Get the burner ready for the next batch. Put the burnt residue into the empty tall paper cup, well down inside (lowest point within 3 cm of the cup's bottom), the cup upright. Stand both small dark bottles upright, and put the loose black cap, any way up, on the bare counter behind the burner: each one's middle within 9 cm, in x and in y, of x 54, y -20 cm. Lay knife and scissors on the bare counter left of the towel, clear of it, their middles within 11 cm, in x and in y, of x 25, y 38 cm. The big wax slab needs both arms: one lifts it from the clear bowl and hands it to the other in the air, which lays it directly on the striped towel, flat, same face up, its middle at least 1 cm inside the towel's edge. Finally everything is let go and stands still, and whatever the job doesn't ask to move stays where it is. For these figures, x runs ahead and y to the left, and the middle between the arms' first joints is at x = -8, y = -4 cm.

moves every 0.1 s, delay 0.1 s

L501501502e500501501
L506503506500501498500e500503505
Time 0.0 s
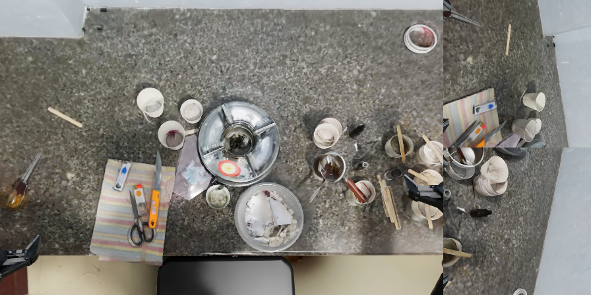C576 R609693290468559574592501540107e587685183 L394691258527558576594501466107e430678155

L513507513501502495500e501506510
L520510520501504492500e501509515
L527513526501506490500e502512521
L535513533502507489500e502514526
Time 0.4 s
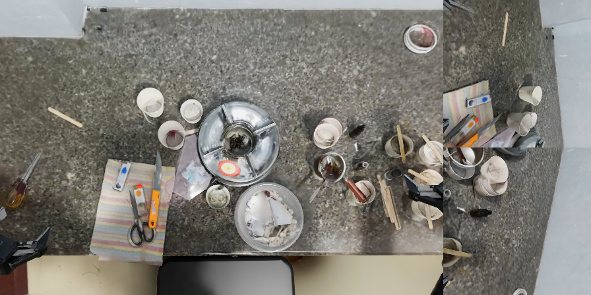C576 R609693290468559574592501540107e587685183 L401695264536555575592493461107e431682161

L544512539502509488500e503514530
L552511543501511488500e504515535
L561508545501513487500e505514540
L570504547501515487500e505513543
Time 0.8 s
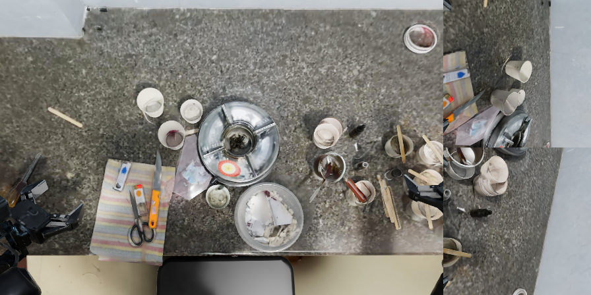C576 R609693290468559574592501540107e587685183 L421700280555547569583478449107e432687174

L577501546500517489500e506511547
L583496544499519491500e506508550
L588491540499521492500e506505552
L591488534499522495500e507501554
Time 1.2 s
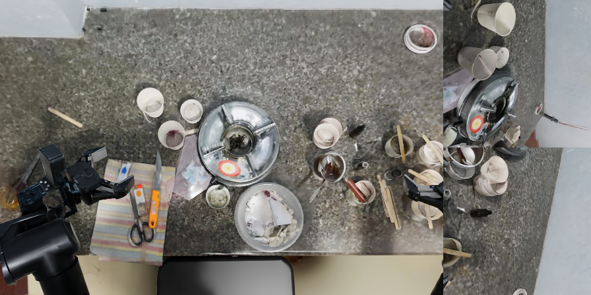C576 R609693290468559574592501540107e587685183 L454700296577539551563466431107e435690192

L591487527499523498500e507498554
L590486519499524501500e508494554
L586488512499524505500e508490554
L580490505499523509500e508486553
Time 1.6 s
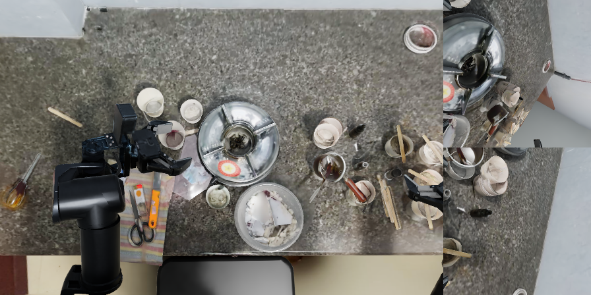C576 R609693290468559574592501540107e587685183 L490697303588542523539464415107e439688213

L571494499499522512500e508483550
L561498495500521515500e508480548
L550504493501519518500e507478545
L539508493502517520500e506476541
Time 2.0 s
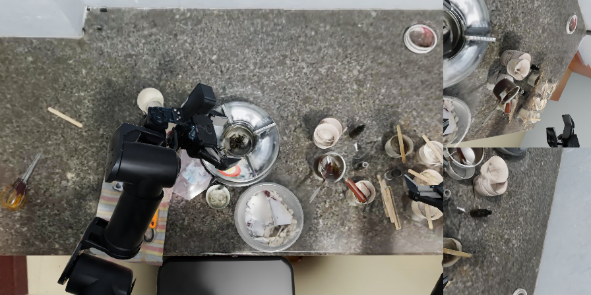C576 R609693290468559574592501540107e587685183 L515697301580559498520469407107e442681231

L527512495503514521500e506474538
L515514499504512522500e505474534
L505515502505509523500e505474531
L497514506505507523500e505474528
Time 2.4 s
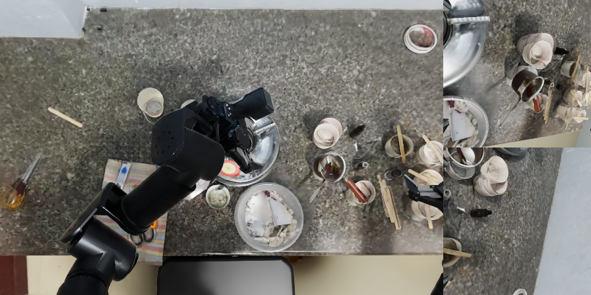C576 R609693290468559574592501540107e587685183 L522703300557581490513479403107e445671245

L490512509506506522500e504475524
L485510512506504520500e502476521
L482508513506503518500e502478518
L480506515506501517500e501480515
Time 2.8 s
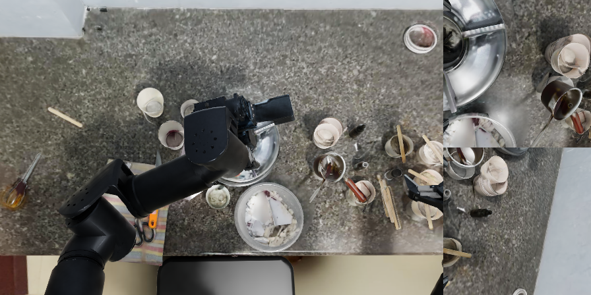C576 R609693290468559574592501540107e587685183 L518707303535594494511489401107e446663253

L481504514506500514500e501483512
L484501512505500511500e501487509
L487500510504500508500e501490506
L492500506502500505500e501494504
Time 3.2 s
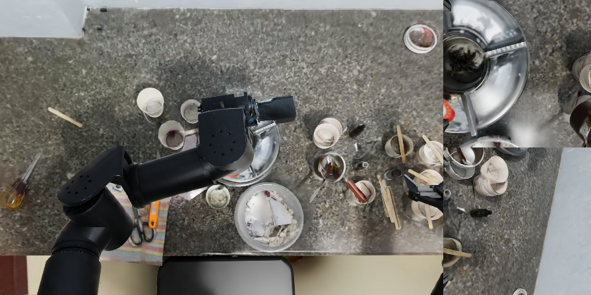C576 R609693290468559574592501540107e587685183 L511709308516599502512500401107e447657258

L496500503e501497502
hold
hold
hold
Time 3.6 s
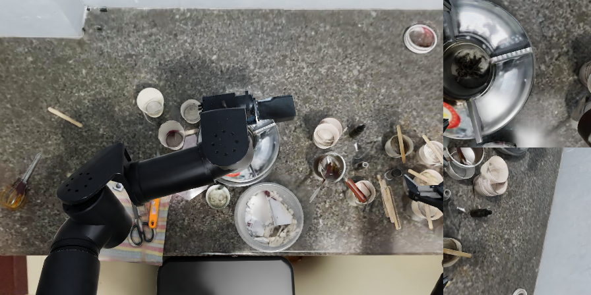C576 R609693290468559574592501540107e587685183 L510709309514599503512501401107e447657258

hold
L498505499501494500460
L496509497502488499460
L497512495503486499460
L497512495503486498463
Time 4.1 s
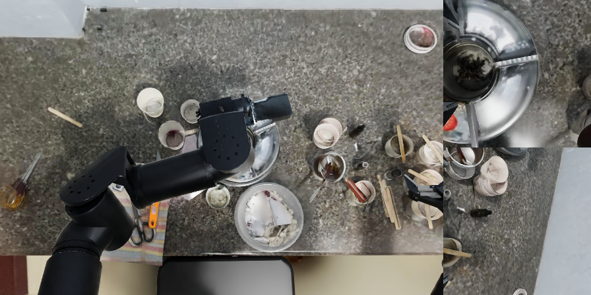C576 R609693290468559574592501540107e587685183 L507711309514599508526504404066e448659256

L500513496501491498475
L502516495499495499487
L501513499500496500500
L501512499501497499500
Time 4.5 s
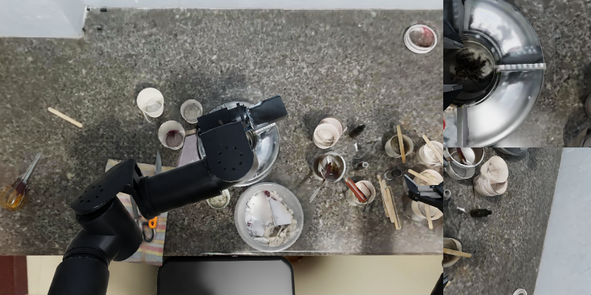C576 R609693290468559574592501540107e587685183 L507716309514598511535506406042e450664253

L500509499500498499500
L501509499
L501508501
L501508500
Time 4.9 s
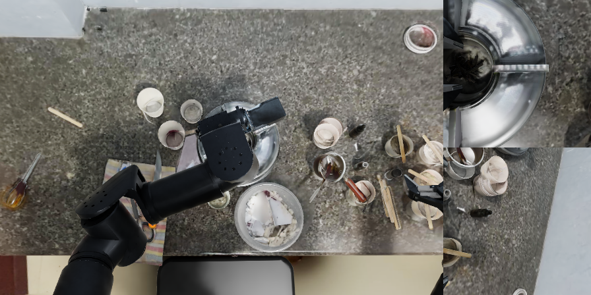C576 R609693290468559574592501540107e587685183 L507720309514598512537506407042e452666250

L501508500
L501507500
L501507500
L501506500
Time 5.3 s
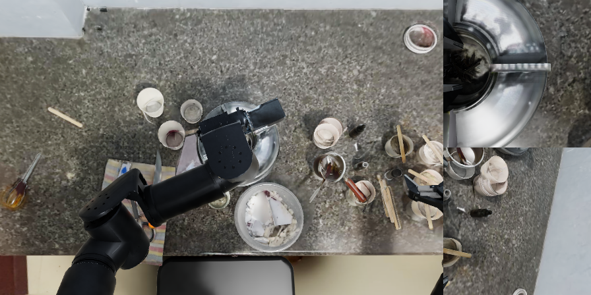C576 R609693290468559574592501540107e587685183 L508722309514598512537506407042e453668249

L501505500e506506494
L501505500e505505494
L501506498
L501504499
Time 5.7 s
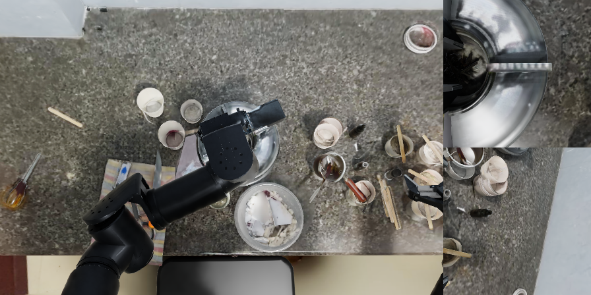C576 R609693290468559574592501540107e587685183 L508724309514598512537506407042e454669248

L501504500
L501504500
L501504500
L501504500
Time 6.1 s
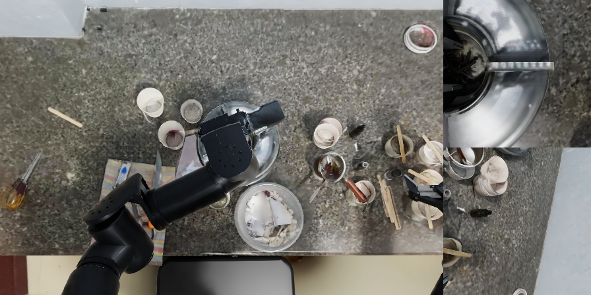C576 R609693290468559574592501540107e587685183 L508725309515598511537505407042e454669247

L501504501
L501504501
L500503501
L500502501
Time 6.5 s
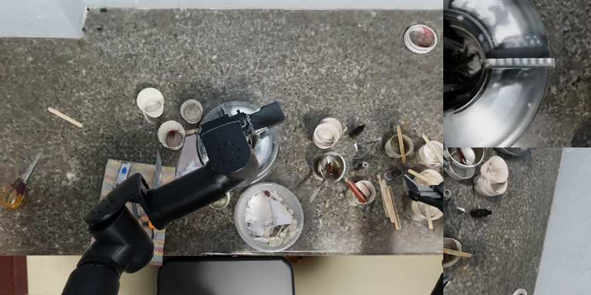C576 R609693290468559574592501540107e587685183 L509727309515598511537505407042e454669248

L500502501
hold
hold
hold
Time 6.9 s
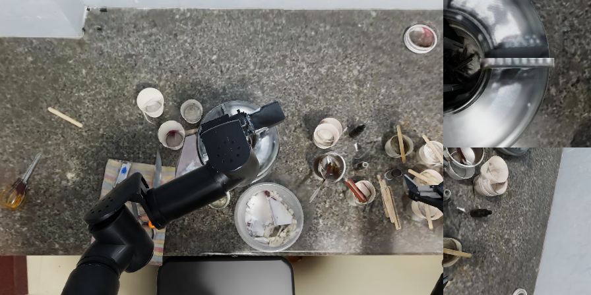C576 R609693290468559574592501540107e587685183 L509727309515598511537505407041e454669248

L499501500501500501460
L499501500501500500460
L499502499500499500469
L498502499499499500469
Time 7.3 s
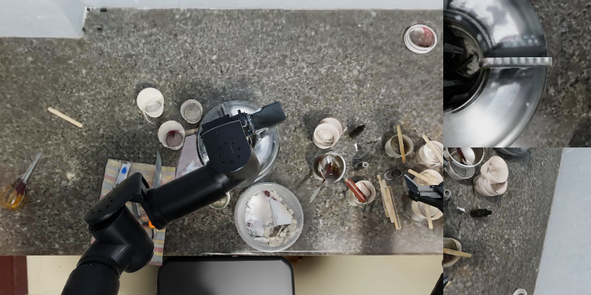C576 R609693290468559574592501540107e587685183 L509727310515598512537506407032e454669248

L499502499500500501469
L499502499
L499502499
L499502499
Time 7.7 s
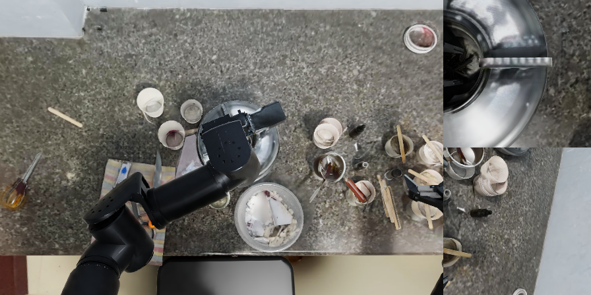C576 R609693290468559574592501540107e587685183 L509727310515598512537506407031e454668248

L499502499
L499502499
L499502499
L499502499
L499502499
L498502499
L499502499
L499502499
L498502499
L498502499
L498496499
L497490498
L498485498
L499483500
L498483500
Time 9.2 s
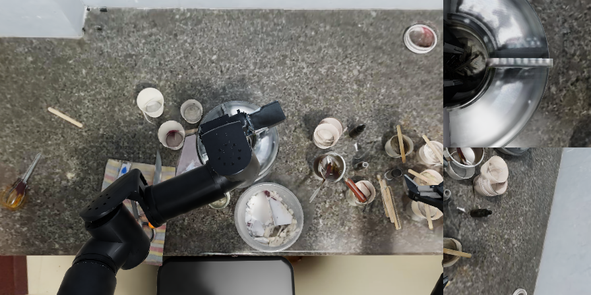C576 R609693290468559574592501540107e587685183 L508723308514598512538506408031e453667250

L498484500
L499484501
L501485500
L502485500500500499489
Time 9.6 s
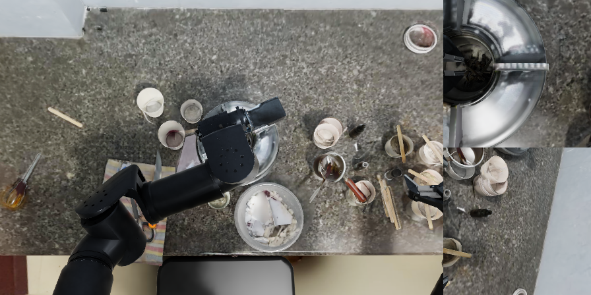C576 R609693290468559574592501540107e587685183 L507717308514598512538506408006e452666251

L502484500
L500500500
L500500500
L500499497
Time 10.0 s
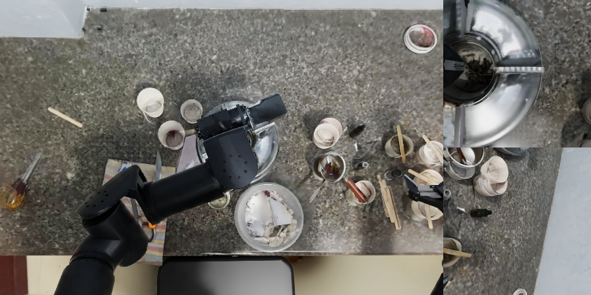C576 R609693290468559574592501540107e587685183 L507715308514598512538506408000e452666251

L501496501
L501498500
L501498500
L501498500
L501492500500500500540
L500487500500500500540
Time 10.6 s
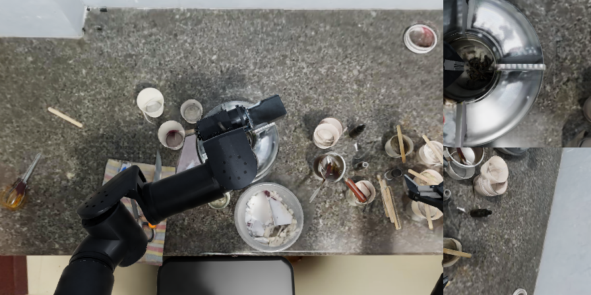C576 R609693290468559574592501540107e587685183 L507713308514598511538505408009e452666251

L500484502500500500532
L500485501500500500512
L501490501
L501496500
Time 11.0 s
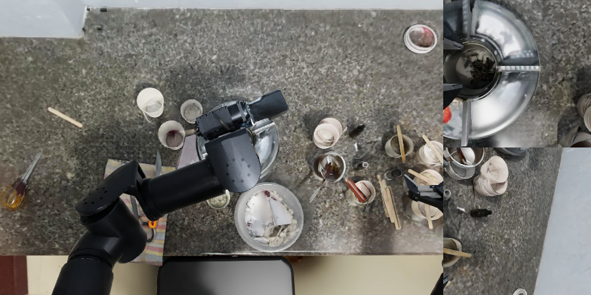C576 R609693290468559574592501540107e587685183 L507708308515598512537505407040e452664252

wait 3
L500499500e500500500
L500500501500500500500e500499501
L500500502e499498502
L499500504500501501500e499496503
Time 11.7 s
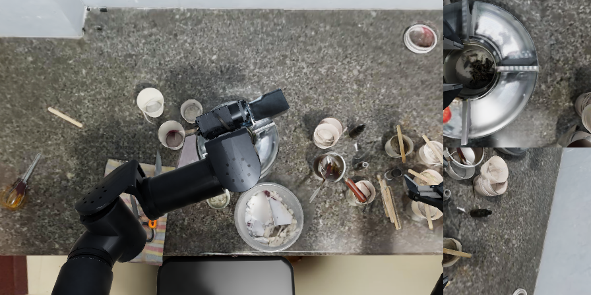C576 R609693290468559574592501540107e587685183 L507708308515598511537505407040e452663253

L499500505e498494505
L499500507501502501500e497493505
L499500508e497493506
L499500508500502501500e497491506
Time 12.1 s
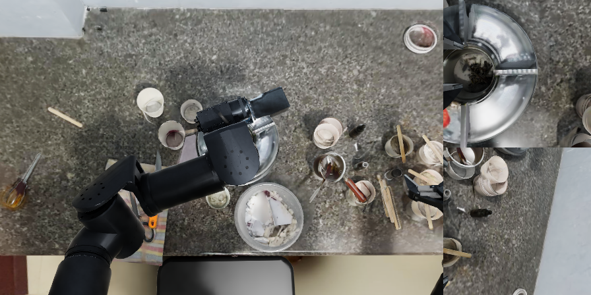C576 R609693290468559574592501540107e587685183 L507708310514598511535506407040e451661254

L499500508500503501500e497490507
L498499509e496489508
L498499509501502501500e496488508
L499498509501503501500e497487508
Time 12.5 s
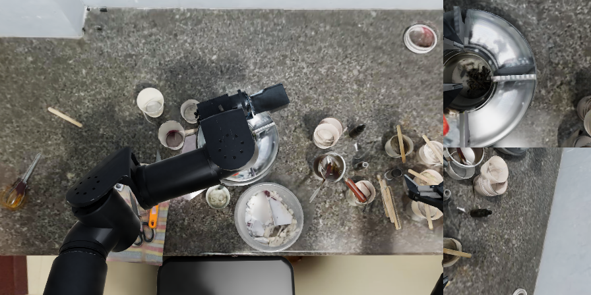C576 R609693290468559574592501540107e587685183 L507709313514599510532506405040e450657258

L500498508501503501500e497486508
L499499508e497485509
L499498507501502501500e497484509
L499497507e496484508
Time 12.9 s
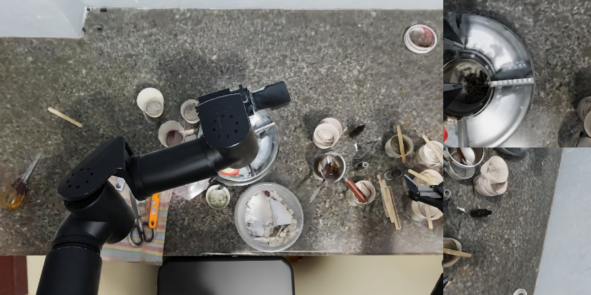C576 R609693290468559574592501540107e587685183 L507709315513599510529506404040e448652260

L499497506501502501500e497483508
L499496505e496482508
L499496504e496482508
L499495503e496482507
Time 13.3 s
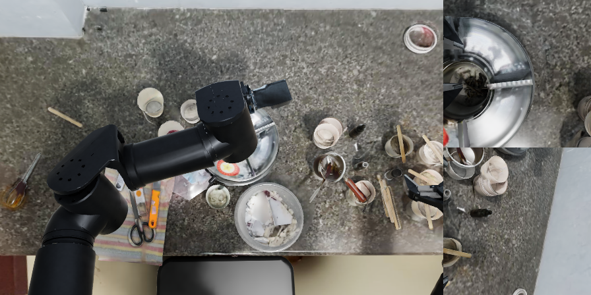C576 R609693290468559574592501540107e587685183 L508708316513599510527506404040e447645264

L498494502e495482507
L499493502e495481506
L499492501e495481506
L499491500e494482505
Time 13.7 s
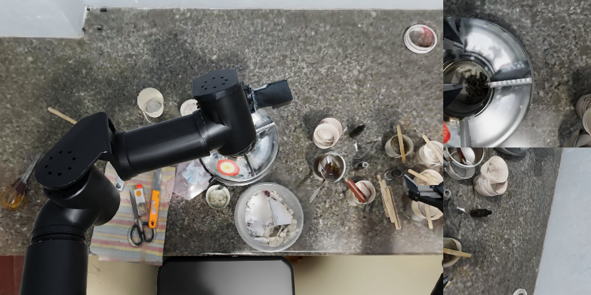C576 R609693290468559574592501540107e587685183 L508707316513599510527506404040e446638266

L498490499501499499500e494482504
L499490498e494482504
L498489498501498500500e495482503
L500488497501498500500e496483503
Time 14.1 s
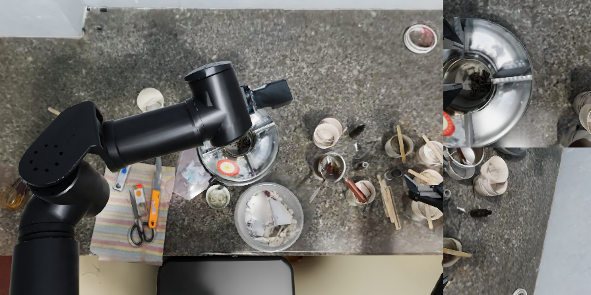C576 R609693290468559574592501540107e587685183 L508703313514599510528506404040e443631268

L499488497501497499500e496483502
L499488497501497499500e495484502
L497488498501497500500e496485501
L499488497501497500500e497486501
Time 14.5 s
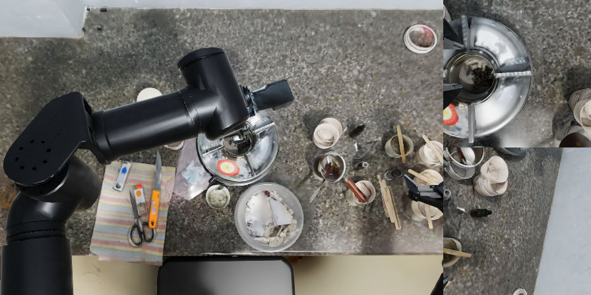C576 R609693290468559574592501540107e587685183 L508699311514598511532506405040e442624269

L499488497e497487501
L499489497500498500500e497488501
L499490497500497500500e498490500
L499491498e498491500
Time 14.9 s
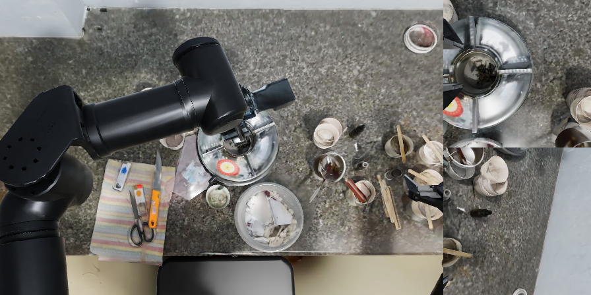C576 R609693290468559574592501540107e587685183 L507695309514598511535506407040e441620269

L499492499500498499500e497492500
L500493499e498494500
L499495500501499500500e499496500
L500497499e500497500
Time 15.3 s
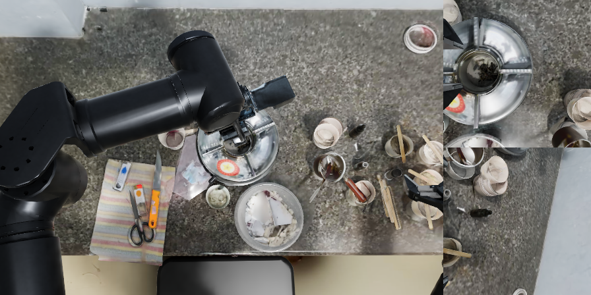C576 R609693290468559574592501540107e587685183 L507692308514598512537505407040e440617269

Le500499500
hold
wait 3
L502502501500498499500e501503500
L505510502500495497500e501511500
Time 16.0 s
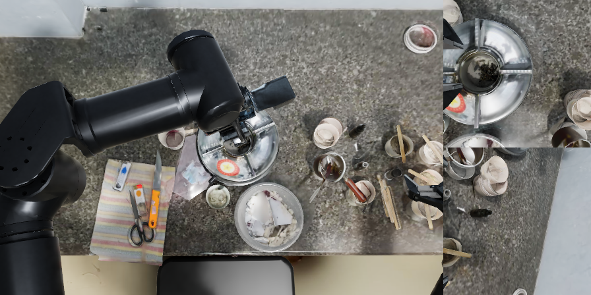C576 R609693290468559574592501540107e587685183 L507692308514598512538506408040e440619269

L509520502499491495500e502521499
L510528501498486495500e502528498
L508533501497483495500e503532496
L505535499496482496500e502534495
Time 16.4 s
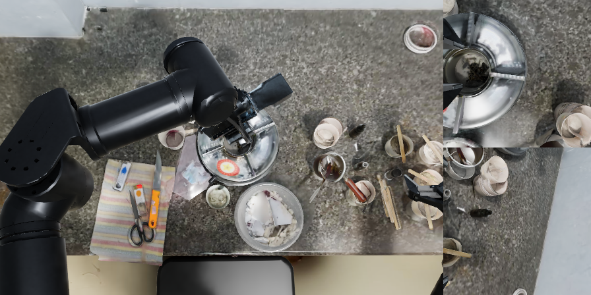C576 R609693290468559574592501540107e587685183 L510701310518597515554503416040e440627269

L501534497495483498500e502532494
L499528496495486499500e502526494
L499518496497491499500e501516496
L500508497498496499500e500507498
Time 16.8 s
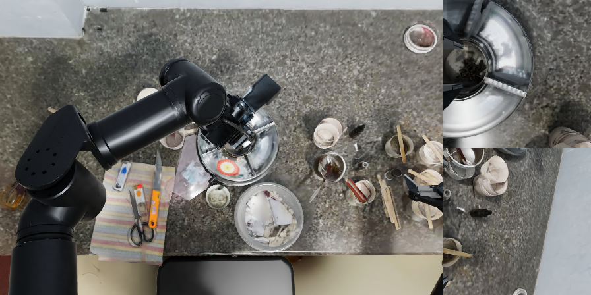C576 R609693290468559574592501540107e587685183 L510711309517598514569498428040e441636267

L500502499
hold
hold
hold
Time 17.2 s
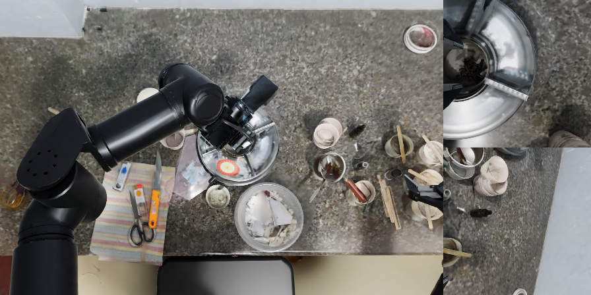C576 R609693290468559574592501540107e587685183 L510712309517598513571497429040e441637266

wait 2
L502506500499500501500
L502512500498499501500
L501514500
L500514500499499502500
L501512500498499502500e509495502
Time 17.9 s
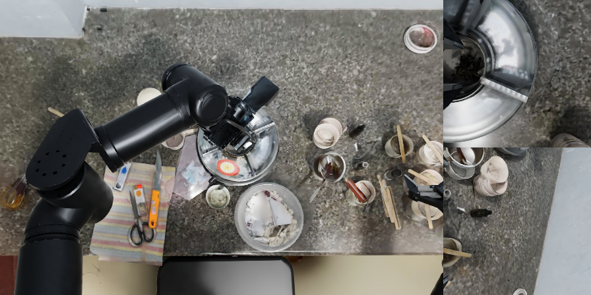C576 R609693290468559574592501540107e587685183 L510717309515598511572497430040e444638266

L501510500e507493502
L497507503
L499507502
L500508501
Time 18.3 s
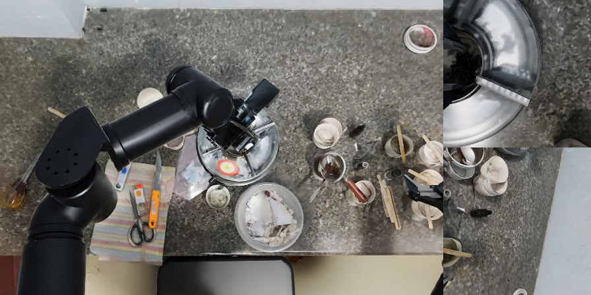C576 R609693290468559574592501540107e587685183 L511720309515598510572496431040e446637267

L500508501
L500507500
L501506500
L500506500
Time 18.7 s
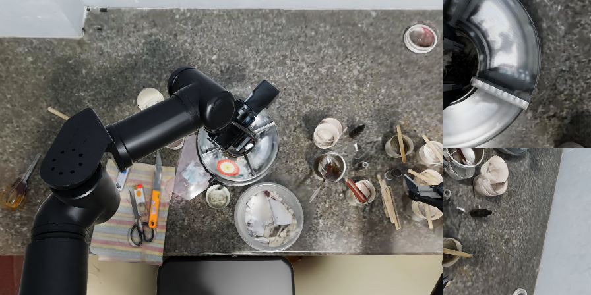C576 R609693290468559574592501540107e587685183 L511722309515598510572496431040e447638267

L500506501
L500505501
L500505500
L500505500
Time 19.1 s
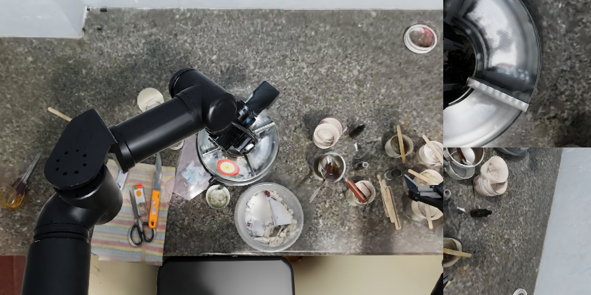C576 R609693290468559574592501540107e587685183 L511724310515598510572496431040e448638266

L500505500
L501504500
L501504500
L501505500
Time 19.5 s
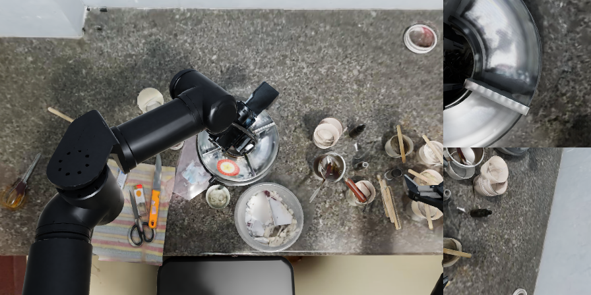C576 R609693290468559574592501540107e587685183 L511725310514598510572496431040e449639266

L501505499
L501505499
L501505499
L501503499
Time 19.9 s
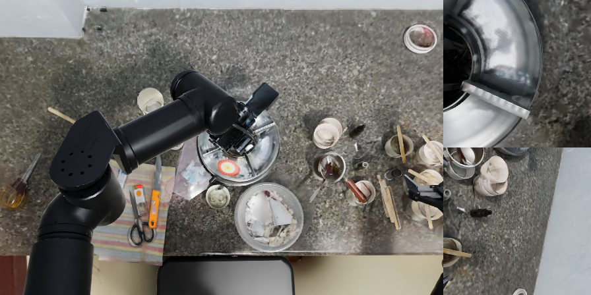C576 R609693290468559574592501540107e587685183 L511727310514598510572496431040e449639266

L501502499
L501502499
L501502499
L500502499
L500502499
L500502499
L500502499
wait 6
L500502499500500500460
L500502499500500500460
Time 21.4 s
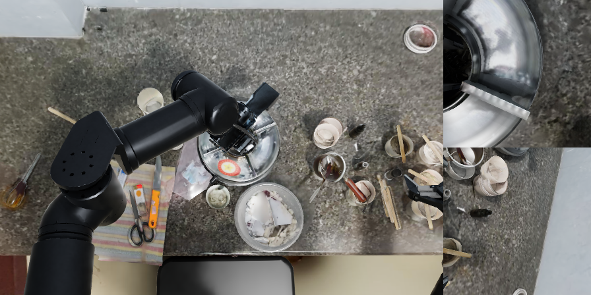C576 R609693290468559574592501540107e587685183 L512727310515598510572496431036e450639266

L499500498499500500469
L499500499500500501469
L499500499500500501469
hold
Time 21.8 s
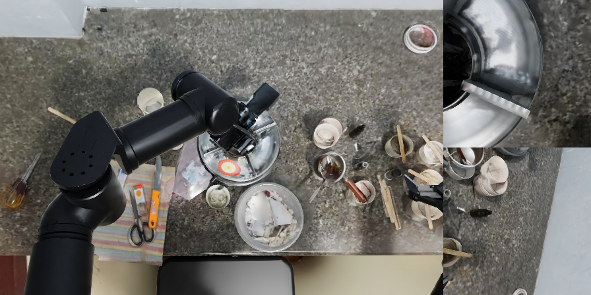C576 R609693290468559574592501540107e587685183 L512727310514598510572497431032e450639266

hold
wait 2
L498494500
L497488500
L498484501
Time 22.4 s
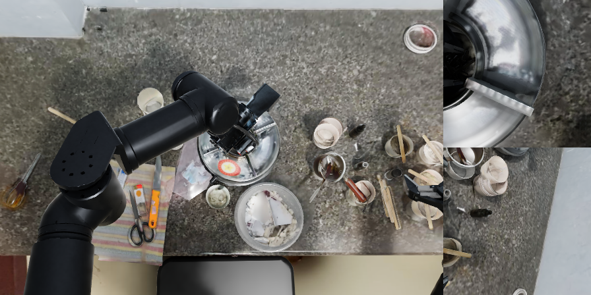C576 R609693290468559574592501540107e587685183 L511725309514599509572497431032e449639266

L499483502
L499483502
L498482502
L498483502
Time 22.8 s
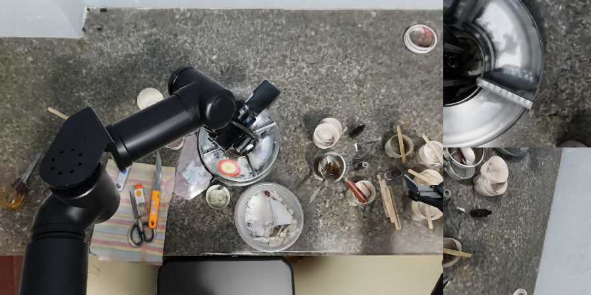C576 R609693290468559574592501540107e587685183 L511719308514599509572497431032e447637267

L499486502
L500486502
L500484502e496486503
L500483503e495484504
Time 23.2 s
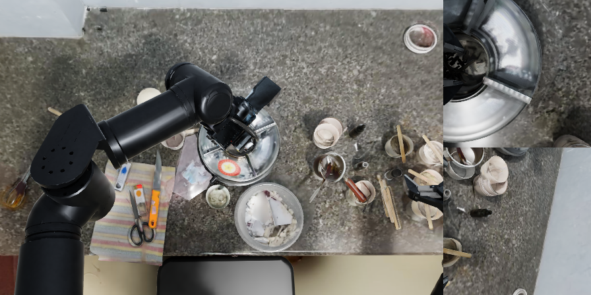C576 R609693290468559574592501540107e587685183 L511714308515599509572495431032e445634267

L497483505
L498483503
L499483502
L500483503
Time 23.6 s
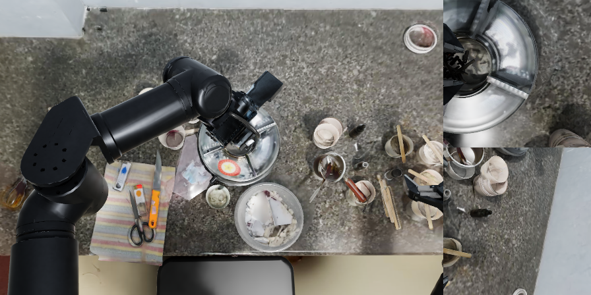C576 R609693290468559574592501540107e587685183 L510708308514599509572496431032e444630268

L500486503
L500492503
L500496502e498492501
L500498502e498493501
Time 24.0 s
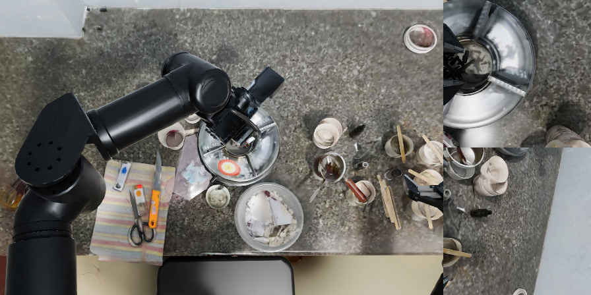C576 R609693290468559574592501540107e587685183 L511705308514599509572496431032e444628269

L498498502
L499498502
L500498502
hold
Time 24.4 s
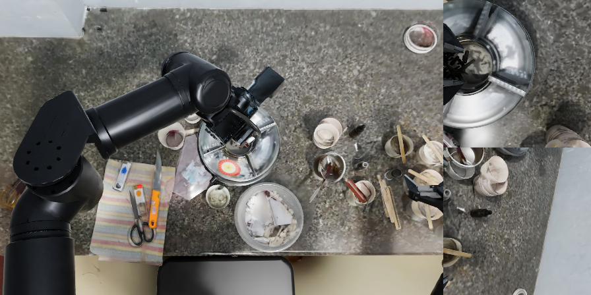C576 R609693290468559574592501540107e587685183 L510704309514599510572497431032e443627269

L498501504501499498490e495503499
L490504511502495495490e482512496
L477508519503489491490e467524491
L460512529506484490490e454533483
L441513536509480490490e446537475
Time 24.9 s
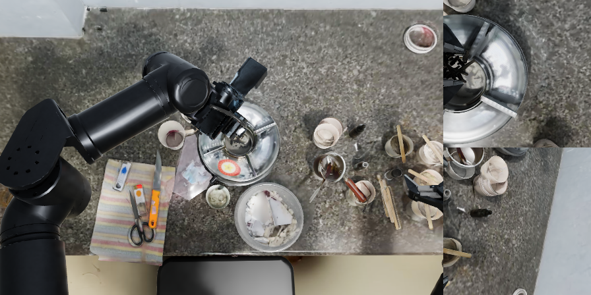C576 R609693290468559574592501540107e587685183 L501706318521596519580494441032e431634265

L422512537511477492490e443536467
L407509534512476496490e445531462
L405505527512478500490e453523462
L417501518510483502490e464515467
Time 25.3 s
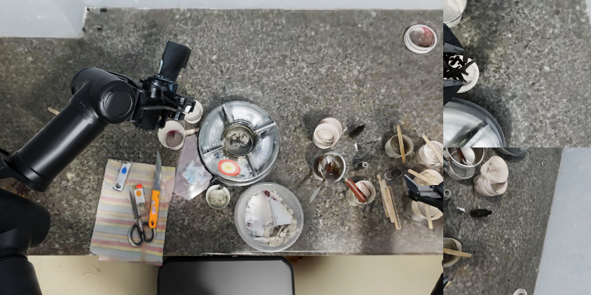C576 R609693290468559574592501540107e587685183 L465709335517589543595498468032e412645254

L447500508506490502490e478508479
L480500501502496500490e491504491
hold
hold
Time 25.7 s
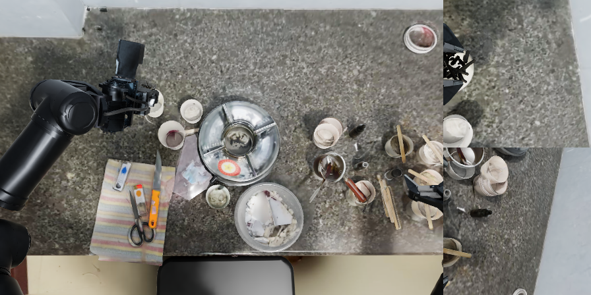C576 R609693290468559574592501540107e587685183 L452709337511586549597500477032e404648248

hold
hold
L500504499494500501490
L500508498488500503490
L502503502492500502490
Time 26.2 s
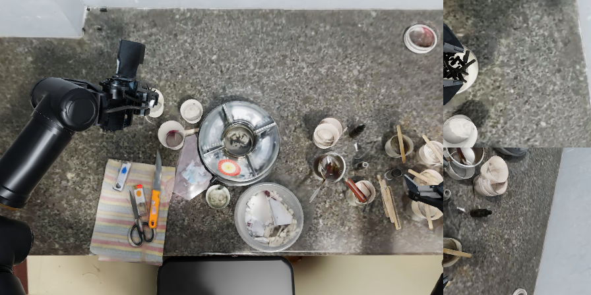C576 R609693290468559574592501540107e587685183 L452712336509591541597501477032e407647250

L501502503493500501490
L500506500490500502490
L501504500492500502490
L502502501496500501490
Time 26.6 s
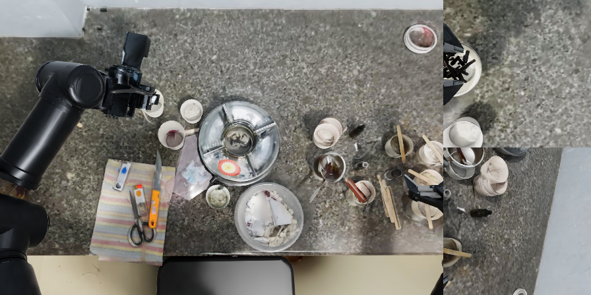C576 R609693290468559574592501540107e587685183 L452713336507595531597501477032e414644256

L501504501
L501505500
L500505500499500500490
L500505500e502494504
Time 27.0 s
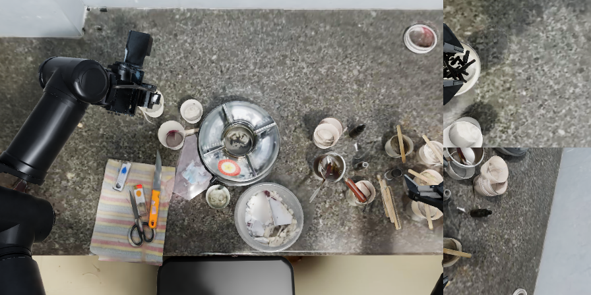C576 R609693290468559574592501540107e587685183 L452715336506595529597501477032e416643258

L501504500499500500490e502494503
L498502500
L499503500499500501490
L500504500
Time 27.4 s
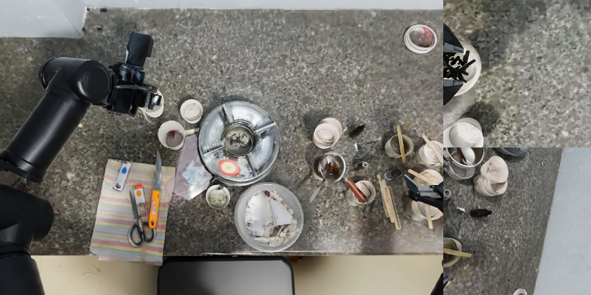C576 R609693290468559574592501540107e587685183 L452717336506596528597501477032e417642258

L501503500
L500503501499500500490
L501504501
L501503500
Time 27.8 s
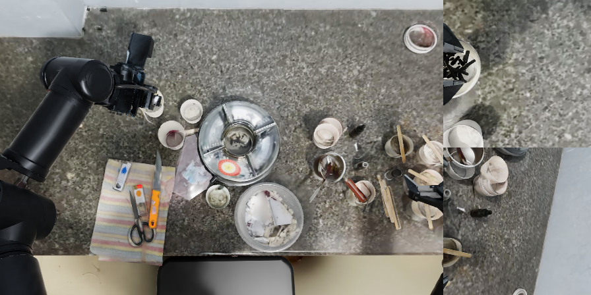C576 R609693290468559574592501540107e587685183 L452718336506596527597501477031e418642259

L501503500499500500490
L500504500
L500502500
hold
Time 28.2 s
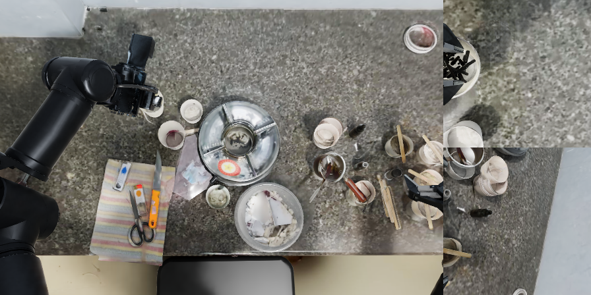C576 R609693290468559574592501540107e587685183 L452719336506596526597501477031e419642259

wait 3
L501500500500500500514
L501500500500500500505
hold
hold
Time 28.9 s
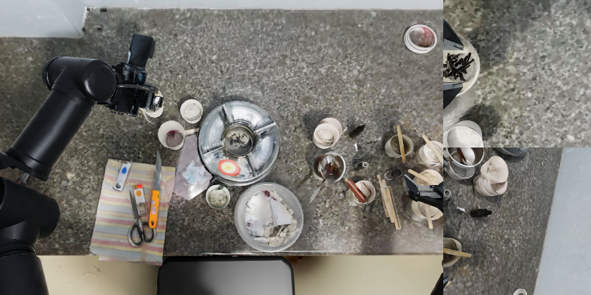C576 R609693290468559574592501540107e587685183 L452719336506596526597501477037e419642259

hold
hold
hold
L500494500
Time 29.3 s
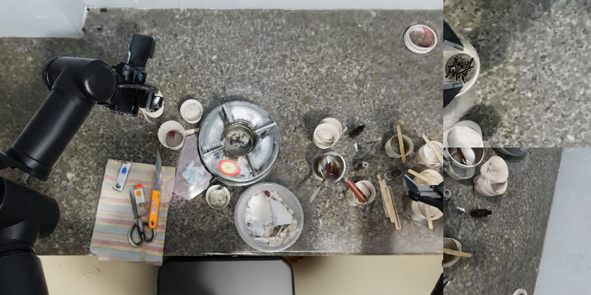C576 R609693290468559574592501540107e587685183 L452719336506596526597501477037e419642259

L500488500
L500484501
L499483501
L499489501
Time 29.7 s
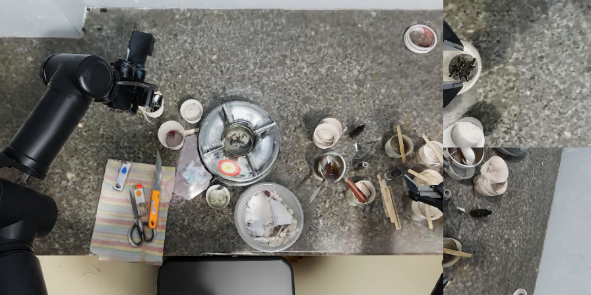C576 R609693290468559574592501540107e587685183 L452714336505597526597501477037e418641260

L499489501
L499487500
L499483501e495488502
L499483501e495486502
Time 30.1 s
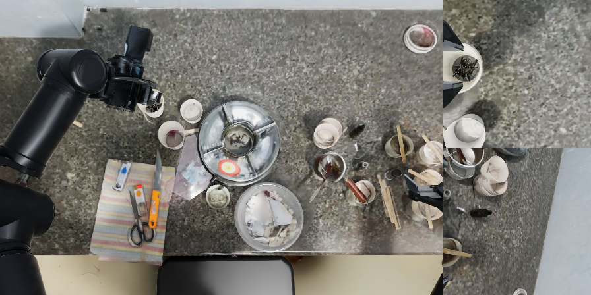C576 R609693290468559574592501540107e587685183 L453710336507597525597499477037e417639260

L496489502
L498496501
hold
hold
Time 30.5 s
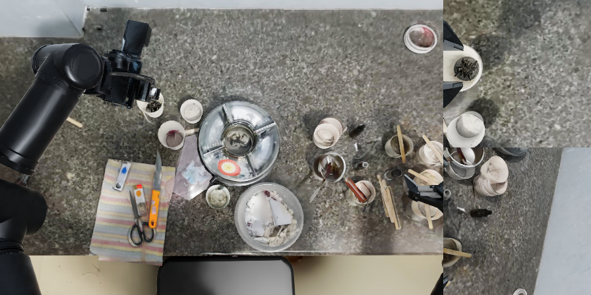C576 R609693290468559574592501540107e587685183 L452707336506596526597501477037e416636260

hold
Le499500499
L502501497501500500500e495501497
L504501493502500500500e488503492
L506504486502499500500e482505488
L507506477e478507484
L508509466500499500500e474507480
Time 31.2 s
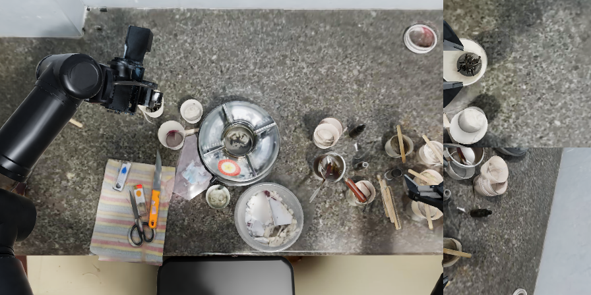C576 R609693290468559574592501540107e587685183 L455707331506596529598501478037e409637256

L509511456498497499500e472506477
L507514445494497500500e473505476
L506514436491496500500e474504475
L504513430490496501500e475503474
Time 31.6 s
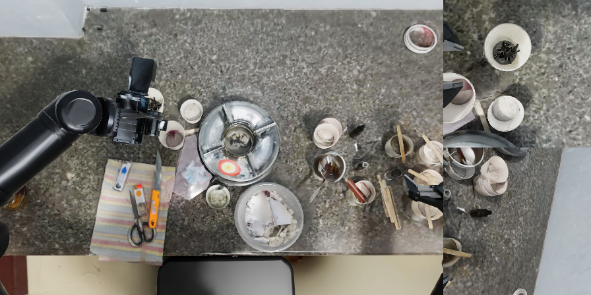C576 R609693290468559574592501540107e587685183 L457710314505597524599499484037e400639249

L502512428488496502500e478502475
L501509430487496502500e481501477
L499505439488497502500e485500480
L498503452490498501500e488499485
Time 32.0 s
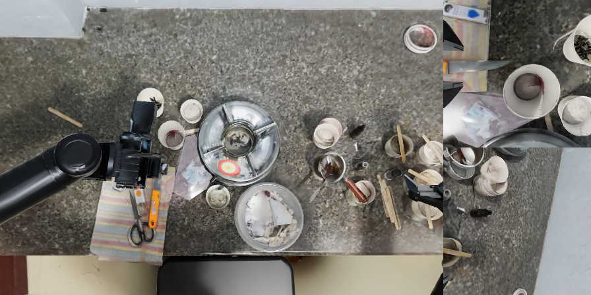C576 R609693290468559574592501540107e587685183 L457714286501600508600500491037e391640240

L499502471494499501500e493499491
L499501488e497500496
L500500497
hold
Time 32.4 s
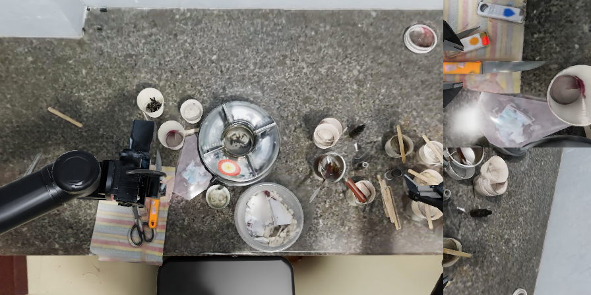C576 R609693290468559574592501540107e587685183 L456714276499600500600501492037e389640236

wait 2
L500506500500499500490
L500512500500499500490
L500516500500500500494
L501516500
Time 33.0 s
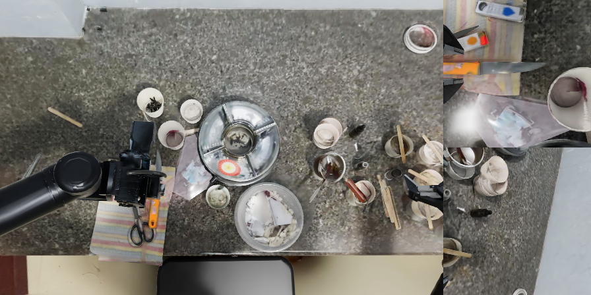C576 R609693290468559574592501540107e587685183 L456717276499600501600501493028e389640236

L501514499
L500513499e502498503
L500512499e501497504
L499510501
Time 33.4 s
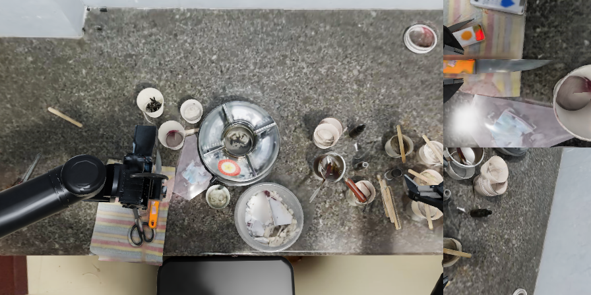C576 R609693290468559574592501540107e587685183 L456723275499600500600501493028e390642237

L500509501
L500508501500499500500
L501508500
L501508500
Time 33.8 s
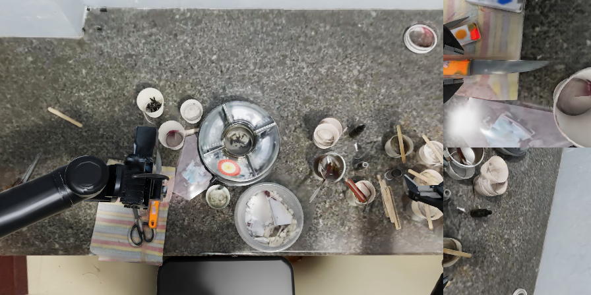C576 R609693290468559574592501540107e587685183 L456726276499600501600501493028e390642237

L501507500
L500506500
L500506500
L500506500
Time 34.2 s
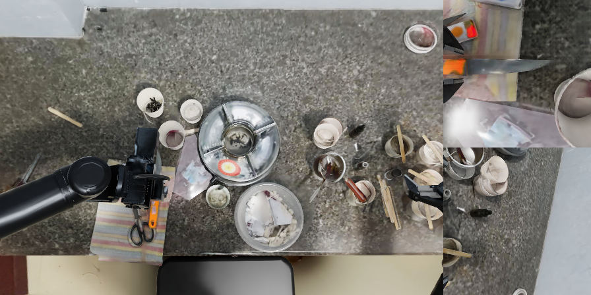C576 R609693290468559574592501540107e587685183 L456728276499600501600501494028e391643237

L501505500
L501505500
L501505500
L500505499
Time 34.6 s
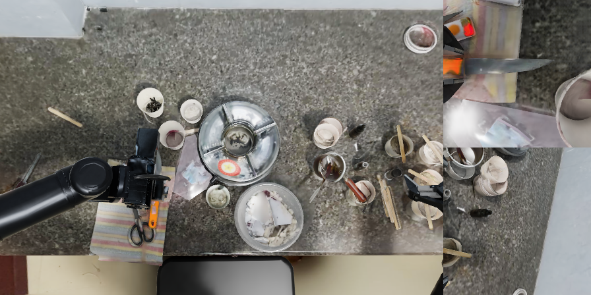C576 R609693290468559574592501540107e587685183 L456730276499600501600501493028e391643238

L500504500
L500504500
L501505500
L501505499
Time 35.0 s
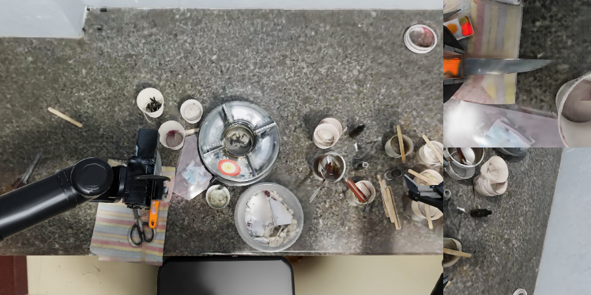C576 R609693290468559574592501540107e587685183 L456731276499600501600501494028e392644238

L501505500
L500504500
L500503500
hold
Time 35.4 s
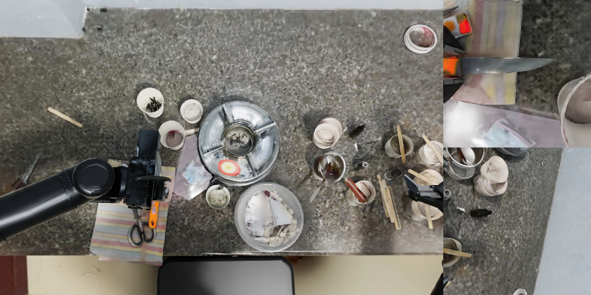C576 R609693290468559574592501540107e587685183 L456733276499600500600501493028e392645238

hold
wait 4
L500500500500499500472
L500500500500499500472
L500500500500500500478
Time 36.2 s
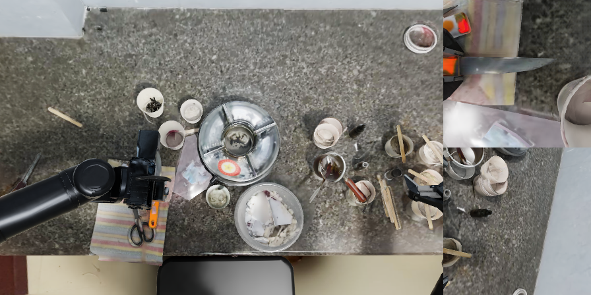C576 R609693290468559574592501540107e587685183 L456733276499600501600501494023e392645238

L500500500500500500478
L500500500500500500478
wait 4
L500494500
L500488500
L500484501
L500483502
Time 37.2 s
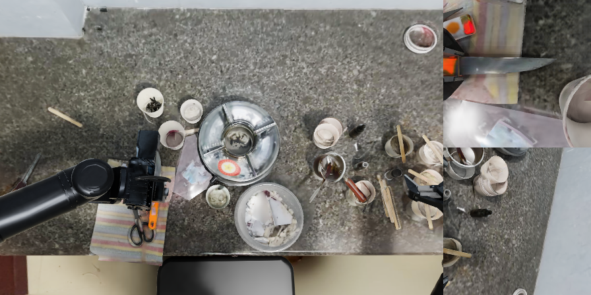C576 R609693290468559574592501540107e587685183 L456730275499600500600501494023e391644237

L500488502
L500488503
L500486502
L500484503
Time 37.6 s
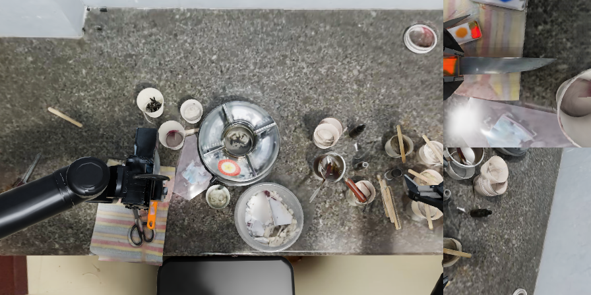C576 R609693290468559574592501540107e587685183 L456725275499600500600501494023e390642237

L499484502
L499488502
L500494502
L500498502
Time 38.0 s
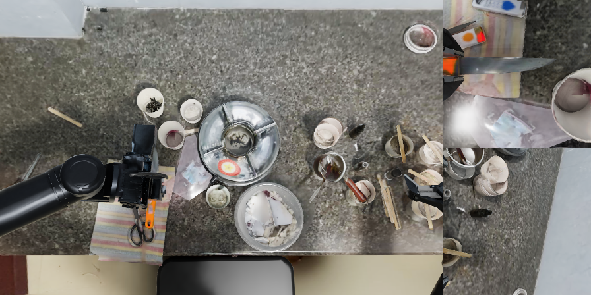C576 R609693290468559574592501540107e587685183 L456721276499600500600501494023e389640237

L500498501
L500498501
L500499502
L499499501
hold
L496501506501500499490e499500498
L483505520505499497490e496502493
L460510535508498496490e491503485
L433514537507497497490e488503479
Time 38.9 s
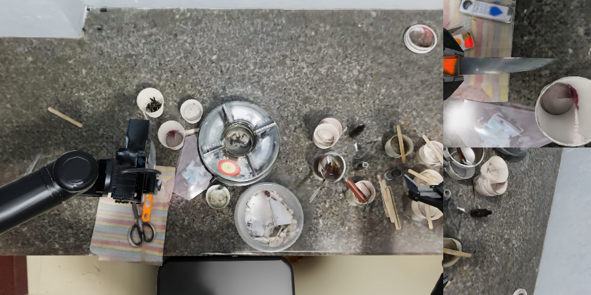C576 R609693290468559574592501540107e587685183 L452722282503600506600498493023e388640235

L409515529505495500490e487501475
L391515510500493502490e486499473
L386512488495492503490e487497474
L394507472492491503490e489495477
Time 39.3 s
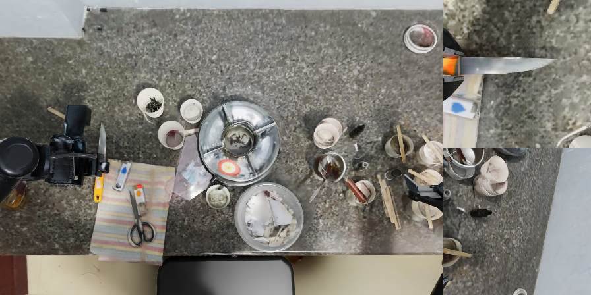C576 R609693290468559574592501540107e587685183 L408728291502600509600498499023e382640225

L417503466491491502490e491495482
L449500474494493501490e495497489
L481500489497497501490e498499495
L497501497
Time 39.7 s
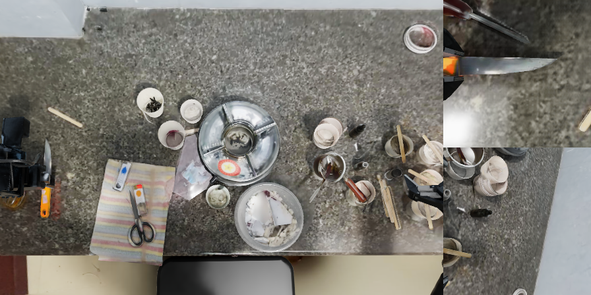C576 R609693290468559574592501540107e587685183 L385728282499600501600501507023e379638219

hold
hold
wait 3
L500503499
L500504500
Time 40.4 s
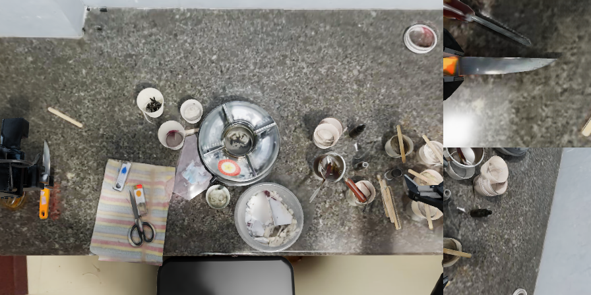C576 R609693290468559574592501540107e587685183 L385728282499600500600501508023e379639219

L500505500
L500505500
L499504499
L500504499
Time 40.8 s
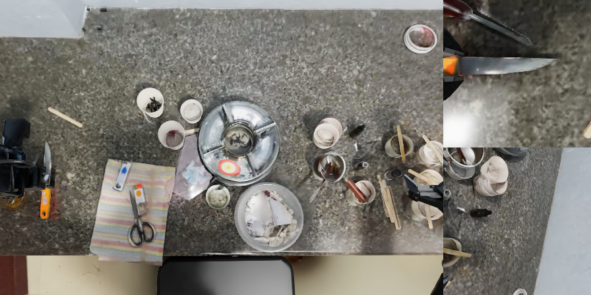C576 R609693290468559574592501540107e587685183 L385730282499600500600501507023e380639220

L500504500
L500505500
L500504500e499496501
L500504499e499495501
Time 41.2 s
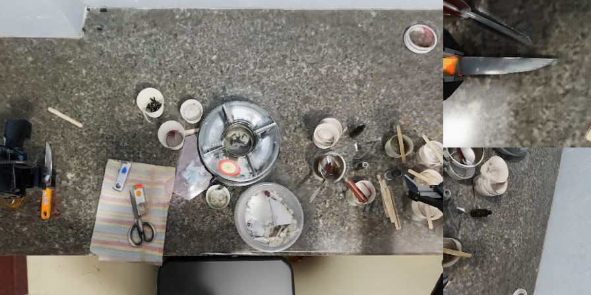C576 R609693290468559574592501540107e587685183 L385732281499600500600501508023e380639220

L498502500
L499503501
L499503501
L500502501
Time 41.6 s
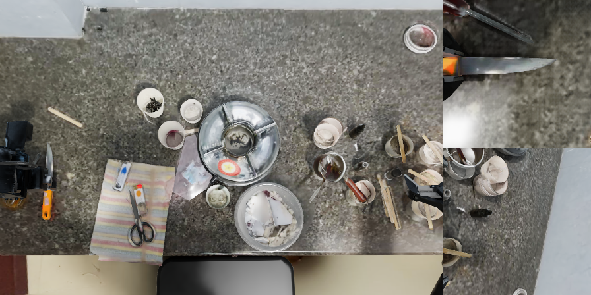C576 R609693290468559574592501540107e587685183 L385733281498600500600502508023e380639220

hold
hold
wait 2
L500501500500500500540
L500500500500500500540
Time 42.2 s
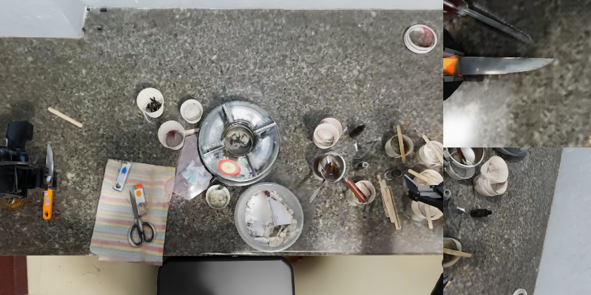C576 R609693290468559574592501540107e587685183 L385733281498600500600502508028e380639221

L500500500500500500540
L500500500501500500534
L500500500501500500521
L500500499500500500511
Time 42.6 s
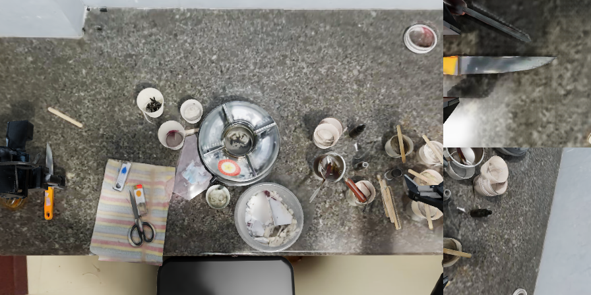C576 R609693290468559574592501540107e587685183 L385733282499600501600501508075e380639220

hold
hold
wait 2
L500494500
L500488500
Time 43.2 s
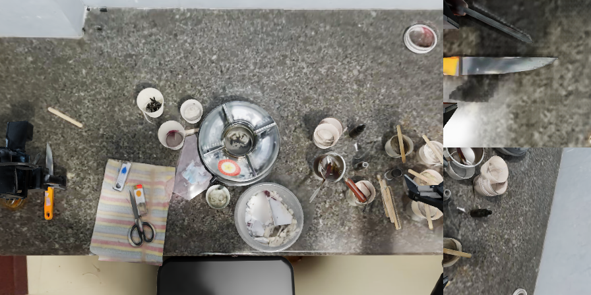C576 R609693290468559574592501540107e587685183 L385733281499600500600501508081e380639220

L499484500
L499484501
L499484501
L499485501
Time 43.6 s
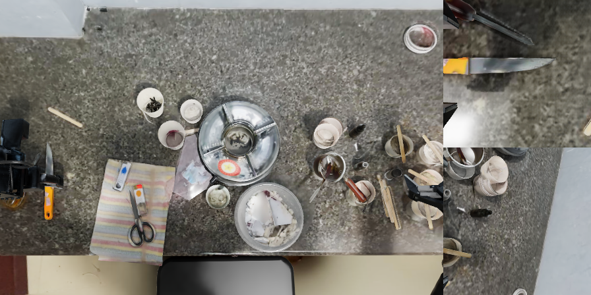C576 R609693290468559574592501540107e587685183 L385727281499600500600501508081e379636219

L499491501
L499497501
hold
hold
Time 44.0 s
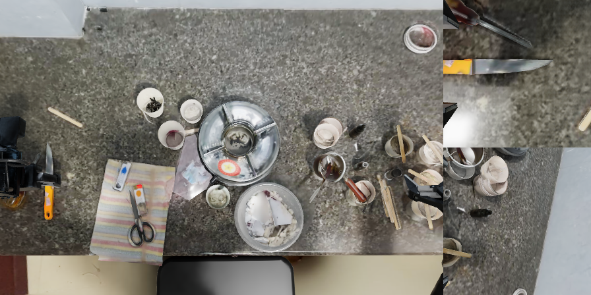C576 R609693290468559574592501540107e587685183 L385725281499600501600501508081e378635219

L503501502e501501501
L516504505502502500500e501503501
L535509507504504501500e501505499
L552513502504505501500e502508499
L566514494503504499500e503510498
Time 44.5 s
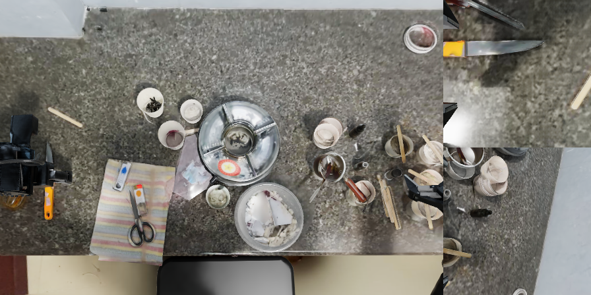C576 R609693290468559574592501540107e587685183 L397727284497600506600503505081e379637218

L575512483501503498500e503511498
L579509470498502498500e503511498
L578505458495500498500e503512497
L571500448492499498500e503511496
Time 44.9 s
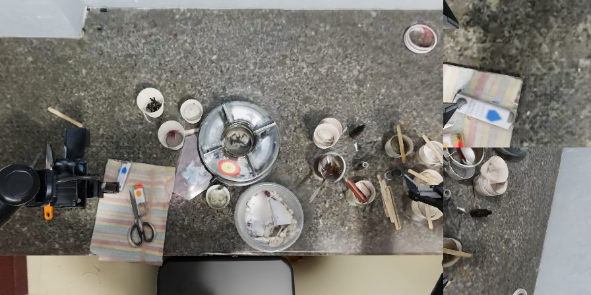C576 R609693290468559574592501540107e587685183 L427729274499600506600501505081e379641217

L560496443490499498500e503510495
L548493446490499498500e502508496
L534493455491499499500e502506497
L520495471494500500500e501504498
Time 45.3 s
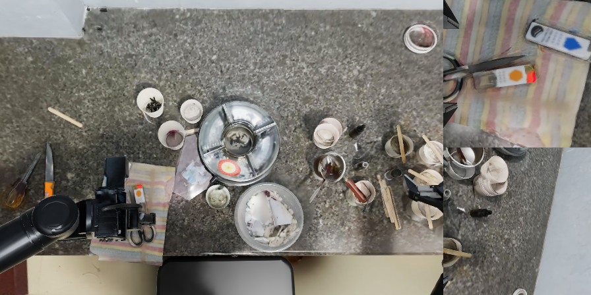C576 R609693290468559574592501540107e587685183 L446727253500600492600501508081e380644216

L508498487e501502499
L502500496
hold
hold
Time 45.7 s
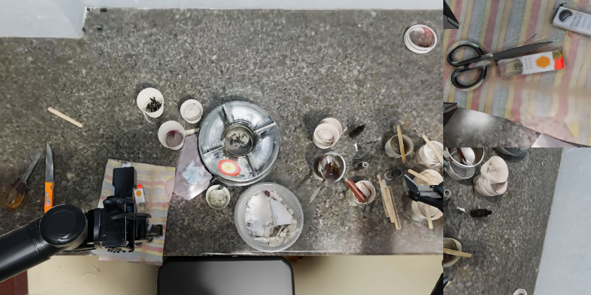C576 R609693290468559574592501540107e587685183 L448726250500600490600501507081e381645216

hold
L500504500
L500507500
L500508499
L500508498
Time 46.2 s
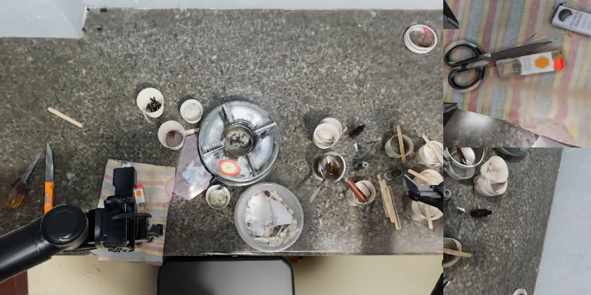C576 R609693290468559574592501540107e587685183 L448728250500600490600501507081e381646216

L500507499
L500506499
L500506499
L500506499
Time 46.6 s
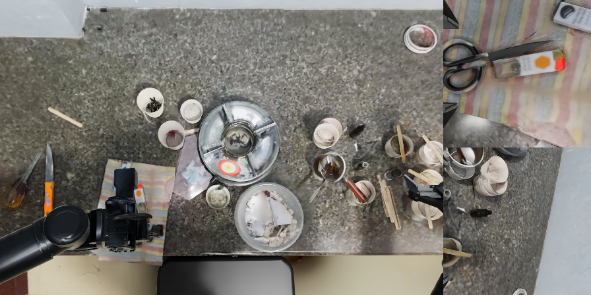C576 R609693290468559574592501540107e587685183 L448730250500600490600501507081e381646216

L500505499e500497505
L500505499e500496505
L498503501
L499504501500501500500
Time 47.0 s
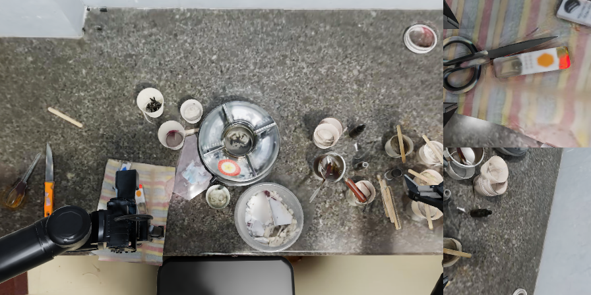C576 R609693290468559574592501540107e587685183 L448732249500599490600501507081e381646217

L499504501
L500504500
L500504500
L500504500
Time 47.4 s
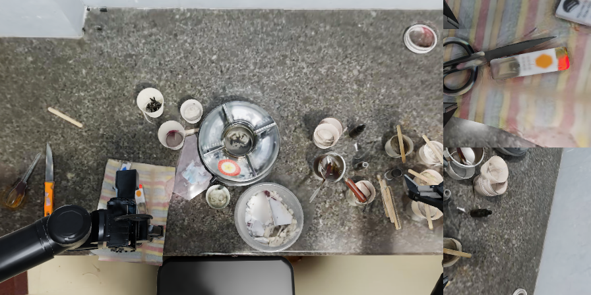C576 R609693290468559574592501540107e587685183 L448733250500599490600501506081e382646217

L500505500
L500505499
L500504499
L500502499
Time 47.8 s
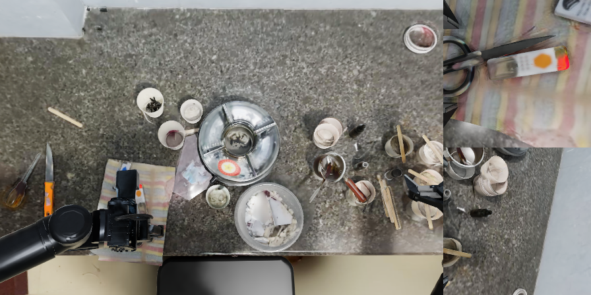C576 R609693290468559574592501540107e587685183 L448735250500600490600501506081e382647217

hold
hold
hold
L501501499500501500460
L501501499500501500460
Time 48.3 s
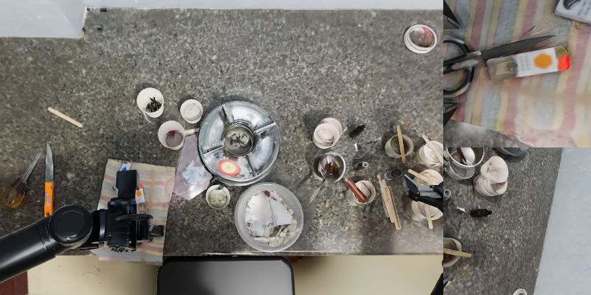C576 R609693290468559574592501540107e587685183 L448735250500599490600501506071e382647217

L500500500500500500460
L500500500500500500460
L500500500500500500460
L500500500500500500460
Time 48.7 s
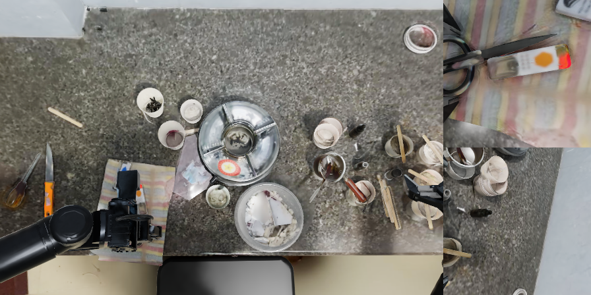C576 R609693290468559574592501540107e587685183 L448735250500599490600501506068e382647217

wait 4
L499494499
L497488498
L496485499
L496484501
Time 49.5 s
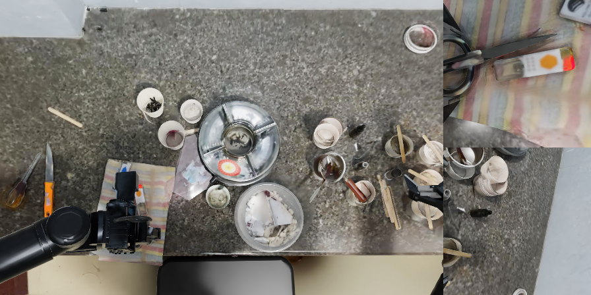C576 R609693290468559574592501540107e587685183 L447732248500599489600501506068e381645216

L498489501
L498489502
L499486501
L498483501
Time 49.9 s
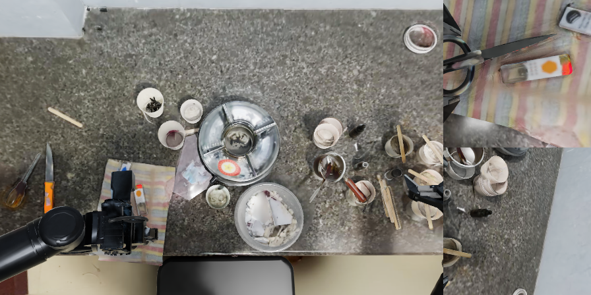C576 R609693290468559574592501540107e587685183 L446727248500599489600501506068e379643215

L498484501
L498489502
L500494502
L500497501
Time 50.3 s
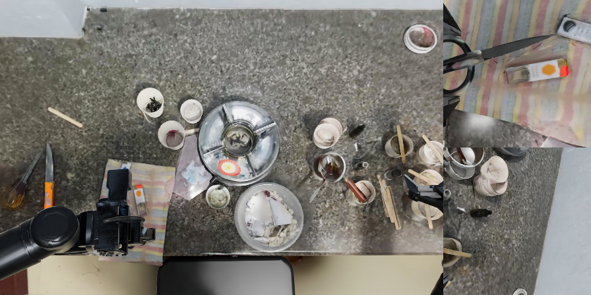C576 R609693290468559574592501540107e587685183 L446723248500599490600500506068e378641215

L500498501
L499499502
L499499502
L500499502
hold
L497501504e500500500
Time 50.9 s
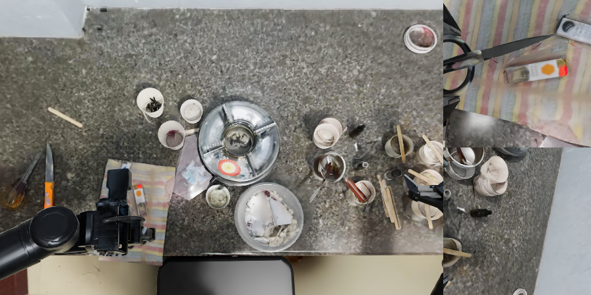C576 R609693290468559574592501540107e587685183 L446723248500599490600501506068e378640215

L490505515502501500490e501500501
L480509528504502500490e501501503
L468512538505502501490e502502505
L458512543504501502490e503503506
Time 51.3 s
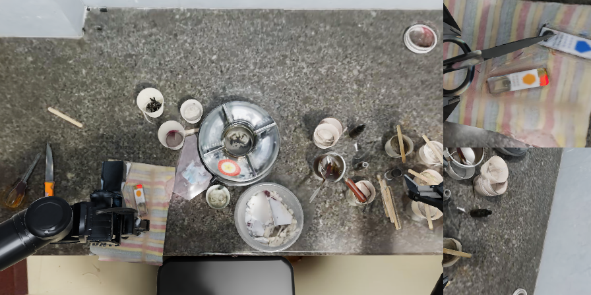C576 R609693290468559574592501540107e587685183 L440725256500600493600500503068e379641216

L451511541503501502490e504504507
L448509535501501501490e504503507
L447507525498499500490e503503507
L451504516497498500490e503503506
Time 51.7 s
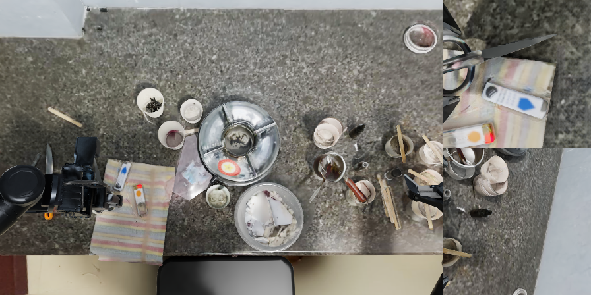C576 R609693290468559574592501540107e587685183 L418730272498600494600502500068e380642219

L458501509497498499490e503503505
L469501503496498499490e502502504
L482501500497498499490e502502503
L494500501e501501501
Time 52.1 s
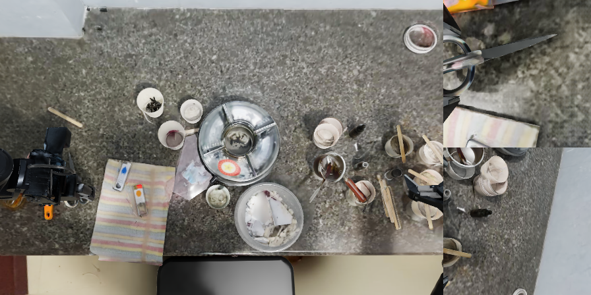C576 R609693290468559574592501540107e587685183 L405730274499599490600501502068e381643220

hold
hold
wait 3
L500503499
L500505500
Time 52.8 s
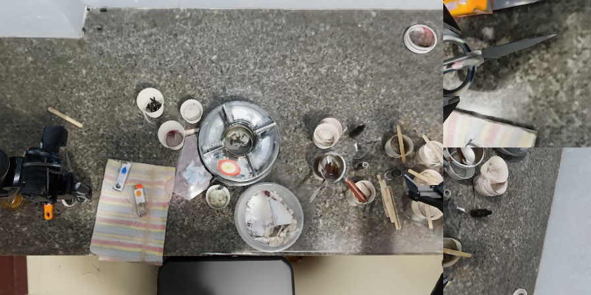C576 R609693290468559574592501540107e587685183 L405730274500599490600500502068e381643221

L500505500
L501504500
L500503500
L500503500
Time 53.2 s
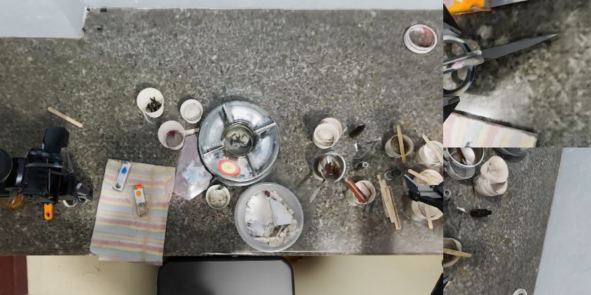C576 R609693290468559574592501540107e587685183 L405732274500599490600500502068e382644221

L500504500
L501504500
L500504500
L500504501
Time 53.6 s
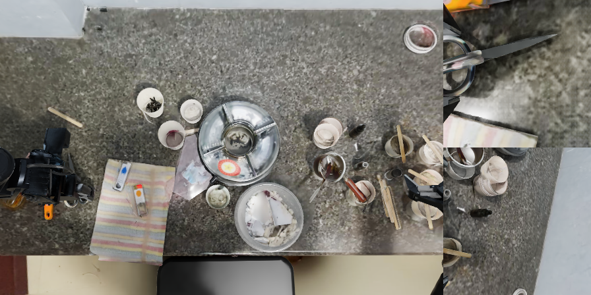C576 R609693290468559574592501540107e587685183 L405733274500599490600500502068e382644221

L500503501e499496502
L501503500e499495502
L498503500
L499502500
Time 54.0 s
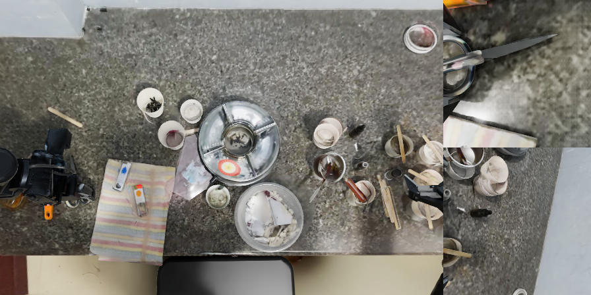C576 R609693290468559574592501540107e587685183 L405735274500599490600500502068e382644222

hold
hold
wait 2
L500500500500500500514
L500500500500500500514
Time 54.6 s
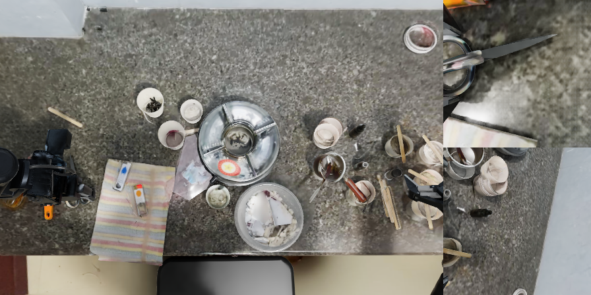C576 R609693290468559574592501540107e587685183 L405735274500599490600500502069e382644222

L500500500500500500512
hold
hold
hold
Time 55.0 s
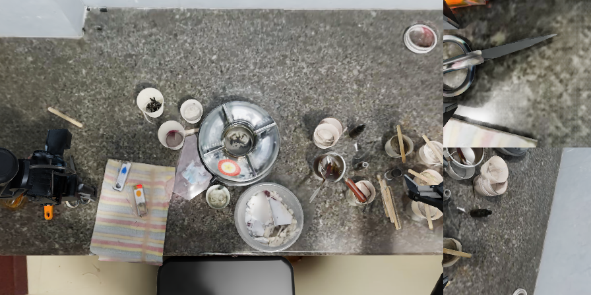C576 R609693290468559574592501540107e587685183 L405735274500599490600500502081e382643222

hold
L500494500
L500488500
L499484501
L499484501
L499490500
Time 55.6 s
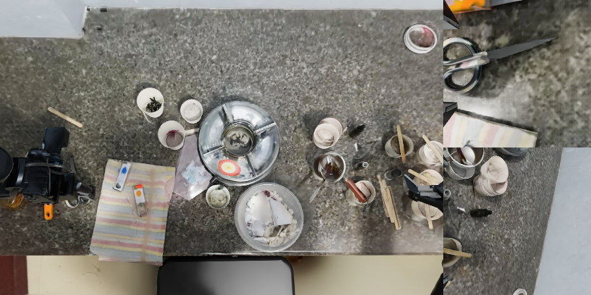C576 R609693290468559574592501540107e587685183 L405731274500599489600500503081e381642221

L499490500
L499487499
L499485500
L499485500
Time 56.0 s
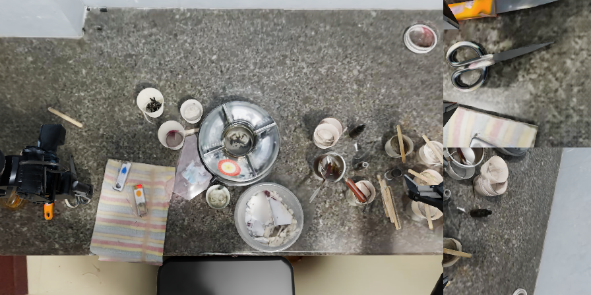C576 R609693290468559574592501540107e587685183 L405725274500599490600500503081e380640220

L499490500
L499496500
hold
hold
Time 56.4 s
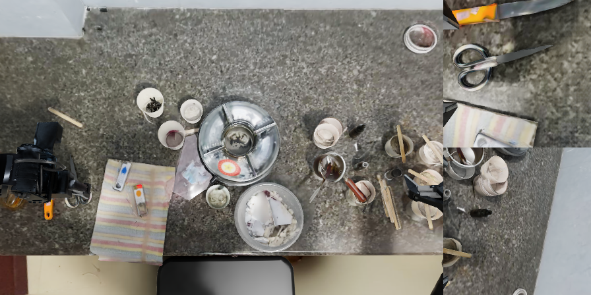C576 R609693290468559574592501540107e588685184 L405723274500599490600500503081e380638220

hold
R499500502500499499500e501500501
R496499507501496497500e505498503
R492498513502491493500e511497507
R489498519502486490500e517494511
R485499522502482487500e522492515
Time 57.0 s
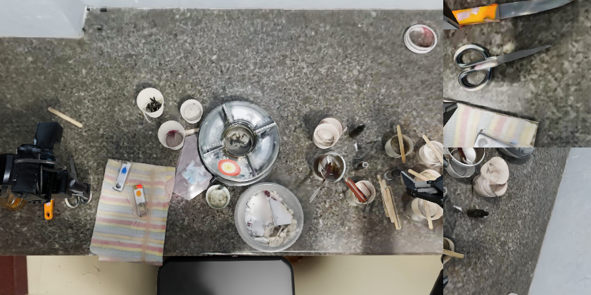C576 R606692294464561571586492550107e591683186 L405723274500599490600500503081e380638220

R483500524502479484500e525490517
R480504523501476482500e527487519
R480508520501474480500e529484521
R481513516500472479500e530481521
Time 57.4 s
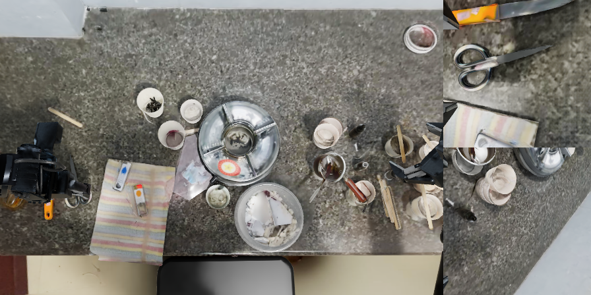C576 R599693304459569559560471575107e602678192 L405723274500599490600500503081e379638220

R485518510498471478500e530478521
R491522504496471476500e530475521
R499526497495472476500e529473520
R507528491493472476500e527471518
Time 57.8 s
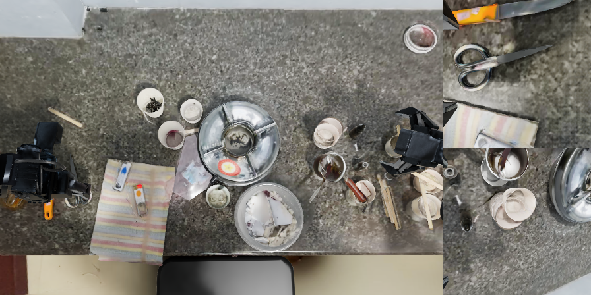C576 R594702306464585539512463592107e613669200 L405723274500599490600500503081e379638220

R517529485491474477500e524471516
R525526483491476478500e522471514
R531524480491479480500e519472512
R534520478490481482500e516473509
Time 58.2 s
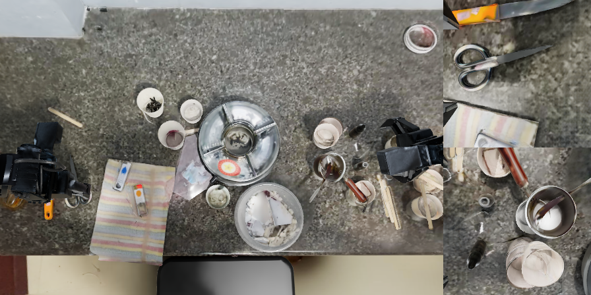C576 R600712300479596519473476593107e621659205 L405723274500599490600500503081e379638220

R534515479490484484500e513476508
R532510483492488487500e510480506
R525506487494492491500e507485503
R516503491497496494500e504491501
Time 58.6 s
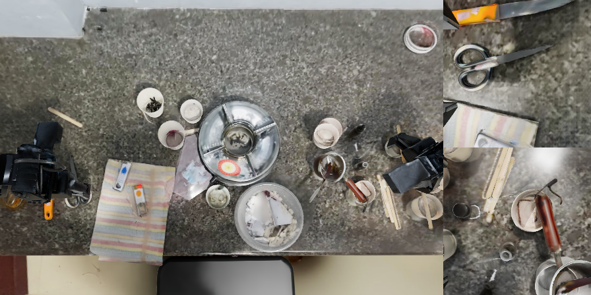C576 R613718291498600502449497586107e627650207 L405723274500599490600500503081e379638220

R507501496499498497500e502496500
R502501498
hold
hold
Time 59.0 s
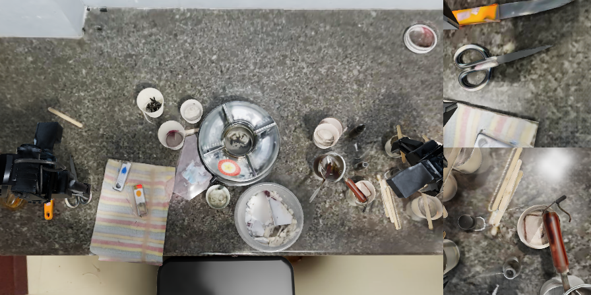C576 R614718290500600501448499585107e627649207 L405723274500599490600500503081e379638220

hold
R501506501500500500460
R500511501500500500460
R499513500500501500460
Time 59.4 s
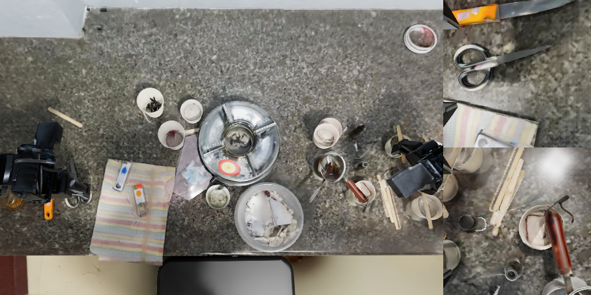C576 R615719290500600501448499585088e627649208 L405723274500599490600500503081e379638220

R499512500500500500462
R499511500500500501474
R499510500500500501486
R499508500
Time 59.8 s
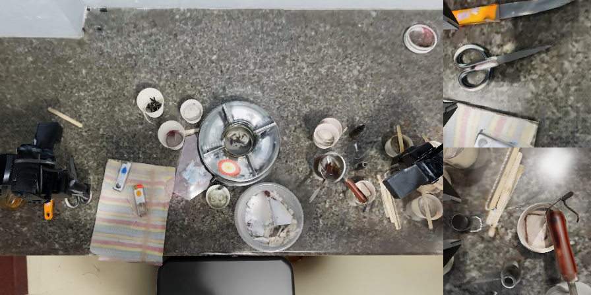C576 R615724290500600501448499585041e626651208 L405723274500599490600500503081e379638220

R499507500
R499507500
R499507500
R499506500
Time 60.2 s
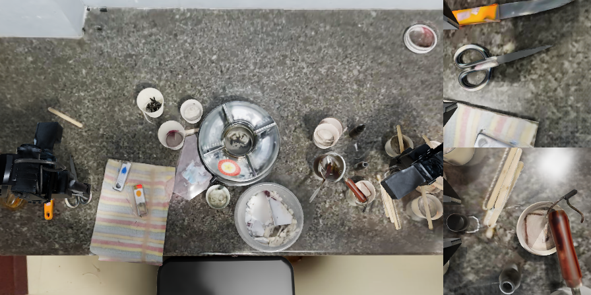C576 R615727290500600501448499585040e625652208 L405723274500599490600500503081e379638220

R499506500
R499506500
R499506500
R499505500
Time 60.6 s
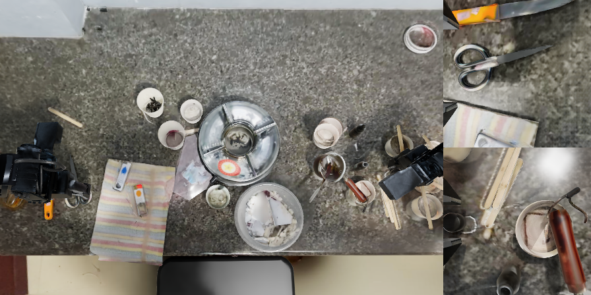C576 R615729290500600501448499585040e625653209 L405723274500599490600500503081e379638220

R499505500
R499505500
R499506500
R499506500
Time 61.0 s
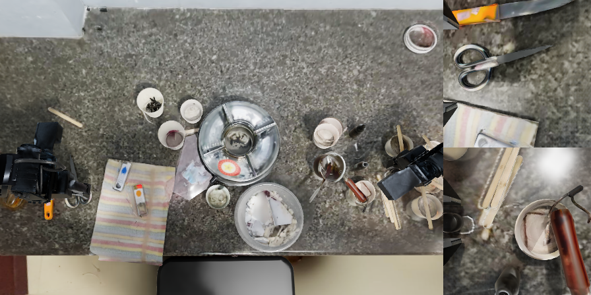C576 R615731290500600501448499585040e624654209 L405723274500599490600500503081e379638220

R499505500
R499505500
R499503500
R499502500
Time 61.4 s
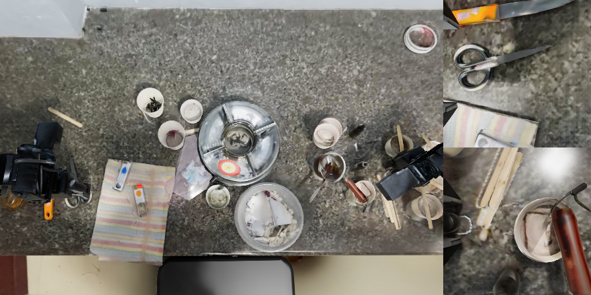C576 R615733290500600501448499585040e624655209 L405723274500599490600500503081e379638220

hold
hold
R499500500500500500461
R499500500500500500461
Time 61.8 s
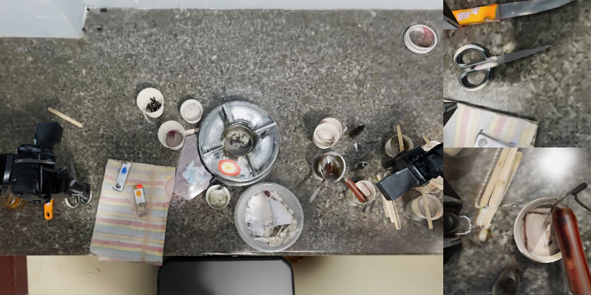C576 R615733290500600501448499585033e624655209 L405723274500599490600500503081e379638220

R499500500500500500474
R499500500500500500478
R499500500500500500478
R499500500500500500478
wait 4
R499494500
R498489500
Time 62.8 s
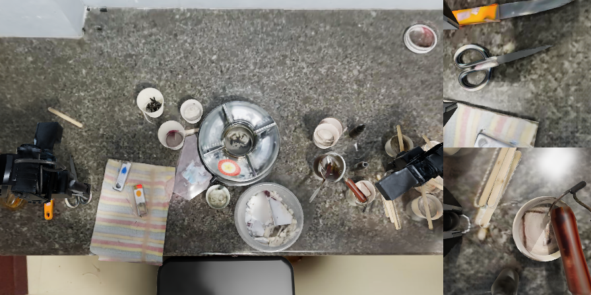C576 R614732290500600501448499585023e624655209 L405723274500599490600500503081e379638220

R498485500
R498485500
R498485500
R499488500
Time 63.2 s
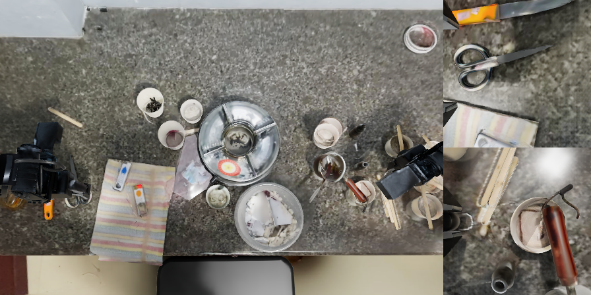C576 R613727290500600501448499585023e625653208 L405723274500599490600500503081e379638220

R500487500
R500486500
R501485500
R501485500
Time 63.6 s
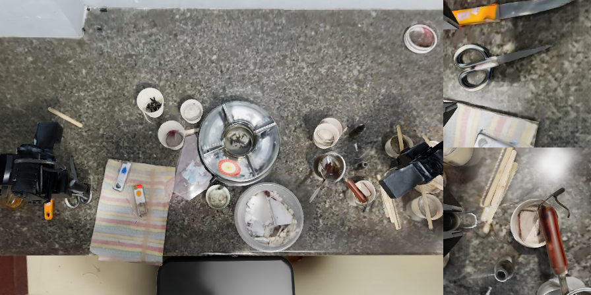C576 R612721290500600501448499585023e626651208 L405723274500599490600500503081e379638220

R501484500
R500487500
R501494500
hold
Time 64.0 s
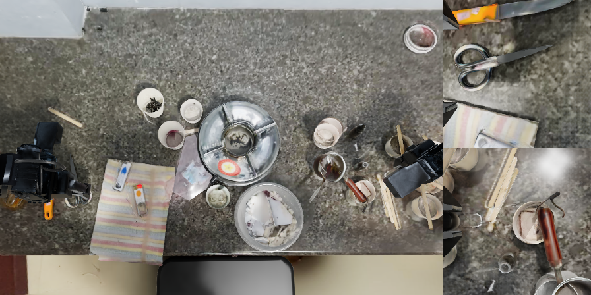C576 R612717290500600501448499585023e627649207 L405723274500599490600500503081e379638220

hold
hold
R501499502e499501502
R502500509500501500490e496505507
R501501518500502501490e491510515
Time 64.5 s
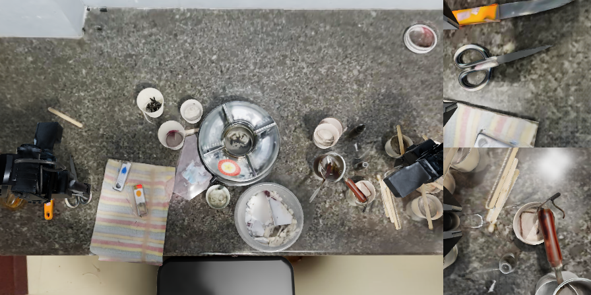C576 R613717291500600501448499586023e626650209 L405723274500599490600500503081e379638220

R498501527501502502490e487514523
R494499536501502502490e483514531
R489496542501501502490e479512538
R484490547502499502490e476507544
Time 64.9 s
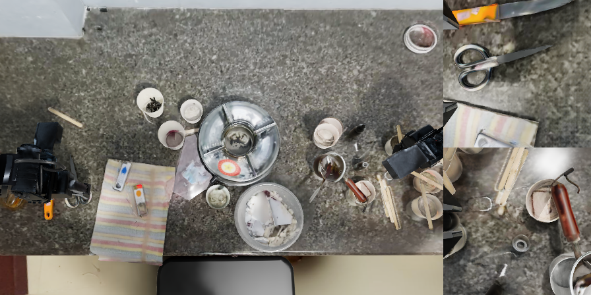C576 R612718302498600500450499587023e620654220 L405723274500599490600500503081e379638220

R480485549501497502490e474501547
R478480548501496500490e473495547
R477476545502496499490e475491544
R479476538502495499490e478488537
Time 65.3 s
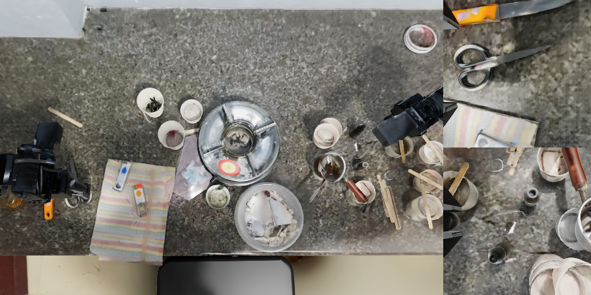C576 R605712320498600500446499584023e612654236 L405723274500599490600500503081e379638220

R484479529501496498490e482488529
R490485519e489491518
R495492509e495495508
R499498502
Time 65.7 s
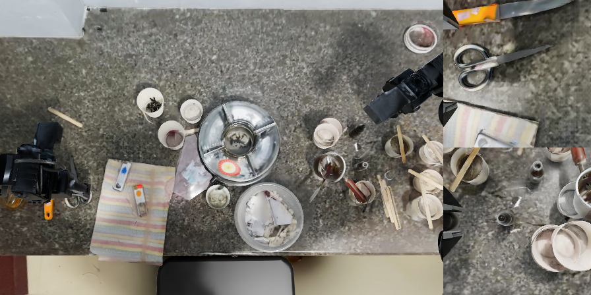C576 R601707328500600501443499582023e607651245 L405723274500599490600500503081e379638220

hold
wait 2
R486506503499499501490e493502505
R449520510498498502490e476506515
R404532517498496503490e455510526
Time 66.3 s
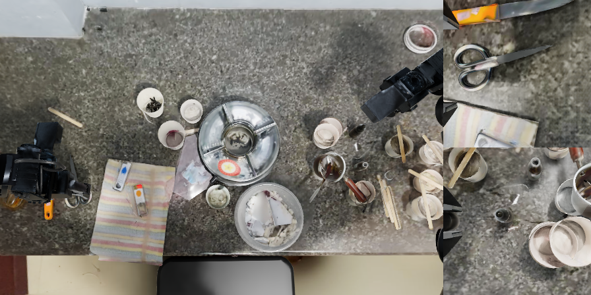C576 R597709329499600500443500582023e603652247 L405723274500599490600500503081e379638220

R373534517498492502490e438510531
R369526513500491499490e432505529
R388514508503492498490e440500522
R427504504504493498490e461498512
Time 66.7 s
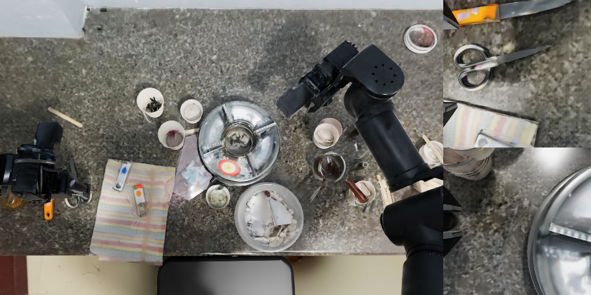C576 R550721336498600499437500578023e583655257 L405723274500599490600500503081e379638220

R472500502502497498490e484498505
R496500501
hold
hold
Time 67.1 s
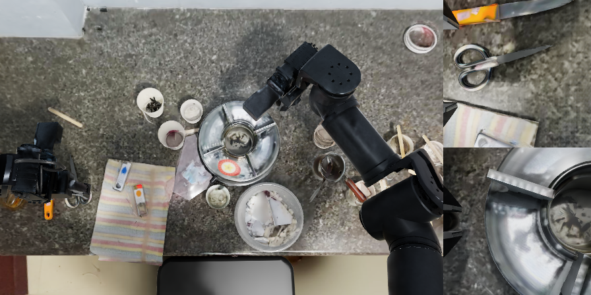C576 R538722337500600501434499575023e575654260 L405723274500599490600500503081e379638220

hold
R501504501
R501508501
R500510500
R498509500
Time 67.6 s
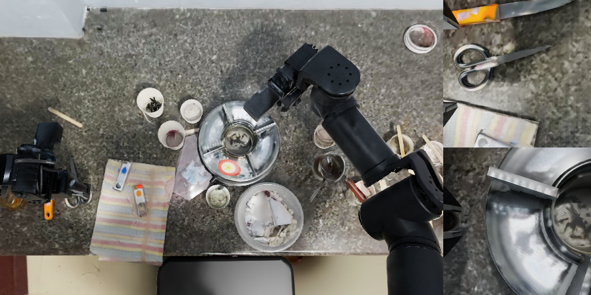C576 R538724337500600501434499575023e574654260 L405723274500599490600500503081e379638220

R499508500
R499507500
R499506500
R499505500
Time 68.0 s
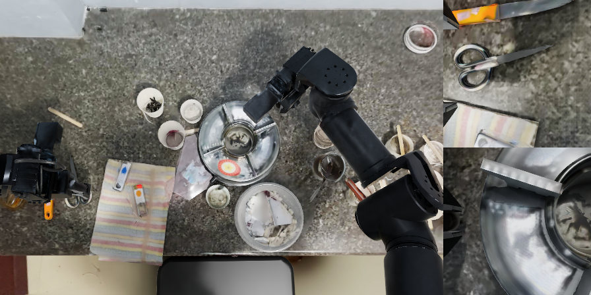C576 R538727337500600501434499575023e572655260 L405723274500599490600500503081e379638220

R499505500
R499505500
R499505500
R499505500
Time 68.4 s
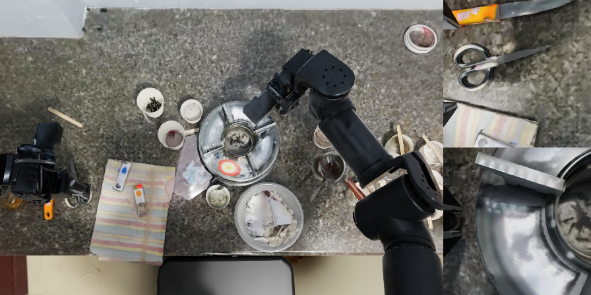C576 R538729337500600501434499575023e572655261 L405723274500599490600500503081e379638220

R499504500e500495503
R499504500e499495503
R503504502
R502504501
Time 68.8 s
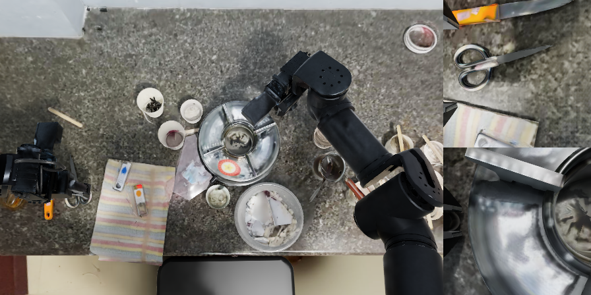C576 R538731336500600501434499575023e571654261 L405723274500599490600500503081e379638220

R499504500
R498504501
R499503501
hold
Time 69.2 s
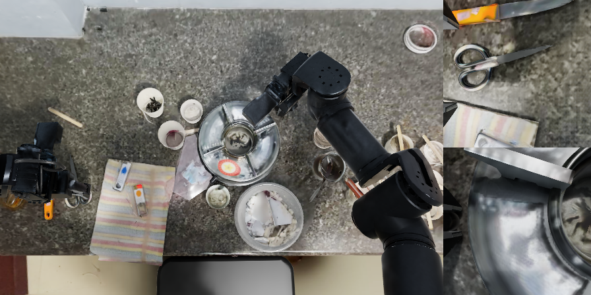C576 R538733337500600501434499575023e570654261 L405723274500599490600500503081e379638220

hold
hold
R500501499500500500520
R500501499500500500520
R500501499500500500517
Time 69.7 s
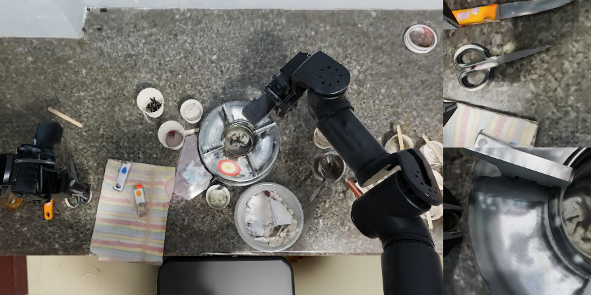C576 R538733337500600501434499575038e570654261 L405723274500599490600500503081e379638220

R500499500500500500505
hold
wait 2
R500494500
R500488500
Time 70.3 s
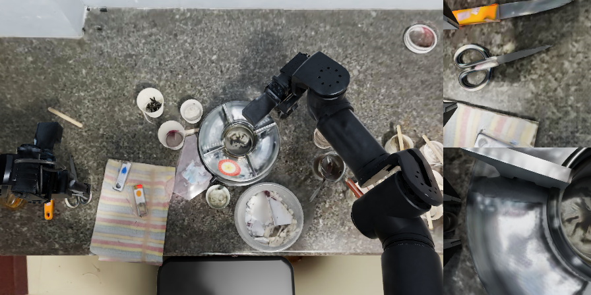C576 R538732337501600501434500575042e571654261 L405723274500599490600500503081e379638220

R499485501
R499485501
R499485500
R500485501
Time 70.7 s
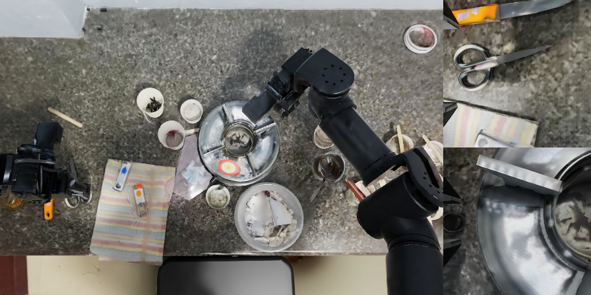C576 R538727337501600501434500575042e573653261 L405723274500599490600500503081e379638220

R500492501
R500497501
hold
hold
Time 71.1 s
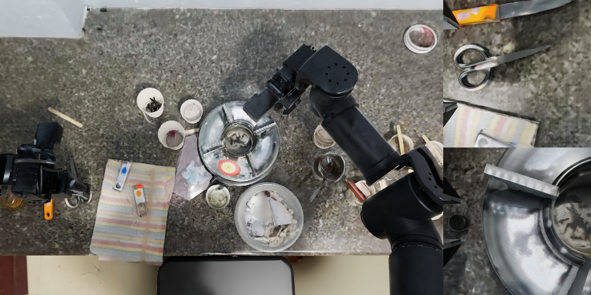C576 R538725337500600501434499575042e576654260 L405723274500599490600500503081e379638220

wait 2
R503497498499503503500e507502497
R515491494497511508500e522508490
R533484489495519513500e539513480
R549474485494524516500e551515471
R557467483495523514500e553511466
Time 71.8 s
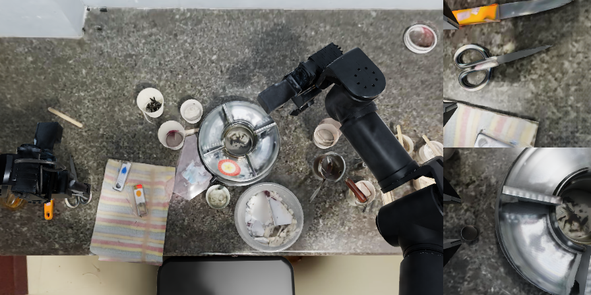C576 R548716333483598497454495589042e587656254 L405723274500599490600500503081e379638220

R554467483497519511500e546506468
R537477487499512506500e530503477
R516492493499505502500e513502489
R502500496
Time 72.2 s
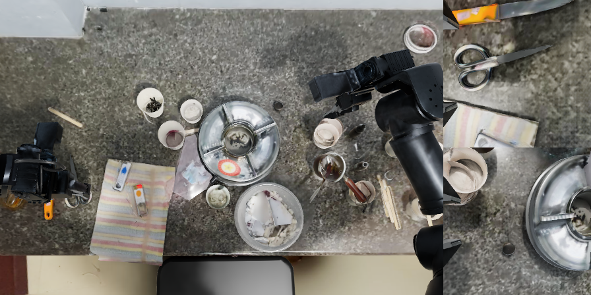C576 R564706328472596499472493596042e600658245 L405723274500599490600500503081e379638220

R500502498
R500502499
hold
R506504497499503503500e504502495
R524510491496512509500e514506482
R548515484494523515500e525508469
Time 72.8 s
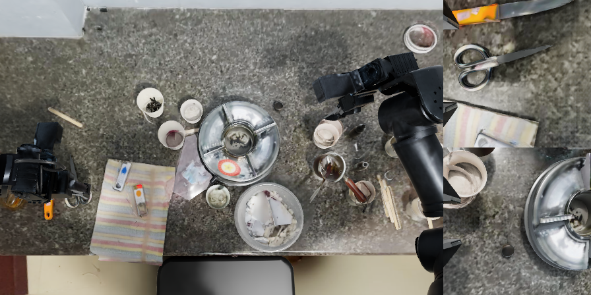C576 R566707326466594499479493598042e603659241 L405723274500599490600500503081e379638220

R563515480493528517500e530507460
R563512479494526513500e528503462
R545508485496518508500e519501473
R520505492498507503500e508500488
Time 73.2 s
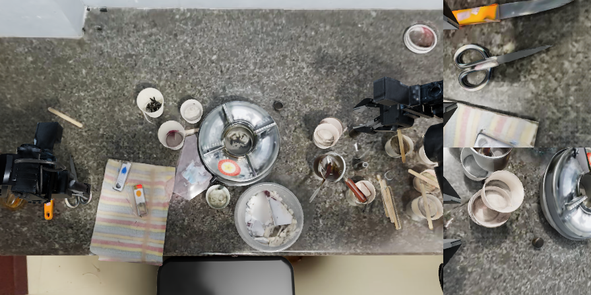C576 R586711320449586507512499599042e611661230 L405723274500599490600500503081e379638220

R505503497
R500501499
hold
hold
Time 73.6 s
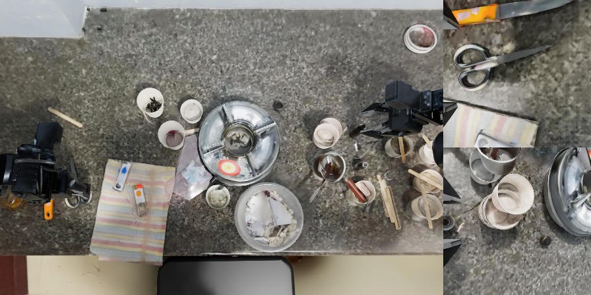C576 R589712318448585508515500599042e612661228 L405723274500599490600500503081e379638220

hold
R501506501
R500511501
R499514500
R499513500
R500512499
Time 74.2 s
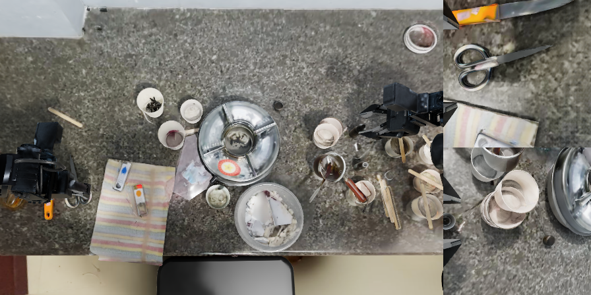C576 R590715318448585508515500599042e612661228 L405723274500599490600500503081e379638220

R499510500
R499509500
R499508500
R499507500
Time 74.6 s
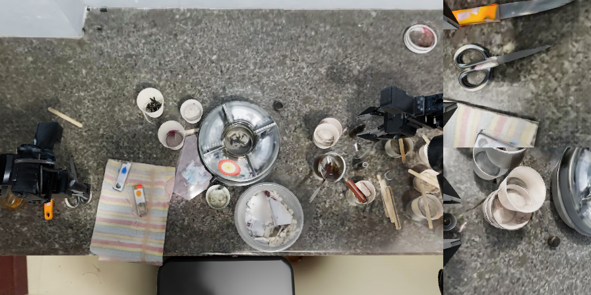C576 R590719318448585508515500599042e611662228 L405723274500599490600500503081e379638220

R499507500
R499507500
R499507500
R499506500
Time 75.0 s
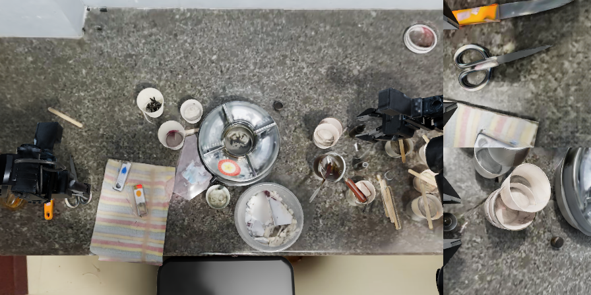C576 R590721318448585508515500599042e610663229 L405723274500599490600500503081e379638220

R499506500
R499506500
R499506501
R499505501
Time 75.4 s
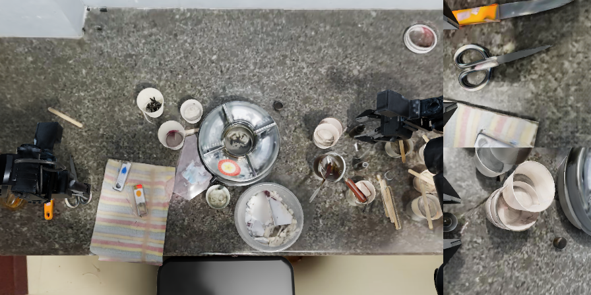C576 R590724318448585508515500599042e610663229 L405723274500599490600500503081e379638220

R499505500
R499506500
R499507500
R499506500
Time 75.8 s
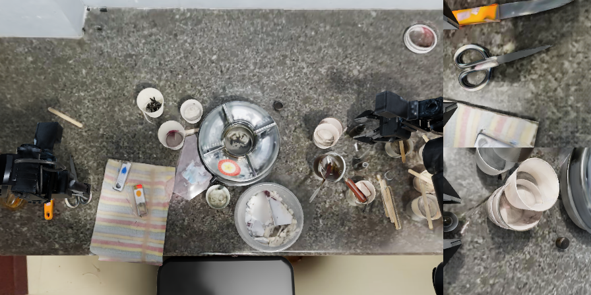C576 R590726318448585508516500599042e609664229 L405723274500599490600500503081e379638220

R499503500
hold
hold
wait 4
R500500501500500500460
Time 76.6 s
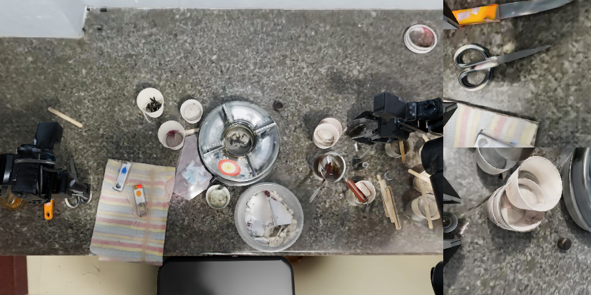C576 R590726318448585508515500599042e609664229 L405723274500599490600500503081e379638220

R500500501500500500460
R500500500500500500471
R500500500500500500478
R500500500500500500478
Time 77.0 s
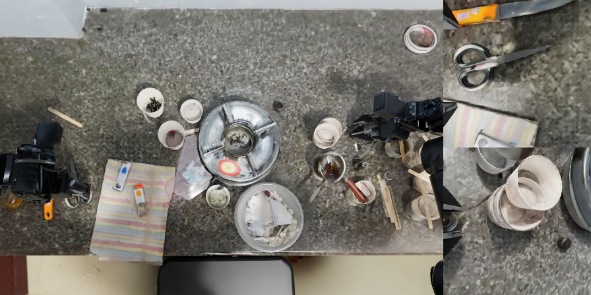C576 R590726318448585508515500599023e609664230 L405723274500599490600500503081e379638220

R500500500500500500478
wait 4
R500494500
R500488500
R501484500
R501484500
R501484500
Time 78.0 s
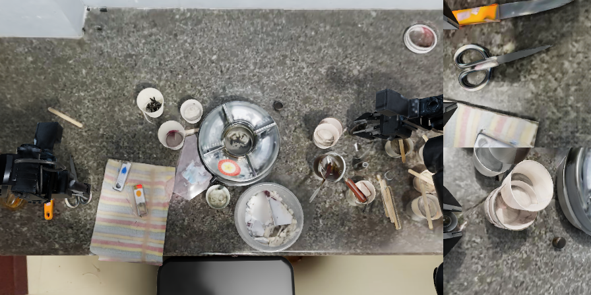C576 R589721318448585508515500599023e610663229 L405723274500599490600500503081e379638220

R501485500
R501491500
R501497499
hold
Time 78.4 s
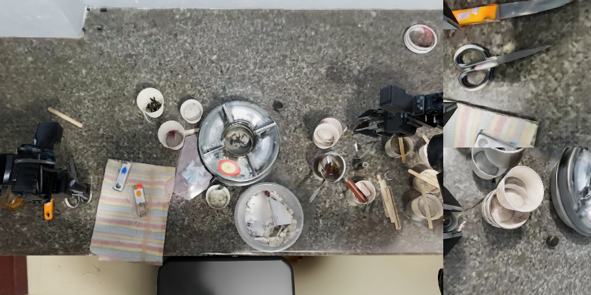C576 R589718318448585508515500599023e611662228 L405723274500599490600500503081e379638220

hold
R496501506500502500490e496502503
R483506523501507502490e483507514
R463510543501513503490e465511528
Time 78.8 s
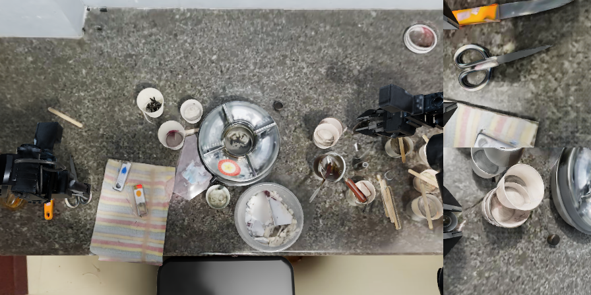C576 R588719322448585511520499598023e606663232 L405723274500599490600500503081e379638220

R443510555500516504490e448510540
R425503560500515504490e437504546
R416495557500513502490e432494547
R416487548500510500490e435486541
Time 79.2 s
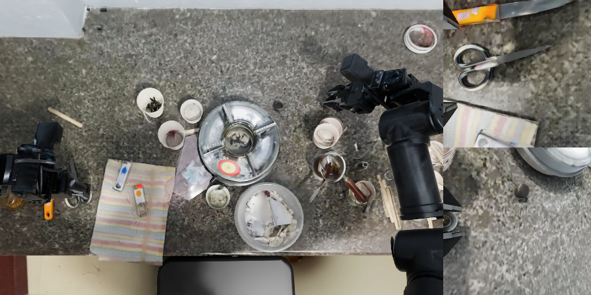C576 R564724344451584522543501590023e587665246 L405723274500599490600500503081e379638220

R428483535501506499490e446483531
R452485520501503499490e465487519
R480492508e485493508
R496498502
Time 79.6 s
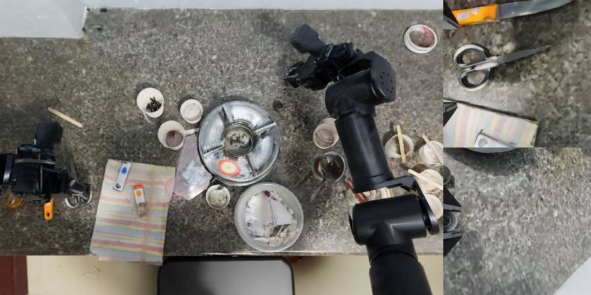C576 R544719354453585526548500588023e571661256 L405723274500599490600500503081e379638220

hold
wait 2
R500503501
R500506501
R500506500
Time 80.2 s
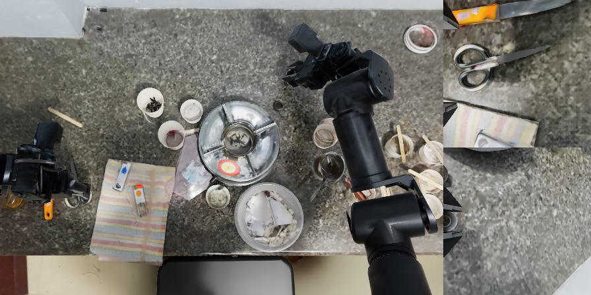C576 R545721354454585526549500587023e571661257 L405723274500599490600500503081e379638220

R499505500
R499505500
R499505500
R499504500e505496502
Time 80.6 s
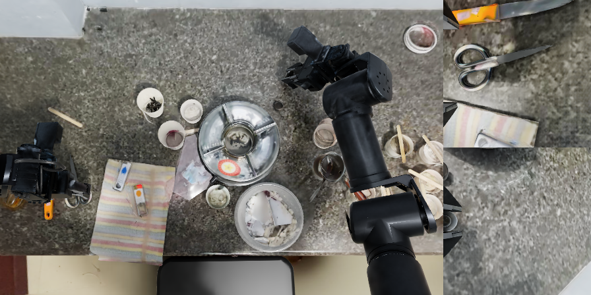C576 R545723354454585526549500587023e571660257 L405723274500599490600500503081e379638220

R499504500e506495503
R504505500
R503505500
R501504500
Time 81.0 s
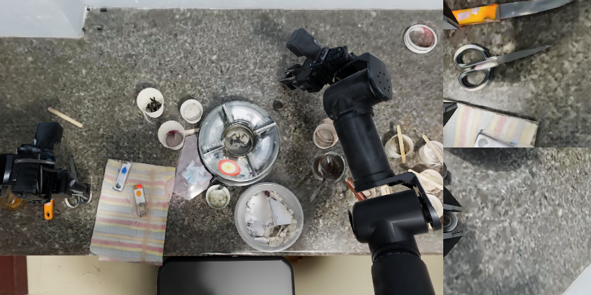C576 R545725354454585526549500587023e572659257 L405723274500599490600500503081e379638220

R500504500
R499505500
R499505500
R499502500
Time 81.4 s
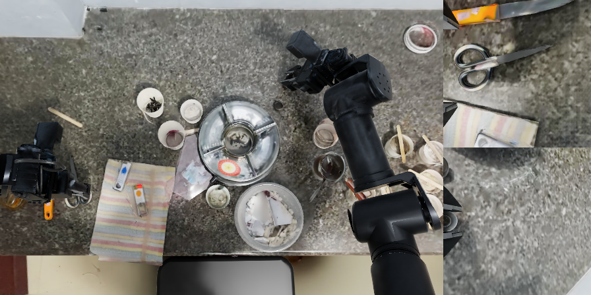C576 R545726355454585526549500587023e571659258 L405723274500599490600500503081e379638220

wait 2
R499501499
R499501499
hold
R499501499500500500520
R500501500500500500520
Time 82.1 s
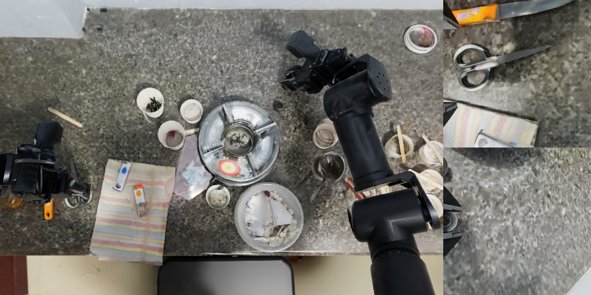C576 R545726355454585526549500587024e571659258 L405723274500599490600500503081e379638220

R500501500500500500517
R500500500500500500505
hold
hold
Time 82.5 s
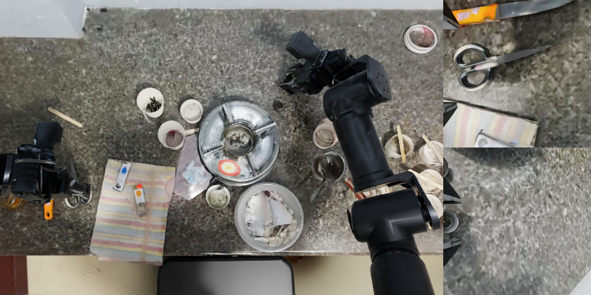C576 R545727354454585526549500587042e571659258 L405723274500599490600500503081e379638220

hold
R500493500
R500487500
R501485501
R503487500
R502487500
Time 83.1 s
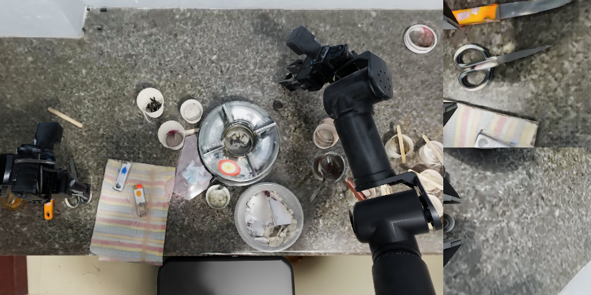C576 R544722354453585526549500587042e572659257 L405723274500599490600500503081e379638220

R502490500
R502490500e509496501
R503488500e510495502
R505485502
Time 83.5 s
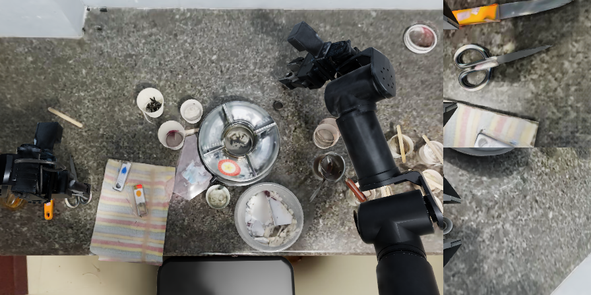C576 R544717354454585526549500587042e575659257 L405723274500599490600500503081e379638220

R502483501
R501484500
R502488501
R502494501
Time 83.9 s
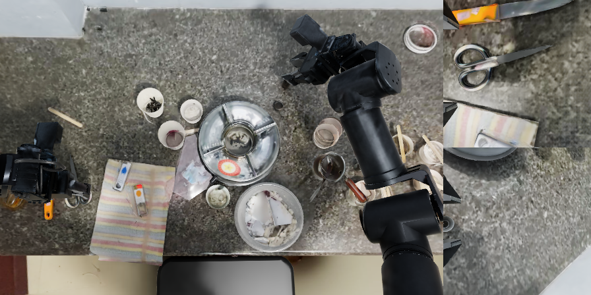C576 R544711354453585526549500587042e576658257 L405723274500599490600500503081e379638220

R503498501
R502500501
R502500500
R502500500
R502500500
hold
R504500500501499499500e503499500
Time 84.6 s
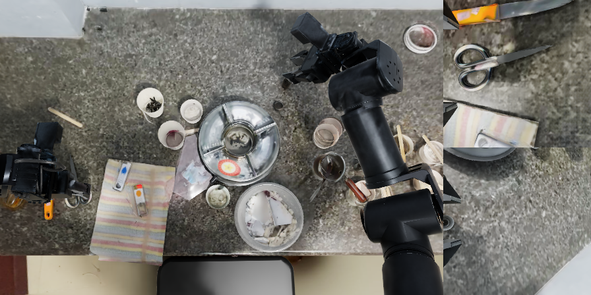C576 R544710354454585526549500587042e577658257 L405723274500599490600500503081e379638220

R513498500503495497500e511499498
R524495499506491494500e522500494
R534494496509487491500e532500489
R540495489510482488500e541498484
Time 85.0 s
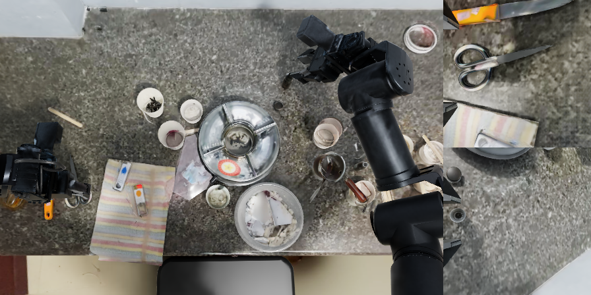C576 R550708354456586527539491592042e583657255 L405723274500599490600500503081e379638220

R544499478508478486500e547495480
R546502467506475485500e551491475
R546506456504472484500e552488471
R545511445501471483500e550483468
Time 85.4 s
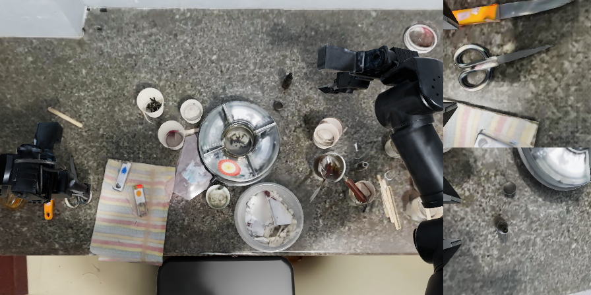C576 R568707342466591522496475597042e603654245 L405723274500599490600500503081e379638220

R542514436498471483500e547480466
R540515429495471485500e542477466
R537514428492473487500e536475468
R535512431491477489500e529475471
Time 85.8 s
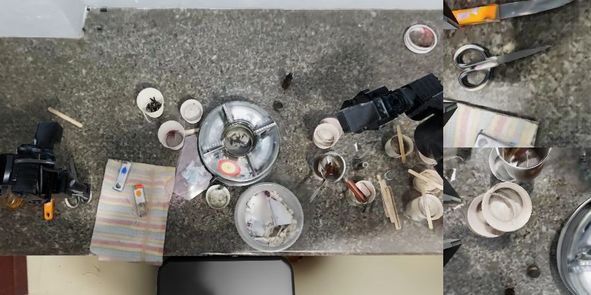C576 R583712314481598505452486587042e620646232 L405723274500599490600500503081e379638220

R528508439492481492500e523478475
R522506452493486494500e516483481
R513504470495492497500e509490489
R505502488498497499500e503496496
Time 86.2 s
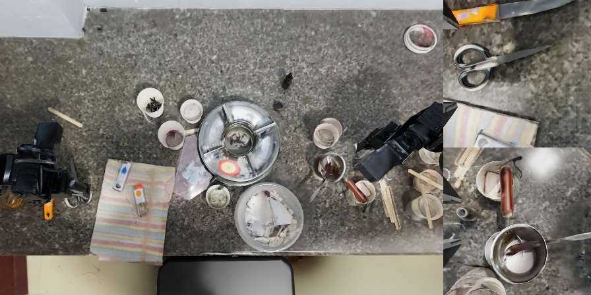C576 R590714296489599493435498576042e627639224 L405723274500599490600500503081e379638220

R500500497
hold
hold
hold
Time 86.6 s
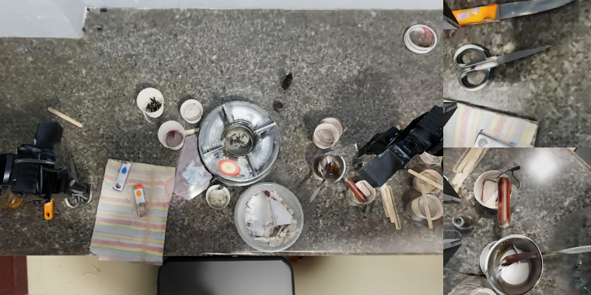C576 R591715294489599492434499575042e627638223 L405723274500599490600500503081e379638220

hold
R500506499
R500511500
R500514499
R499513499
R499512500
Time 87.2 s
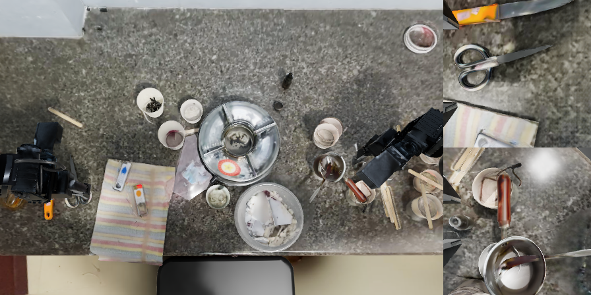C576 R591718294490599492434499575042e627639224 L405723274500599490600500503081e379638220

R499511500
R499509500
R499508500
R499508500
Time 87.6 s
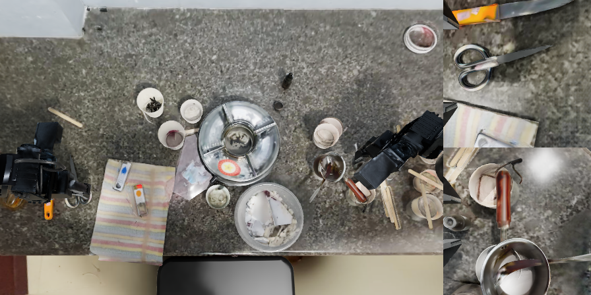C576 R591722294490599492434499575042e626641224 L405723274500599490600500503081e379638220

R499508499
R499507499
R499506500
R499506500
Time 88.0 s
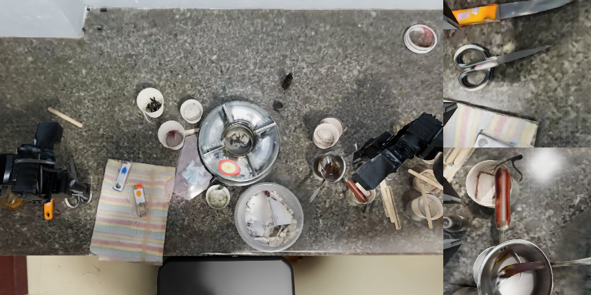C576 R591725294490599492434499575042e626642224 L405723274500599490600500503081e379638220

R499506500
R499507500
R499507500
R499506500
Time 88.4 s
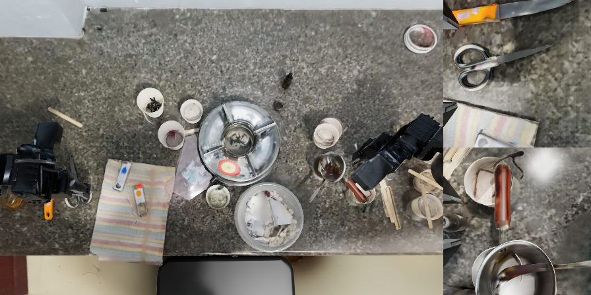C576 R591727294490599492434499575042e625643225 L405723274500599490600500503081e379638220

R499506500
R499506500
R499506500
R499506500
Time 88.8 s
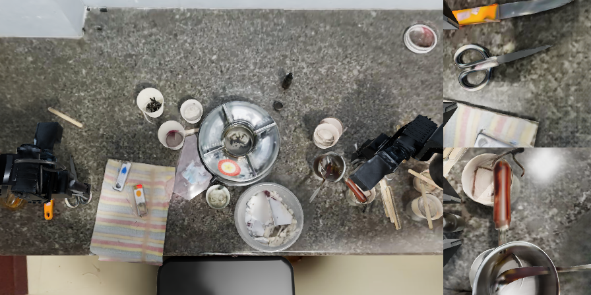C576 R591728294490599492434499575042e625644225 L405723274500599490600500503081e379638220

R499504500
R499502499
hold
hold
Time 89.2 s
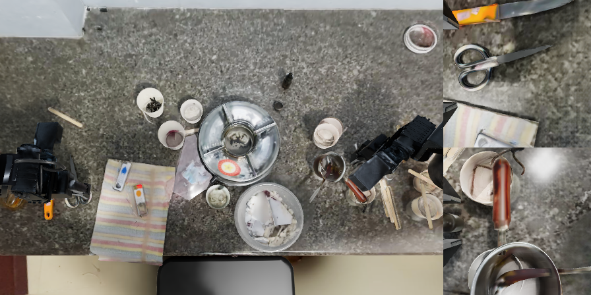C576 R591729294490599492434499575042e624644225 L405723274500599490600500503081e379638220

R499501500500500500460
R499501500500500500460
R499501500500500500471
R499501500500500500479
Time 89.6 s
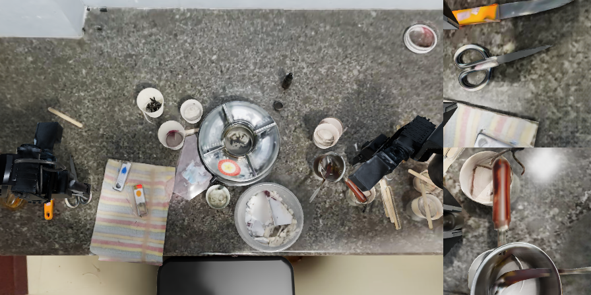C576 R591729294490599492434499575022e624644225 L405723274500599490600500503081e379638220

R499501500500500500479
R499501500500500500479
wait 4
R500495500
R500489500
R500484500
R501482502
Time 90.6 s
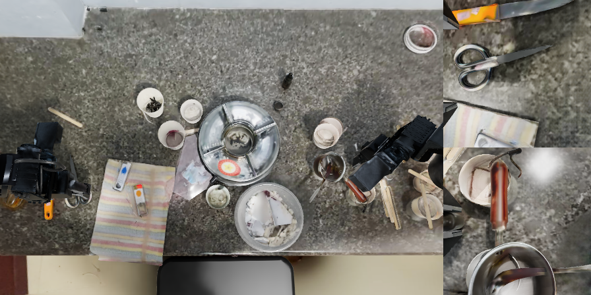C576 R591727294490599491434500575022e625643225 L405723274500599490600500503081e379638220

R501487503
R501494503
R501497501
R501498501
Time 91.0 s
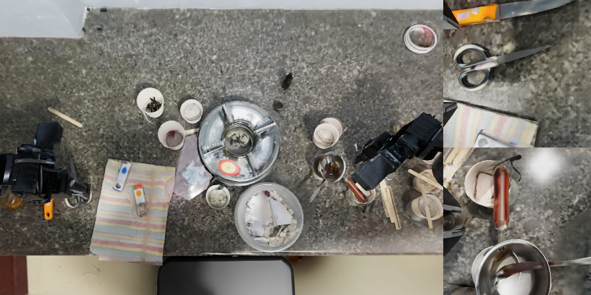C576 R591724294490599492434499575022e625642225 L405723274500599490600500503081e379638220

R501498501
R500498501
R500498501
hold
R500496514501504500490e495503507
R495488546502513499490e483510525
R486475578503523499490e467514545
R472461589502526501490e455508557
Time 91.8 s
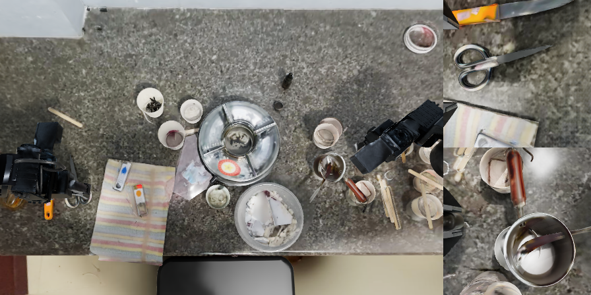C576 R592721305491599494445501584022e621643230 L405723274500599490600500503081e379638220

R466455577501523503490e454499555
R471464551500514503490e466495538
R485482523500506502490e483496518
R495495506
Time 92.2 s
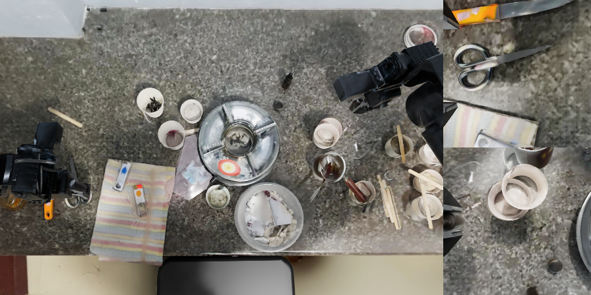C576 R583707330487599496470500595022e608645248 L405723274500599490600500503081e379638220

hold
hold
hold
R492507504500502500490e493503504
R473521513500508501490e476511512
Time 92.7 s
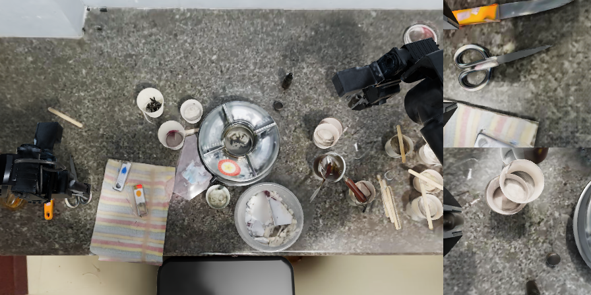C576 R582707332487599497473499596022e603646251 L405723274500599490600500503081e379638220

R449536520500514501490e456518520
R434543519499516501490e444520522
R437540512499514500490e444517518
R457526506499509499490e460510511
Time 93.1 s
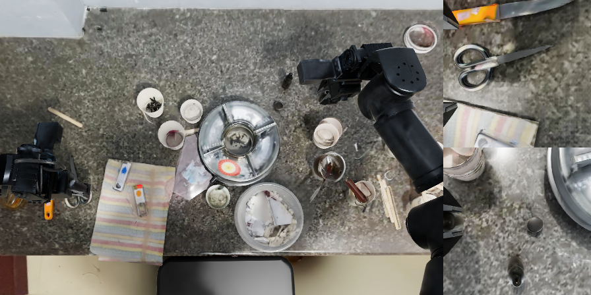C576 R561722340486599501495498600022e590651257 L405723274500599490600500503081e379638220

R480511501499504499490e482504504
R496503500
hold
hold
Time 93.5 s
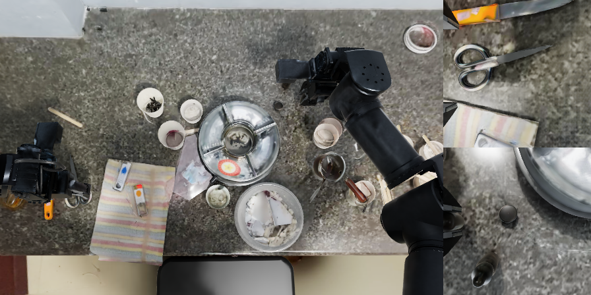C576 R556725340487599500499500600022e583653259 L405723274500599490600500503081e379638220

hold
R500502501
R500504501
R500505500
R499505500
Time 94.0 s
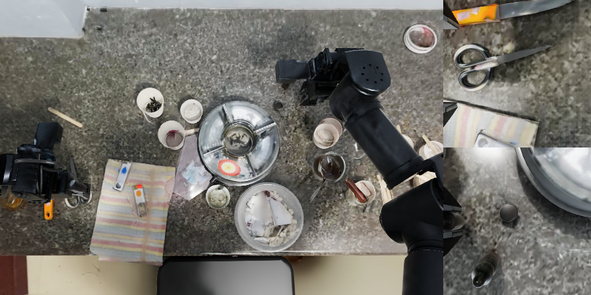C576 R556726341487599501499499600022e583653259 L405723274500599490600500503081e379638220

R499505499
R499506499
R500507499
R500507499
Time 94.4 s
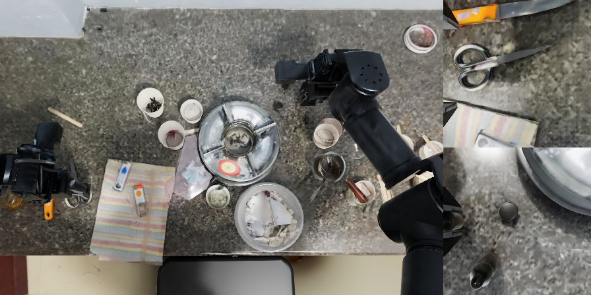C576 R556727341487599501499499600022e582653259 L405723274500599490600500503081e379638220

R499506499
R499506499
R499505499
R500503498
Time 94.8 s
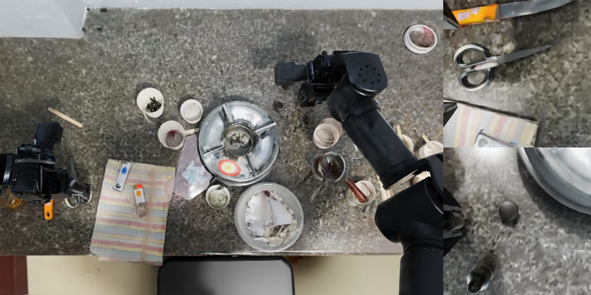C576 R556729341487599501499499600022e581653259 L405723274500599490600500503081e379638220

R499502498
R499502499
hold
hold
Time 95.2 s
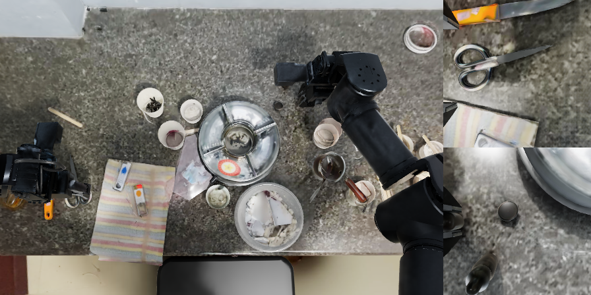C576 R556729341487599501498499600022e580653259 L405723274500599490600500503081e379638220

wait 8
R500501499500500500525
R500501499500500500525
R500501499500499500521
R500498501500499500506
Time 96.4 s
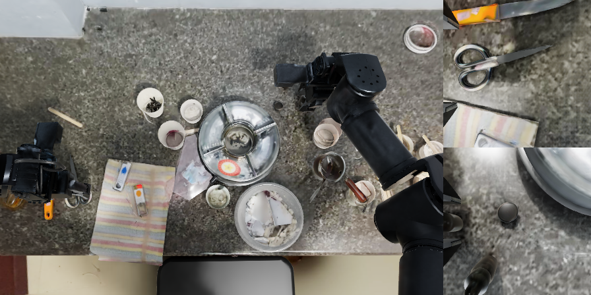C576 R556730340487599500498499600045e580654259 L405723274500599490600500503081e379638220

R501498501
hold
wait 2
R500494500
R500488500
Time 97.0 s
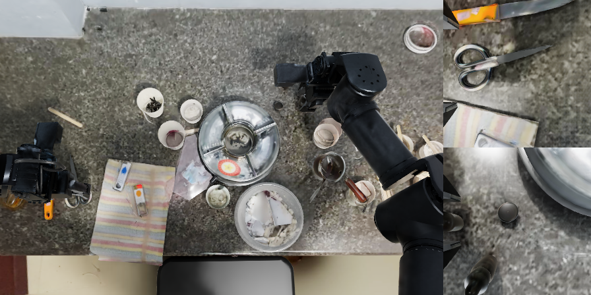C576 R556729340487599500498500600046e581653259 L405723274500599490600500503081e379638220

R500484501
R500484501
R500489501
R500489501
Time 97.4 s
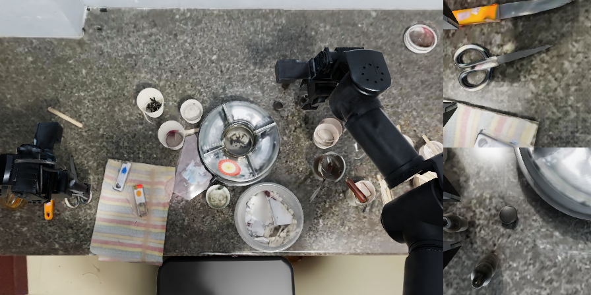C576 R556724340487599500498500600046e583652259 L405723274500599490600500503081e379638220

R500487501
R500484502
R500484502
R501489502
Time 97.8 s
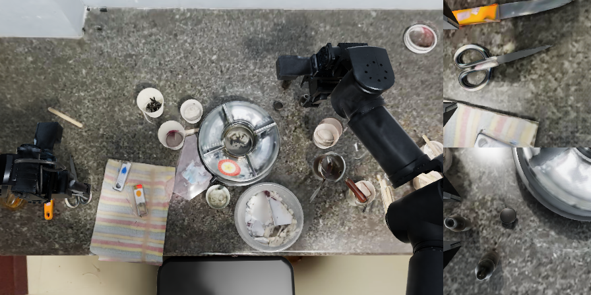C576 R556719340487599500498500600046e585651259 L405723274500599490600500503081e379638220

R501495502
hold
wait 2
R498498500501499500500e501500500
R492496499501494500500e502499500
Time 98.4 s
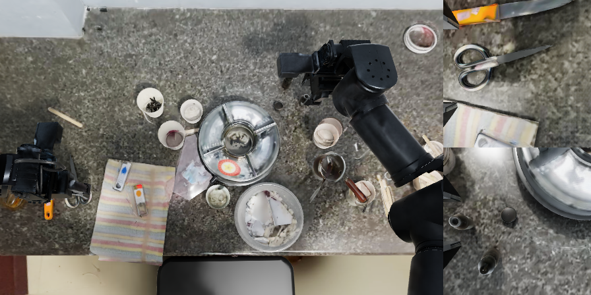C576 R556717341487599500497499600046e586650259 L405723274500599490600500503081e379638220

R483493497502487500500e502497501
R475489494503481500500e503495502
R469487490504475499500e504493502
R465487483504470499500e505491503
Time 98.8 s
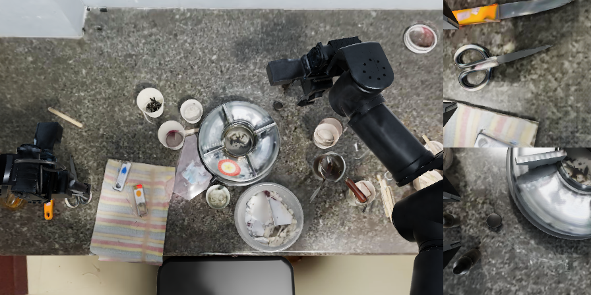C576 R548714339487599501476496597046e587649259 L405723274500599490600500503081e379638220

R463487475503466498500e505490503
R465489467502463497500e505489503
R467491459501461498500e506489503
R472494452500460497500e507488502
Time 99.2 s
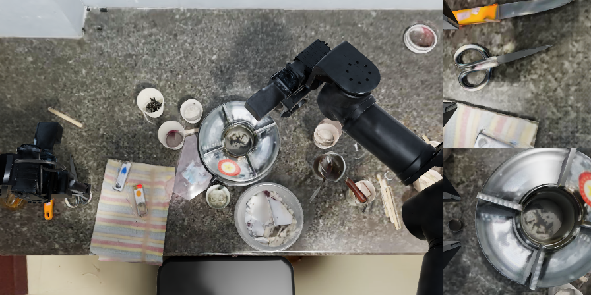C576 R530709326490599498426494567046e589645260 L405723274500599490600500503081e379638220

R480497445499459496500e507488502
R487499440497459497500e508488502
R496500438496460497500e508488501
R504501439495462496500e508488501
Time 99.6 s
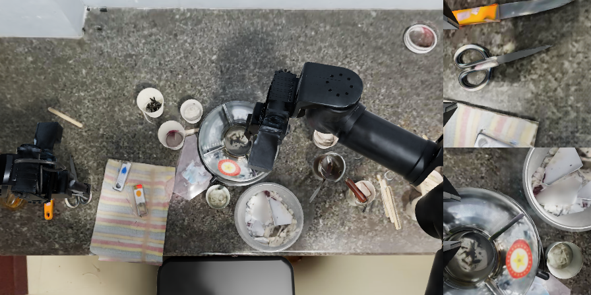C576 R523708304496599491402498521046e592641261 L405723274500599490600500503081e379638220

R509501440494464497500e507489501
R514500445494467498500e508490500
R518499451494471498500e507491499
R518499458494476498500e506492500
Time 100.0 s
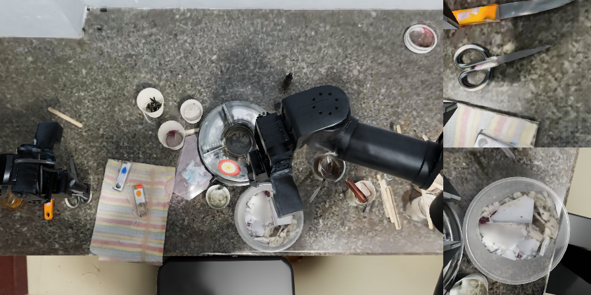C576 R527708278507598482406501466046e595636261 L405723274500599490600500503081e379638220

R517499466495481498500e505493500
R513498475496486499500e504495500
R508498485497491499500e502497500
R504500494499497500500e500499500
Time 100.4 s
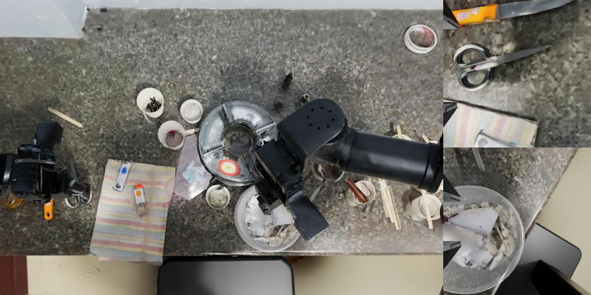C576 R532707267513597479416500446046e597634261 L405723274500599490600500503081e379638220

R501500498
R500500500
hold
hold
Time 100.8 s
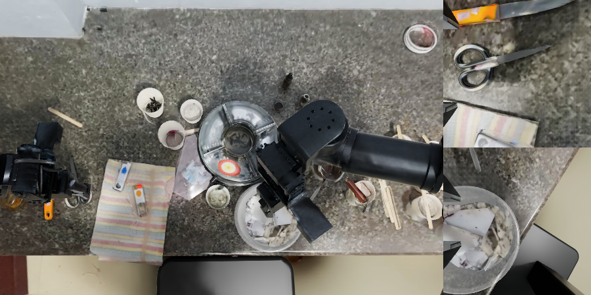C576 R532707267513597479416499446046e597634261 L405723274500599490600500503081e379638220

hold
R500507500500498500500
R499512500
R499515498500498500500
R500515498500497500500
R500515499
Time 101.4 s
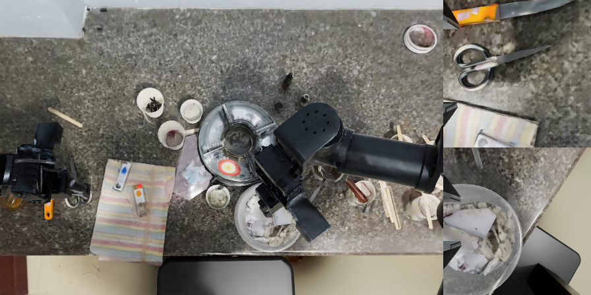C576 R532712267513597480417500444046e596636261 L405723274500599490600500503081e379638220

R499513499500498500500
R499512499500498501500
R499510499
R499509499e496502501
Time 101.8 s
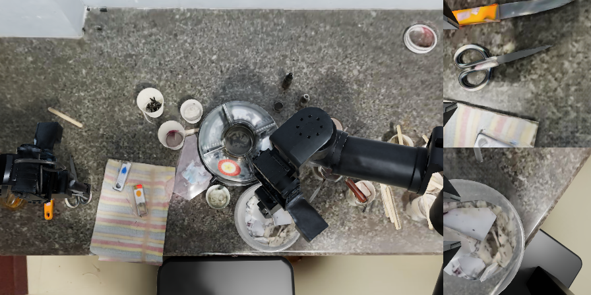C576 R532717267513597481419500441046e594639261 L405723274500599490600500503081e379638220

R499508499
R500507500
R500507500500499499500
R500507499
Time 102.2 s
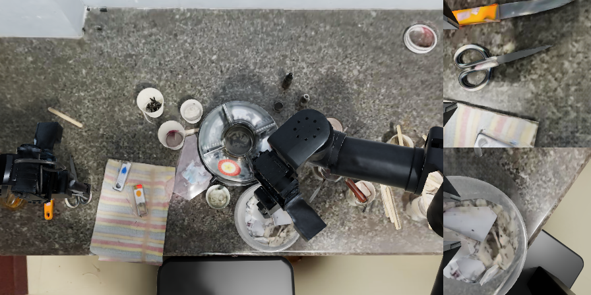C576 R532720267514597481419500441046e593640261 L405723274500599490600500503081e379638220

R500507499
R500506499
R500506499
R500505499
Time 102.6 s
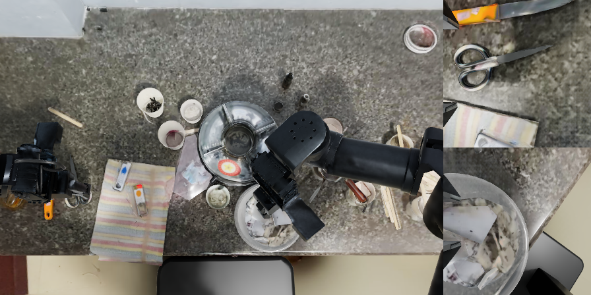C576 R532722267514597481420500441046e592641261 L405723274500599490600500503081e379638220

R499505499
R499506499
R499506499
R500505499
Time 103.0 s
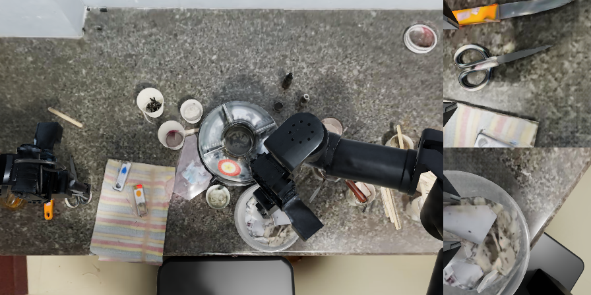C576 R532724267514597481420500441046e592642261 L405723274500599490600500503081e379638220

R499505499
R499505499
R499503499
hold
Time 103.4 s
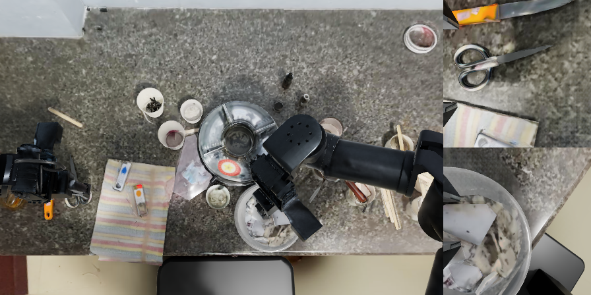C576 R532726267514597481420500441046e591643260 L405723274500599490600500503081e379638220

hold
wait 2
R500500500500499501460
R500500500500499501460
R500500500500500500464
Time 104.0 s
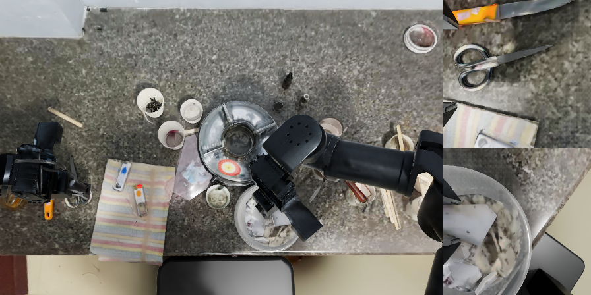C576 R532726267514597481420499440037e591643260 L405723274500599490600500503081e379638220

R501500500500500500464
R501500500500500500464
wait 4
R500494500
R500488500
R500485501
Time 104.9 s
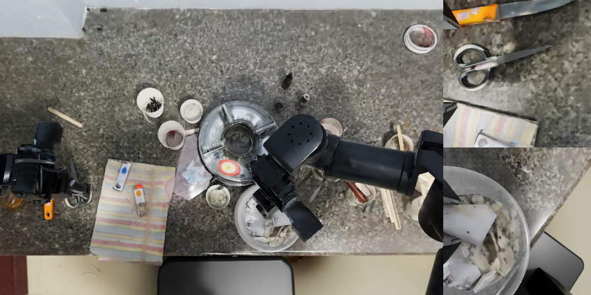C576 R532724266514597480420499440037e592642260 L405723274500599490600500503081e379638220

R500485502
R500490502
R500490502
R500487500
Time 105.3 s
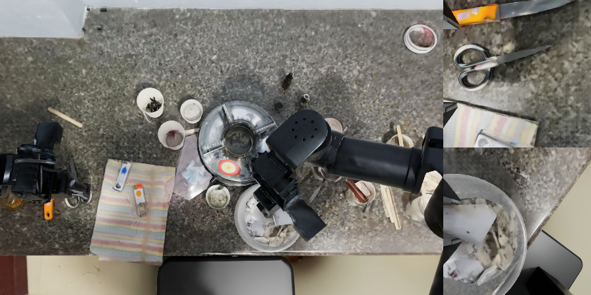C576 R532719267514597480420499440037e593639261 L405723274500599490600500503081e379638220

R500484501
R500484501
R500490502
R501496502
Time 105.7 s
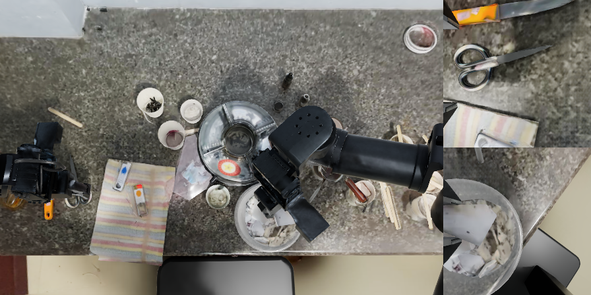C576 R532714267513597481420499440037e594637261 L405723274500599490600500503081e379638220

hold
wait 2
R498499501500501500490e499500501
R491499503501504500490e497501501
R483498508503508501490e495502502
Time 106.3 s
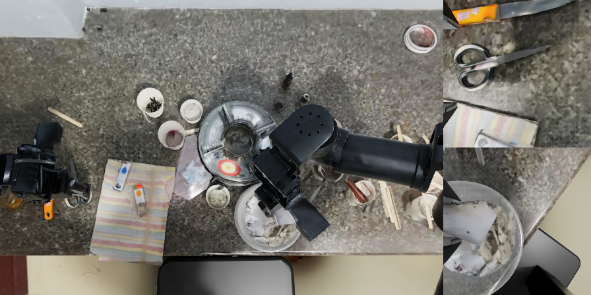C576 R531714267513597481419500441037e594636261 L405723274500599490600500503081e379638220

R474496511503512502490e492503503
R469495513503515502490e490504503
R465493515503518502490e488506503
R462492516503521502490e487506503
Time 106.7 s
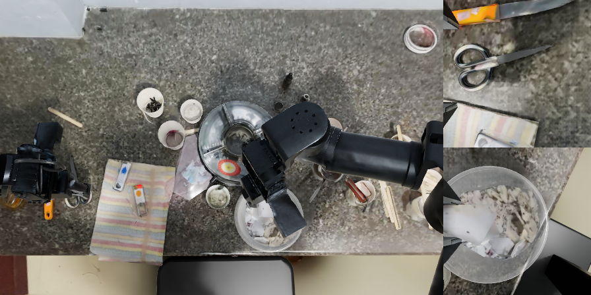C576 R520712274508598483408501462037e590638263 L405723274500599490600500503081e379638220

R461490517502522503490e486506503
R463489516501523503490e485507503
R465488516500524502490e485507503
R467487513499523501490e484507503
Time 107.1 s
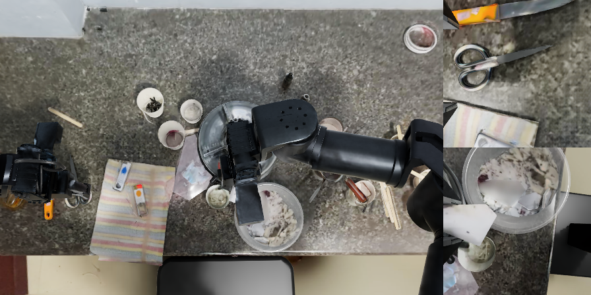C576 R505707282499599485400499496037e585640264 L405723274500599490600500503081e379638220

R470487512498522501490e484507502
R474488510496521501490e485506502
R478489508496520501490e487506501
R481491506496517501490e489505501
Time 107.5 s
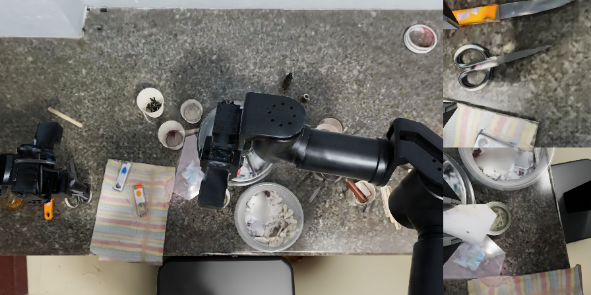C576 R496703286494598482403499524037e580642265 L405723274500599490600500503081e379638220

R485492502496513501490e491504500
R490494502497510500490e493504500
R493497501498506500490e496503500
R496499500e498501500
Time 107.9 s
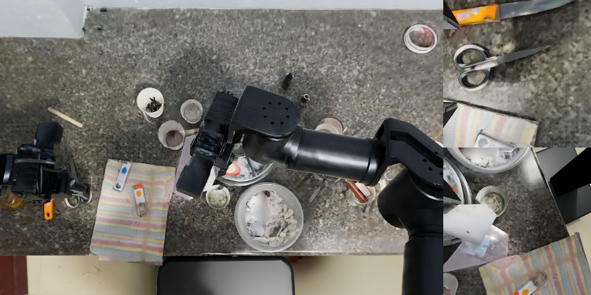C576 R491700288490597479409500541037e576643265 L405723274500599490600500503081e379638220

hold
hold
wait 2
L502501502501500500500e500500499
L508504507504502500500e500501499
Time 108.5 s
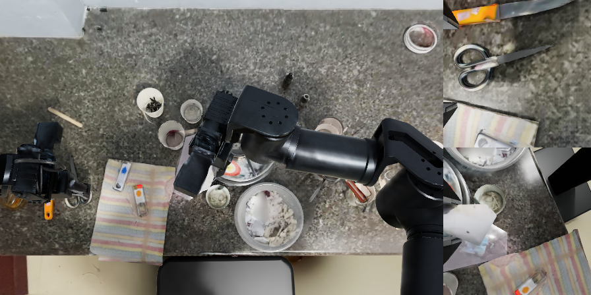C576 R491700288490597479409500542037e576644265 L405723275500600490600500503081e380639220

L516508514508504499500e501503499
L526509521512506497500e502505499
L535508528516508496500e502507500
L544503534519511494500e503507500
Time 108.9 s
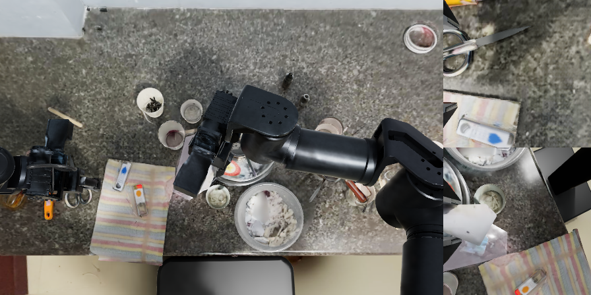C576 R491700288490597479409500542037e576644265 L414726284503600508600498495081e380640220

L551497536521514492500e503508500
L556489535522515490500e503508499
L559483531522516489500e503508499
L558478525520517490500e503507499
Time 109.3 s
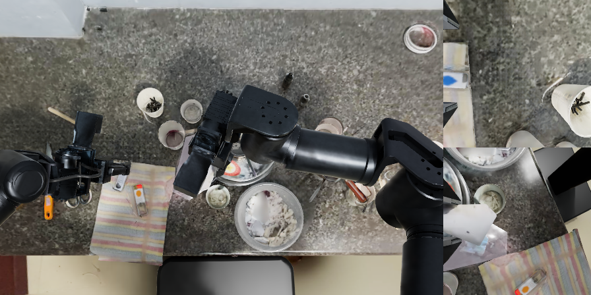C576 R491700288490597479409500542037e576644265 L435722299521591537595489472081e381643220

L553476517517516491500e503506500
L542478511513512493500e502505499
L526486504508507496500e501503499
L512495501503503498500e500501499
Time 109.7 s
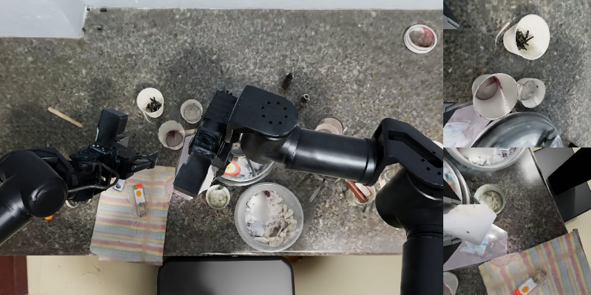C576 R491700288490597479409500542037e576644265 L452714304537580548588488453081e382645219

L503500499
hold
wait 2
L501500499502501500500e499500498
L504501495506502500500e497500491
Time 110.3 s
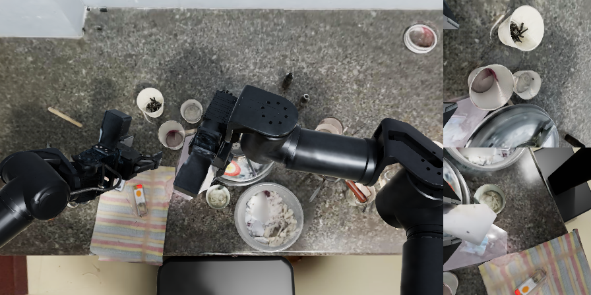C576 R491700288490597479409500542037e576644265 L453714304538579548587488452081e381645219

L511501486510504500500e494499482
L521497476515508499500e492497476
L533489465517511496500e491493472
L542480453516514493500e491490472
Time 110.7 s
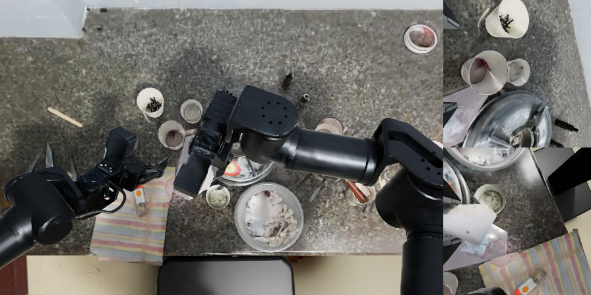C576 R491700288490597479409500542037e576644265 L460710297545565561582498443081e378643211

L548471447515515491500e492488474
L547466447514514490500e493488479
L539468453510512490500e495489484
L525480467505508493500e497492490
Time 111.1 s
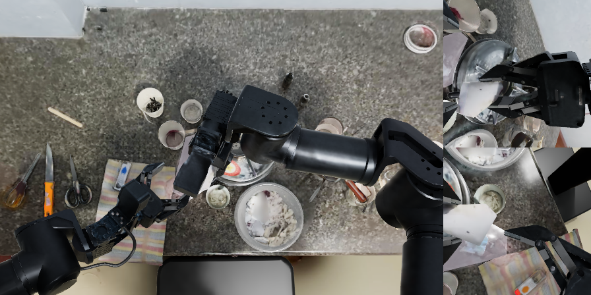C576 R491700288490597479409500542037e576644265 L476698280563546563570501429081e376639203

L510492486502503497500e499497496
L502498496
hold
hold
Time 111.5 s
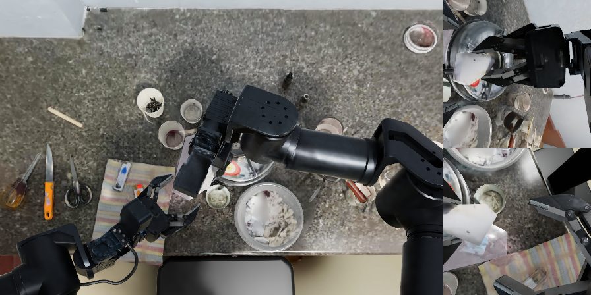C576 R491700288490597479409500542037e576644265 L480695274567542561567500426081e375638201

L501499499
L501499499
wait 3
L503501503500500500485
L506503505500500500485
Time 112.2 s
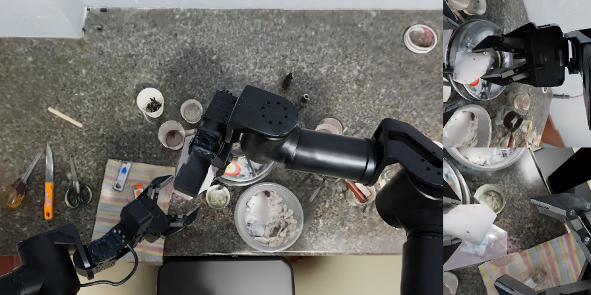C576 R491700288490597479409500542037e576644265 L481695274568542561567500426077e375639201

L507503507500500500489
L506503507
L505503507
L505503506
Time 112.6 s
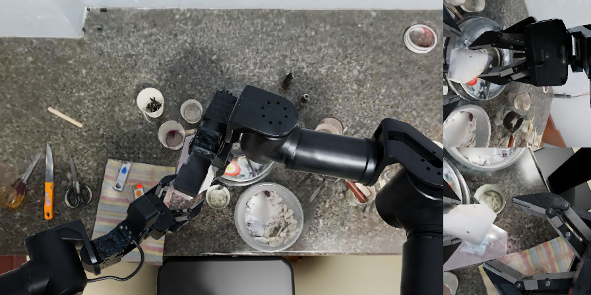C576 R491700288490597479409500542037e576644265 L483696276568542561567500426067e377642202

L504502505
L504502505
L503503504
L503502504
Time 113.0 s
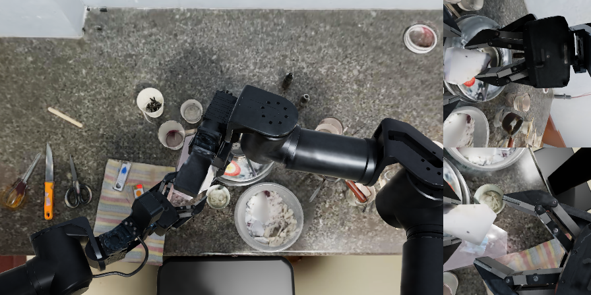C576 R491700288490597479409500542037e576644265 L485697278568542561567500426066e378646203

L503502503
L503502503
L503502503
L503502502
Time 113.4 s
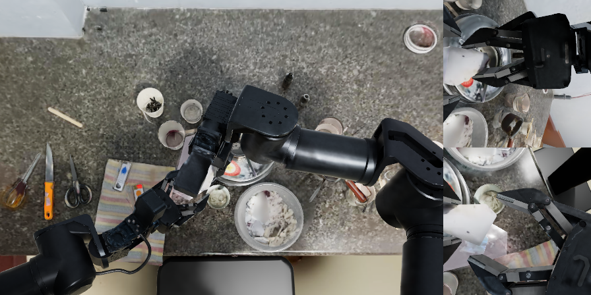C576 R491700288490597479409500542037e576644265 L486698279568542561567500426066e379647204

L503502502
L502503503
L502502503
L503502503
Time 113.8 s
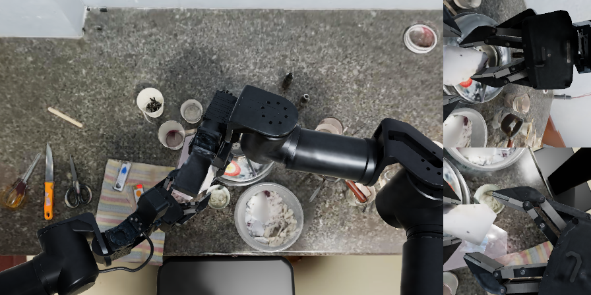C576 R491700288490597479409500542037e576644265 L487698280568542561567500426066e380649205

L503502502
L503502502
L502502502
L501502502
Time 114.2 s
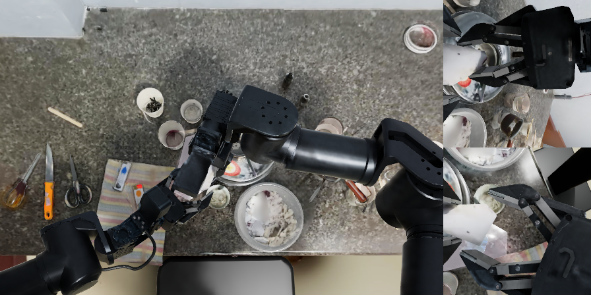C576 R491700288490597479409500542037e576644265 L488699280568542561567500426066e380650205

hold
hold
hold
L501500500500500500460
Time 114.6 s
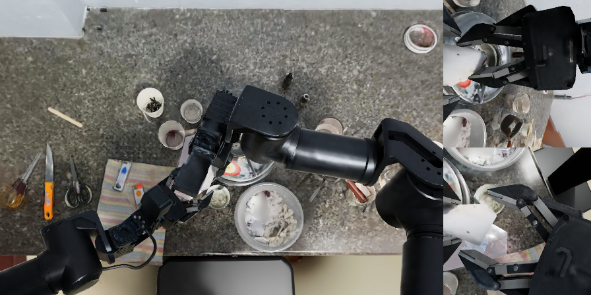C576 R491700288490597479409500542037e576644265 L488699280568542561567500426066e381651205

L500500500500500500460
L500500500500500500460
L500500500500500500460
L500500500500500500460
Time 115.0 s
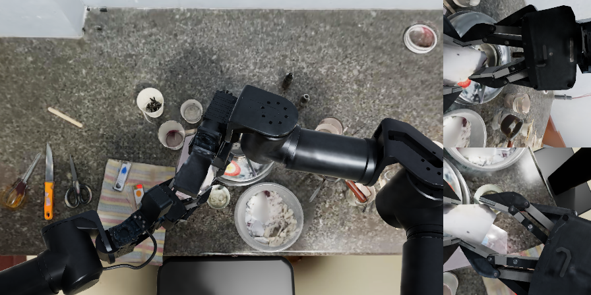C576 R491700288490597479409500542037e576644265 L488699281567542561567500426047e381651205

L500500500500500500460
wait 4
R500500499500500500516
R500500499500500500516
R500500500500500500514
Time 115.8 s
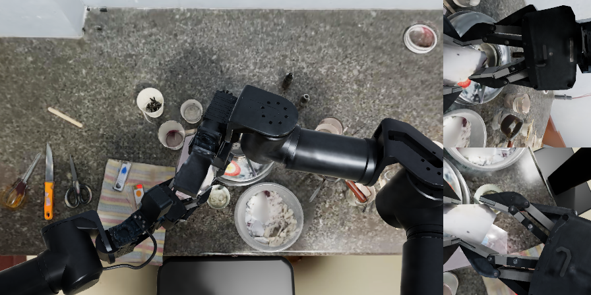C576 R491700288490597479409500542048e576644265 L488699280567542561567500426047e381651205

hold
hold
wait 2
R502495502
R504489503
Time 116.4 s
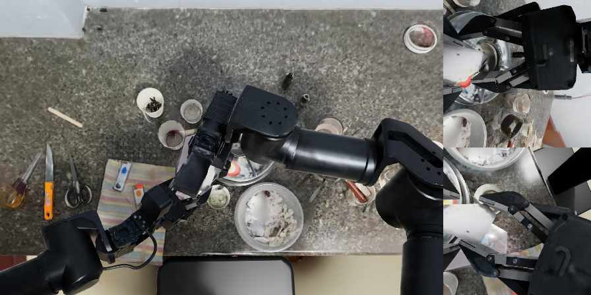C576 R491699288490597478409500542052e576643266 L488699280567542561567500426047e381651205

R505485505
R505485506e506482505
R505485506e507479506
R507486508
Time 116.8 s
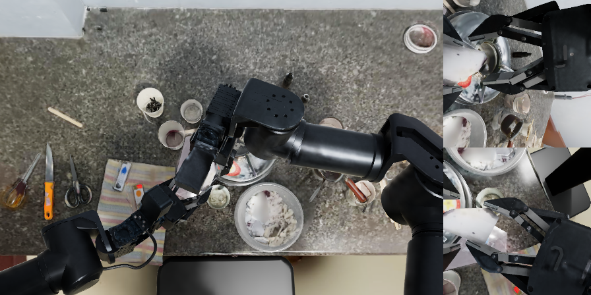C576 R492695289489597477409500542052e577640266 L488699280567542561567500426046e381651205

R504492505
R502497502
hold
hold
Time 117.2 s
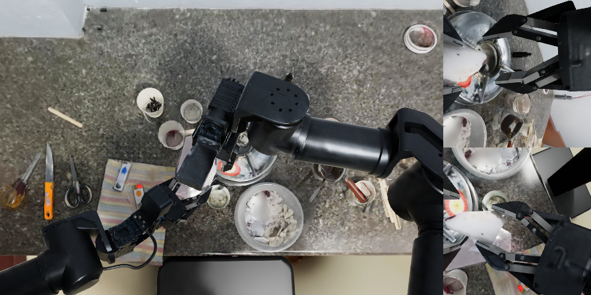C576 R494692290490597479409500542052e578637267 L488699280567542561567500426046e381651205

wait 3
L498502501e500500499
L490507501500496499490e499499494
L479515501499491498490e497497488
L468525498498488499490e496495483
L459531494498486499490e495493480
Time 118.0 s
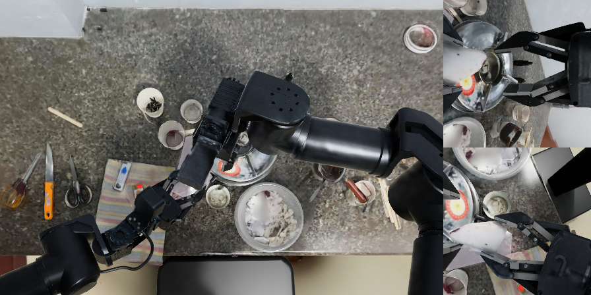C576 R494692290490597479409500542052e578637267 L481703282562540568574498433046e379649201

L451535487498485500490e494490478
L446537480498485501490e494487478
L443535473498485501490e494485479
L443532467498486502490e494484481
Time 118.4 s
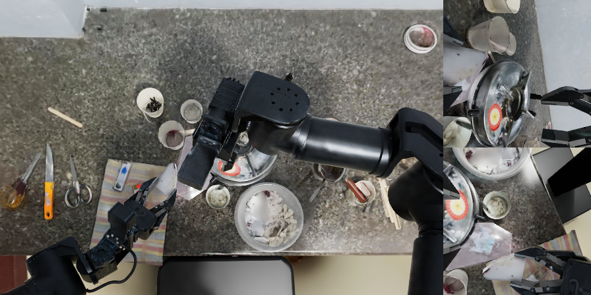C576 R494692290490597479409500542052e578637267 L463714278548539578586497448046e377645194

L445528463498488503490e495483485
L450522461498490502490e495483488
L457516463498492502490e496485491
L465512467498493502490e497488494
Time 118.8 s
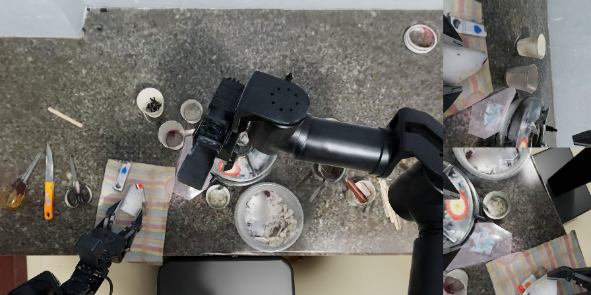C576 R494692290490597479409500542052e578637267 L439723264533540585594499465046e375639188

L474507475499495502490e498491496
L485505484e499494498
L494502493e499497500
L498501498
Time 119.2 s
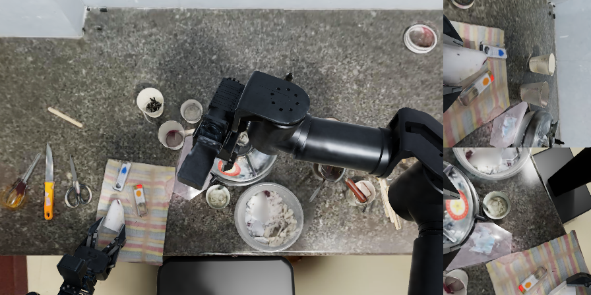C576 R494692290490597479409500542052e578637267 L432724257528541587595500469046e374636187

hold
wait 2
L500502499
L500505499
L500506500
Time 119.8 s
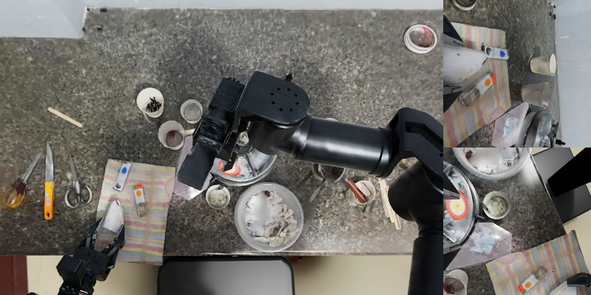C576 R494692290490597479409500542052e578637267 L432725257528542587595501469046e374636187

L500505500
L500504500
L500504500
L500504500
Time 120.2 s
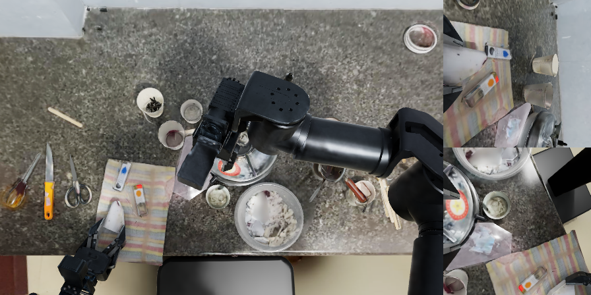C576 R494692290490597479409500542052e578637267 L432727257528542587595501469046e375638186

L500504500
L500504500
L500504500
L501504500
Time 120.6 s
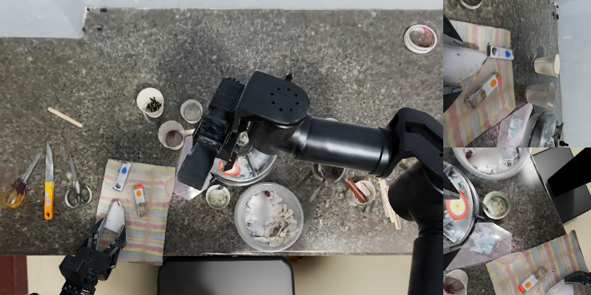C576 R494692290490597479409500542052e578637267 L432728257528542587595501469046e376639185

L501504500
L500504500
L500504500
L500504500
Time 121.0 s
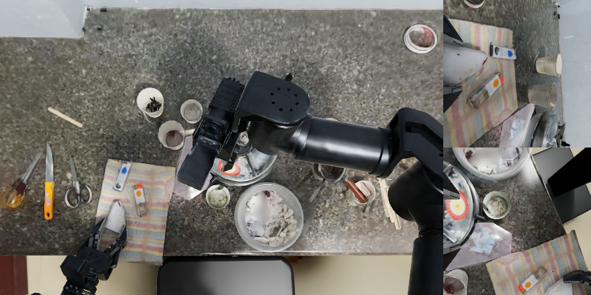C576 R494692290490597479409500542052e578637267 L432730257528542587595501469046e376641184

L501503500
hold
hold
hold
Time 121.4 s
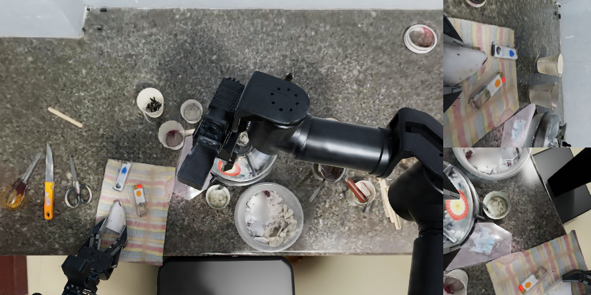C576 R494692290490597479409500542052e578637267 L432731257528542587595501469046e376641184

hold
L500500500500500500520
L500500500500500500520
L500500500500500500518
L500500500500500500505
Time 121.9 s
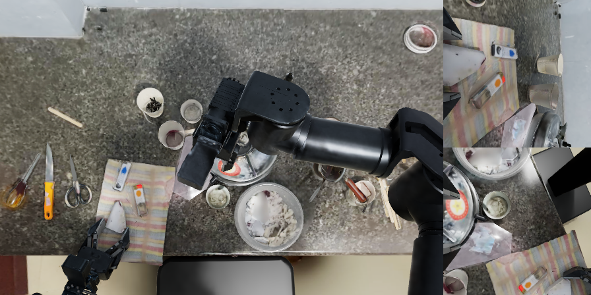C576 R494692290490597479409500542052e578637267 L432731257528542587595501469063e376641184

hold
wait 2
L500494500
L500488500
L500485500
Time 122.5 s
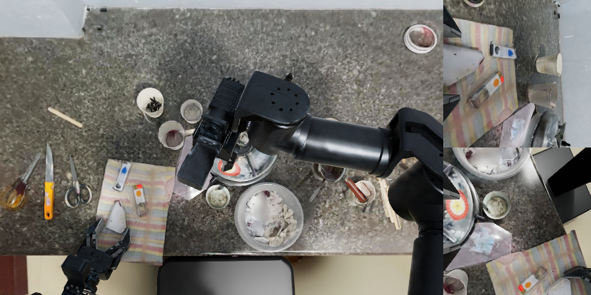C576 R494692290490597479409500542052e578637267 L432729257528542587595501469065e376640185

L499485500
L499485500
L500485500
L500485500
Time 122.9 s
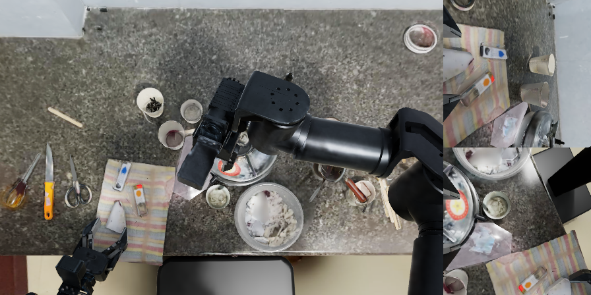C576 R494692290490597479409500542052e578637267 L432722257528542587595501469065e374634188

L500488500
L500494499
hold
hold
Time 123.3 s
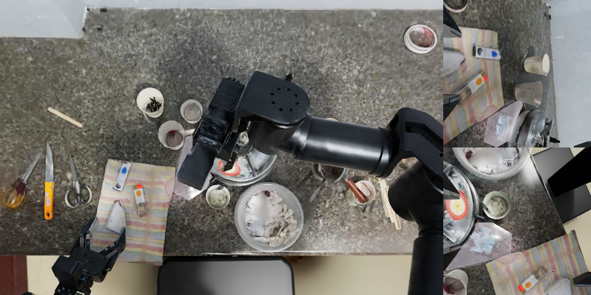C576 R494692290490597479409500542052e578637267 L432719257528541587595501469065e373631190

hold
hold
hold
hold
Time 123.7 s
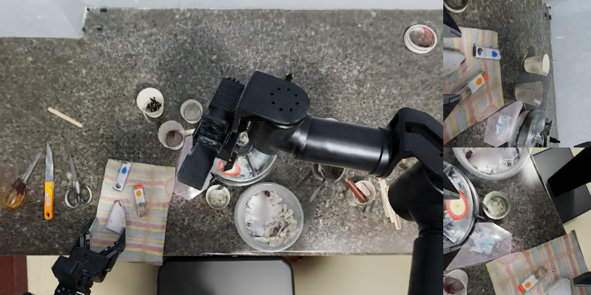C576 R494692290490597479409500542052e578637267 L432719257528541587595501469065e373631190

hold
hold
hold
hold
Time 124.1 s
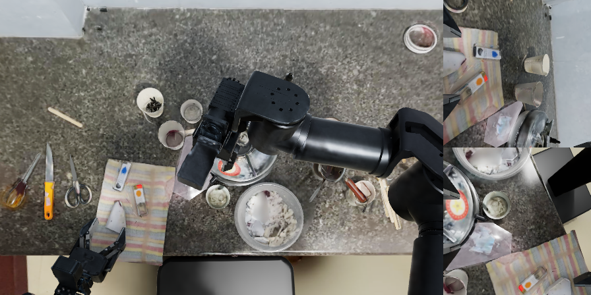C576 R494692290490597479409500542052e578637267 L432719257528542587595501469065e373631190

hold
hold
hold
hold
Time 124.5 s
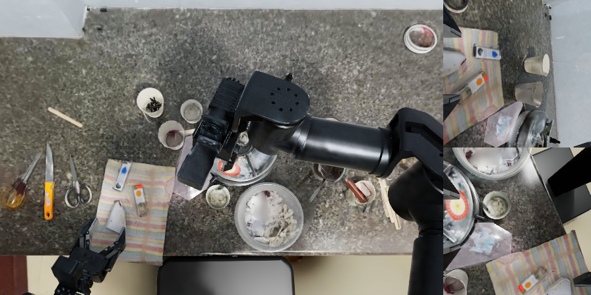C576 R494692290490597479409500542052e578637267 L432719257528542587595501469065e373631190

done
